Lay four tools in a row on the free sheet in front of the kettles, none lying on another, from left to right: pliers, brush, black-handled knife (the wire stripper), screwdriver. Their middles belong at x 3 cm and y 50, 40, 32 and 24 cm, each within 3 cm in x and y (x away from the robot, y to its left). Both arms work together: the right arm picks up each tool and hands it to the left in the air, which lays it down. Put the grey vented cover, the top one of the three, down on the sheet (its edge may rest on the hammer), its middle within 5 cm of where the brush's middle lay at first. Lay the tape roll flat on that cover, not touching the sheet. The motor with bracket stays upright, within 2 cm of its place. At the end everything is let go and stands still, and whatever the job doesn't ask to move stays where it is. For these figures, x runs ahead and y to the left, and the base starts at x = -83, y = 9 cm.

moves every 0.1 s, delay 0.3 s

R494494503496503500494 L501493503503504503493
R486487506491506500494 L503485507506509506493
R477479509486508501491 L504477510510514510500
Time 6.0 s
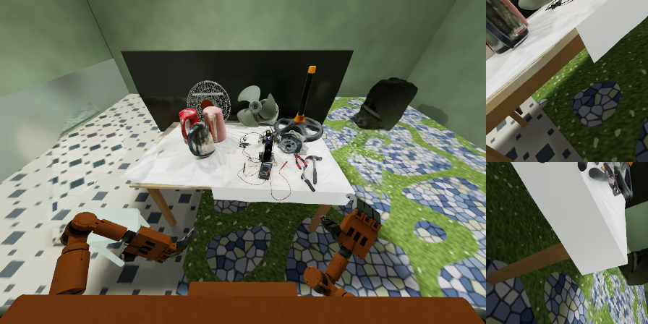C542 R610684355485580558401490488114e606643241 L402693341470528591595501531121e389641249 E500543

R472473511483511502488 L505472513512518512500
R468470513482512503491 L505469514513519513500
R468469514482513502488 L505468514514519514500
R466469514481513502491 L506468514514520514500
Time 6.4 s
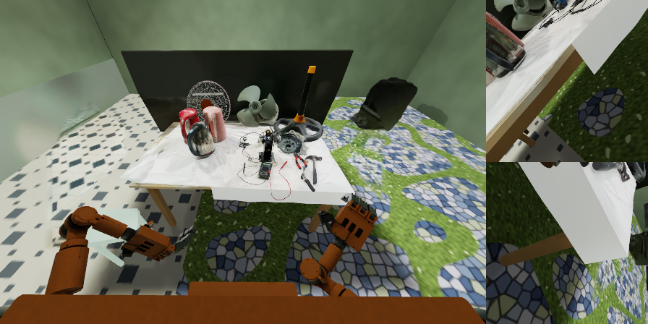C542 R605679357492589545400491501096e602642240 L403686344481515597598508518114e385640250 E500543

R466467515481513503487 L505469514514520514500
R467468515482513503493 L505469514514519514500
R468469514483513502488 L506469514513519514500
R473475511486510502496e470471550 L509470513513520514500
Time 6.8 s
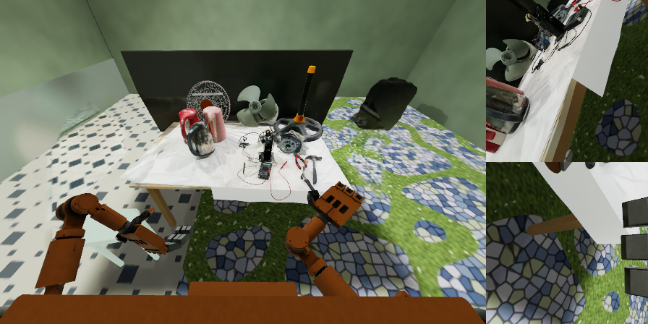C542 R593667362498598518403494523072e584640250 L406673350509494599596527493115e377637254 E500543

R478479510490507502493e483474543 L510471512514520514500
R489490505495503501500 L513474510514519514495
R495495503 L516476510514519514495
R497500500 L521479508514520514496
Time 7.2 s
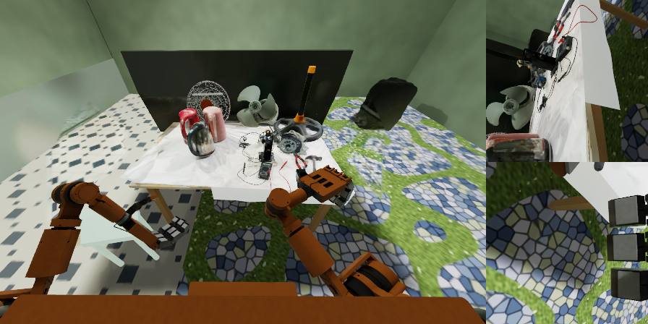C542 R583656367497600495408499540055e568629268 L409661355540481590583549474115e369632259 E500543

R497499500e508500508 L522481507514519514494
R498499500e511500510 L526483505514519514495e488486513
L529484504514520514492e489486514
L532486502514520514494
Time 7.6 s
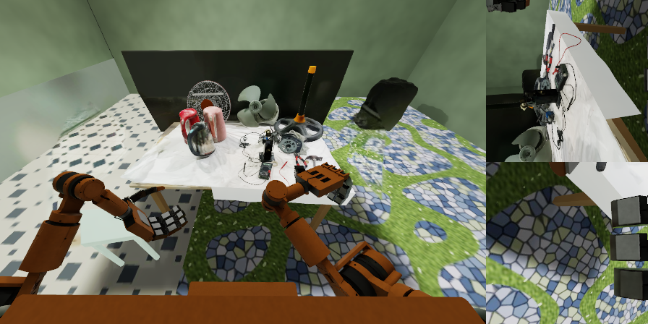C542 R583652370496600492409500542057e567624275 L417650362565476572564568464103e364626268 E500543

L532488502514519514492
Re510500510 L534488501514519514493
Re511500511 L534487502514520513491
L535487501514520513495e500487519
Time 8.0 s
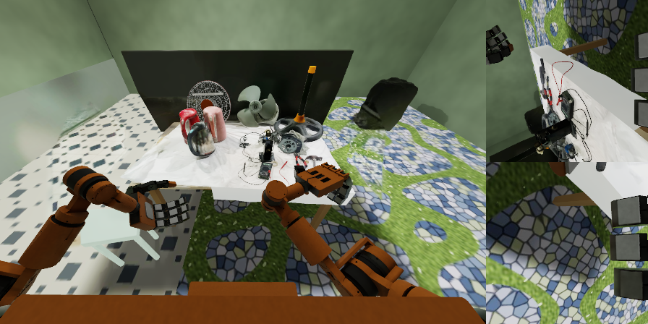C542 R581654368496600492409500541057e569627275 L428646360589481542535588466090e361623270 E500543

L534488502514519514491e501485521
L534488501514520514494
L534487502514519513492
Re510499510 L535488501514519513494
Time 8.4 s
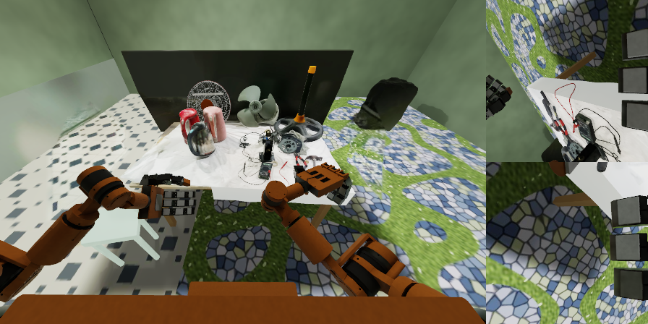C542 R581654368496600492409500541057e571627276 L441642360598492516511597477073e361620275 E500543

Re510498510 L534488502514519513491e507485521
L527490502511515511500e504484520
L520491502509512508495
L511495500505507504500
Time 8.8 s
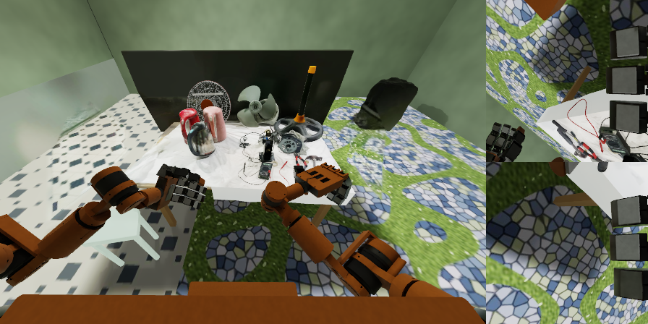C542 R581654368496600492409500541057e573627278 L457637360598515485485599499059e365616283 E500543

L504498500
hold
hold
hold
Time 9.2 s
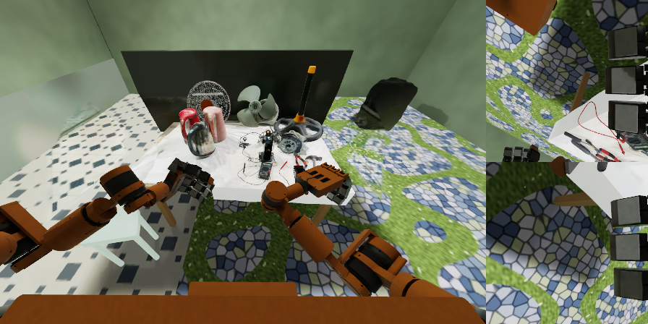C542 R581654368496600492409500541057e573627279 L464634361593526473477596512055e366612288 E500543

hold
B505499501
B509498502
B514496503
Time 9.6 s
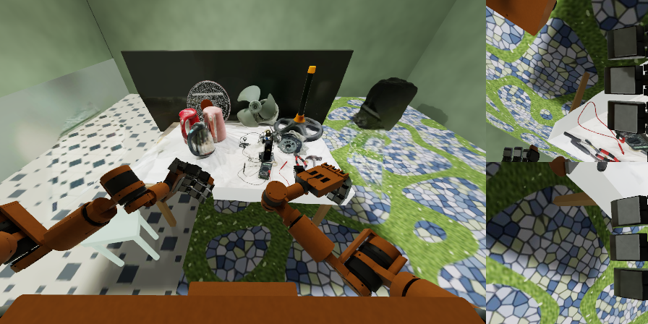C542 R581654368496600492409500541057e574627279 L464634361593526473476596512055e366612288 E500543

B517495503
B519494503
B519494503
B519494503
B519494503
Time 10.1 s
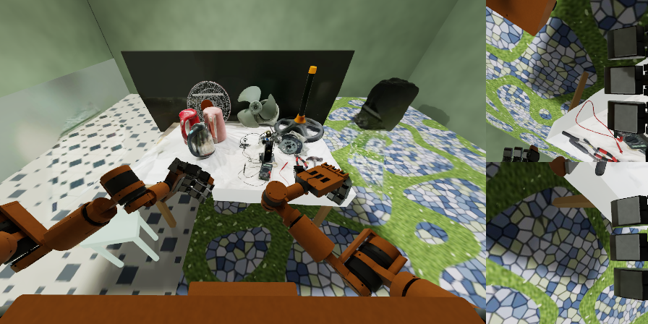C542 R579651369496600492409500542057e571623280 L462631362593526473476596513055e364608290 E500543

B519494503
B519494503
B519494503
B519494503
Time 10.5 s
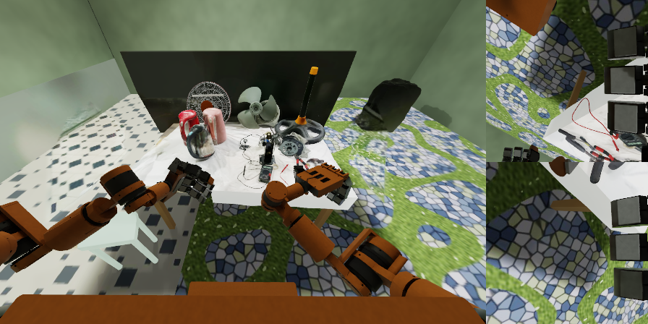C543 R582656365497600492409500541057e575628276 L465636357593526474476596512055e367613283 E500543

B519494503
B519494503
B519494503
B519494504
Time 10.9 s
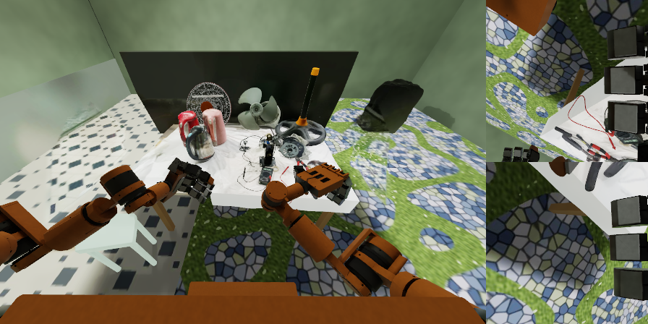C542 R580653370496600492409500542057e572625282 L463633364592526472477596513055e364610292 E500543

B519494503
B519494503
B519494503
B518494503
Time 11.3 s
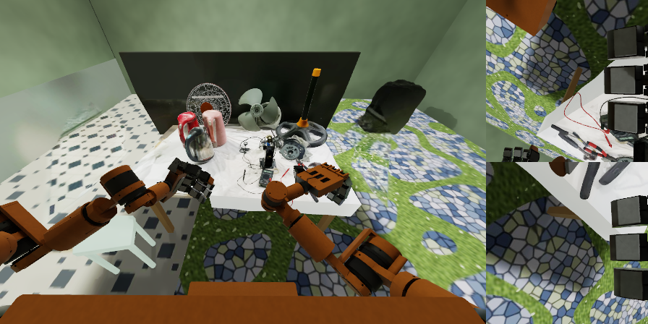C542 R580654368496600492409500542057e573626279 L464634362593526473476596513055e365611289 E500543

B518494504
B518494504
B519494503
B519494503
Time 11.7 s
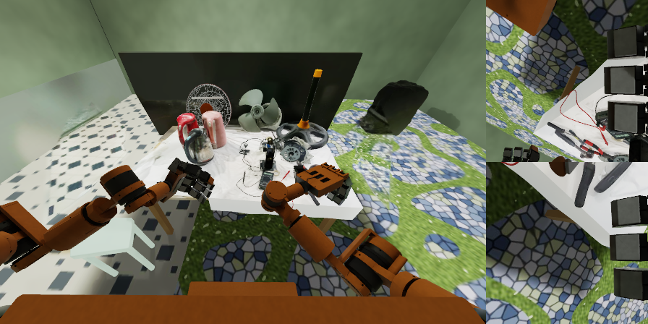C542 R577655366496600492409500542057e569627277 L460635360592526472477596513055e361613288 E500543

B519494503
B519493503
B519493503
B519493503
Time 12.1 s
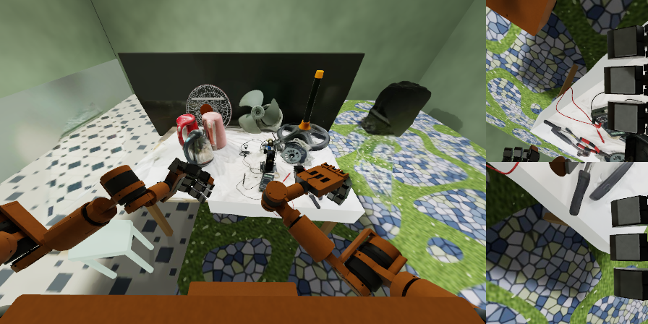C543 R585655369496600492409500542057e578627280 L469635363593526473476596513055e370612290 E500543

B519494504
B519494504
B519494503
B519494503
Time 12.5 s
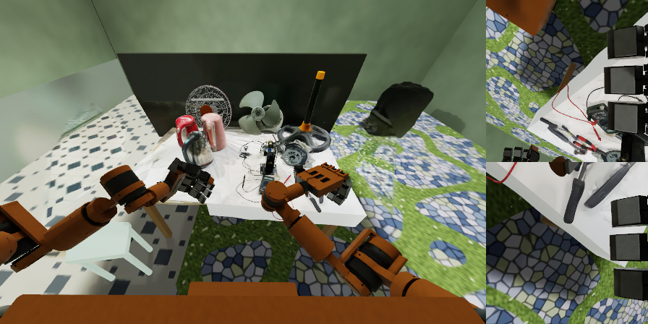C542 R583654370496600492409500542057e575626281 L467634364592526472477596513055e368611292 E500543

B519494503
B519494503
B518494503
B518494503
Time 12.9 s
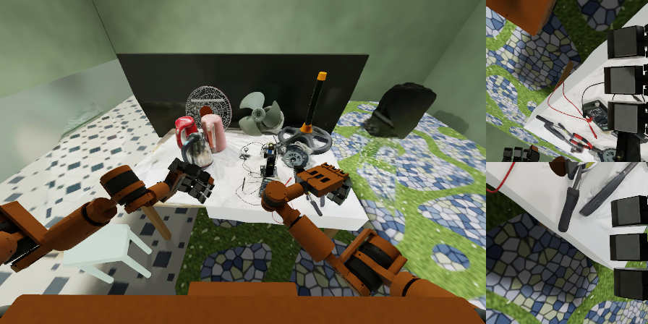C542 R584655368496600492409500542057e576628280 L467635363592526472477596513055e368613291 E500543

B518494504
B519494504
B519494503
B519494503
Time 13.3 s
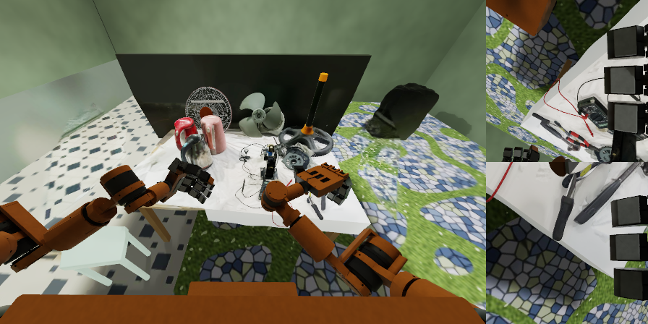C543 R582654367496600492409500542057e574626278 L465634360592526472476596513055e367612288 E500543

B519494503
B519494503
B519494503
B519494503
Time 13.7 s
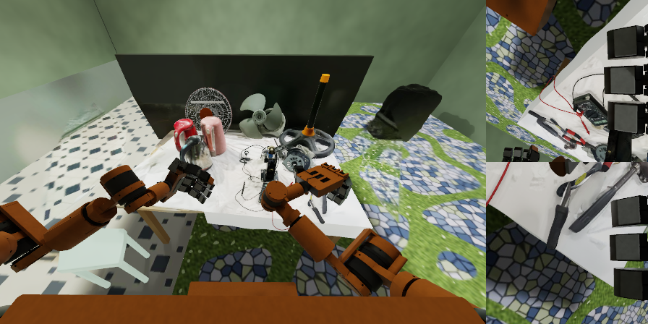C543 R581655366496600492410500543057e572627277 L464635361592526472477596513055e365612289 E500543

B519494503
B519493504
B518493504
B518493503
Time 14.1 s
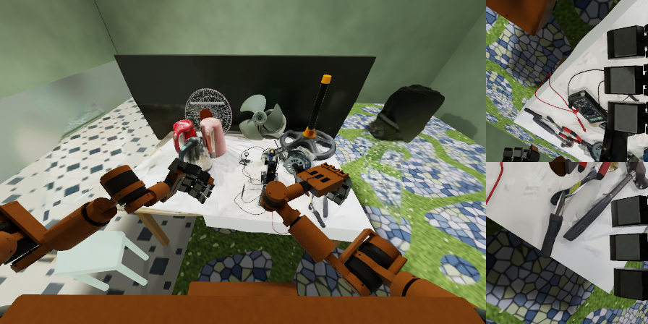C543 R581653367496600492409500542057e573625278 L465633361592526472477596513055e366611289 E500543

B518494503
B519494503
B519494503
B519494503
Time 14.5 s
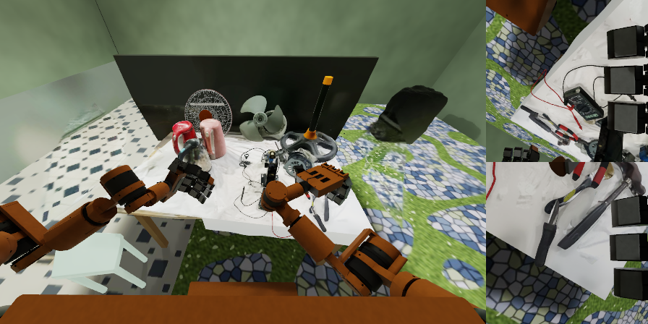C543 R580656365496600492410500543057e572628277 L464636361592526471477596513055e364613290 E500543

B519494504
B519494504
B519494503
B519494503
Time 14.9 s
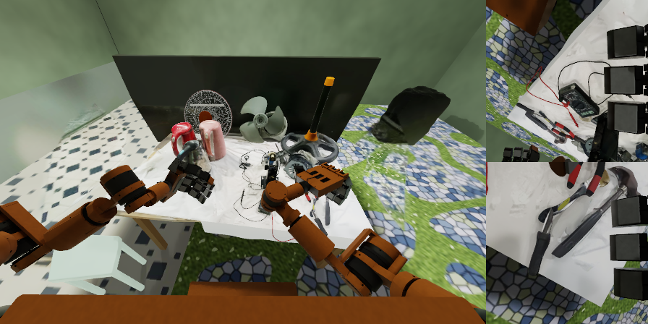C543 R581653371496600492409500541057e575625282 L465633363593526473476596512055e367610290 E500543

B519494503
B519494503
B518494503
B518494503
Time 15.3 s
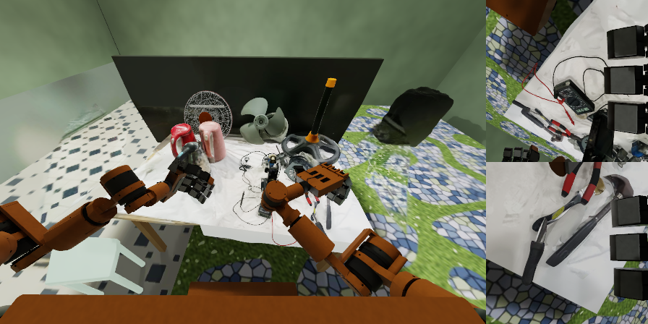C542 R582653367496600492409500542057e575625278 L466633360592526472476596513055e367610288 E500543

B518494503
B519494503
B519494504
B519493503
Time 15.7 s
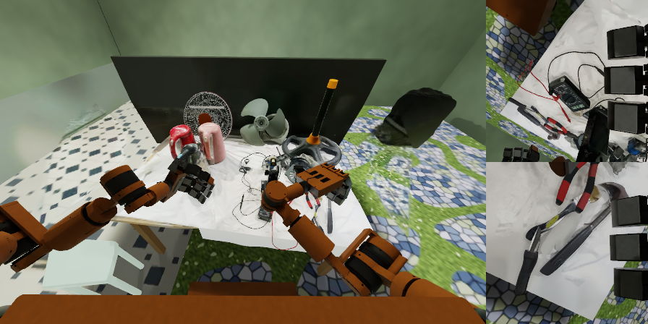C543 R583656366496600492410500543057e575628277 L466636361592526472477596513055e367613289 E500543

B519493503
B519493503
B519494504
B519494503
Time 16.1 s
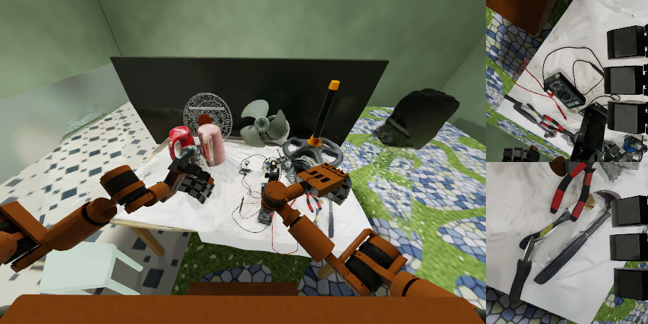C542 R582654368496600492409500542057e574627280 L465634362593526473476596513055e367612289 E500543

B519494503
B518494504
B518494503
B518494503
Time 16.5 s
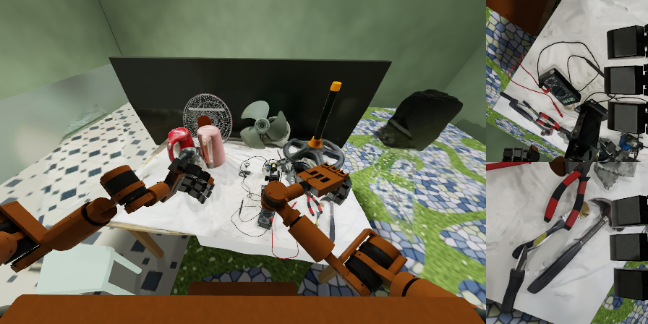C542 R585659366496600492409500542057e577631277 L468639360592526472477596513055e369616288 E500543

B519494503
B519494503
B519494504
B519494504
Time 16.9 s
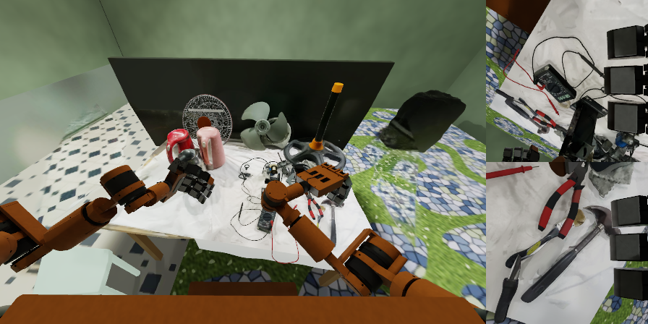C542 R581654368496600492409500541057e574627280 L465634361593526473476596512055e367612288 E500543

B514495503
B509496502
B505497501
hold
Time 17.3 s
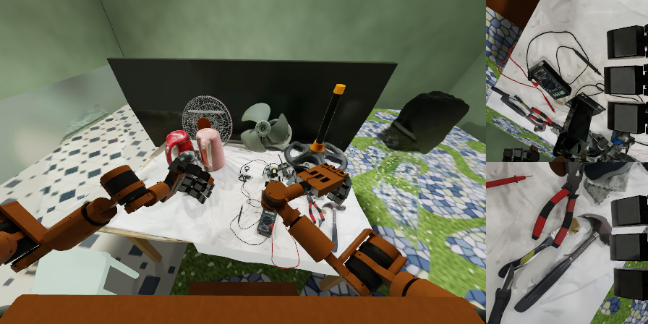C542 R580656367496600492409500542057e573628279 L464636361592526472476596513055e365613289 E500543

hold
hold
hold
R502513498499498496500
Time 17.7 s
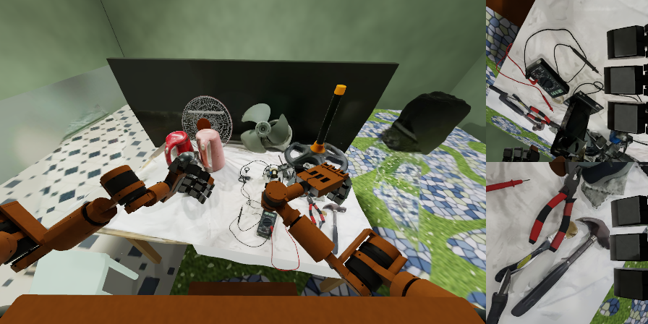C543 R584655366496600492409500541057e577628277 L467635359593526473476596513055e369613287 E500543

R504525497498496492500
R507540493496494488510
R509549492495492486510
R508543492496493488506
R506533494497494490500
R503517498498497495500
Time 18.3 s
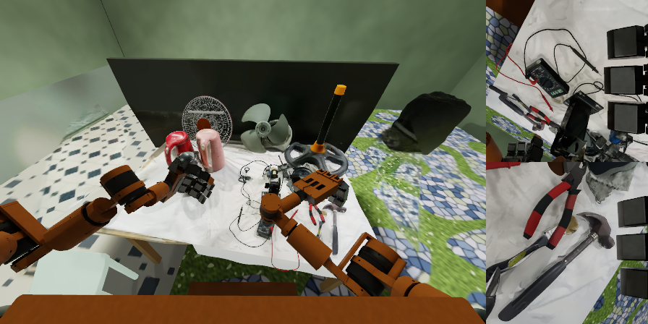C543 R586664365507599490408510537064e577629275 L467635359593526473476596513055e369613287 E500543

R501505499e501499503
hold
hold
hold
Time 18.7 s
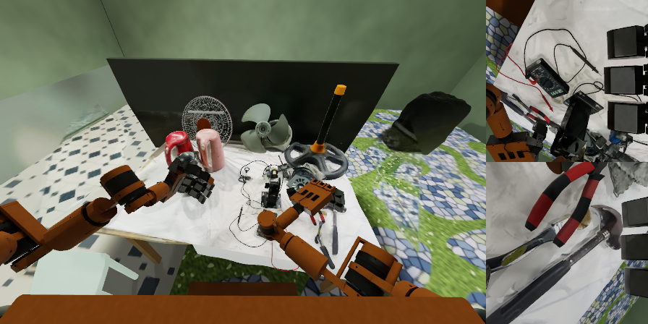C543 R589679362522597486407525528070e576631271 L467635359593526473476596513055e369613287 E500543

hold
R505509496
R511519491
R513525488
R512527489
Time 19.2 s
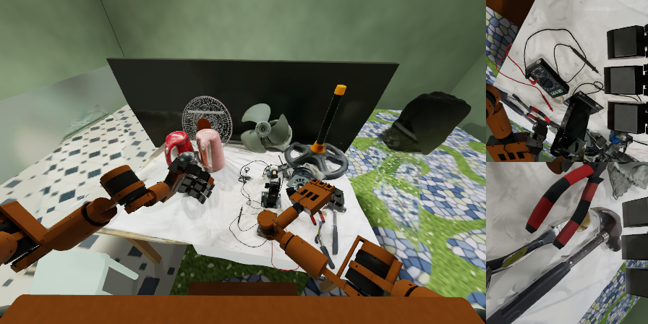C543 R588679363521597487407524528070e577631272 L467635359593526473476596513055e369613287 E500543

R507523494
R503518498
R501509500500499497494
R502503499500499495494
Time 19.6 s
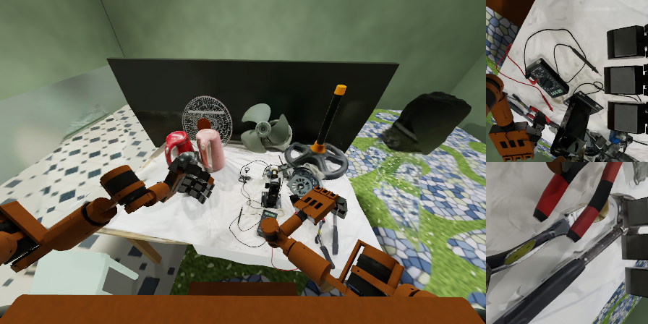C543 R594689358521597486407524529070e577632270 L467635359593526473476596513055e369613287 E500543

R502502499500500495492
R502501499500500496490
R499501498499500497490
R498502499499500499487e488493503
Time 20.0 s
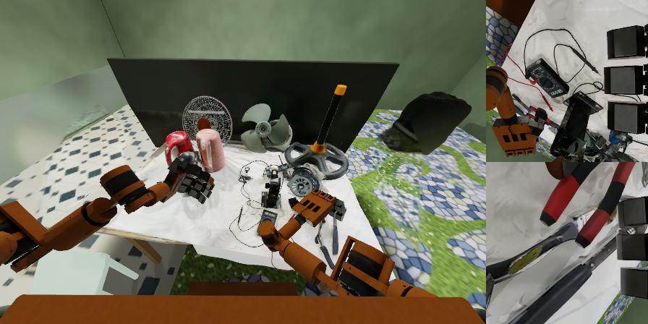C543 R594692359525596489408527528059e571629271 L467635359593526473476596513055e369613287 E500543

R497501499500501500495
R498501499500501500493
R499492500
R499482500
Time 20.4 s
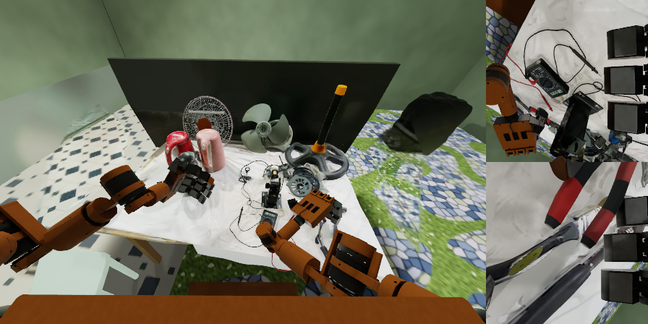C543 R594692359528595488409530528040e566626273 L467635359593526473476596513055e369613287 E500543

R503476500
R503476500
R502486501
R501496501
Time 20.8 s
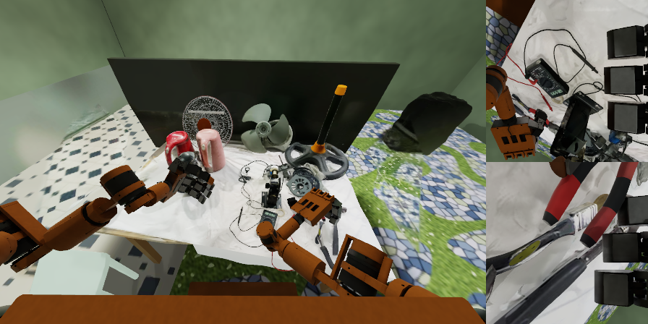C543 R593688358528595486409531528036e573630271 L467635359593526473476596513055e369613287 E500543

hold
hold
hold
R493493495501499506500
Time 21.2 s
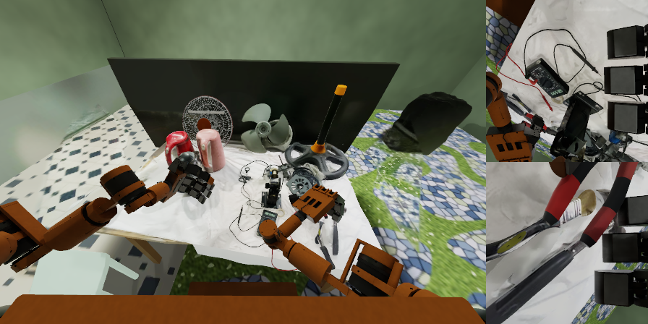C543 R593683358528595487409531528036e580633269 L467635359593526473476596513055e369613287 E500543

R486485491502497511500
R479476486504496518500
R473470483505495524500
R471467481506494527500
R470466480505494527500
R467467481505495527500
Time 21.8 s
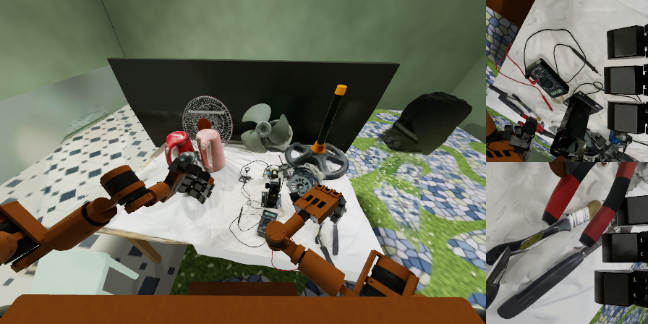C543 R586675354509599491404511524036e588638263 L467635359593526473476596513055e369613287 E500543

R464469484505495527500
R459472487505494527500
R455474490505494527500
R450478495505494527500
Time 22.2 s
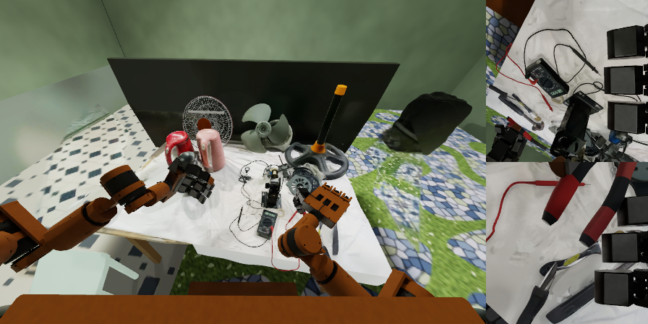C543 R572661346470595498406471516036e593641254 L467635359593526473476596513055e369613287 E500543

R446480499505494527500
R443485504505494525500
R441490508504494523500
R440493510504495522500
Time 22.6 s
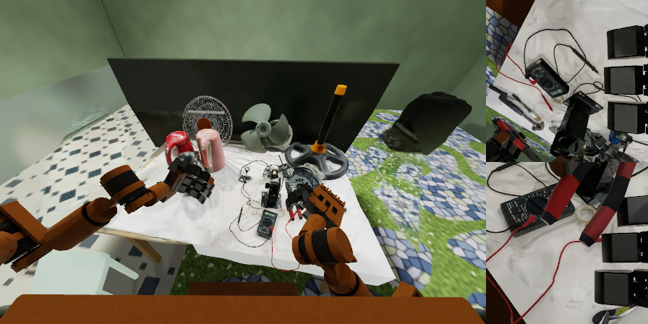C543 R553651343436577501423436505036e591642249 L467635359593526473476596513055e369613287 E500543

R439494511504495521500
R439495510503495520500
R439495508503495519500
R439495505504495518500e490496509
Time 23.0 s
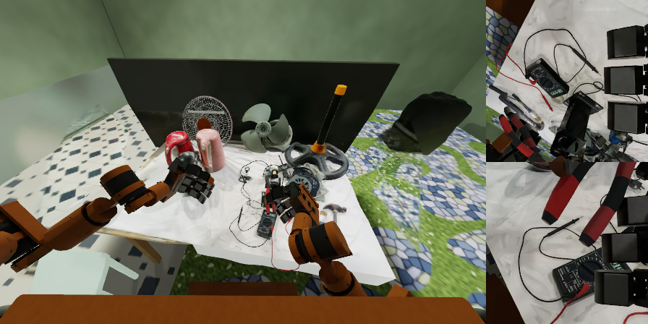C543 R528647346414551499450414496036e585641248 L467635359593526473476596513055e369613287 E500543

R439495503504496517500e490495512
R450496501502497513500
R460497499502497509500
R479497499501498505500
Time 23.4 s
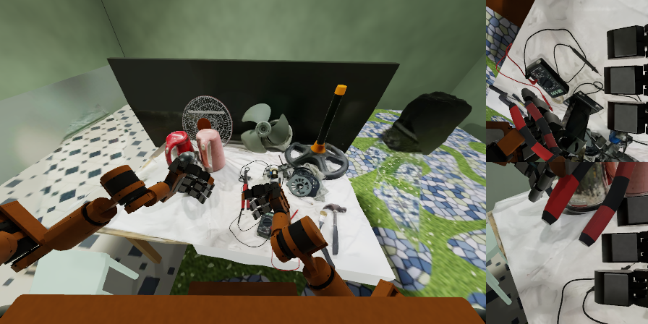C543 R503645350403525496476404489036e579639249 L467635359593526473476596513055e369613287 E500543

R494499499e502499506
Re503500506
hold
hold
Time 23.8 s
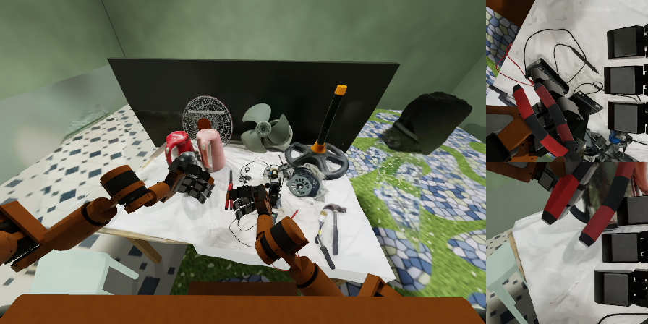C543 R490645349401514493487402486036e575638251 L467635359593526473476596513055e369613287 E500543

hold
L510501501499500500500
L519502502
L529501502498499500500
L534501503497499500500
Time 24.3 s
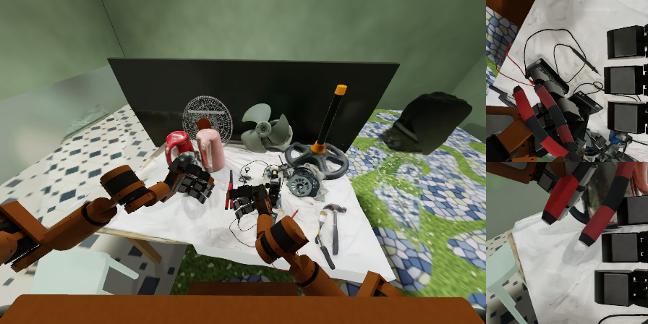C543 R490644349401514493487402486036e576638252 L468636360593526473476596512055e370613287 E500543

L531500502e528496514
L525500501e521495512
L520500501
L518500500
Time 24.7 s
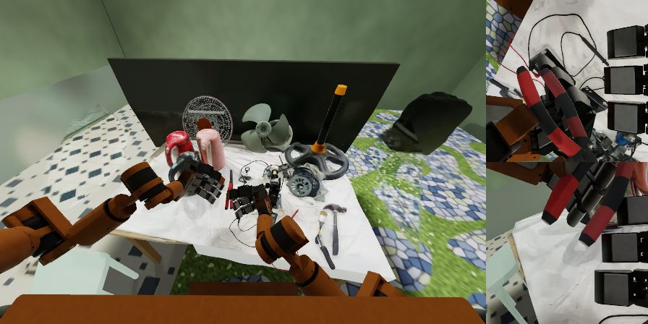C543 R490644349401514493488402486036e576638252 L480636361593525473476597509055e382614291 E500543

L510501501500500500492
L503503502500500500492
L500504503500500500491
L500504503500500500489
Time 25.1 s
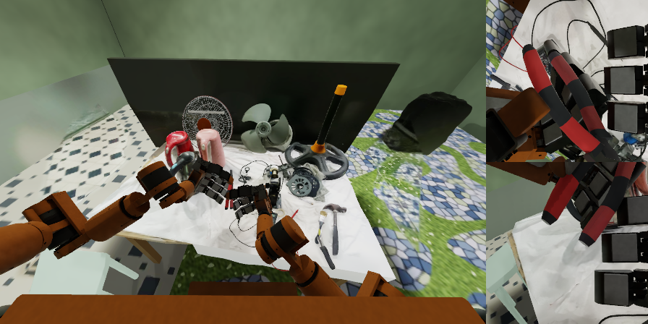C543 R490644349401513493488402486036e576638252 L487637361593526472476597509050e388613294 E500543

L501501500500500500491
L501499499500500500486
L502498499500500500496e499494505
L501498499500500500492e498494505
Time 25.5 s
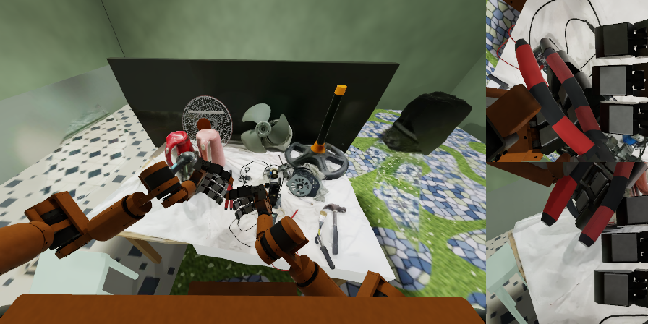C543 R490644349401514493488402486036e576638252 L487638362593526473476597508031e389613294 E500543

hold
hold
hold
hold
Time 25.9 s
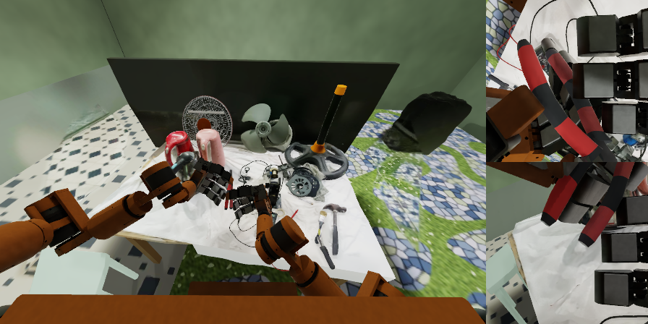C543 R490644349401513493488402486036e576638252 L488638361593526473475597508019e389612295 E500543

R500500500500500500521
R500500500500500500521
R500500500500500500505
hold
hold
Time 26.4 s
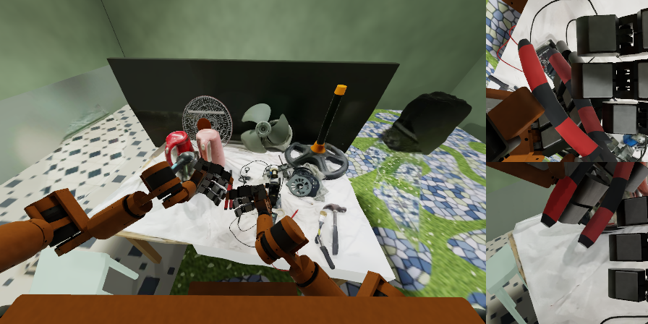C543 R490644349401513493488402486054e576638252 L488638361592526472475596508018e389612295 E500543

hold
hold
hold
R501499500500500500517
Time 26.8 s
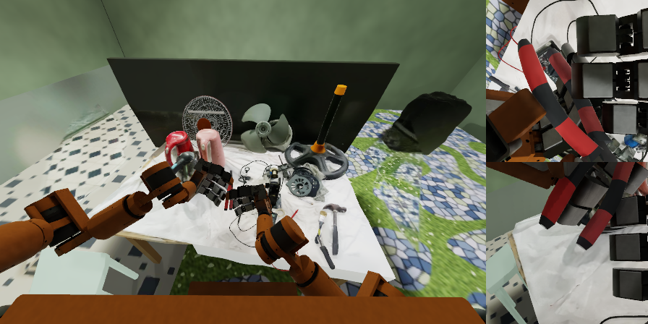C543 R490644349401513493488402486055e576638252 L488638361592526472475597508018e389612295 E500543

R502499500500500500517
R513500494500500500505
R523501489e525508499
R538505486499501494500e529508500 L491504499499499505500
R548506484498502489500 L482509498498498511500
R554507486496503483500 L470513497497497517500
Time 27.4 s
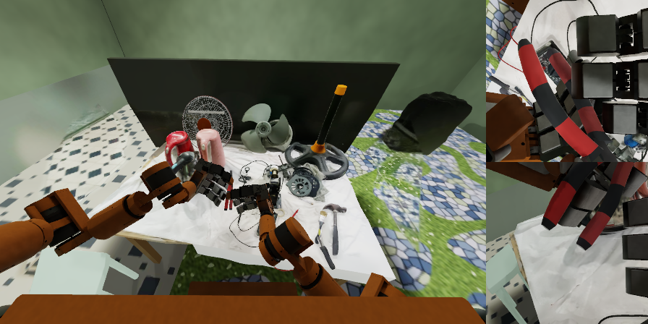C543 R491643348401513493488402485071e578638251 L488638361592526472475597508018e389612295 E500543

R557508489495504479500 L462516496496496522500
R559506494495505478489 L457518495496496524500
R559506495495504477489 L457517495496496525500
R559506496495504477493 L456518495496495525500e509483512
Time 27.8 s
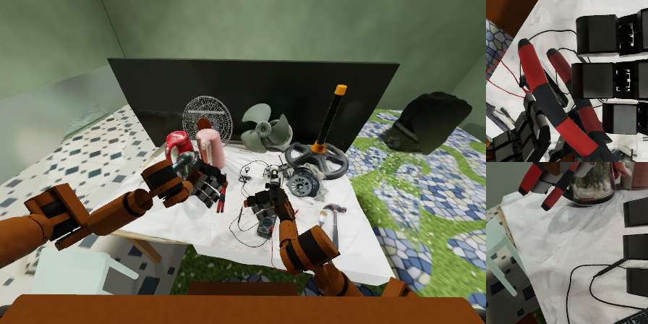C543 R513646342406532494468406490072e589641251 L479643360587542473457590504018e390609298 E500543

R559507497495505476489 L456518496496495525500
R557511492495505476496 L453520496496496525500
R555514487495504476493 L451520497496496525500
R551520480495504476500 L449522499496495524500
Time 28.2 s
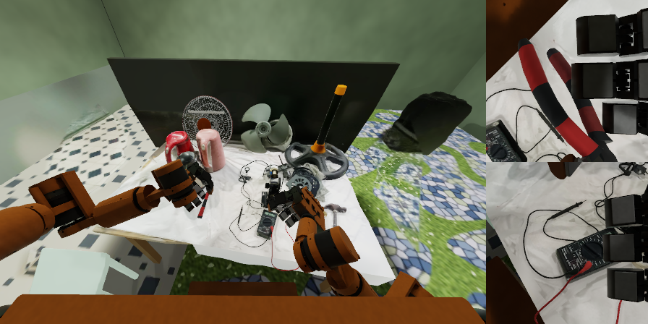C543 R538649339422562495438422500050e594641255 L460650357568569475428569495018e392602303 E500543

R548523476495504476500 L449522500496496522500
R544527472495504477496 L449522501497497521500
R542529470495504478495 L449523502497497519500e497509494
R538531466495503479500e510506468 L449523503497497518500e495511493
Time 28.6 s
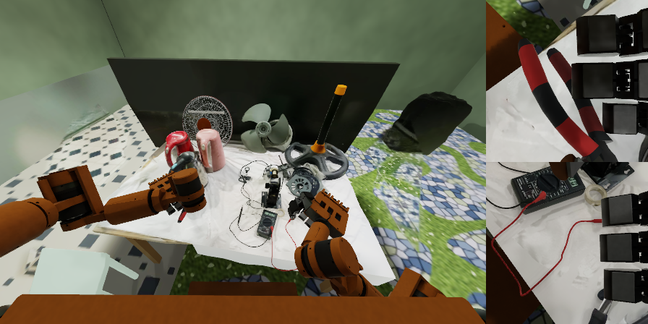C543 R560656333448585494414449508044e600641255 L439660356541587473409539486018e395600305 E500543

R537532465495503479500e507506462 L448524504497497517500
R535532464495503480500 L448523505497497516500
R534531466496503481500 L448523506497497516500
R527524473496502485500e500501468 L450523511497497517500
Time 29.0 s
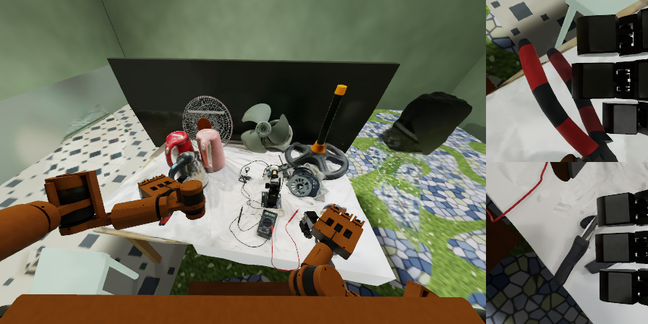C543 R577668320477597489404479516039e606643246 L419669357518594470403512481019e394602303 E500543

R520518479497502488500e494500467 L452523514497497517500
R510509489499501494500 L464519513498498513500
R503503496 L474514512498499510500
Re495500491 L488507506499500505500
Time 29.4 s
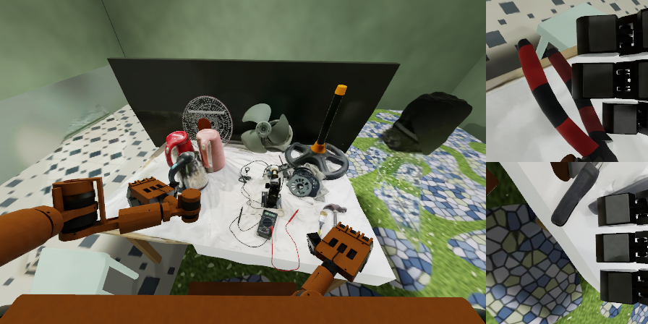C543 R590679308502599484402505520039e608644234 L396679361496594466404487476019e394606301 E500543

Re495500491 L497502501
hold
hold
hold
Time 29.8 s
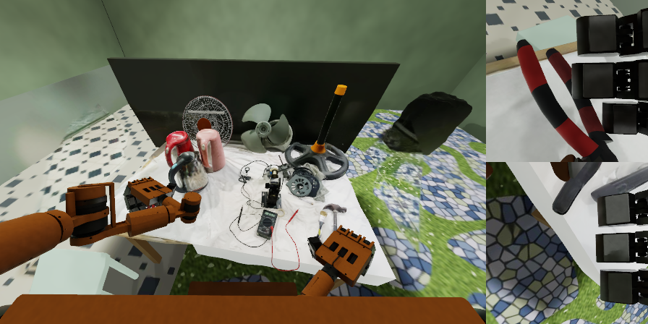C543 R592681306505598483403508521039e606644229 L387684365486592464406476475018e400609299 E500543

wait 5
R504510499 L500506500
R508521497500501499500 L500511501
R510526495 L501514501
R508526496e494499486 L501515500
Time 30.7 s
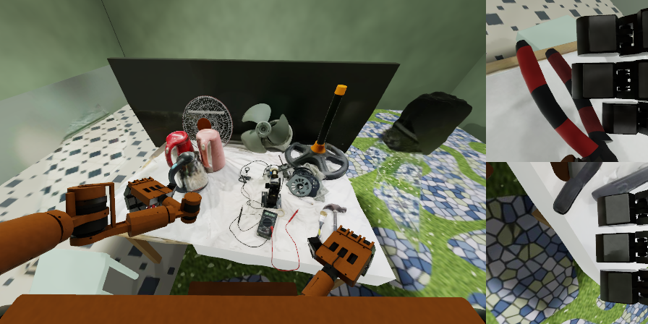C543 R592682306505599483403508521039e606644228 L387685365486592465406476475018e401609299 E500543

R505522497e491499485 L501514500
R502518498 L501513500
R502510500500501500495 L501508500499500500520
R503504500500501500495 L501503500499500500520
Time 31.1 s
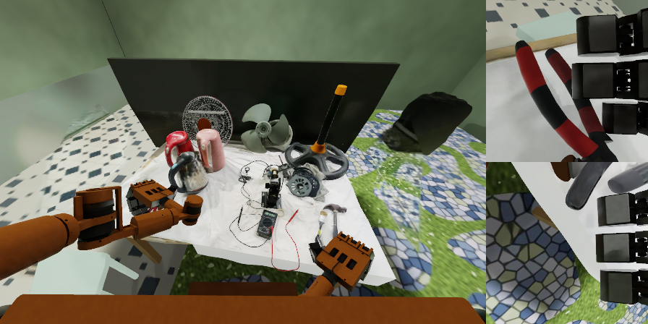C543 R595692305505598483403509522039e606643226 L387690365486592465406476475018e405611297 E500543

R502502500500501501494e496499494 L501500500500500500514
R501500500499500500492e496499492 L501499500500500500506
R500501499499500500493 L502498500500500500507
R499501499500500500491 L502497500500500500506
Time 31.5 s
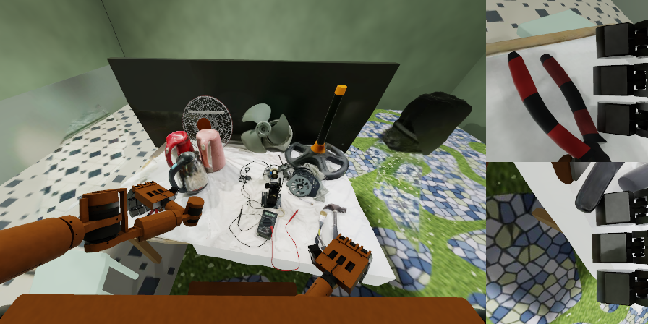C543 R595694305505599484403508522030e604643224 L387692365485592464406476475042e409612297 E500543

R499501499500500500496 L501488500
R498500500500500500494 L500479500
R499490500 L498475500
R500480500 L499475500
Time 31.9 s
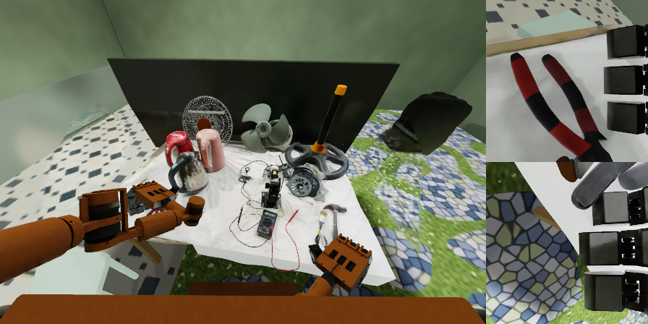C543 R596695305505599483403509522015e604643222 L388691365486592464406476476052e408611297 E500543

R500476500 L500486500
R500477500e499499492 L499496501
R500487500e498499494
R500496500
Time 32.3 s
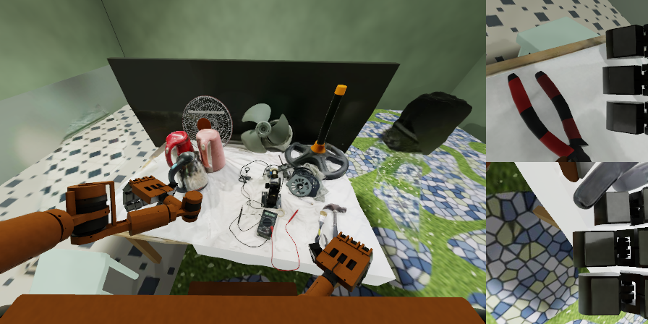C543 R595690304505598483403509522013e604643222 L389682365486592464406476476052e401608300 E500543

hold
hold
hold
R493493507501499505500 L510491499501501495500
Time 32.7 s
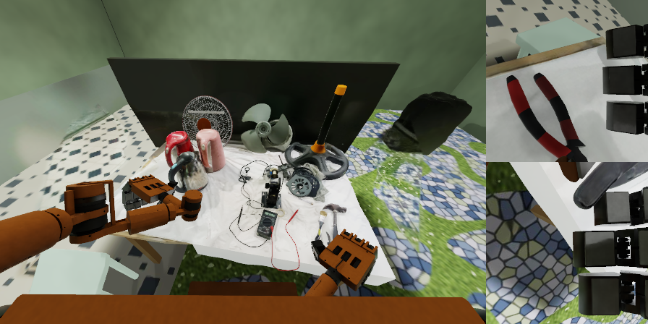C543 R596685304505598483403509522013e604643220 L388681365486592464406476476052e399607301 E500543

R486486514502498509500 L520482499503502490500
R478476524504498515500 L531470500504503484500
R473470530505497520500 L539462499504504480500
R469466534506496522500 L542458499505504479494
R468465534505496523500 L543458499505505478494
R466466534505497523500 L545460499506505476500
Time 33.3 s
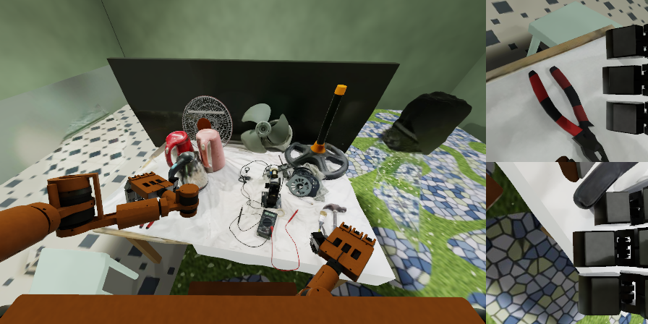C543 R589678311489598486402492520013e603643222 L399672365501595468402494479052e391602303 E500543

R465467534506497523500 L545461499506505475500e481498496
R461469532506496523500 L544467499506506474500e481506491
R458471530506496523500 L543473499506506473500
R454475528505496523500e477497513 L541480498505506473500
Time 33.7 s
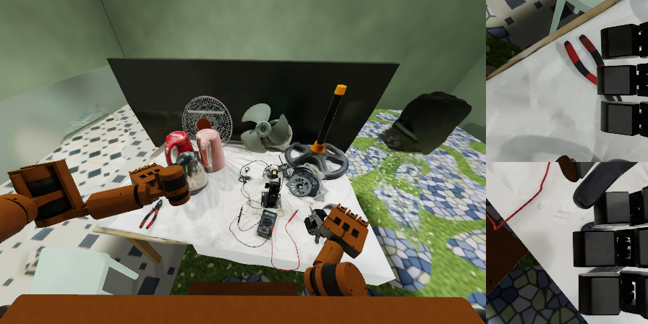C543 R575664325458590492410459513013e599643229 L418655365531592475405528487046e382595305 E500543

R452478526505496522500e477496511 L540484499506506473500
R448483521505497521500 L537489499506506474500
R446487519505497521500 L536493499506506474500
R444491516504496520500 L535495499505506474500
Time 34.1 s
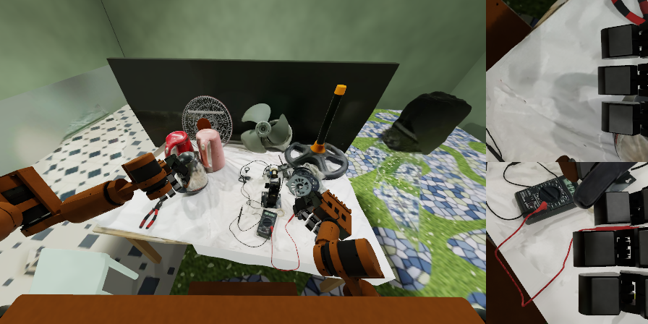C543 R557653337431572496428431504013e592643236 L436644364563575479423564499046e374598300 E500543

R444494513504496518500 L535495499505507474500
R443495511504497517500e492498510 L534495499506506474500
R443495510504497517500e493498513 L534495498506506474500e484510479
R442496509504497515500 L527497499504505480500e489506486
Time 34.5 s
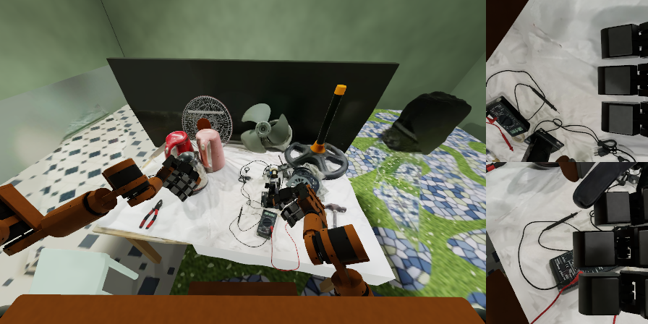C543 R537648345414551497449414497013e585641238 L450641365583551478449586509046e367604293 E500543

R442496508504497514500 L520498499503504485500
R442496506503497513500e486495516 L511499499502502492500
R443496505503498512500e487494520 L503500500
R454497504502498508500
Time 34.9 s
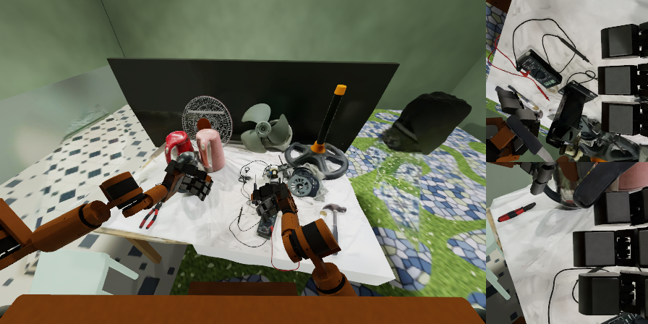C543 R514646349404529496472405490013e580640242 L464638364594520474485597520046e361608285 E500543

R465497502502498506500 Le497493504
R482498501501499503500 Le497493504
R494499500e502500508
Re504501507
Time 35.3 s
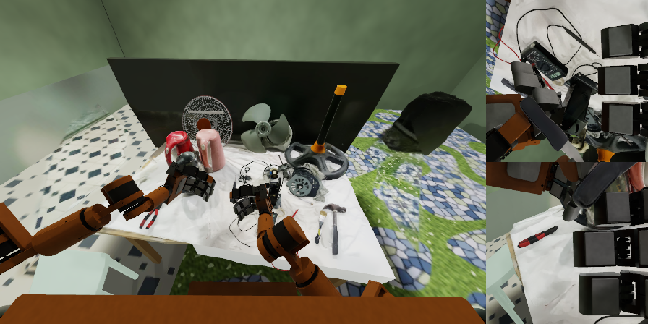C543 R490645351401511494490402486013e574637248 L467637364595514472492597521046e360610283 E500543

hold
hold
hold
hold
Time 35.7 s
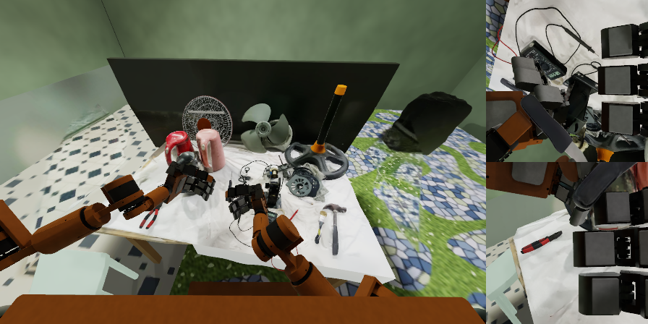C543 R486645352401510493491402485013e573637250 L467637364595514472492597522046e360609284 E500543

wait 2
L510502500
L520503500499500500500
L530504500498500500500
L536505501497500500500
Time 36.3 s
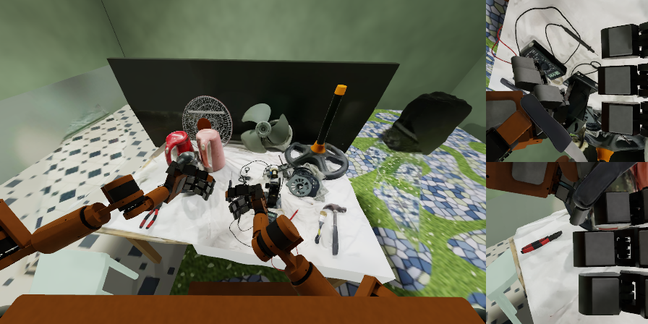C543 R486645352401510493491402485013e573637250 L467638365595515473491597522046e361609284 E500543

L533503501
L528501500
L522500499e518501508
L518500498e515499507
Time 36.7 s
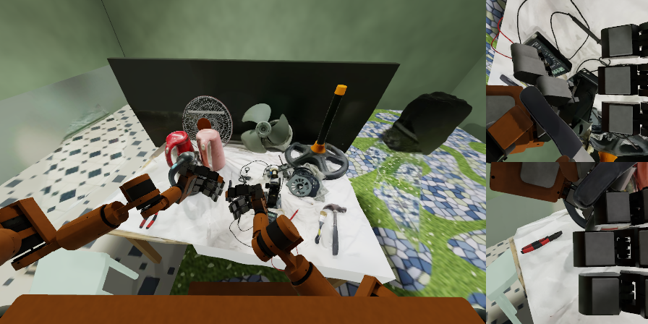C543 R486645352401510493491402485013e573637250 L479639365595513473492598519046e371612288 E500543

L509501500500501500489
L503503501500501500489
L501503501500500500493
L501503501500500500490
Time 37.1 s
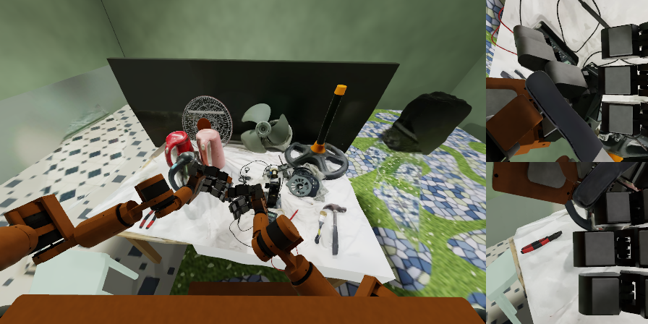C543 R486645352401510493492402485013e573637250 L487640365595514472491598519040e379613291 E500543

L501501500500500500492
L500499499500500501489
L500498499500500500496
L500498499500500500493
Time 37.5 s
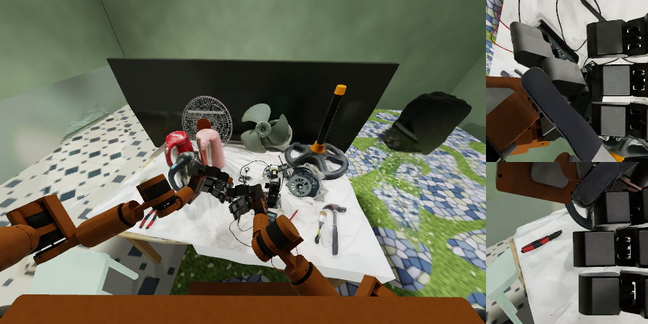C543 R486645351401510493491401485013e573637250 L488641366595513472492598519022e379613291 E500543

hold
hold
hold
hold
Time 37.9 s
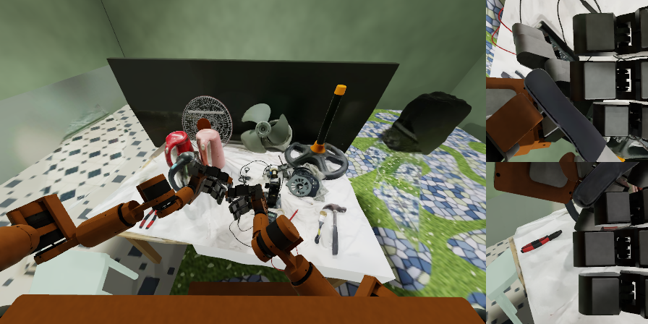C543 R486645351401510493491401485013e573637250 L488640365595514472491598518012e379613291 E500543

hold
hold
R500500499500500500514
R500500500500500500514
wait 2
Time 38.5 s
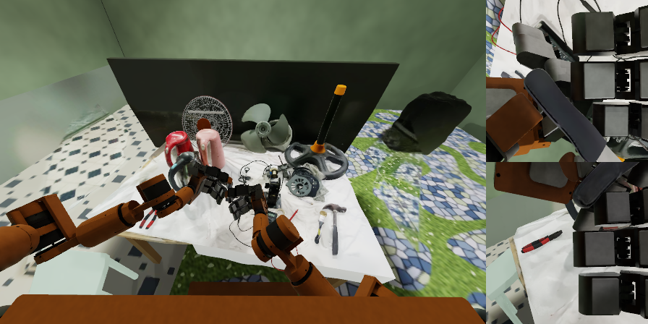C543 R486645351401510493491401485018e573637250 L488640365595514472491598518012e379613291 E500543

hold
hold
hold
hold
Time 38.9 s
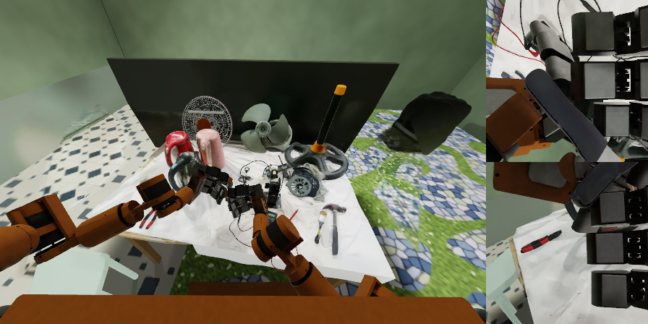C543 R486645351401510493491402485026e573637250 L488640365595514472491598518012e379613291 E500543

R501500499500500500512
R502499499500500500512
R513499494
R523500488e526509499
R538504483496503495500e527509500 L494504497499499506500
R548505482493504489500 L489508495499498512500
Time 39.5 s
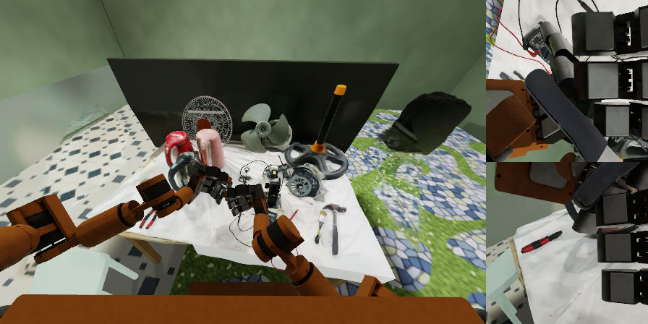C543 R487644351401510493492402485038e574637250 L487640365595514472491598519012e379613291 E500543

R554505485490506484500 L482512492499497518500
R558507488488508481500 L477514489499496523500
R559506492488509480500 L474516488498496526500
R559505494488509480500e501494528 L474515488498496527500
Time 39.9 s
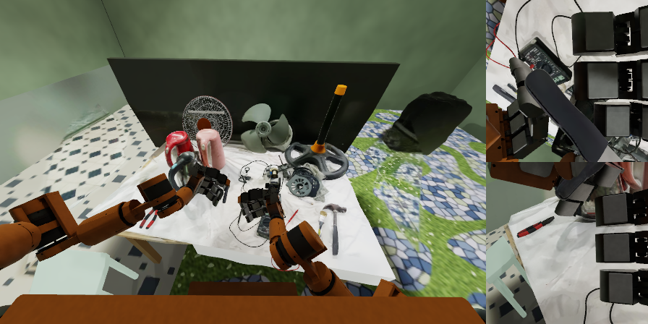C543 R501645345402517495483402490038e582640249 L485643364594522473482597517012e380612292 E500543

R560505496487510480500e503492534 L474516489499495527500
R560505497487510479500 L474517490499495526500
R559508500487509479500 L471520492498496526500
R558512503487509479500 L469522494498496527500
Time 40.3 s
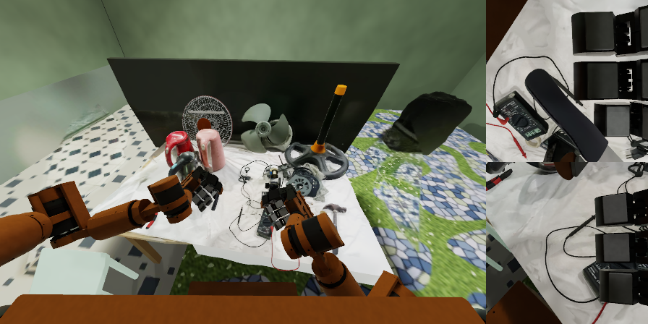C543 R529649341413549500452413513038e582638256 L473651358578558477443581512012e389608299 E500543

R557517506487509478500 L467526498499496527500
R555520508487509478500 L465528501499496526500
R553525510488509479500 L461532504499496526500
R552528512488509479500 L460535506499496527500
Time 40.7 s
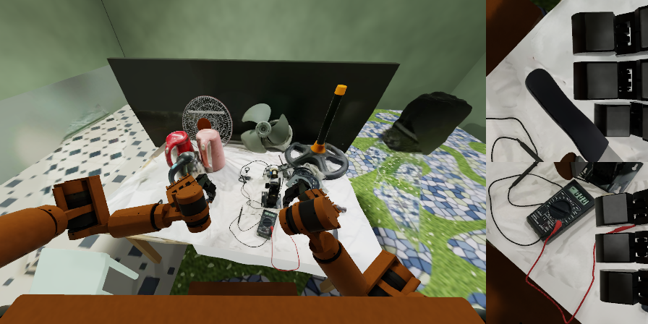C543 R553653341432574498431437536038e584635268 L460660355550584478415553505012e400605302 E500543

R550531513487508479500 L460537508498496526500
R549531515487508479500 L461536509498496524500
R547532515488508480500 L469529508499497519500
R544531515488507481500 L477522505499498515500
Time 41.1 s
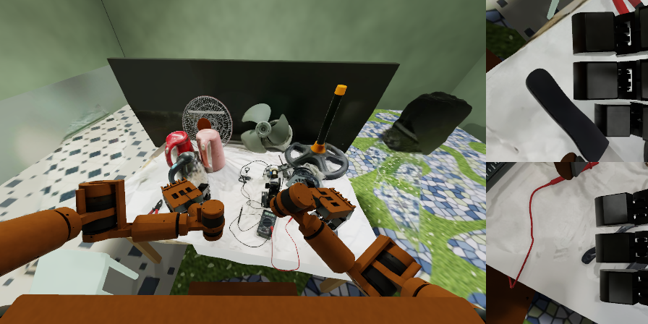C543 R576665345458590490422470555038e586631276 L443674357516596478401516499012e410607300 E500543

R534525511490506485500 L489512503500500507500
R525518509493504488500 L498503500
R512508505496502494500
R502501501
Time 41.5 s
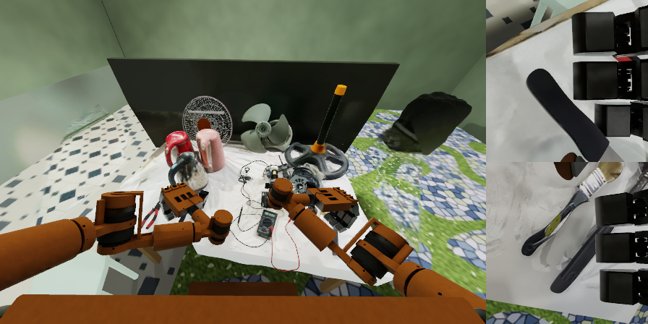C543 R595678351483596477425502566038e581624284 L431685359492597476401490495012e419611295 E500543

hold
hold
hold
R500509493 L500506501
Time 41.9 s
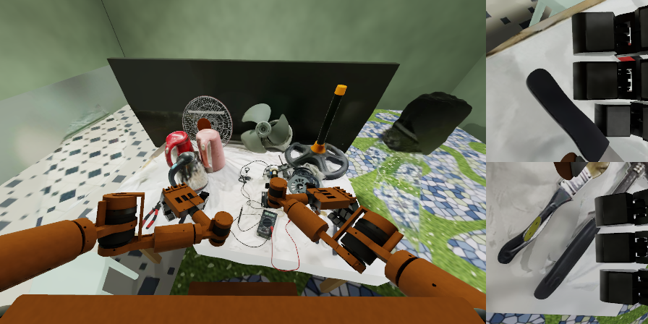C543 R600681353489596473427511568038e575618289 L431686359492597476401490496012e420612294 E500543

R500518486 L500512501
R499525483 L500514500
R500526485 L501514500
R499522491 L501514500
R499518497 L501514500
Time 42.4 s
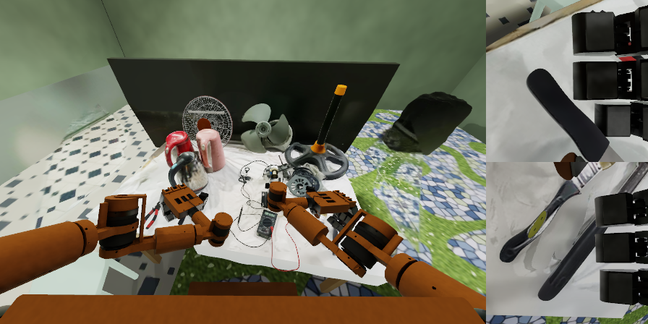C543 R600686350489596473428511568038e574619287 L430689360491597477401490495012e421613293 E500543

R500510499500500500492 L501508500500500501515
R500504500500500501492 L501502499500500501515e503505493
R501502499500500500494 L501500499500500500513e497506495
R502502498500500500491e507507498 L501500500500500499507
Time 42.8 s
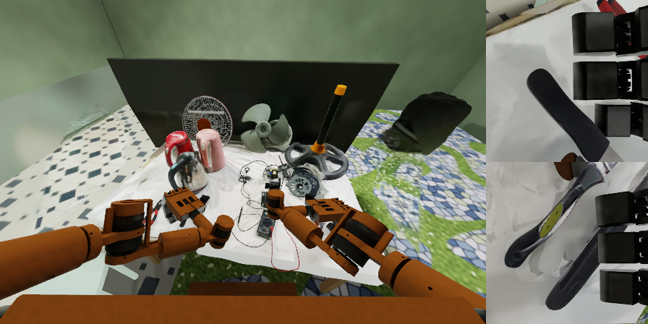C543 R601694346490596473428512568033e568616287 L430694360491597477401489495017e426614290 E500543

R501502499499500500493e503503499 L500498500500500500507
R500503499499500500491 L500497500500500500505
R497502500 L501488500
R497502500 L500479500
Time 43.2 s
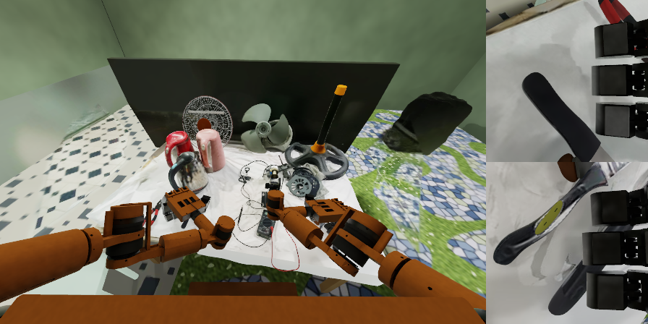C543 R600694347490596473427511568017e568616287 L431694360491597477401490496038e426615289 E500543

R498492500 L499475501
R498482500e539528494 L499475501e482499507
R499476500e550537492 L500483500e486504503
R506475497e541529494 L499496502
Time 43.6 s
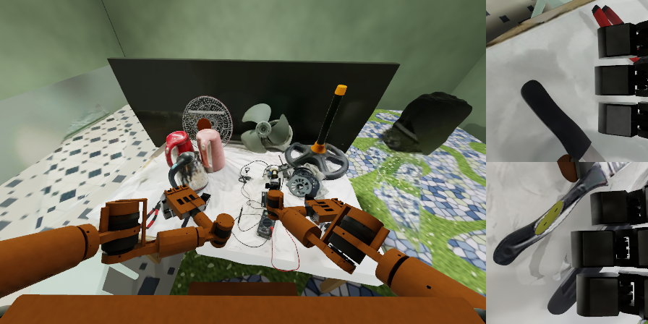C543 R601694347490596473427512568013e567615287 L432688360491597477401490496041e422614291 E500543

R504486498
R501497500
hold
hold
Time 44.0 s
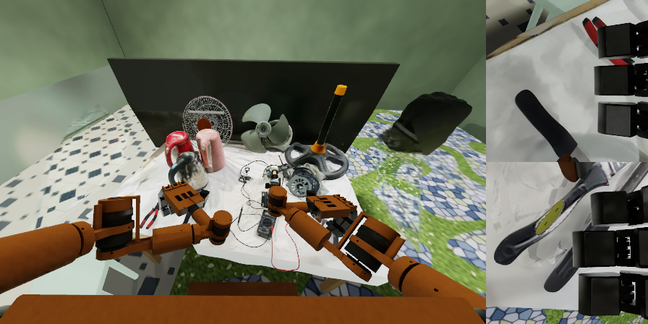C543 R600686346490595472427512568013e579623286 L432683360491597477401489496041e418614293 E500543

hold
hold
hold
R492493499503498505500 L505490499500500494500
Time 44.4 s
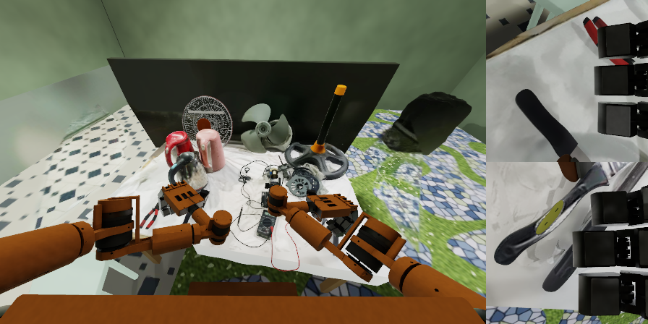C543 R600685346490596472427512568013e579623286 L432683360491597477401490495041e418614293 E500543

R484485497506496509500 L510480498501501489500
R477475494510494514500 L516467497502502481500
R469469493512492518500 L521459495502502476500
R466465492514491520500 L521457496502502474500
R464464492514490521500 L521459495502502473500
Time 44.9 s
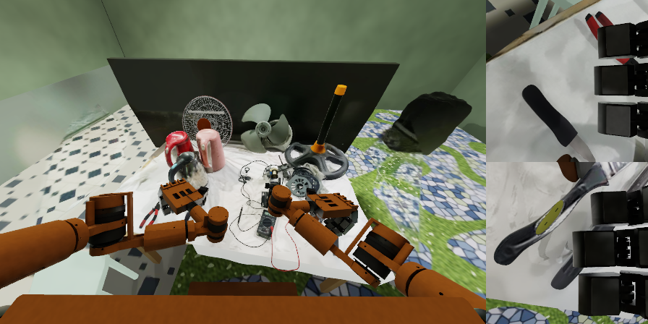C543 R594681346481596477423500564013e586627282 L435677359502598478400502497041e411612295 E500543

R462465493514490521500 L520464495502503473500
R460466494513490521500e499511478 L520469495503503473500
R456468496513490521500e492510477 L519475495503502473500
R453470499514491521500 L518480495502503473500
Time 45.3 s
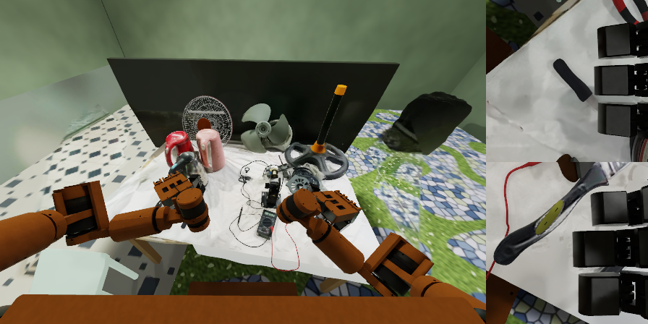C543 R579666343456589491420466550013e595633275 L445659357539590480408540501041e395608299 E500543

R449474501513491520500 L517487495502503473500
R447477503513490519500 L516491495502503473500
R445481506512490518500 L515494494501503473500e463504479
R445485508511491518500 L515494495502503473500e463501479
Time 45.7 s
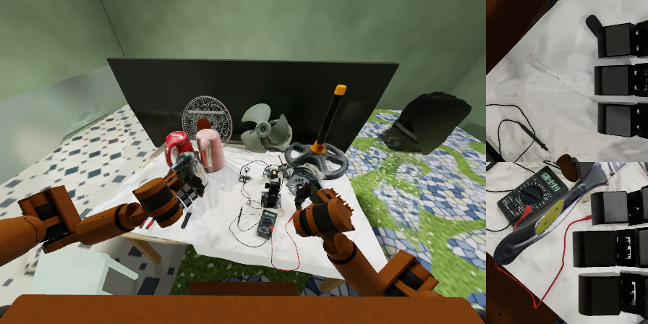C543 R563654342434575499429438532013e595636268 L453649356567572482428569506041e383610296 E500543

R444488509510491517500 L515495495502503475500
R444490510510492516500 L514496495502503475500
R444492513510492515500 L511497496501503480500
R444493514509492513500 L508498496501502485500e483497488
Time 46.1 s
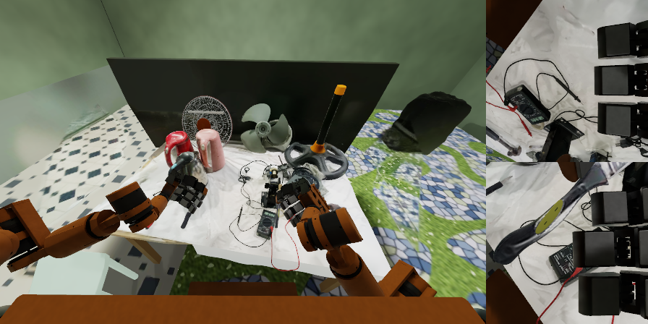C543 R537644345414551501449414508013e591638262 L461645354591536481466593512041e368612286 E500543

R444493517508493512500 L505499498501501492500e490494498
R445494519508494512500
R447495521507495510500
R448497522506495509500
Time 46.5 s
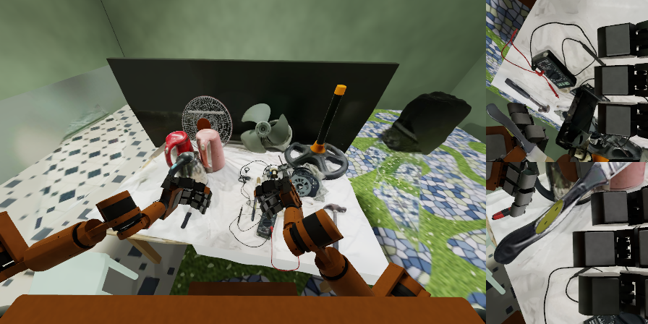C543 R514641351405532497469406491013e587638260 L466643352597510478493599515041e360613278 E500543

R458496519505496507500e488490519
R469498514504497504500e492491519 Le497491508
R485499507502498502500 Le497491508
R496499502
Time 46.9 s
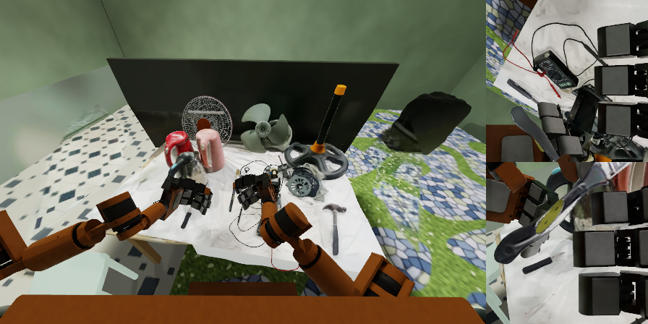C543 R493639360402518493484403480013e581636264 L466643352597510478494599515041e359612278 E500543

hold
hold
hold
hold
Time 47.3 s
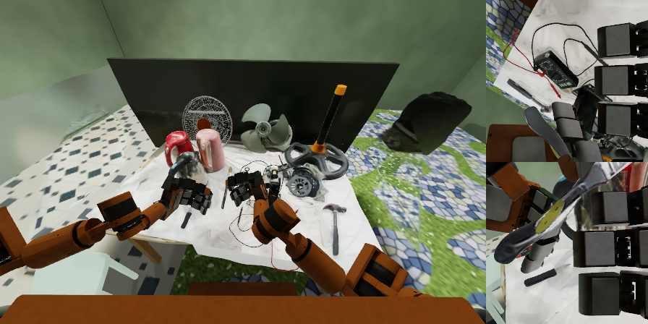C543 R486639362402515491488403477013e579633268 L466643352597509478494599515041e358611280 E500543

hold
hold
hold
L508500500498500500500
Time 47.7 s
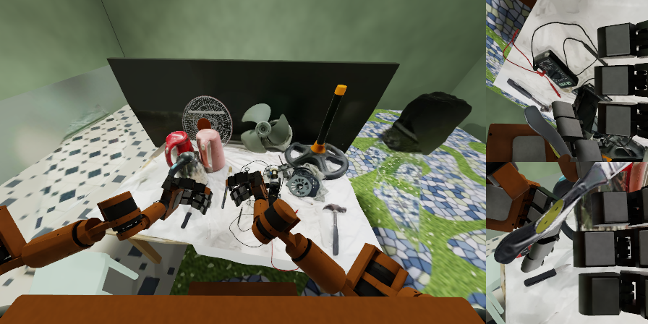C543 R486639362402515491488403477013e579633268 L466643352597510478494599515041e358610280 E500543

L517500499497500500500
L526500497496500500500
L531500496496500501500
L527501496497500501500e526500517
L522500497e519497515
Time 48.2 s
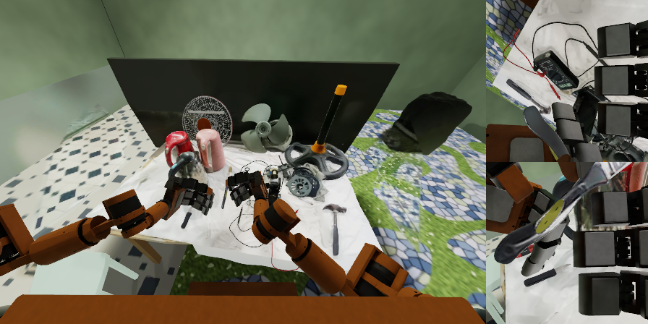C543 R487639362402515491488403477013e579633268 L468643353597510478493599513041e361611282 E500543

L518500498
L516500497
L509501499499500500488
L503503500499500500488
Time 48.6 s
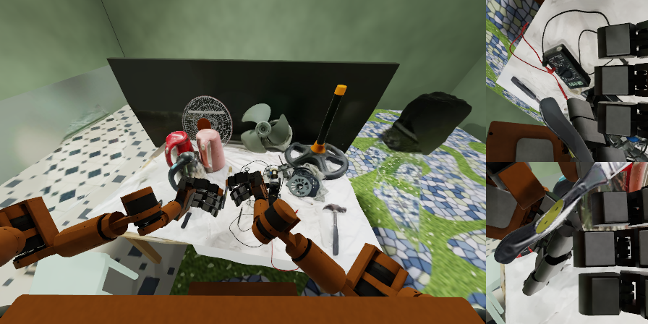C543 R487639362402515491488403477013e579633268 L480643351597509478492599508041e372612288 E500543

L500504501500500500495
L501503501500500500490e498494505
L501501500500500500492e498492507
L500499499500501500491
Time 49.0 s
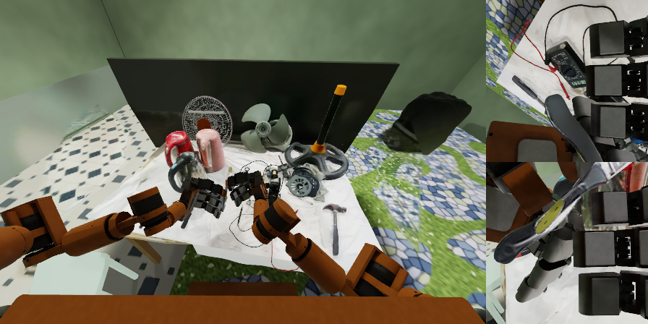C543 R486639362402515491487403477013e579633268 L483644351597509478492599508025e375613290 E500543

L500498499
hold
hold
hold
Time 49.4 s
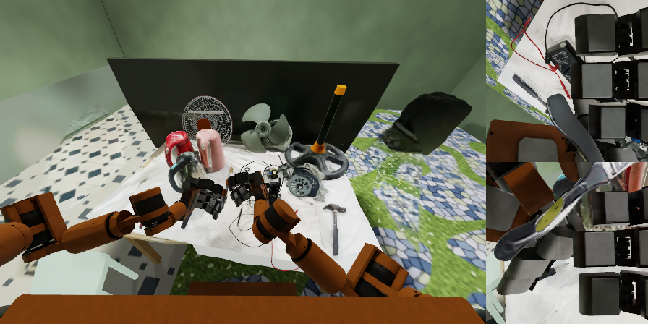C543 R487639362402515491487403478013e579633268 L483644351597509478493599508013e375611291 E500543

hold
hold
R500501500500500500510
R499500500500500500510
hold
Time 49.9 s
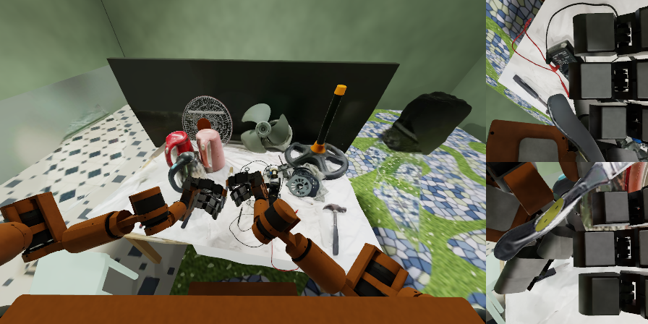C543 R487639362402515491487403478013e579633268 L483644351597509477493599508012e375611291 E500543

hold
hold
hold
R501501500500500500515
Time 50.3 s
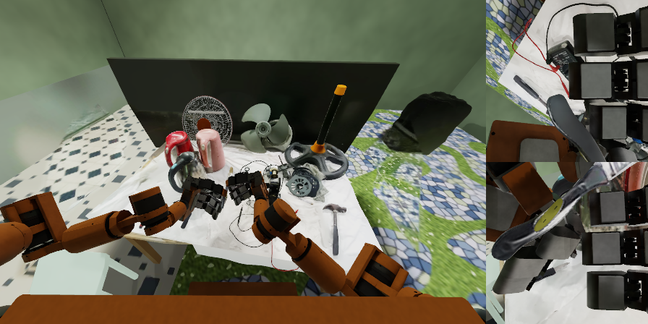C543 R487639363402515491487403478022e579633268 L483644351597509477493599508012e375611291 E500543

R502500499500500500515
R511500493
R520500486
R534503481501500495500e531510495 L493503498501499506500
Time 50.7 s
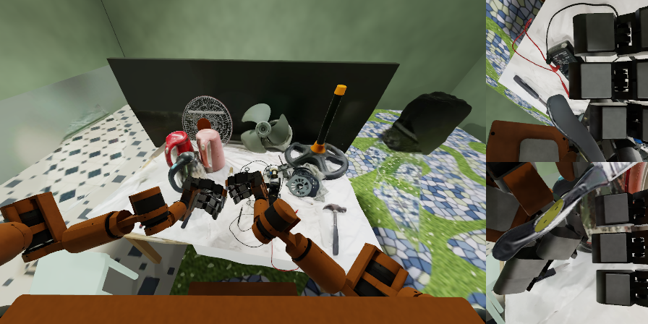C543 R487639362402515491487403477036e580634268 L483644351597509477493599508012e375611291 E500543

R542505477502499490500e538510495 L486506496501498511500e506488513
R550508478503498485500 L478509495500496518500e510484518
R553510480503497482500 L473510493501496523500
R555512483503497480500 L470511491501496525500
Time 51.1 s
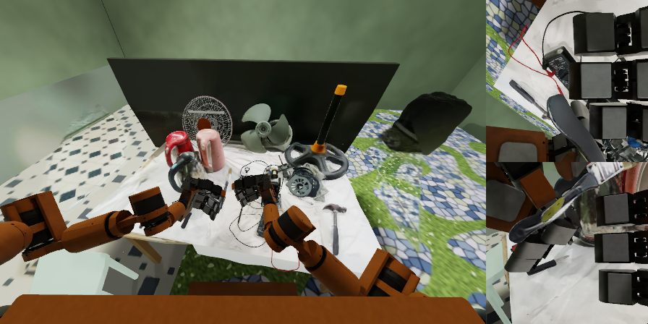C543 R497638356402519490483404476036e588637266 L481645350597515478487599508012e376610292 E500543

R555512485504497480500 L468511492501496526500
R556512486504497480500 L468512492501496526500
R556513487504497479500 L468512492501495526500
R556516492504497479496 L467514493501495526500
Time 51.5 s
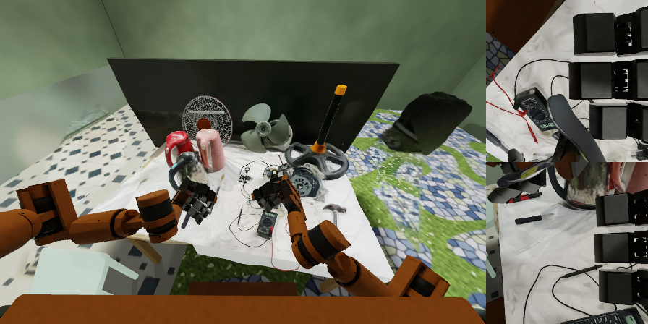C543 R518642348412545488460414470036e606639263 L469650346587546483454589507012e382604299 E500543

R556518496504497478500e542495484 L465516495501496526500
R554521504504497477500e537494484 L461520498501496526500
R551524511505497478500 L459523500501496526500
R547526520505496478500 L456527503501496525500
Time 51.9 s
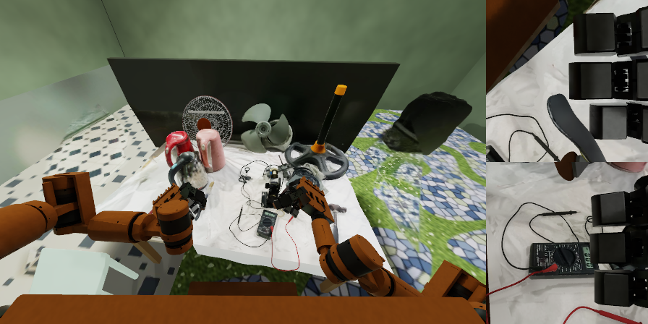C543 R539646344427568487440429463031e623637261 L457655343567573488427568504012e391601303 E500543

R544529525504496478500 L454529506501496525500
R539529532504497479500e511496495 L453531507501496524500
R535530535504497480500e503501495 L455532508501496522500
R531530537503497481500 L456532509500497521500
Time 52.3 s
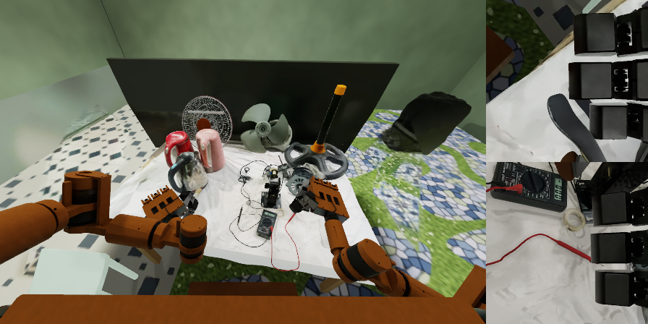C543 R562658349458590489421458455032e638633257 L437667344531595492405531498012e398602304 E500543

R530530538503497481500 L457532509500497520500
R528529539504497482500e491503505 L466525507501497516500
R527528537504497482500e486506502 L475519504500498512500
R521523528502497486500 L488510502500500506500
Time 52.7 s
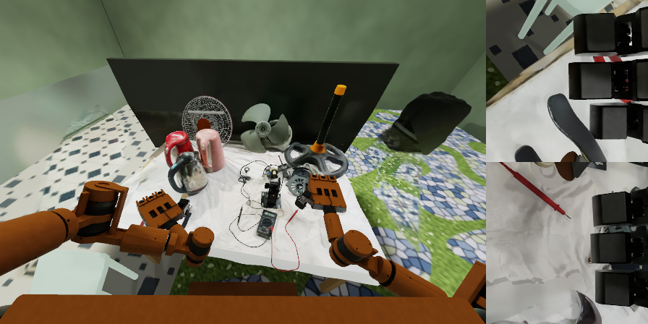C543 R575669362482598492415481451032e641632258 L419678347503600493400502493012e402607301 E500543

R516517521502498489500 L497503501
R507508511501499494500e491505499
R501502503e493505494 Le498504497
Le498504497
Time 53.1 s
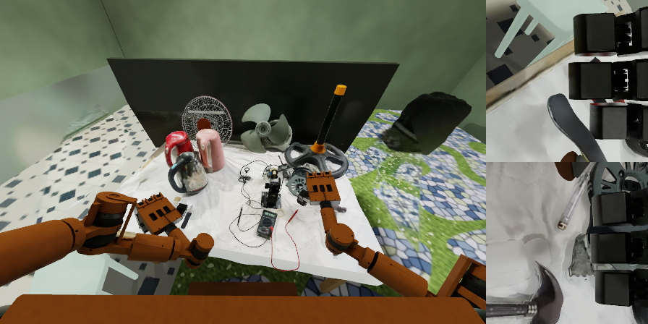C543 R587681378509600497416506447032e637633261 L408686349485599493402484491012e405613296 E500543

hold
hold
hold
hold
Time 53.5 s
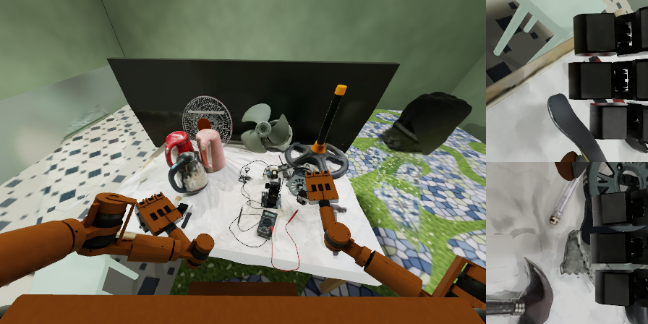C543 R588682380513599498416510446032e635633260 L409686349485599494402485491012e405614295 E500543

R508511501500497500500 L500506500
R516520503500494500500 L500512500
R519525503500494499500 L499515500
R518526503500495499500e499504489 L500515500
R510523502500497499500e489509488 L500515500
R504520499 L501515500
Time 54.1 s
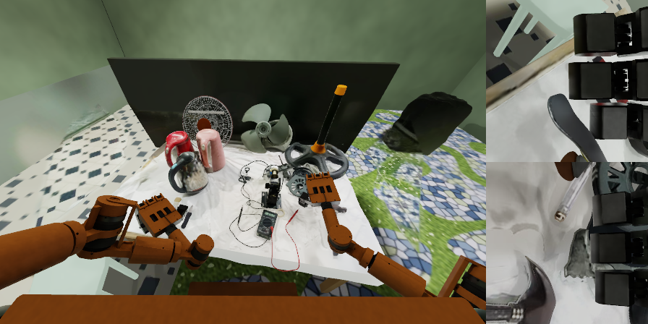C543 R591687380511599499419508442032e637633260 L407689349485599493402484491012e406615294 E500543

R501512500500499499494 L501509500500500500509
R501506501500499500494 L500502500500500500509
R501503501500500500496e491506494 L500500500500500500510
R501503501500500499494e489507492 L501500499500500500508
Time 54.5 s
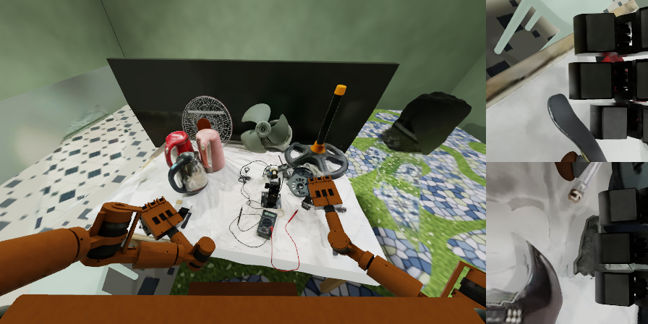C543 R596694382512599500421510439032e636634257 L407694349485599493402484491012e409618291 E500543

R501504499499500499496 L501498499500500500508
R500502499499500500494 L501497500500500500505e496503497
R500502498 L501488500e490499502
L500479500
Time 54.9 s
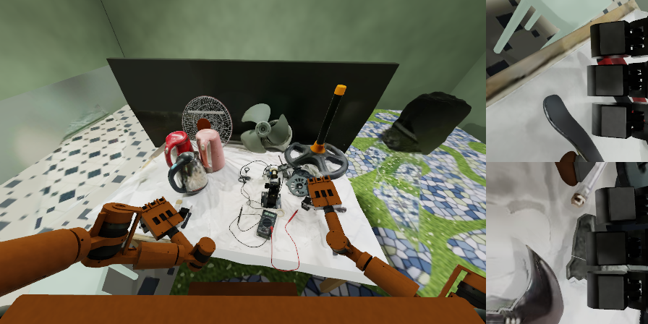C543 R595695382511599501422509438017e633636256 L408694349485599494402484491033e409618291 E500543

R500491499 L499475501
R500481499e502501491 L499476501
R500477500e503501490 L499486501
R500477500 L499496500
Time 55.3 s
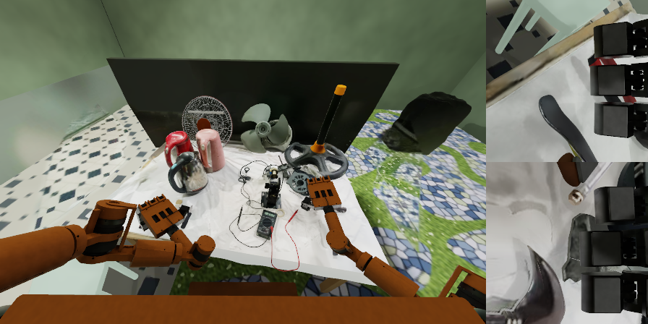C543 R595695382512599499422509438015e633636255 L409689349486599494401485492035e406617292 E500543

R499487499 L500500499
R499496499
hold
hold
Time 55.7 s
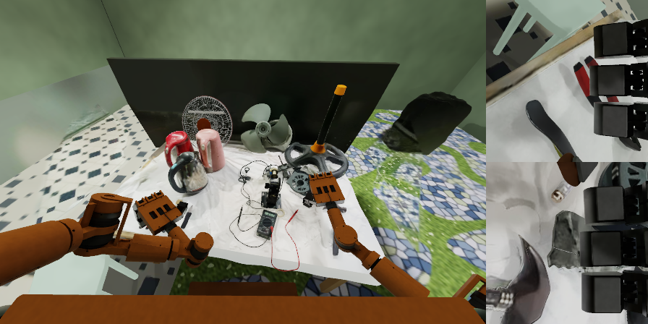C543 R595687382512599499422509438015e634636252 L409683349485599494402485491035e403614295 E500543

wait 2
R499499496498501498509
R497497491496502497509
R493494485493503497521
R490493481491504497519
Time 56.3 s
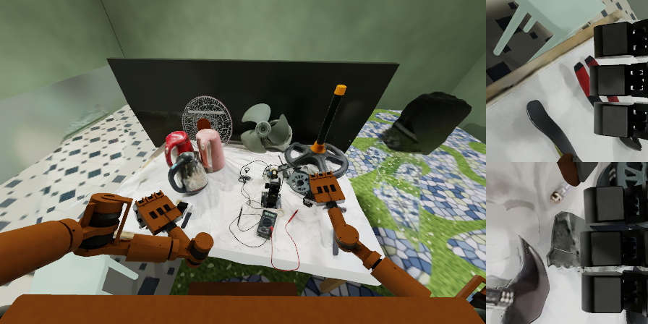C543 R595687381513599498422509439019e634636251 L409684349485599494402485491035e403614295 E500543

R487493479490505498526
R488493479490505497519
R488492479490505496525
R489493480490505496518
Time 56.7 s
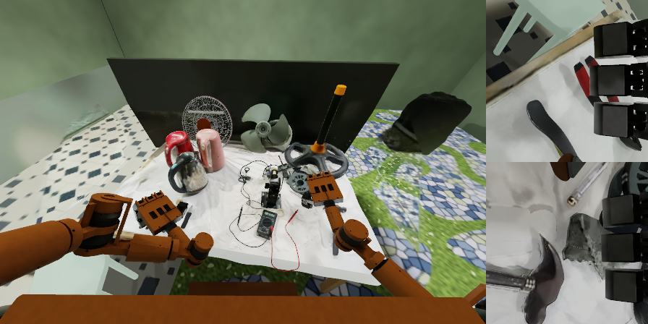C543 R593684375520597487419509441051e632637249 L409684349485599494402485491035e403614295 E500543

R491494484492503498517
R493495488494503498509
R497497494497502499500
R498499498
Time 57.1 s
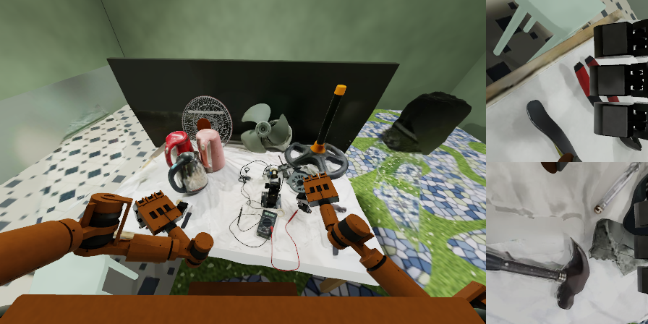C543 R589681366525593472416507446088e628638251 L409684349485599494402485491035e403614295 E500543

R499501500
hold
hold
hold
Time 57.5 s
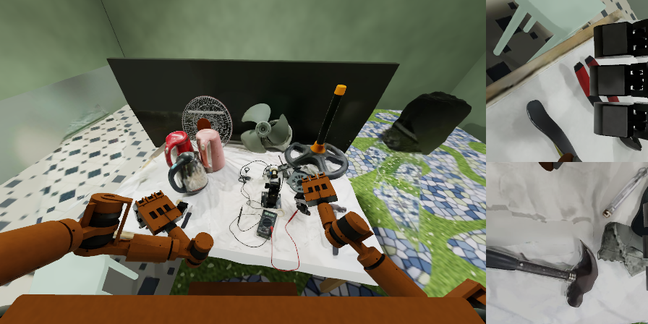C543 R588680364526591468415505447093e626638252 L409684349485599494402485491035e403614295 E500543

R500509500
R500519500
R501520501
R500517501
R498511497
R495507493
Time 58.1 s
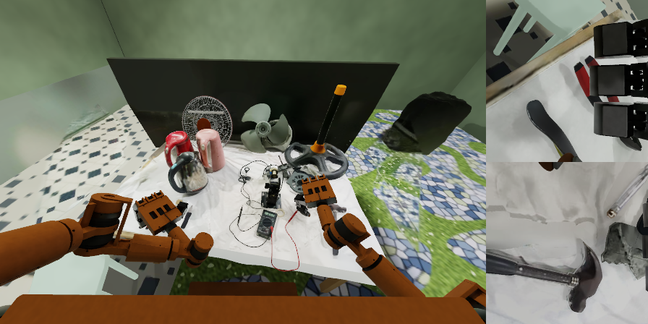C543 R588684364525591468415505448093e626639251 L409684349485599494402485491035e403614295 E500543

R493503491
R492501490
R492501489
R492501489
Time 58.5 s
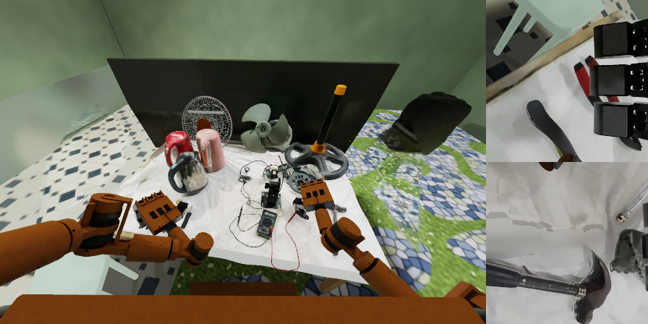C543 R587689363526591468415506448093e625639250 L409684349485599494402485491035e403614295 E500543

R494493492
R497486496
R499487507503498502488
R501492515506496504488
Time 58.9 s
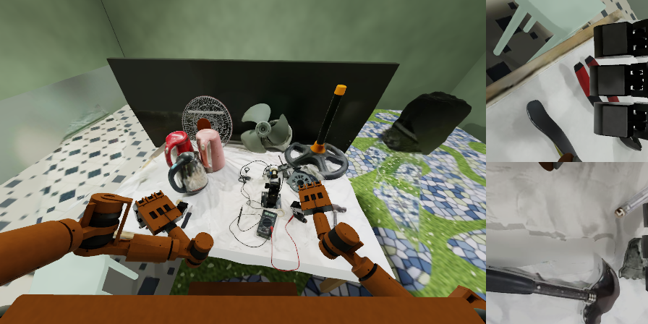C543 R584688358526591468415506447093e624640248 L409684349485599494402485491035e403614295 E500543

R504498522510494505483
R504501527512492506479
R506503527511492506486
R505503526511492506480
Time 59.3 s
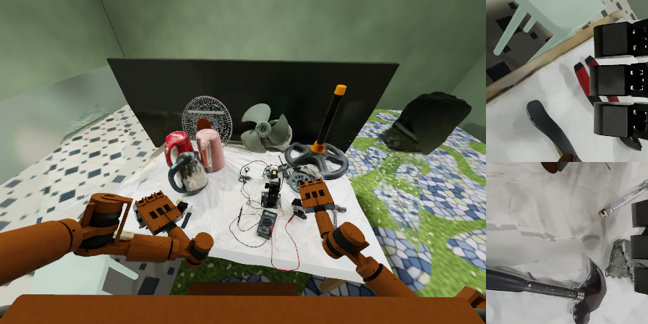C543 R583684362522594475417505444069e626639247 L409684349485599494402485491035e403614295 E500543

R505503521509494504494
R504501517508495502488
R502501508504498500500
R502500503
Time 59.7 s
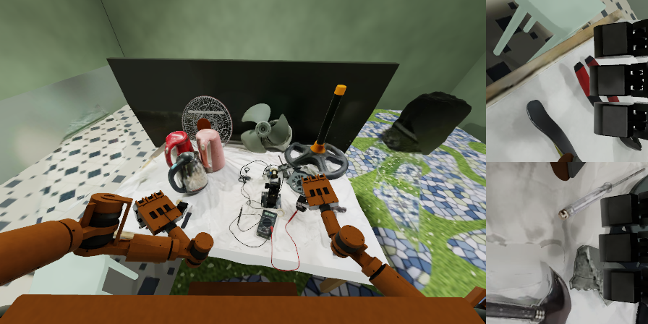C543 R584685373512599493423505437036e631638247 L409684349485599494402485491035e403614295 E500543

hold
hold
hold
hold
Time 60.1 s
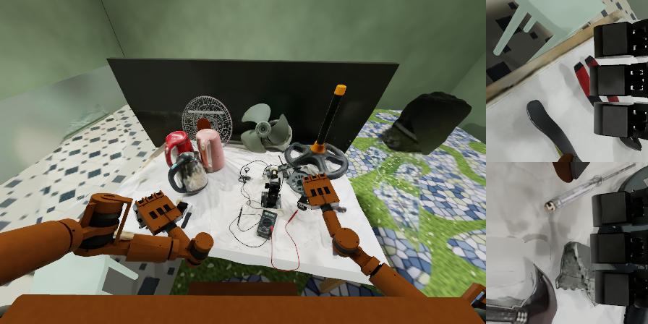C543 R586685376513599498424508435032e631638248 L409684349485599494402485491035e403614295 E500543

R502503501500505500500
R505506502499510500500
R506510502499517499500
R507513503499522499500
R505515503499519500500
R504515503499515500500
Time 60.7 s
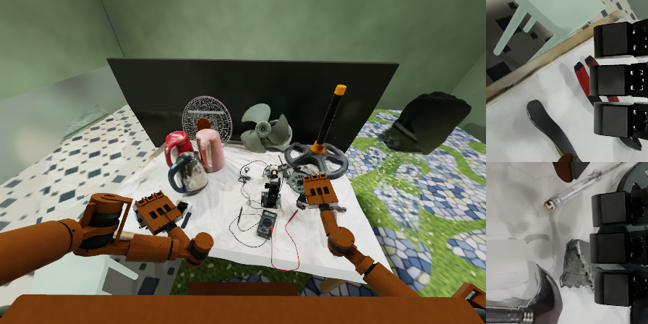C543 R587686377513599496418508443032e626639249 L409684349485599494402485491035e403614295 E500543

R502515502499508499500
R498515501
R500510501500500500494
R502505501500500500494
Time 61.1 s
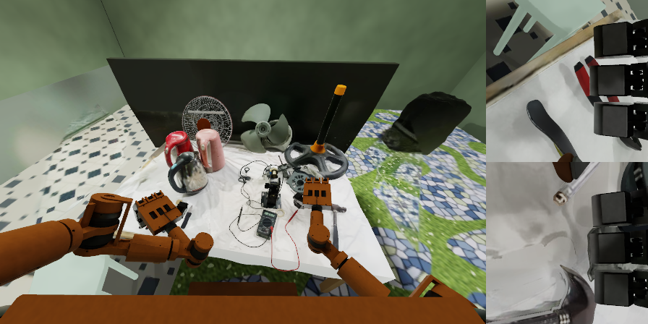C543 R590693378512599491407508465032e611641253 L409684349485599494402485491035e403614295 E500543

R503504500500501500496
R502504500500500499493
R500500500500500500500
R500500500500500500500
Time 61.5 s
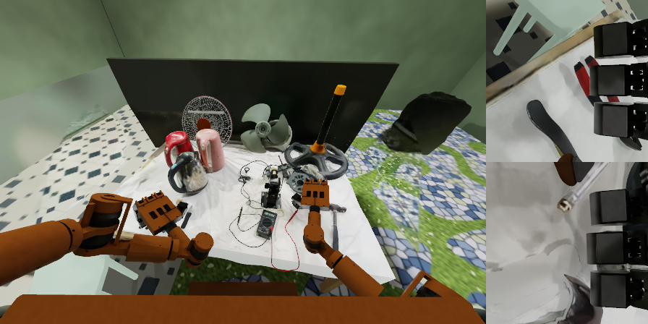C543 R589695379511599492406508466022e609641255 L409684349485599494402485491035e403614295 E500543

R500500497
R499498498
hold
hold
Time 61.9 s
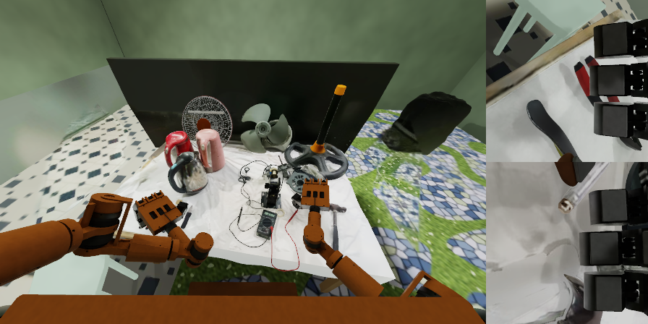C543 R589695378512599492406508466019e609641255 L409684349485599494402485491035e403614295 E500543

hold
R501501500502500501500
R502501500503500502500
R503502500503500502500
R503504500503500502500
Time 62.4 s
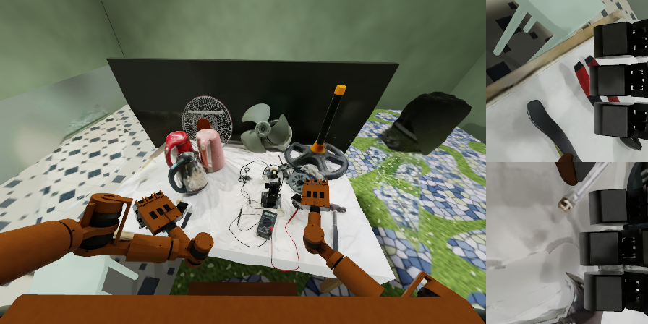C543 R589695378512599492406509466019e609641254 L409684349485599494402485491035e403614295 E500543

R501504499501500500496
R500502499
R499502499
hold
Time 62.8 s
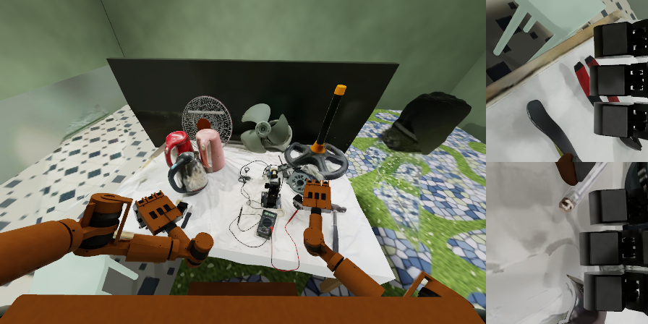C543 R590695378509600496406507466017e610641254 L409684349485599494402485491035e403614295 E500543

R498495498
R496488497
R495485496
R495483496
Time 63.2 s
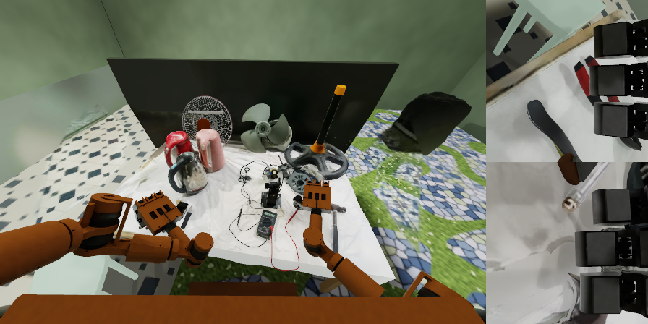C543 R590695378510599496406508467014e610641254 L409684349485599494402485491035e403614295 E500543

R496484496
R495486497
R497493498
hold
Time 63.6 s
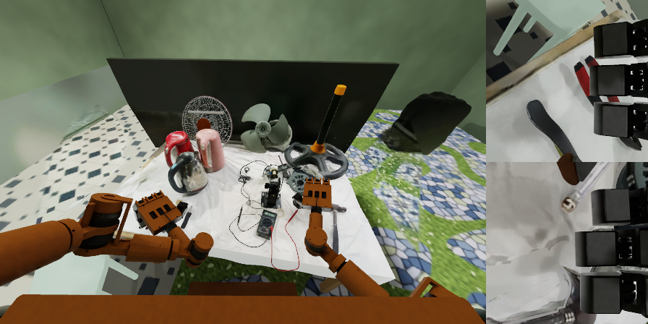C543 R588689376510599496406508467014e611642252 L409684349485599494402485491035e403614295 E500543

hold
hold
hold
R499493491500500504500 L507491500500501496500
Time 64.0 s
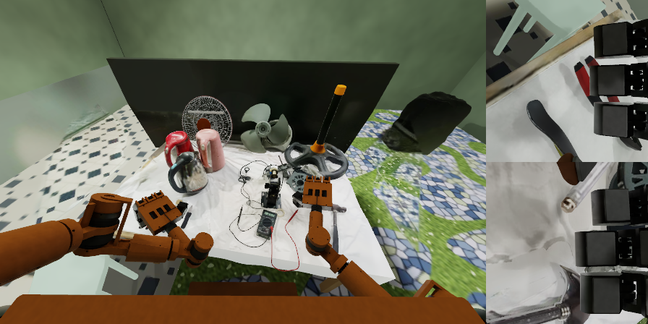C543 R587686375509599496406508466014e611642250 L409684349485599494402485491035e403613296 E500543

R498485483500501507500 L515481500501502491500
R496475471500502511500 L523467501502502486500
R493468462500502515500 L530458501503503482500
R487465460500502519500 L533454502503504479500
R481465461500503521500 L534454501503505478500
R473465464500503522500 L536456503503505477500
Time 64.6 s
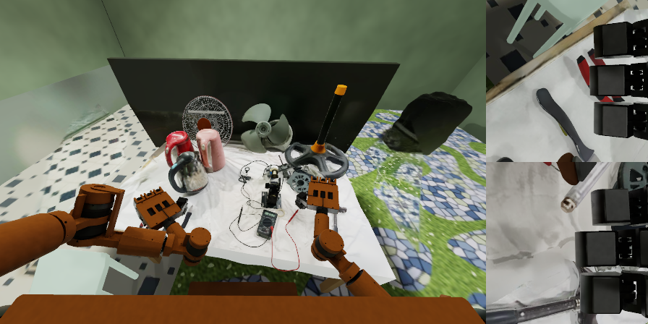C543 R585678366497600496406496467014e613643242 L417674349501600495400500495035e398608300 E500543

R469466467500503523500 L537459505503505475500e481494500
R461469473500503524500 L536466507504505474500e480503495
R457471477500503525500 L535473508504505474500
R451476485500503524500 L533481510503505474500
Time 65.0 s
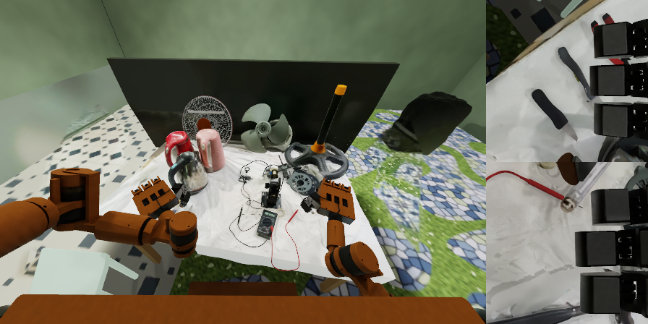C543 R576663351468595497410468471014e612642229 L432655350534594499406534502035e391599304 E500543

R447481492500503523500 L532486511503505474500
R444486500500503521500 L530490511503506474500
R443490504500502520500 L530493512503506474500
R443492508500502518500 L528495512503505475500
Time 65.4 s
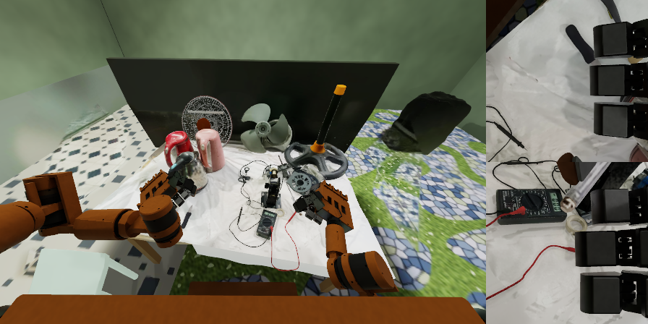C543 R558651343437577499425439475014e601642223 L447644354567574500426567512035e383601301 E500543

R443494511500502517500 L528495512503505476500
R443495512500502516500 L523496509502505481500e487501493
R443495511500502516500e476495524 L517497506501504486500e490497497
R443495510500502515500e480496529 L508499503501502493500
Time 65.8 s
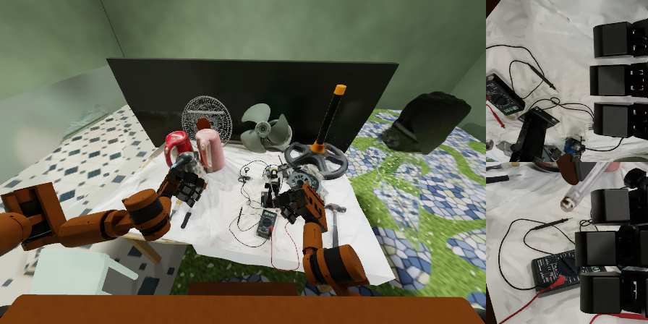C543 R534647345417556502445420477014e585641226 L460640359590544497458588521035e375605295 E500543

R443496510500502513500 L502501501
R443496509500501512500
R443495507500501511500e477489529 Le500493506
R455496505500501508500e486492531 Le500491507
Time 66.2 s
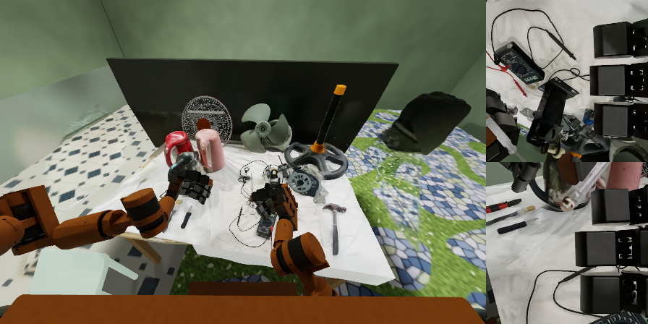C543 R513646349408538504462410479014e575639233 L467638361596527493475594524035e371606293 E500543

R466497504500500505500
R483499503
R495499501e500499506
hold
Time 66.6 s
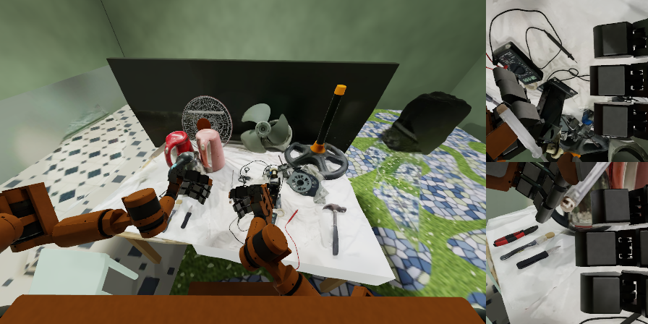C543 R489644352403522506477405480014e565634244 L466638362596527494475594524035e371604294 E500543

hold
hold
hold
hold
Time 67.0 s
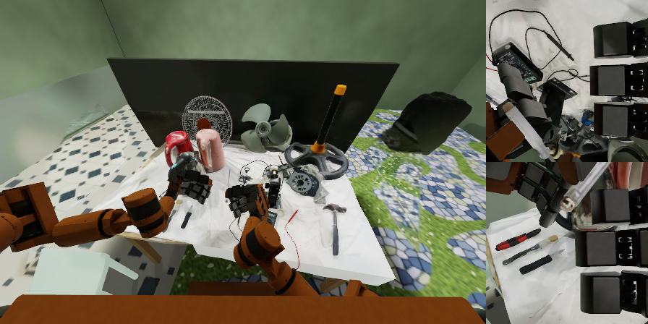C543 R487644353402521506478404480014e563633246 L466639362596527494475594524035e371604295 E500543

L509501499
L519501499
L529501498500502501500
L533501498
L530500498
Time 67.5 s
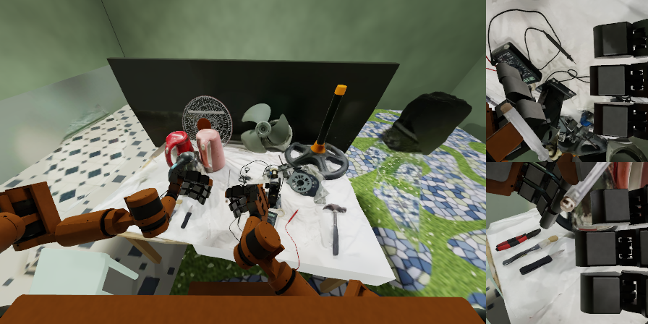C543 R487644353402521506478404480014e563633246 L468639362596527494475594524035e373604295 E500543

L525500498
L520500498e518498506
L517500499e515497506
L509501501500501500490
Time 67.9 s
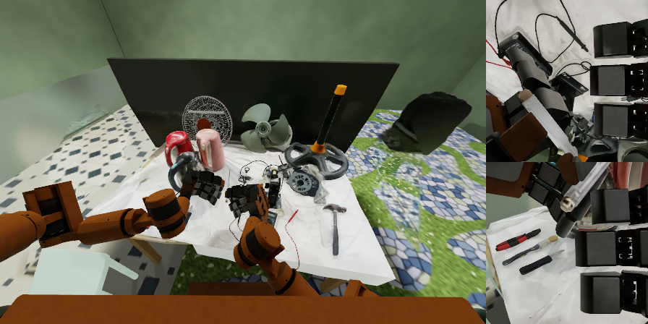C543 R487644353402521506478404480014e563633246 L479639361596528492474594524035e383607298 E500543

L502502501500501500490
L500503501500500500494
L500503501500500500491
L501501500500500500496
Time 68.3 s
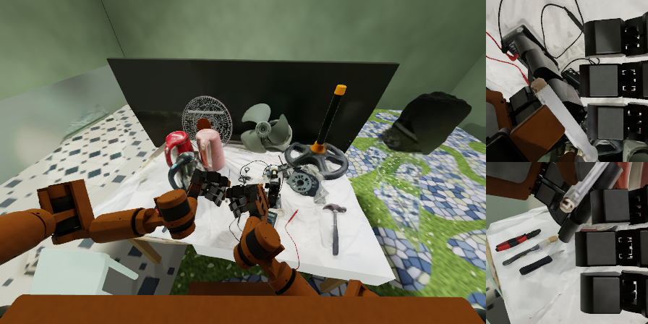C543 R487644353402521506479404480015e563633246 L486639361596528492474594524025e389606300 E500543

L502500500500500500494
hold
L501500500
hold
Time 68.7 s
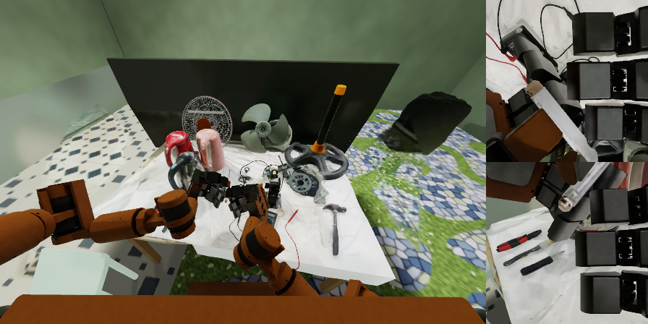C543 R486644353402520505479404480015e563633246 L486640361596528492474594524012e389606299 E500543

hold
hold
hold
R500500500500500500505
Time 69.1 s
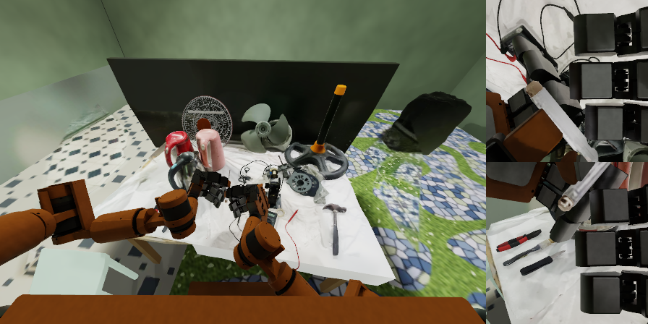C543 R486644353402520506479404480015e563633246 L486640361596528492474594524013e389607300 E500543

R500500500500500500505
hold
hold
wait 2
R501500500500500500512
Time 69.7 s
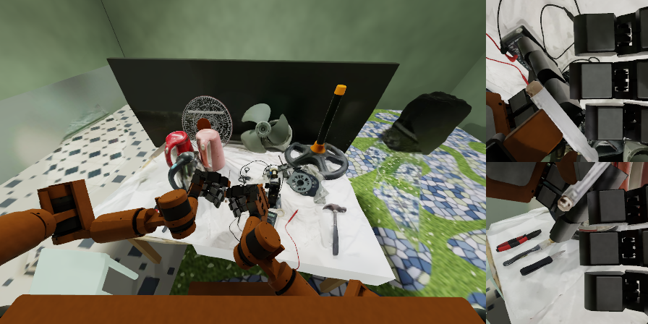C543 R486644353402520506479404480019e564633246 L486640361596528492474594524013e389607300 E500543

R502499499500500500512
R512500493e517508506
R522500488e527513505
R537504486500500494500 L496504497500500505500
R546505484500500489500 L493507495500500511500
R553507486500500484507 L489511493501500517500
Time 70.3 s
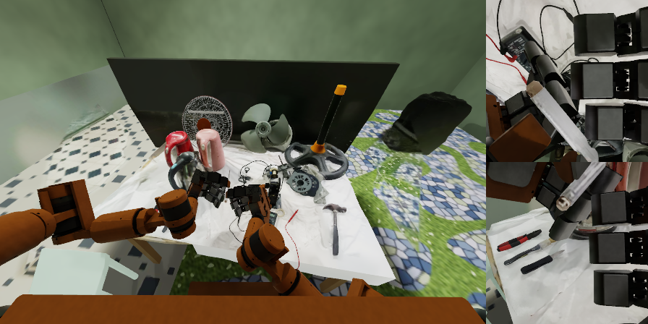C543 R490643351402520506479404480030e568635247 L486640361595529492474594524013e390606300 E500543

R556508488500499480507e538511503 L486514491501500522500
R558507491500499478520e538509507 L484515490501500524500
R557506493499499478519 L484515490501500524500
R555505495499499479526 L483517490501500525500
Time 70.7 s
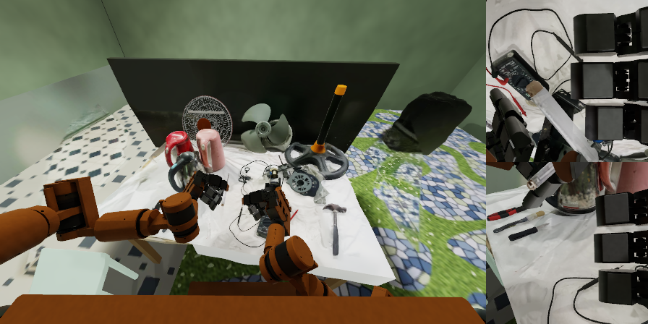C543 R509645345408539505461410480037e581640244 L482645358588546491457587524013e393604302 E500543

R553505495500499480519 L483518491502500525500
R555506499500499479526 L482521494502500525500
R556507504500499477518 L481523495501500525500
R555509513500499477518 L479527497501500525500e520510493
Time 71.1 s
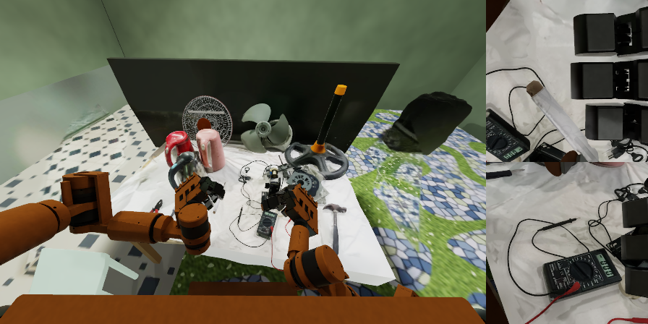C543 R532648342425566502435427479074e595643246 L475652354565575492428565525013e402601304 E500543

R554509520500499478512 L479529500501500525500e519514489
R550510529500499479510 L477534502501500525500
R546511535500499480505e522495514 L476536504501500525500
R541511540500499481500e517494517 L475538505501501525500
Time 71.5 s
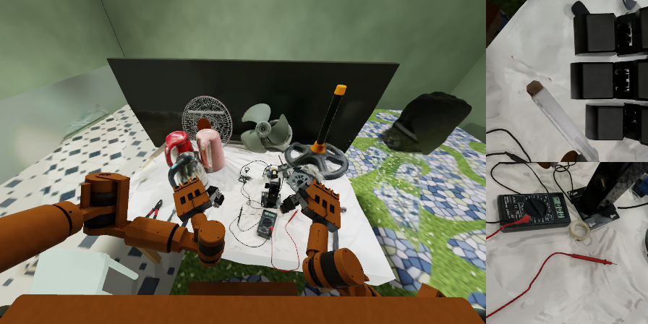C543 R555651345451587501415452478107e609642249 L466663353532594493409533526013e411603303 E500543

R538512542500499483500 L476539507501501523500
R534512546500499483500 L481532506501500518500e515524475
R531514547499499483500 L486524504500500514500e511521476
R522516551500499484500 L494513501500500507500
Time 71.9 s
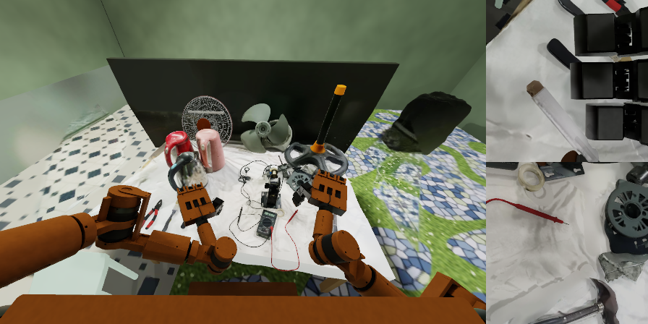C543 R574656360477597500405478477114e618640255 L455678355496600494404498526013e419609297 E500543

R514518553500499484500 L499504500
R502518552500499485500
R495518551500499487500
R492514540500499490500 Le494507496
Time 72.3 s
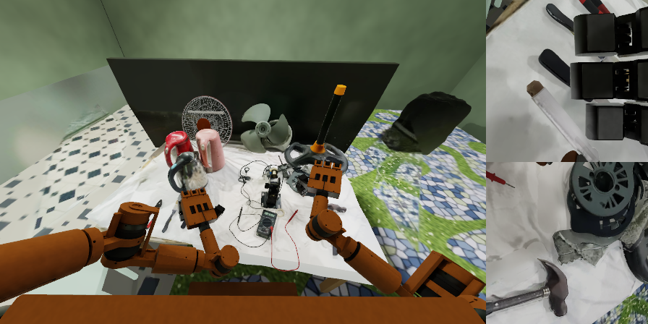C543 R586663380502600499403501476114e619636267 L450686356479598494405482527013e424616289 E500543

R492510530500499493500 Le493508494
R494505516500499497500e480498506
R498501505e491502497
hold
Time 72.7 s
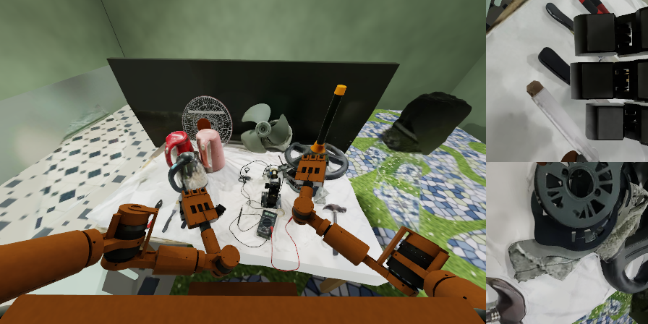C543 R585671399518598499405517475114e608631279 L451686356480598495405482526013e424617288 E500543

hold
hold
hold
hold
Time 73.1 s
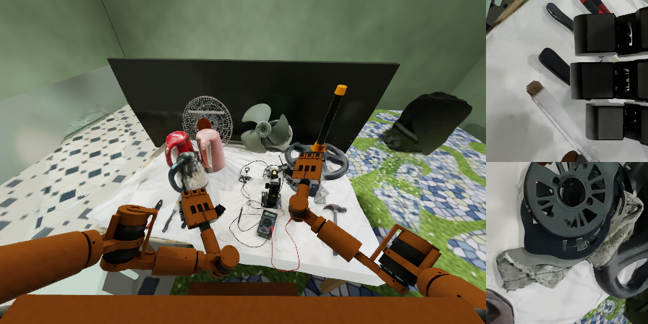C543 R584671401520598499405519474114e604631281 L450686356480598495405482526013e423617288 E500543

hold
R503509497500496499500 L500506500
R507518494500492497500 L500511500
R511526491499490496500 L499514499
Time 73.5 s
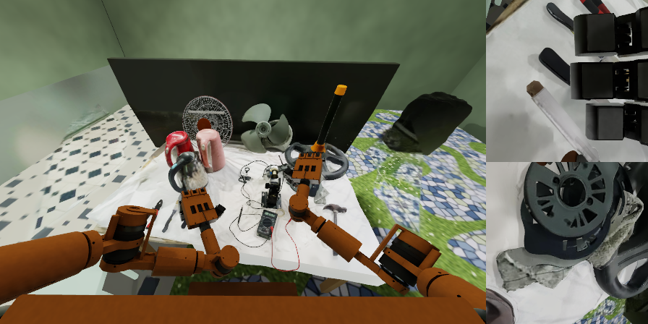C543 R584671401520598499405519474114e604631280 L450686356480598495405482526013e423618287 E500543

R513529490499489496500e521510478 L500515499
R510526493499492497500e509509481 L500515499e506510485
R506523495499495498500 L501514499e507510484
R502518498 L500508500
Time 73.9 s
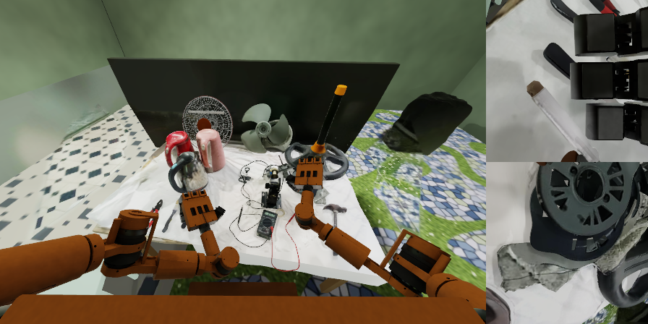C543 R586678399522597501408521466114e610632277 L450690356480598495405482526013e424619285 E500543

R501515499 L500502500
R501509501500500499494e488503496 L501500500500500500513
R501504504500500500494e488503496 L501500499500500500513
R502504503500500500495 L501498499500500500509
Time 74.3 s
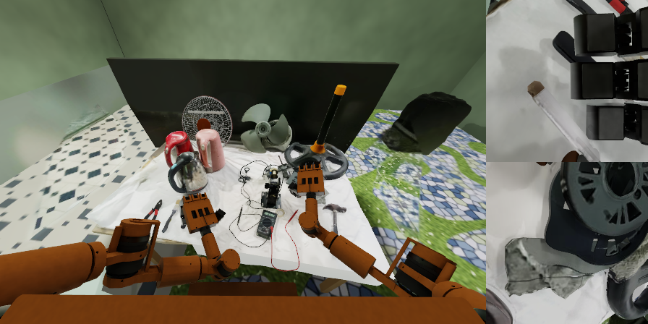C543 R589688397525597502412523458114e612635272 L450695356480598495405482526013e427622280 E500543

R502503503500500500492 L502497499500500500505e494505496
R500500500 L500500500
R500500500500500500500 L500500500
R499501502
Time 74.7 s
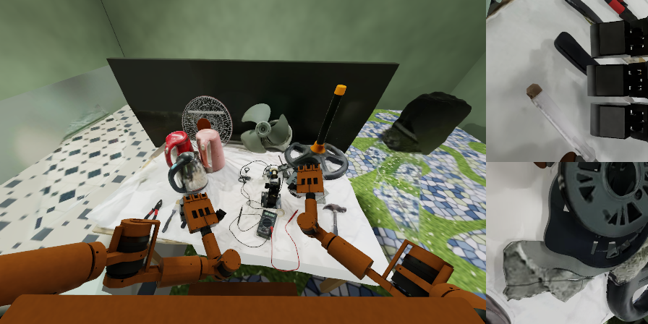C543 R589688398525597503412524458101e610635271 L451694356480598495405482527031e427622280 E500543

hold
hold
hold
R499500500 L500492500
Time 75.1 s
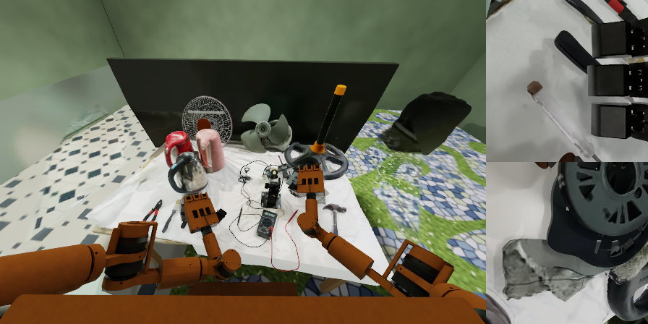C543 R590688398525597503412524458101e610635272 L451694356480598495405482527032e427623279 E500543

R498500501499500499500 L500483500
R498501502 L498476501
R498503502 L497474501
R499503501 L487469500
R499502501e492502497 L478465499e459495517
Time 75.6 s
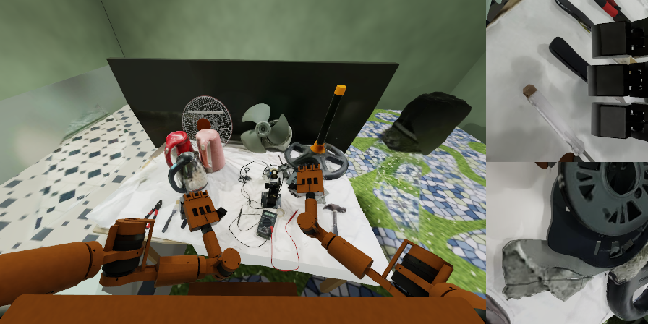C543 R589688398526597502413524458101e610635272 L452689356480598494405482527032e423622282 E500543

R499501501500500500496e492503496 L471464499e456492516
L470465500
L475473500
L481480500
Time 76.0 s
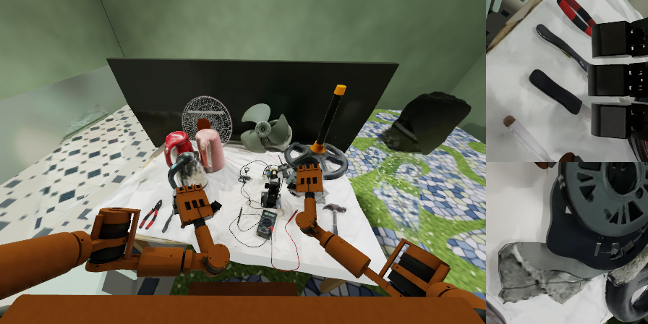C543 R589689399526597503413525458101e608635272 L447678355479598494406482527032e412620288 E500543

L491490500
L497497500
R500496500
R500491499
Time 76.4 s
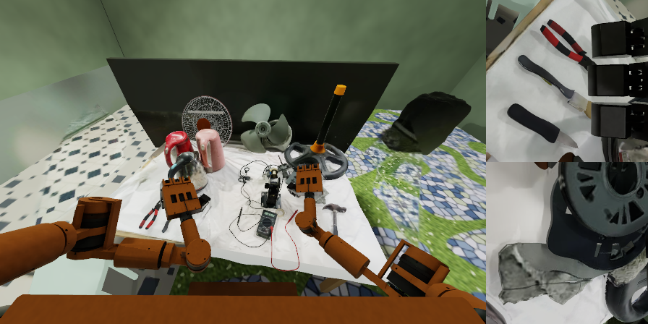C543 R589689399526596503413525458097e607636272 L437665355480598495405482526032e399615293 E500543

R499488499
R500487500
R500488499
R501489499
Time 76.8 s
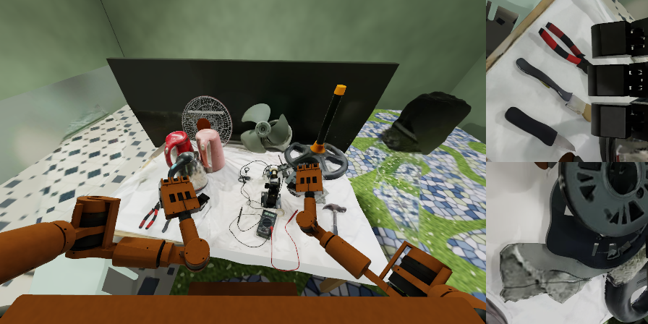C543 R588687399526597502413524457097e608636271 L436665355480598495405482526032e398615294 E500543

R500494500
hold
hold
hold
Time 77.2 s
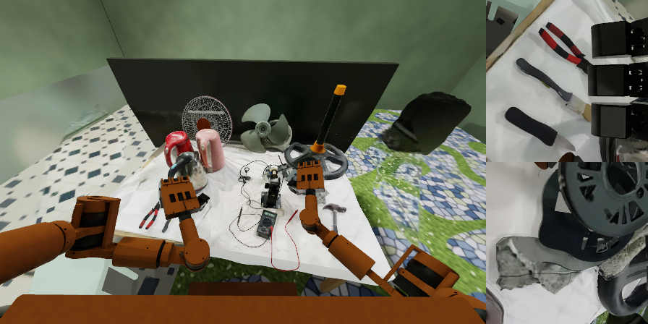C543 R588682398526597502413524457097e609636269 L436665355480598495405482526032e398615294 E500543

R503499487499498500500
R505499475498497501500
R508501466496496501500
R508501461495495501500
R508501459496495501500
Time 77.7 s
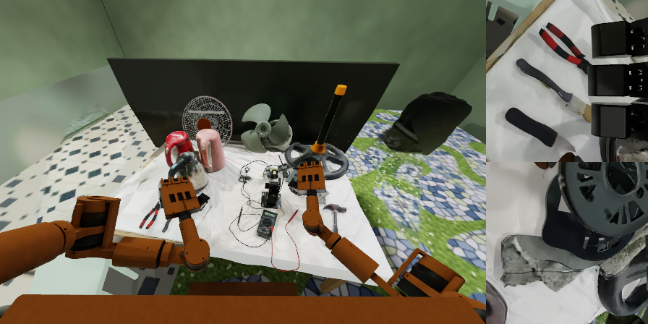C543 R588681395525597502414523456097e613637266 L436665355480598495405482526032e398615294 E500543

R508501460496495501500
R508501460495495501500
R508501460495495501500
R507501462496494501500
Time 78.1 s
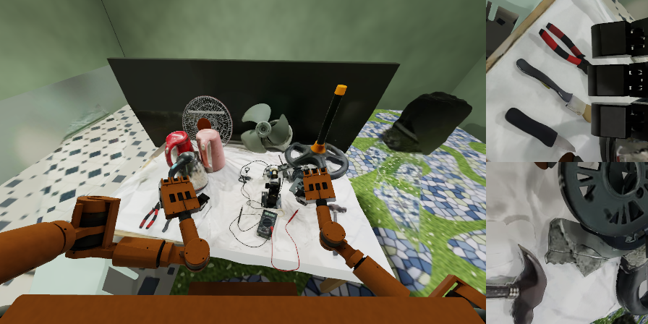C543 R591681379524597498417520448097e624639251 L436665355480598495405482526032e398615294 E500543

R507502464496494501500
R507503466495494501500
R507504467494494501500
R506505469494494501500
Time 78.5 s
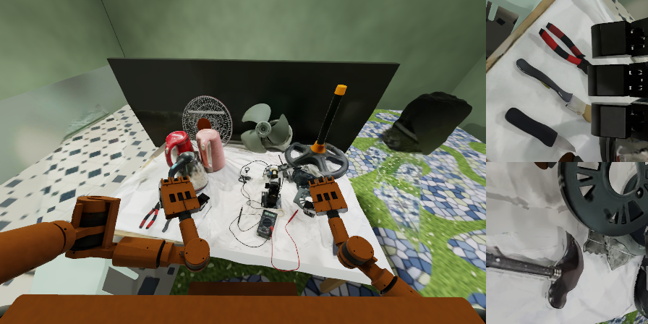C543 R593681363523597494421515441097e636637238 L436665355480598495405482526032e398615294 E500543

R506505471495494501500
R506505472495494501500
R506506472494493501500
R505509476495494501500
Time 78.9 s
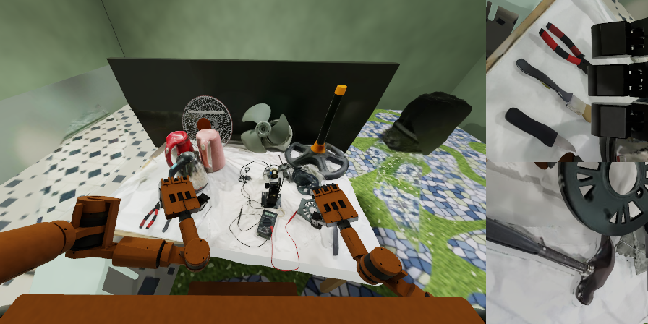C543 R596683350523597488426509433097e647631230 L436665355480598495405482526032e398615294 E500543

R505512481496496500500
R503514489498497499500
R501515496
R501509499500500500506
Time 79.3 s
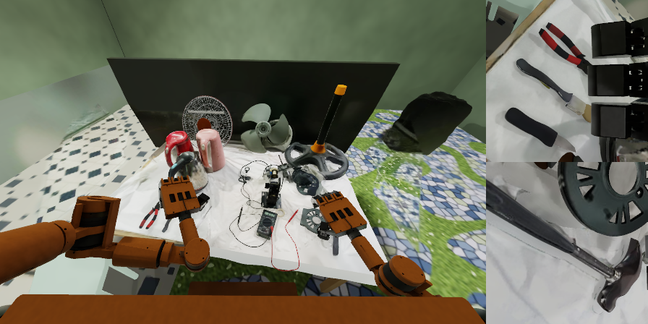C543 R598685340522596483432503427097e655625225 L436665355480598495405482526032e398615294 E500543

R500502500500500500506
R500499499500500500511
R500498498500500500509
R500496497500500500505
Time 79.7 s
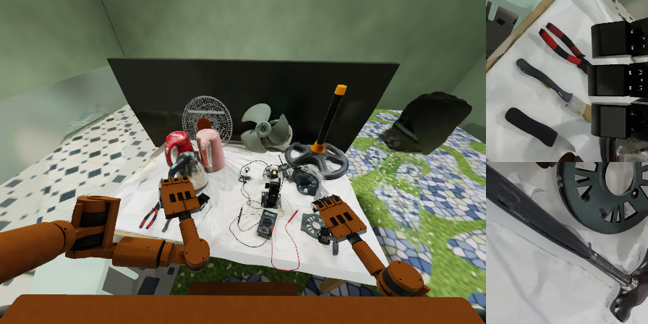C543 R599690337523596482434502425101e655624223 L436665355480598495405482526032e398615294 E500543

R500496497
R500486498
R500476500
R490472510503502504500
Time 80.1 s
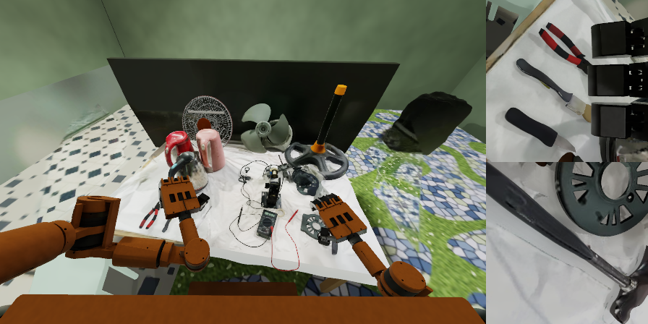C543 R598689337522596482434501425113e656624223 L436665355480598495405482526032e398615294 E500543

R479473519505504508500
R466486529507506512500
R456498537509507515500
R453502540510508515500e436537511
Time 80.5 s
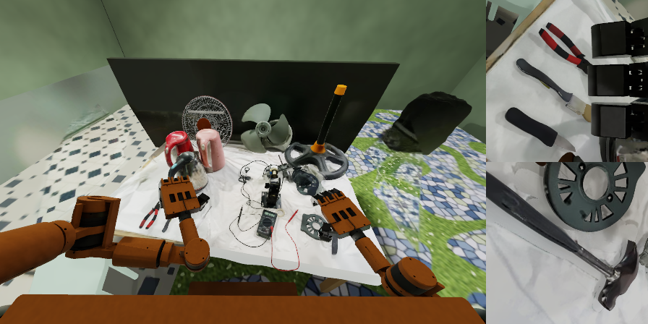C543 R595679339519597484433501426114e655624225 L436665355480598495405482526032e398615294 E500543

R453502541510508515500e438530517
R453502540509507515500
R454501539510507514500
R463500531508506511500
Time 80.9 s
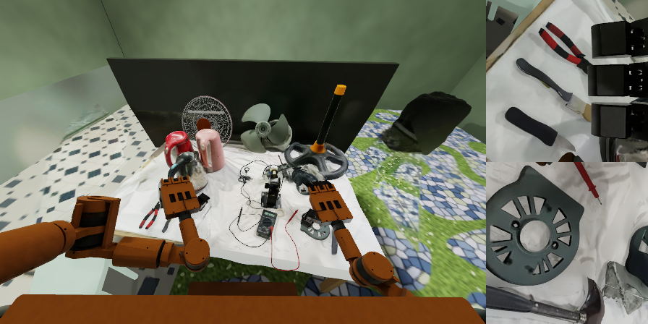C543 R577678354495600496426494433114e637636230 L436665355480598495405482526032e398615294 E500543

R472499525506505508500
R486500514503503504500
R495499504
hold
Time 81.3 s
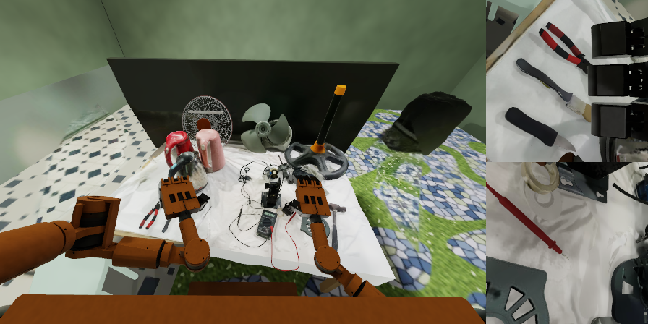C543 R561679368476597508422486440114e618642241 L436665355480598495405482526032e398615294 E500543

hold
hold
R502509503
R502518506
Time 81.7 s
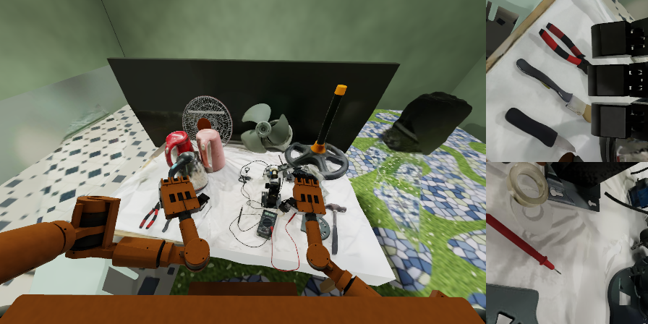C543 R558679370474596510421485441114e614643244 L436665355480598495405482526032e398615294 E500543

R502521507
R501520507
R501518504
R500515501
R507508498
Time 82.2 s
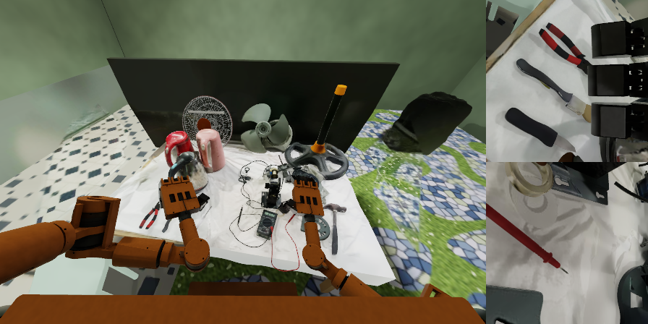C543 R559686372474596510421485441114e613642247 L436665355480598495405482526032e398615294 E500543

R514502495
R519500498
R520501502
R518501507
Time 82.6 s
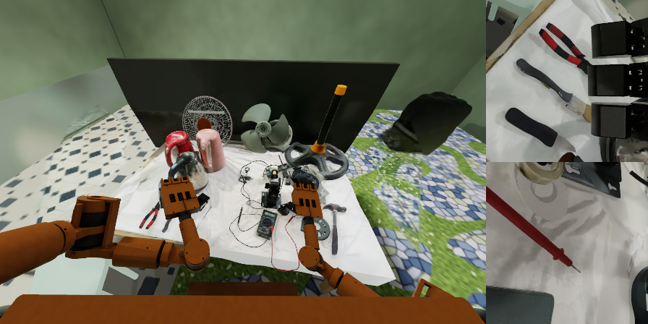C543 R561690372474596510421485441114e613642249 L436665355480598495405482526032e398615294 E500543

R517501510
R514500514
R512500516
R509499517
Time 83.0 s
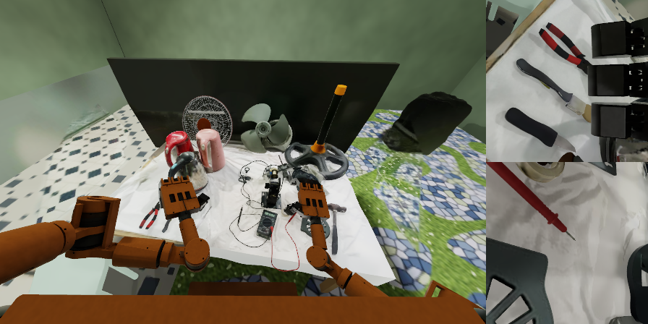C543 R568690374474596511421485441114e618641248 L436665355480598495405482526032e398615294 E500543

R508500518
R506499519
R506499518
R502491509
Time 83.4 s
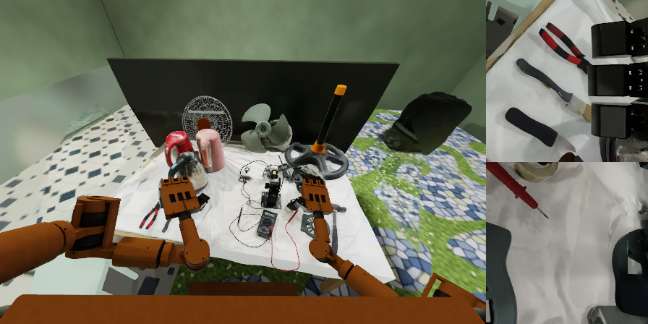C543 R573690380474596511421485441114e619640253 L436665355480598495405482526032e398615294 E500543

R499482500
R496484490497500495487
R496489484494500489487
R492494479492500485484
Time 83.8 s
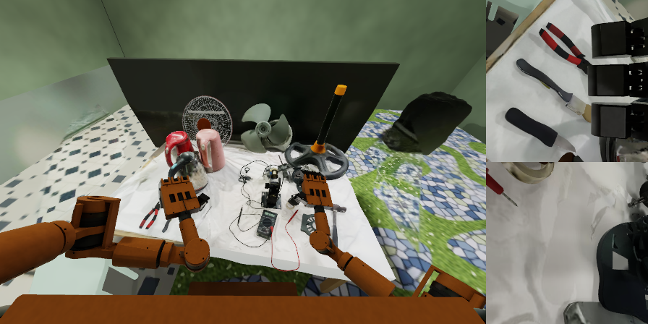C543 R576689386475596511420486441114e619639257 L436665355480598495405482526032e398615294 E500543

R491495478491501483480
R489497477491501484488
R489496478492501485482
R491498482493501488495
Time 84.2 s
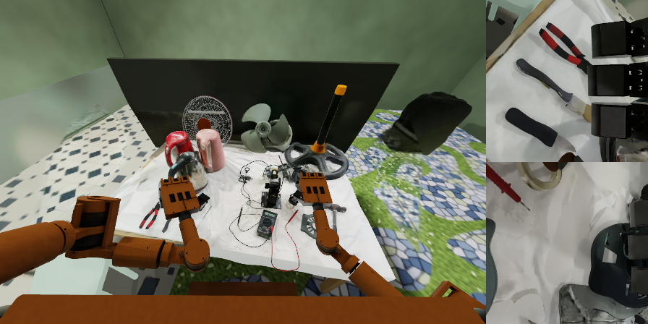C543 R574683379495600502418497443081e618641249 L436665355480598495405482526032e398615294 E500543

R493499487494500492490
R496500494497500496500
R498500498
hold
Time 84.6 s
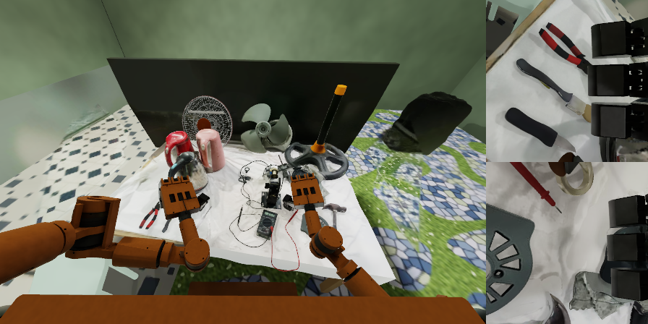C543 R571682371517598491418509443056e610643244 L436665355480598495405482526032e398615294 E500543

hold
hold
hold
R500509501500501500500
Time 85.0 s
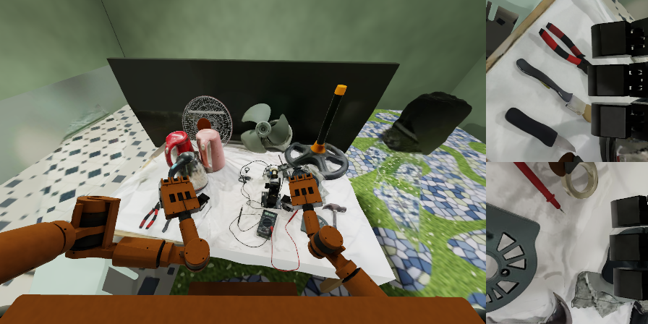C543 R570682370519598490419510443057e609643244 L436665355480598495405482526032e398615294 E500543

R500519502500503500500
R500522502
R501519502500502499500
R501516502
R500514501
R501508502501500500495
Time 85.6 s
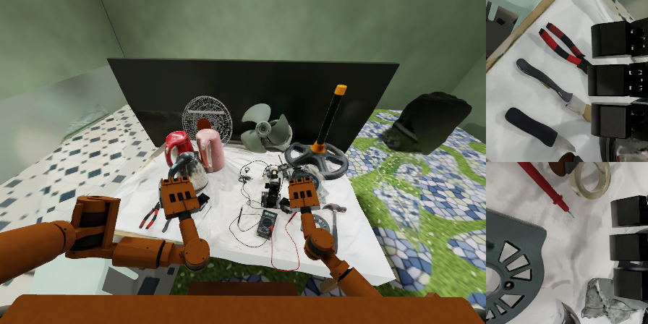C543 R570689370518598489417509445057e607643245 L436665355480598495405482526032e398615294 E500543

R502503502500500500495
R502502502500500499495
R501502501500500500493
R501501500500500500494
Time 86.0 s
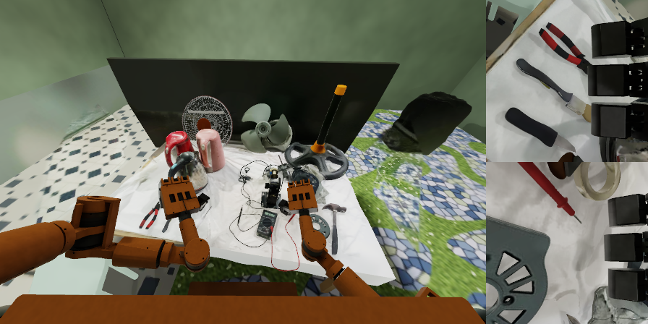C543 R570693371518598489416509446051e606643247 L436665355480598495405482526032e398615294 E500543

R500501499500500500491
R499501498
R499501498500500500495
R499491499
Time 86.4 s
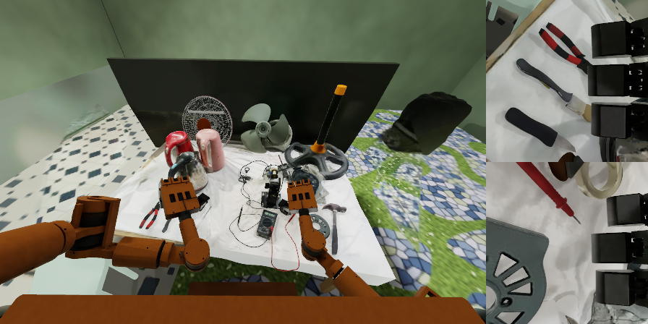C543 R570693372518598489416509446037e606643247 L436665355480598495405482526032e398615294 E500543

R500481500
R499477500
R499476500
R499487499
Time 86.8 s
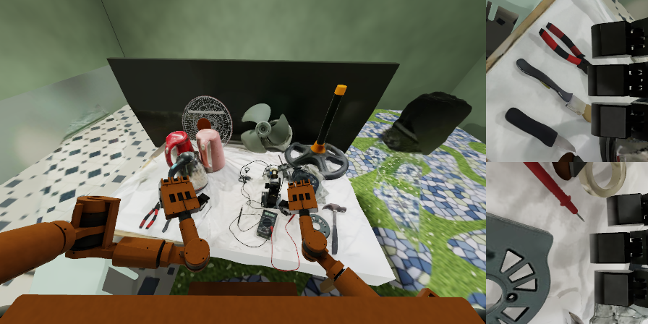C543 R570692371519598489416510446033e606643246 L436665355480598495405482526032e398615294 E500543

R499497500
hold
hold
hold
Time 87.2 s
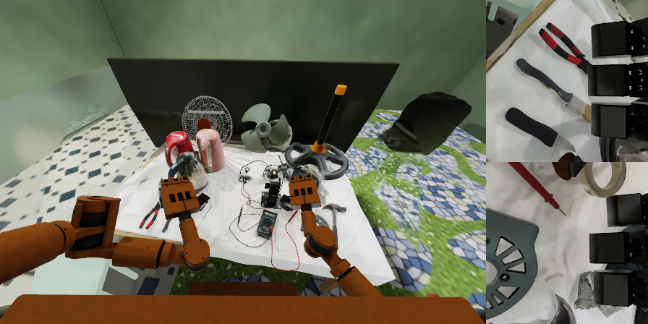C543 R570684371518598489416510446033e606643245 L436665355480598495405482526032e398615294 E500543

hold
R508499490
R515498480
R527499467
R536499459
R543502456
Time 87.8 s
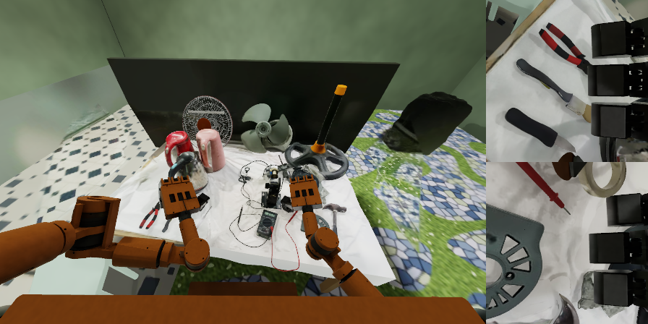C543 R570684370518598489416509446033e607643243 L436665355480598495405482526032e398615294 E500543

R544503457
R539509463
R533513469
R519516483
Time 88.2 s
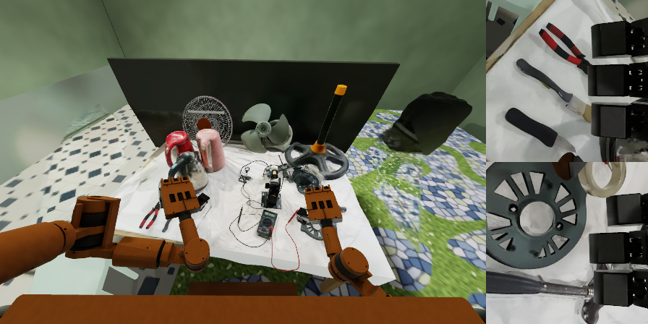C543 R586683352517598489416509446032e622641227 L436665355480598495405482526032e398615294 E500543

R508518494
R501510499500500499513
R500503500500500499513
hold
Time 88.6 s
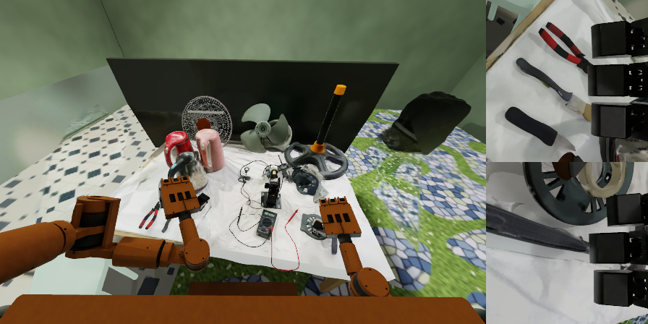C543 R598688342518598489416509446033e632636217 L436665355480598495405482526032e398615294 E500543

hold
hold
hold
hold
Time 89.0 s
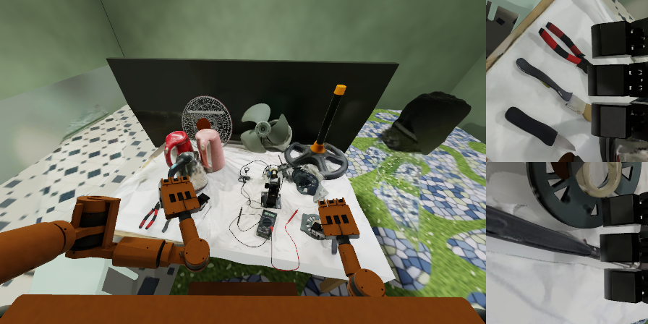C543 R597690342519598489416510446045e632636218 L436665355480598495405482526032e398615294 E500543

hold
R500500499500500500509
R500499499500500500509
R500498500500500500508
R500497500500500500506
hold
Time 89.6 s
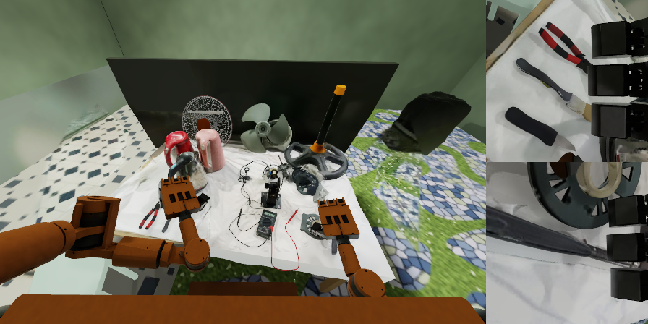C543 R597690342519598489416510446053e632636218 L436665355480598495405482526032e398615294 E500543

hold
hold
hold
hold
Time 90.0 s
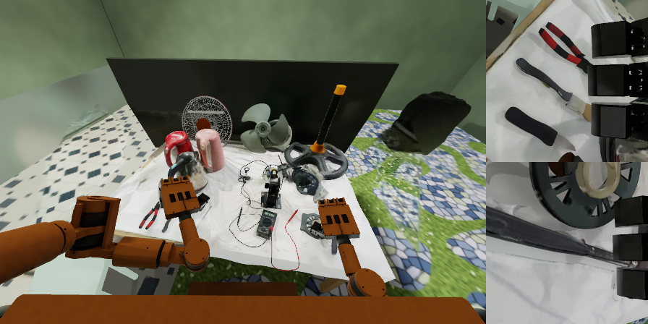C543 R597689342518598489416510446060e632636217 L436665355480598495405482526032e398615294 E500543

hold
R500490499
R500480499
R499468498
R499461495
R498457491
R498456489
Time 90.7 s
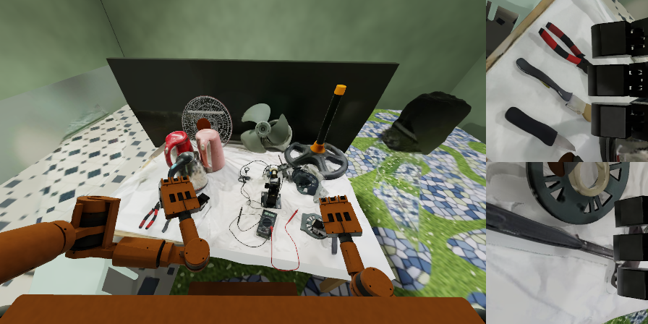C543 R597683342519598489416510446060e633636216 L436665355480598495405482526032e398615294 E500543

R498464491
R498473493
R499487496
R500497499
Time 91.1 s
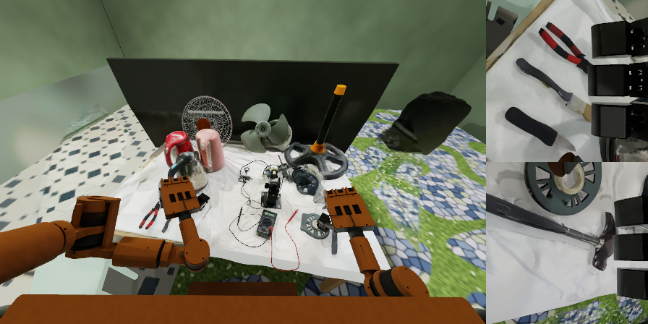C543 R596665338519598489416510446060e635634214 L436665355480598495405482526032e398615294 E500543

hold
hold
hold
hold
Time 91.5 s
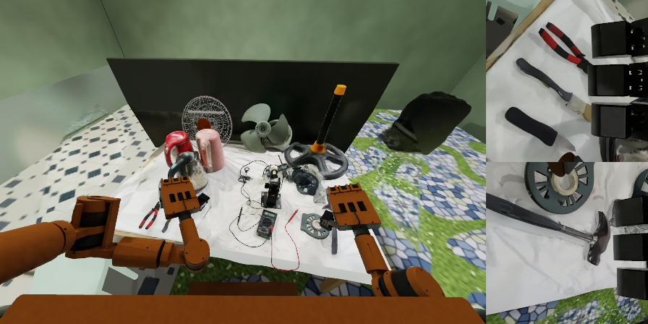C543 R596660337519598489416510446060e637633214 L436665355480598495405482526032e398615294 E500543

hold
hold
hold
hold
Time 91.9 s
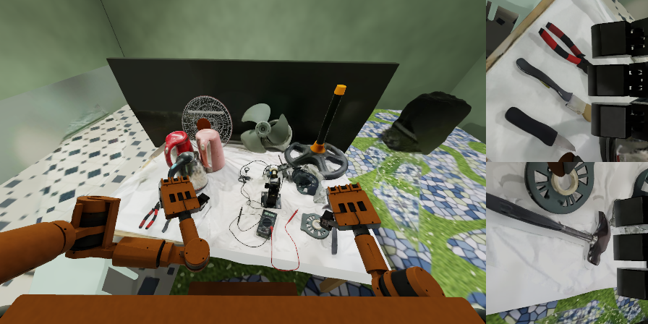C543 R596660337519598489416510446060e637633214 L436665355480598495405482526032e398615294 E500543

hold
hold
hold
hold
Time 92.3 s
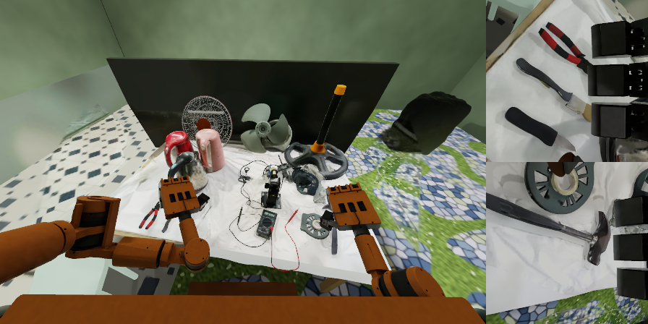C543 R596660337519598489416510446060e637633214 L436665355480598495405482526032e398615294 E500543

hold
hold
hold
hold
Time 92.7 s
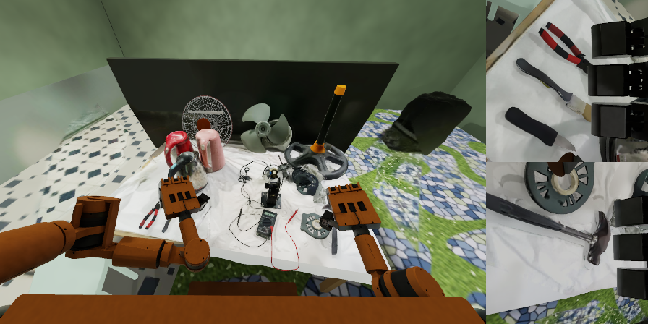C543 R596660337519598489416510446060e637633214 L436665355480598495405482526032e398615294 E500543

done
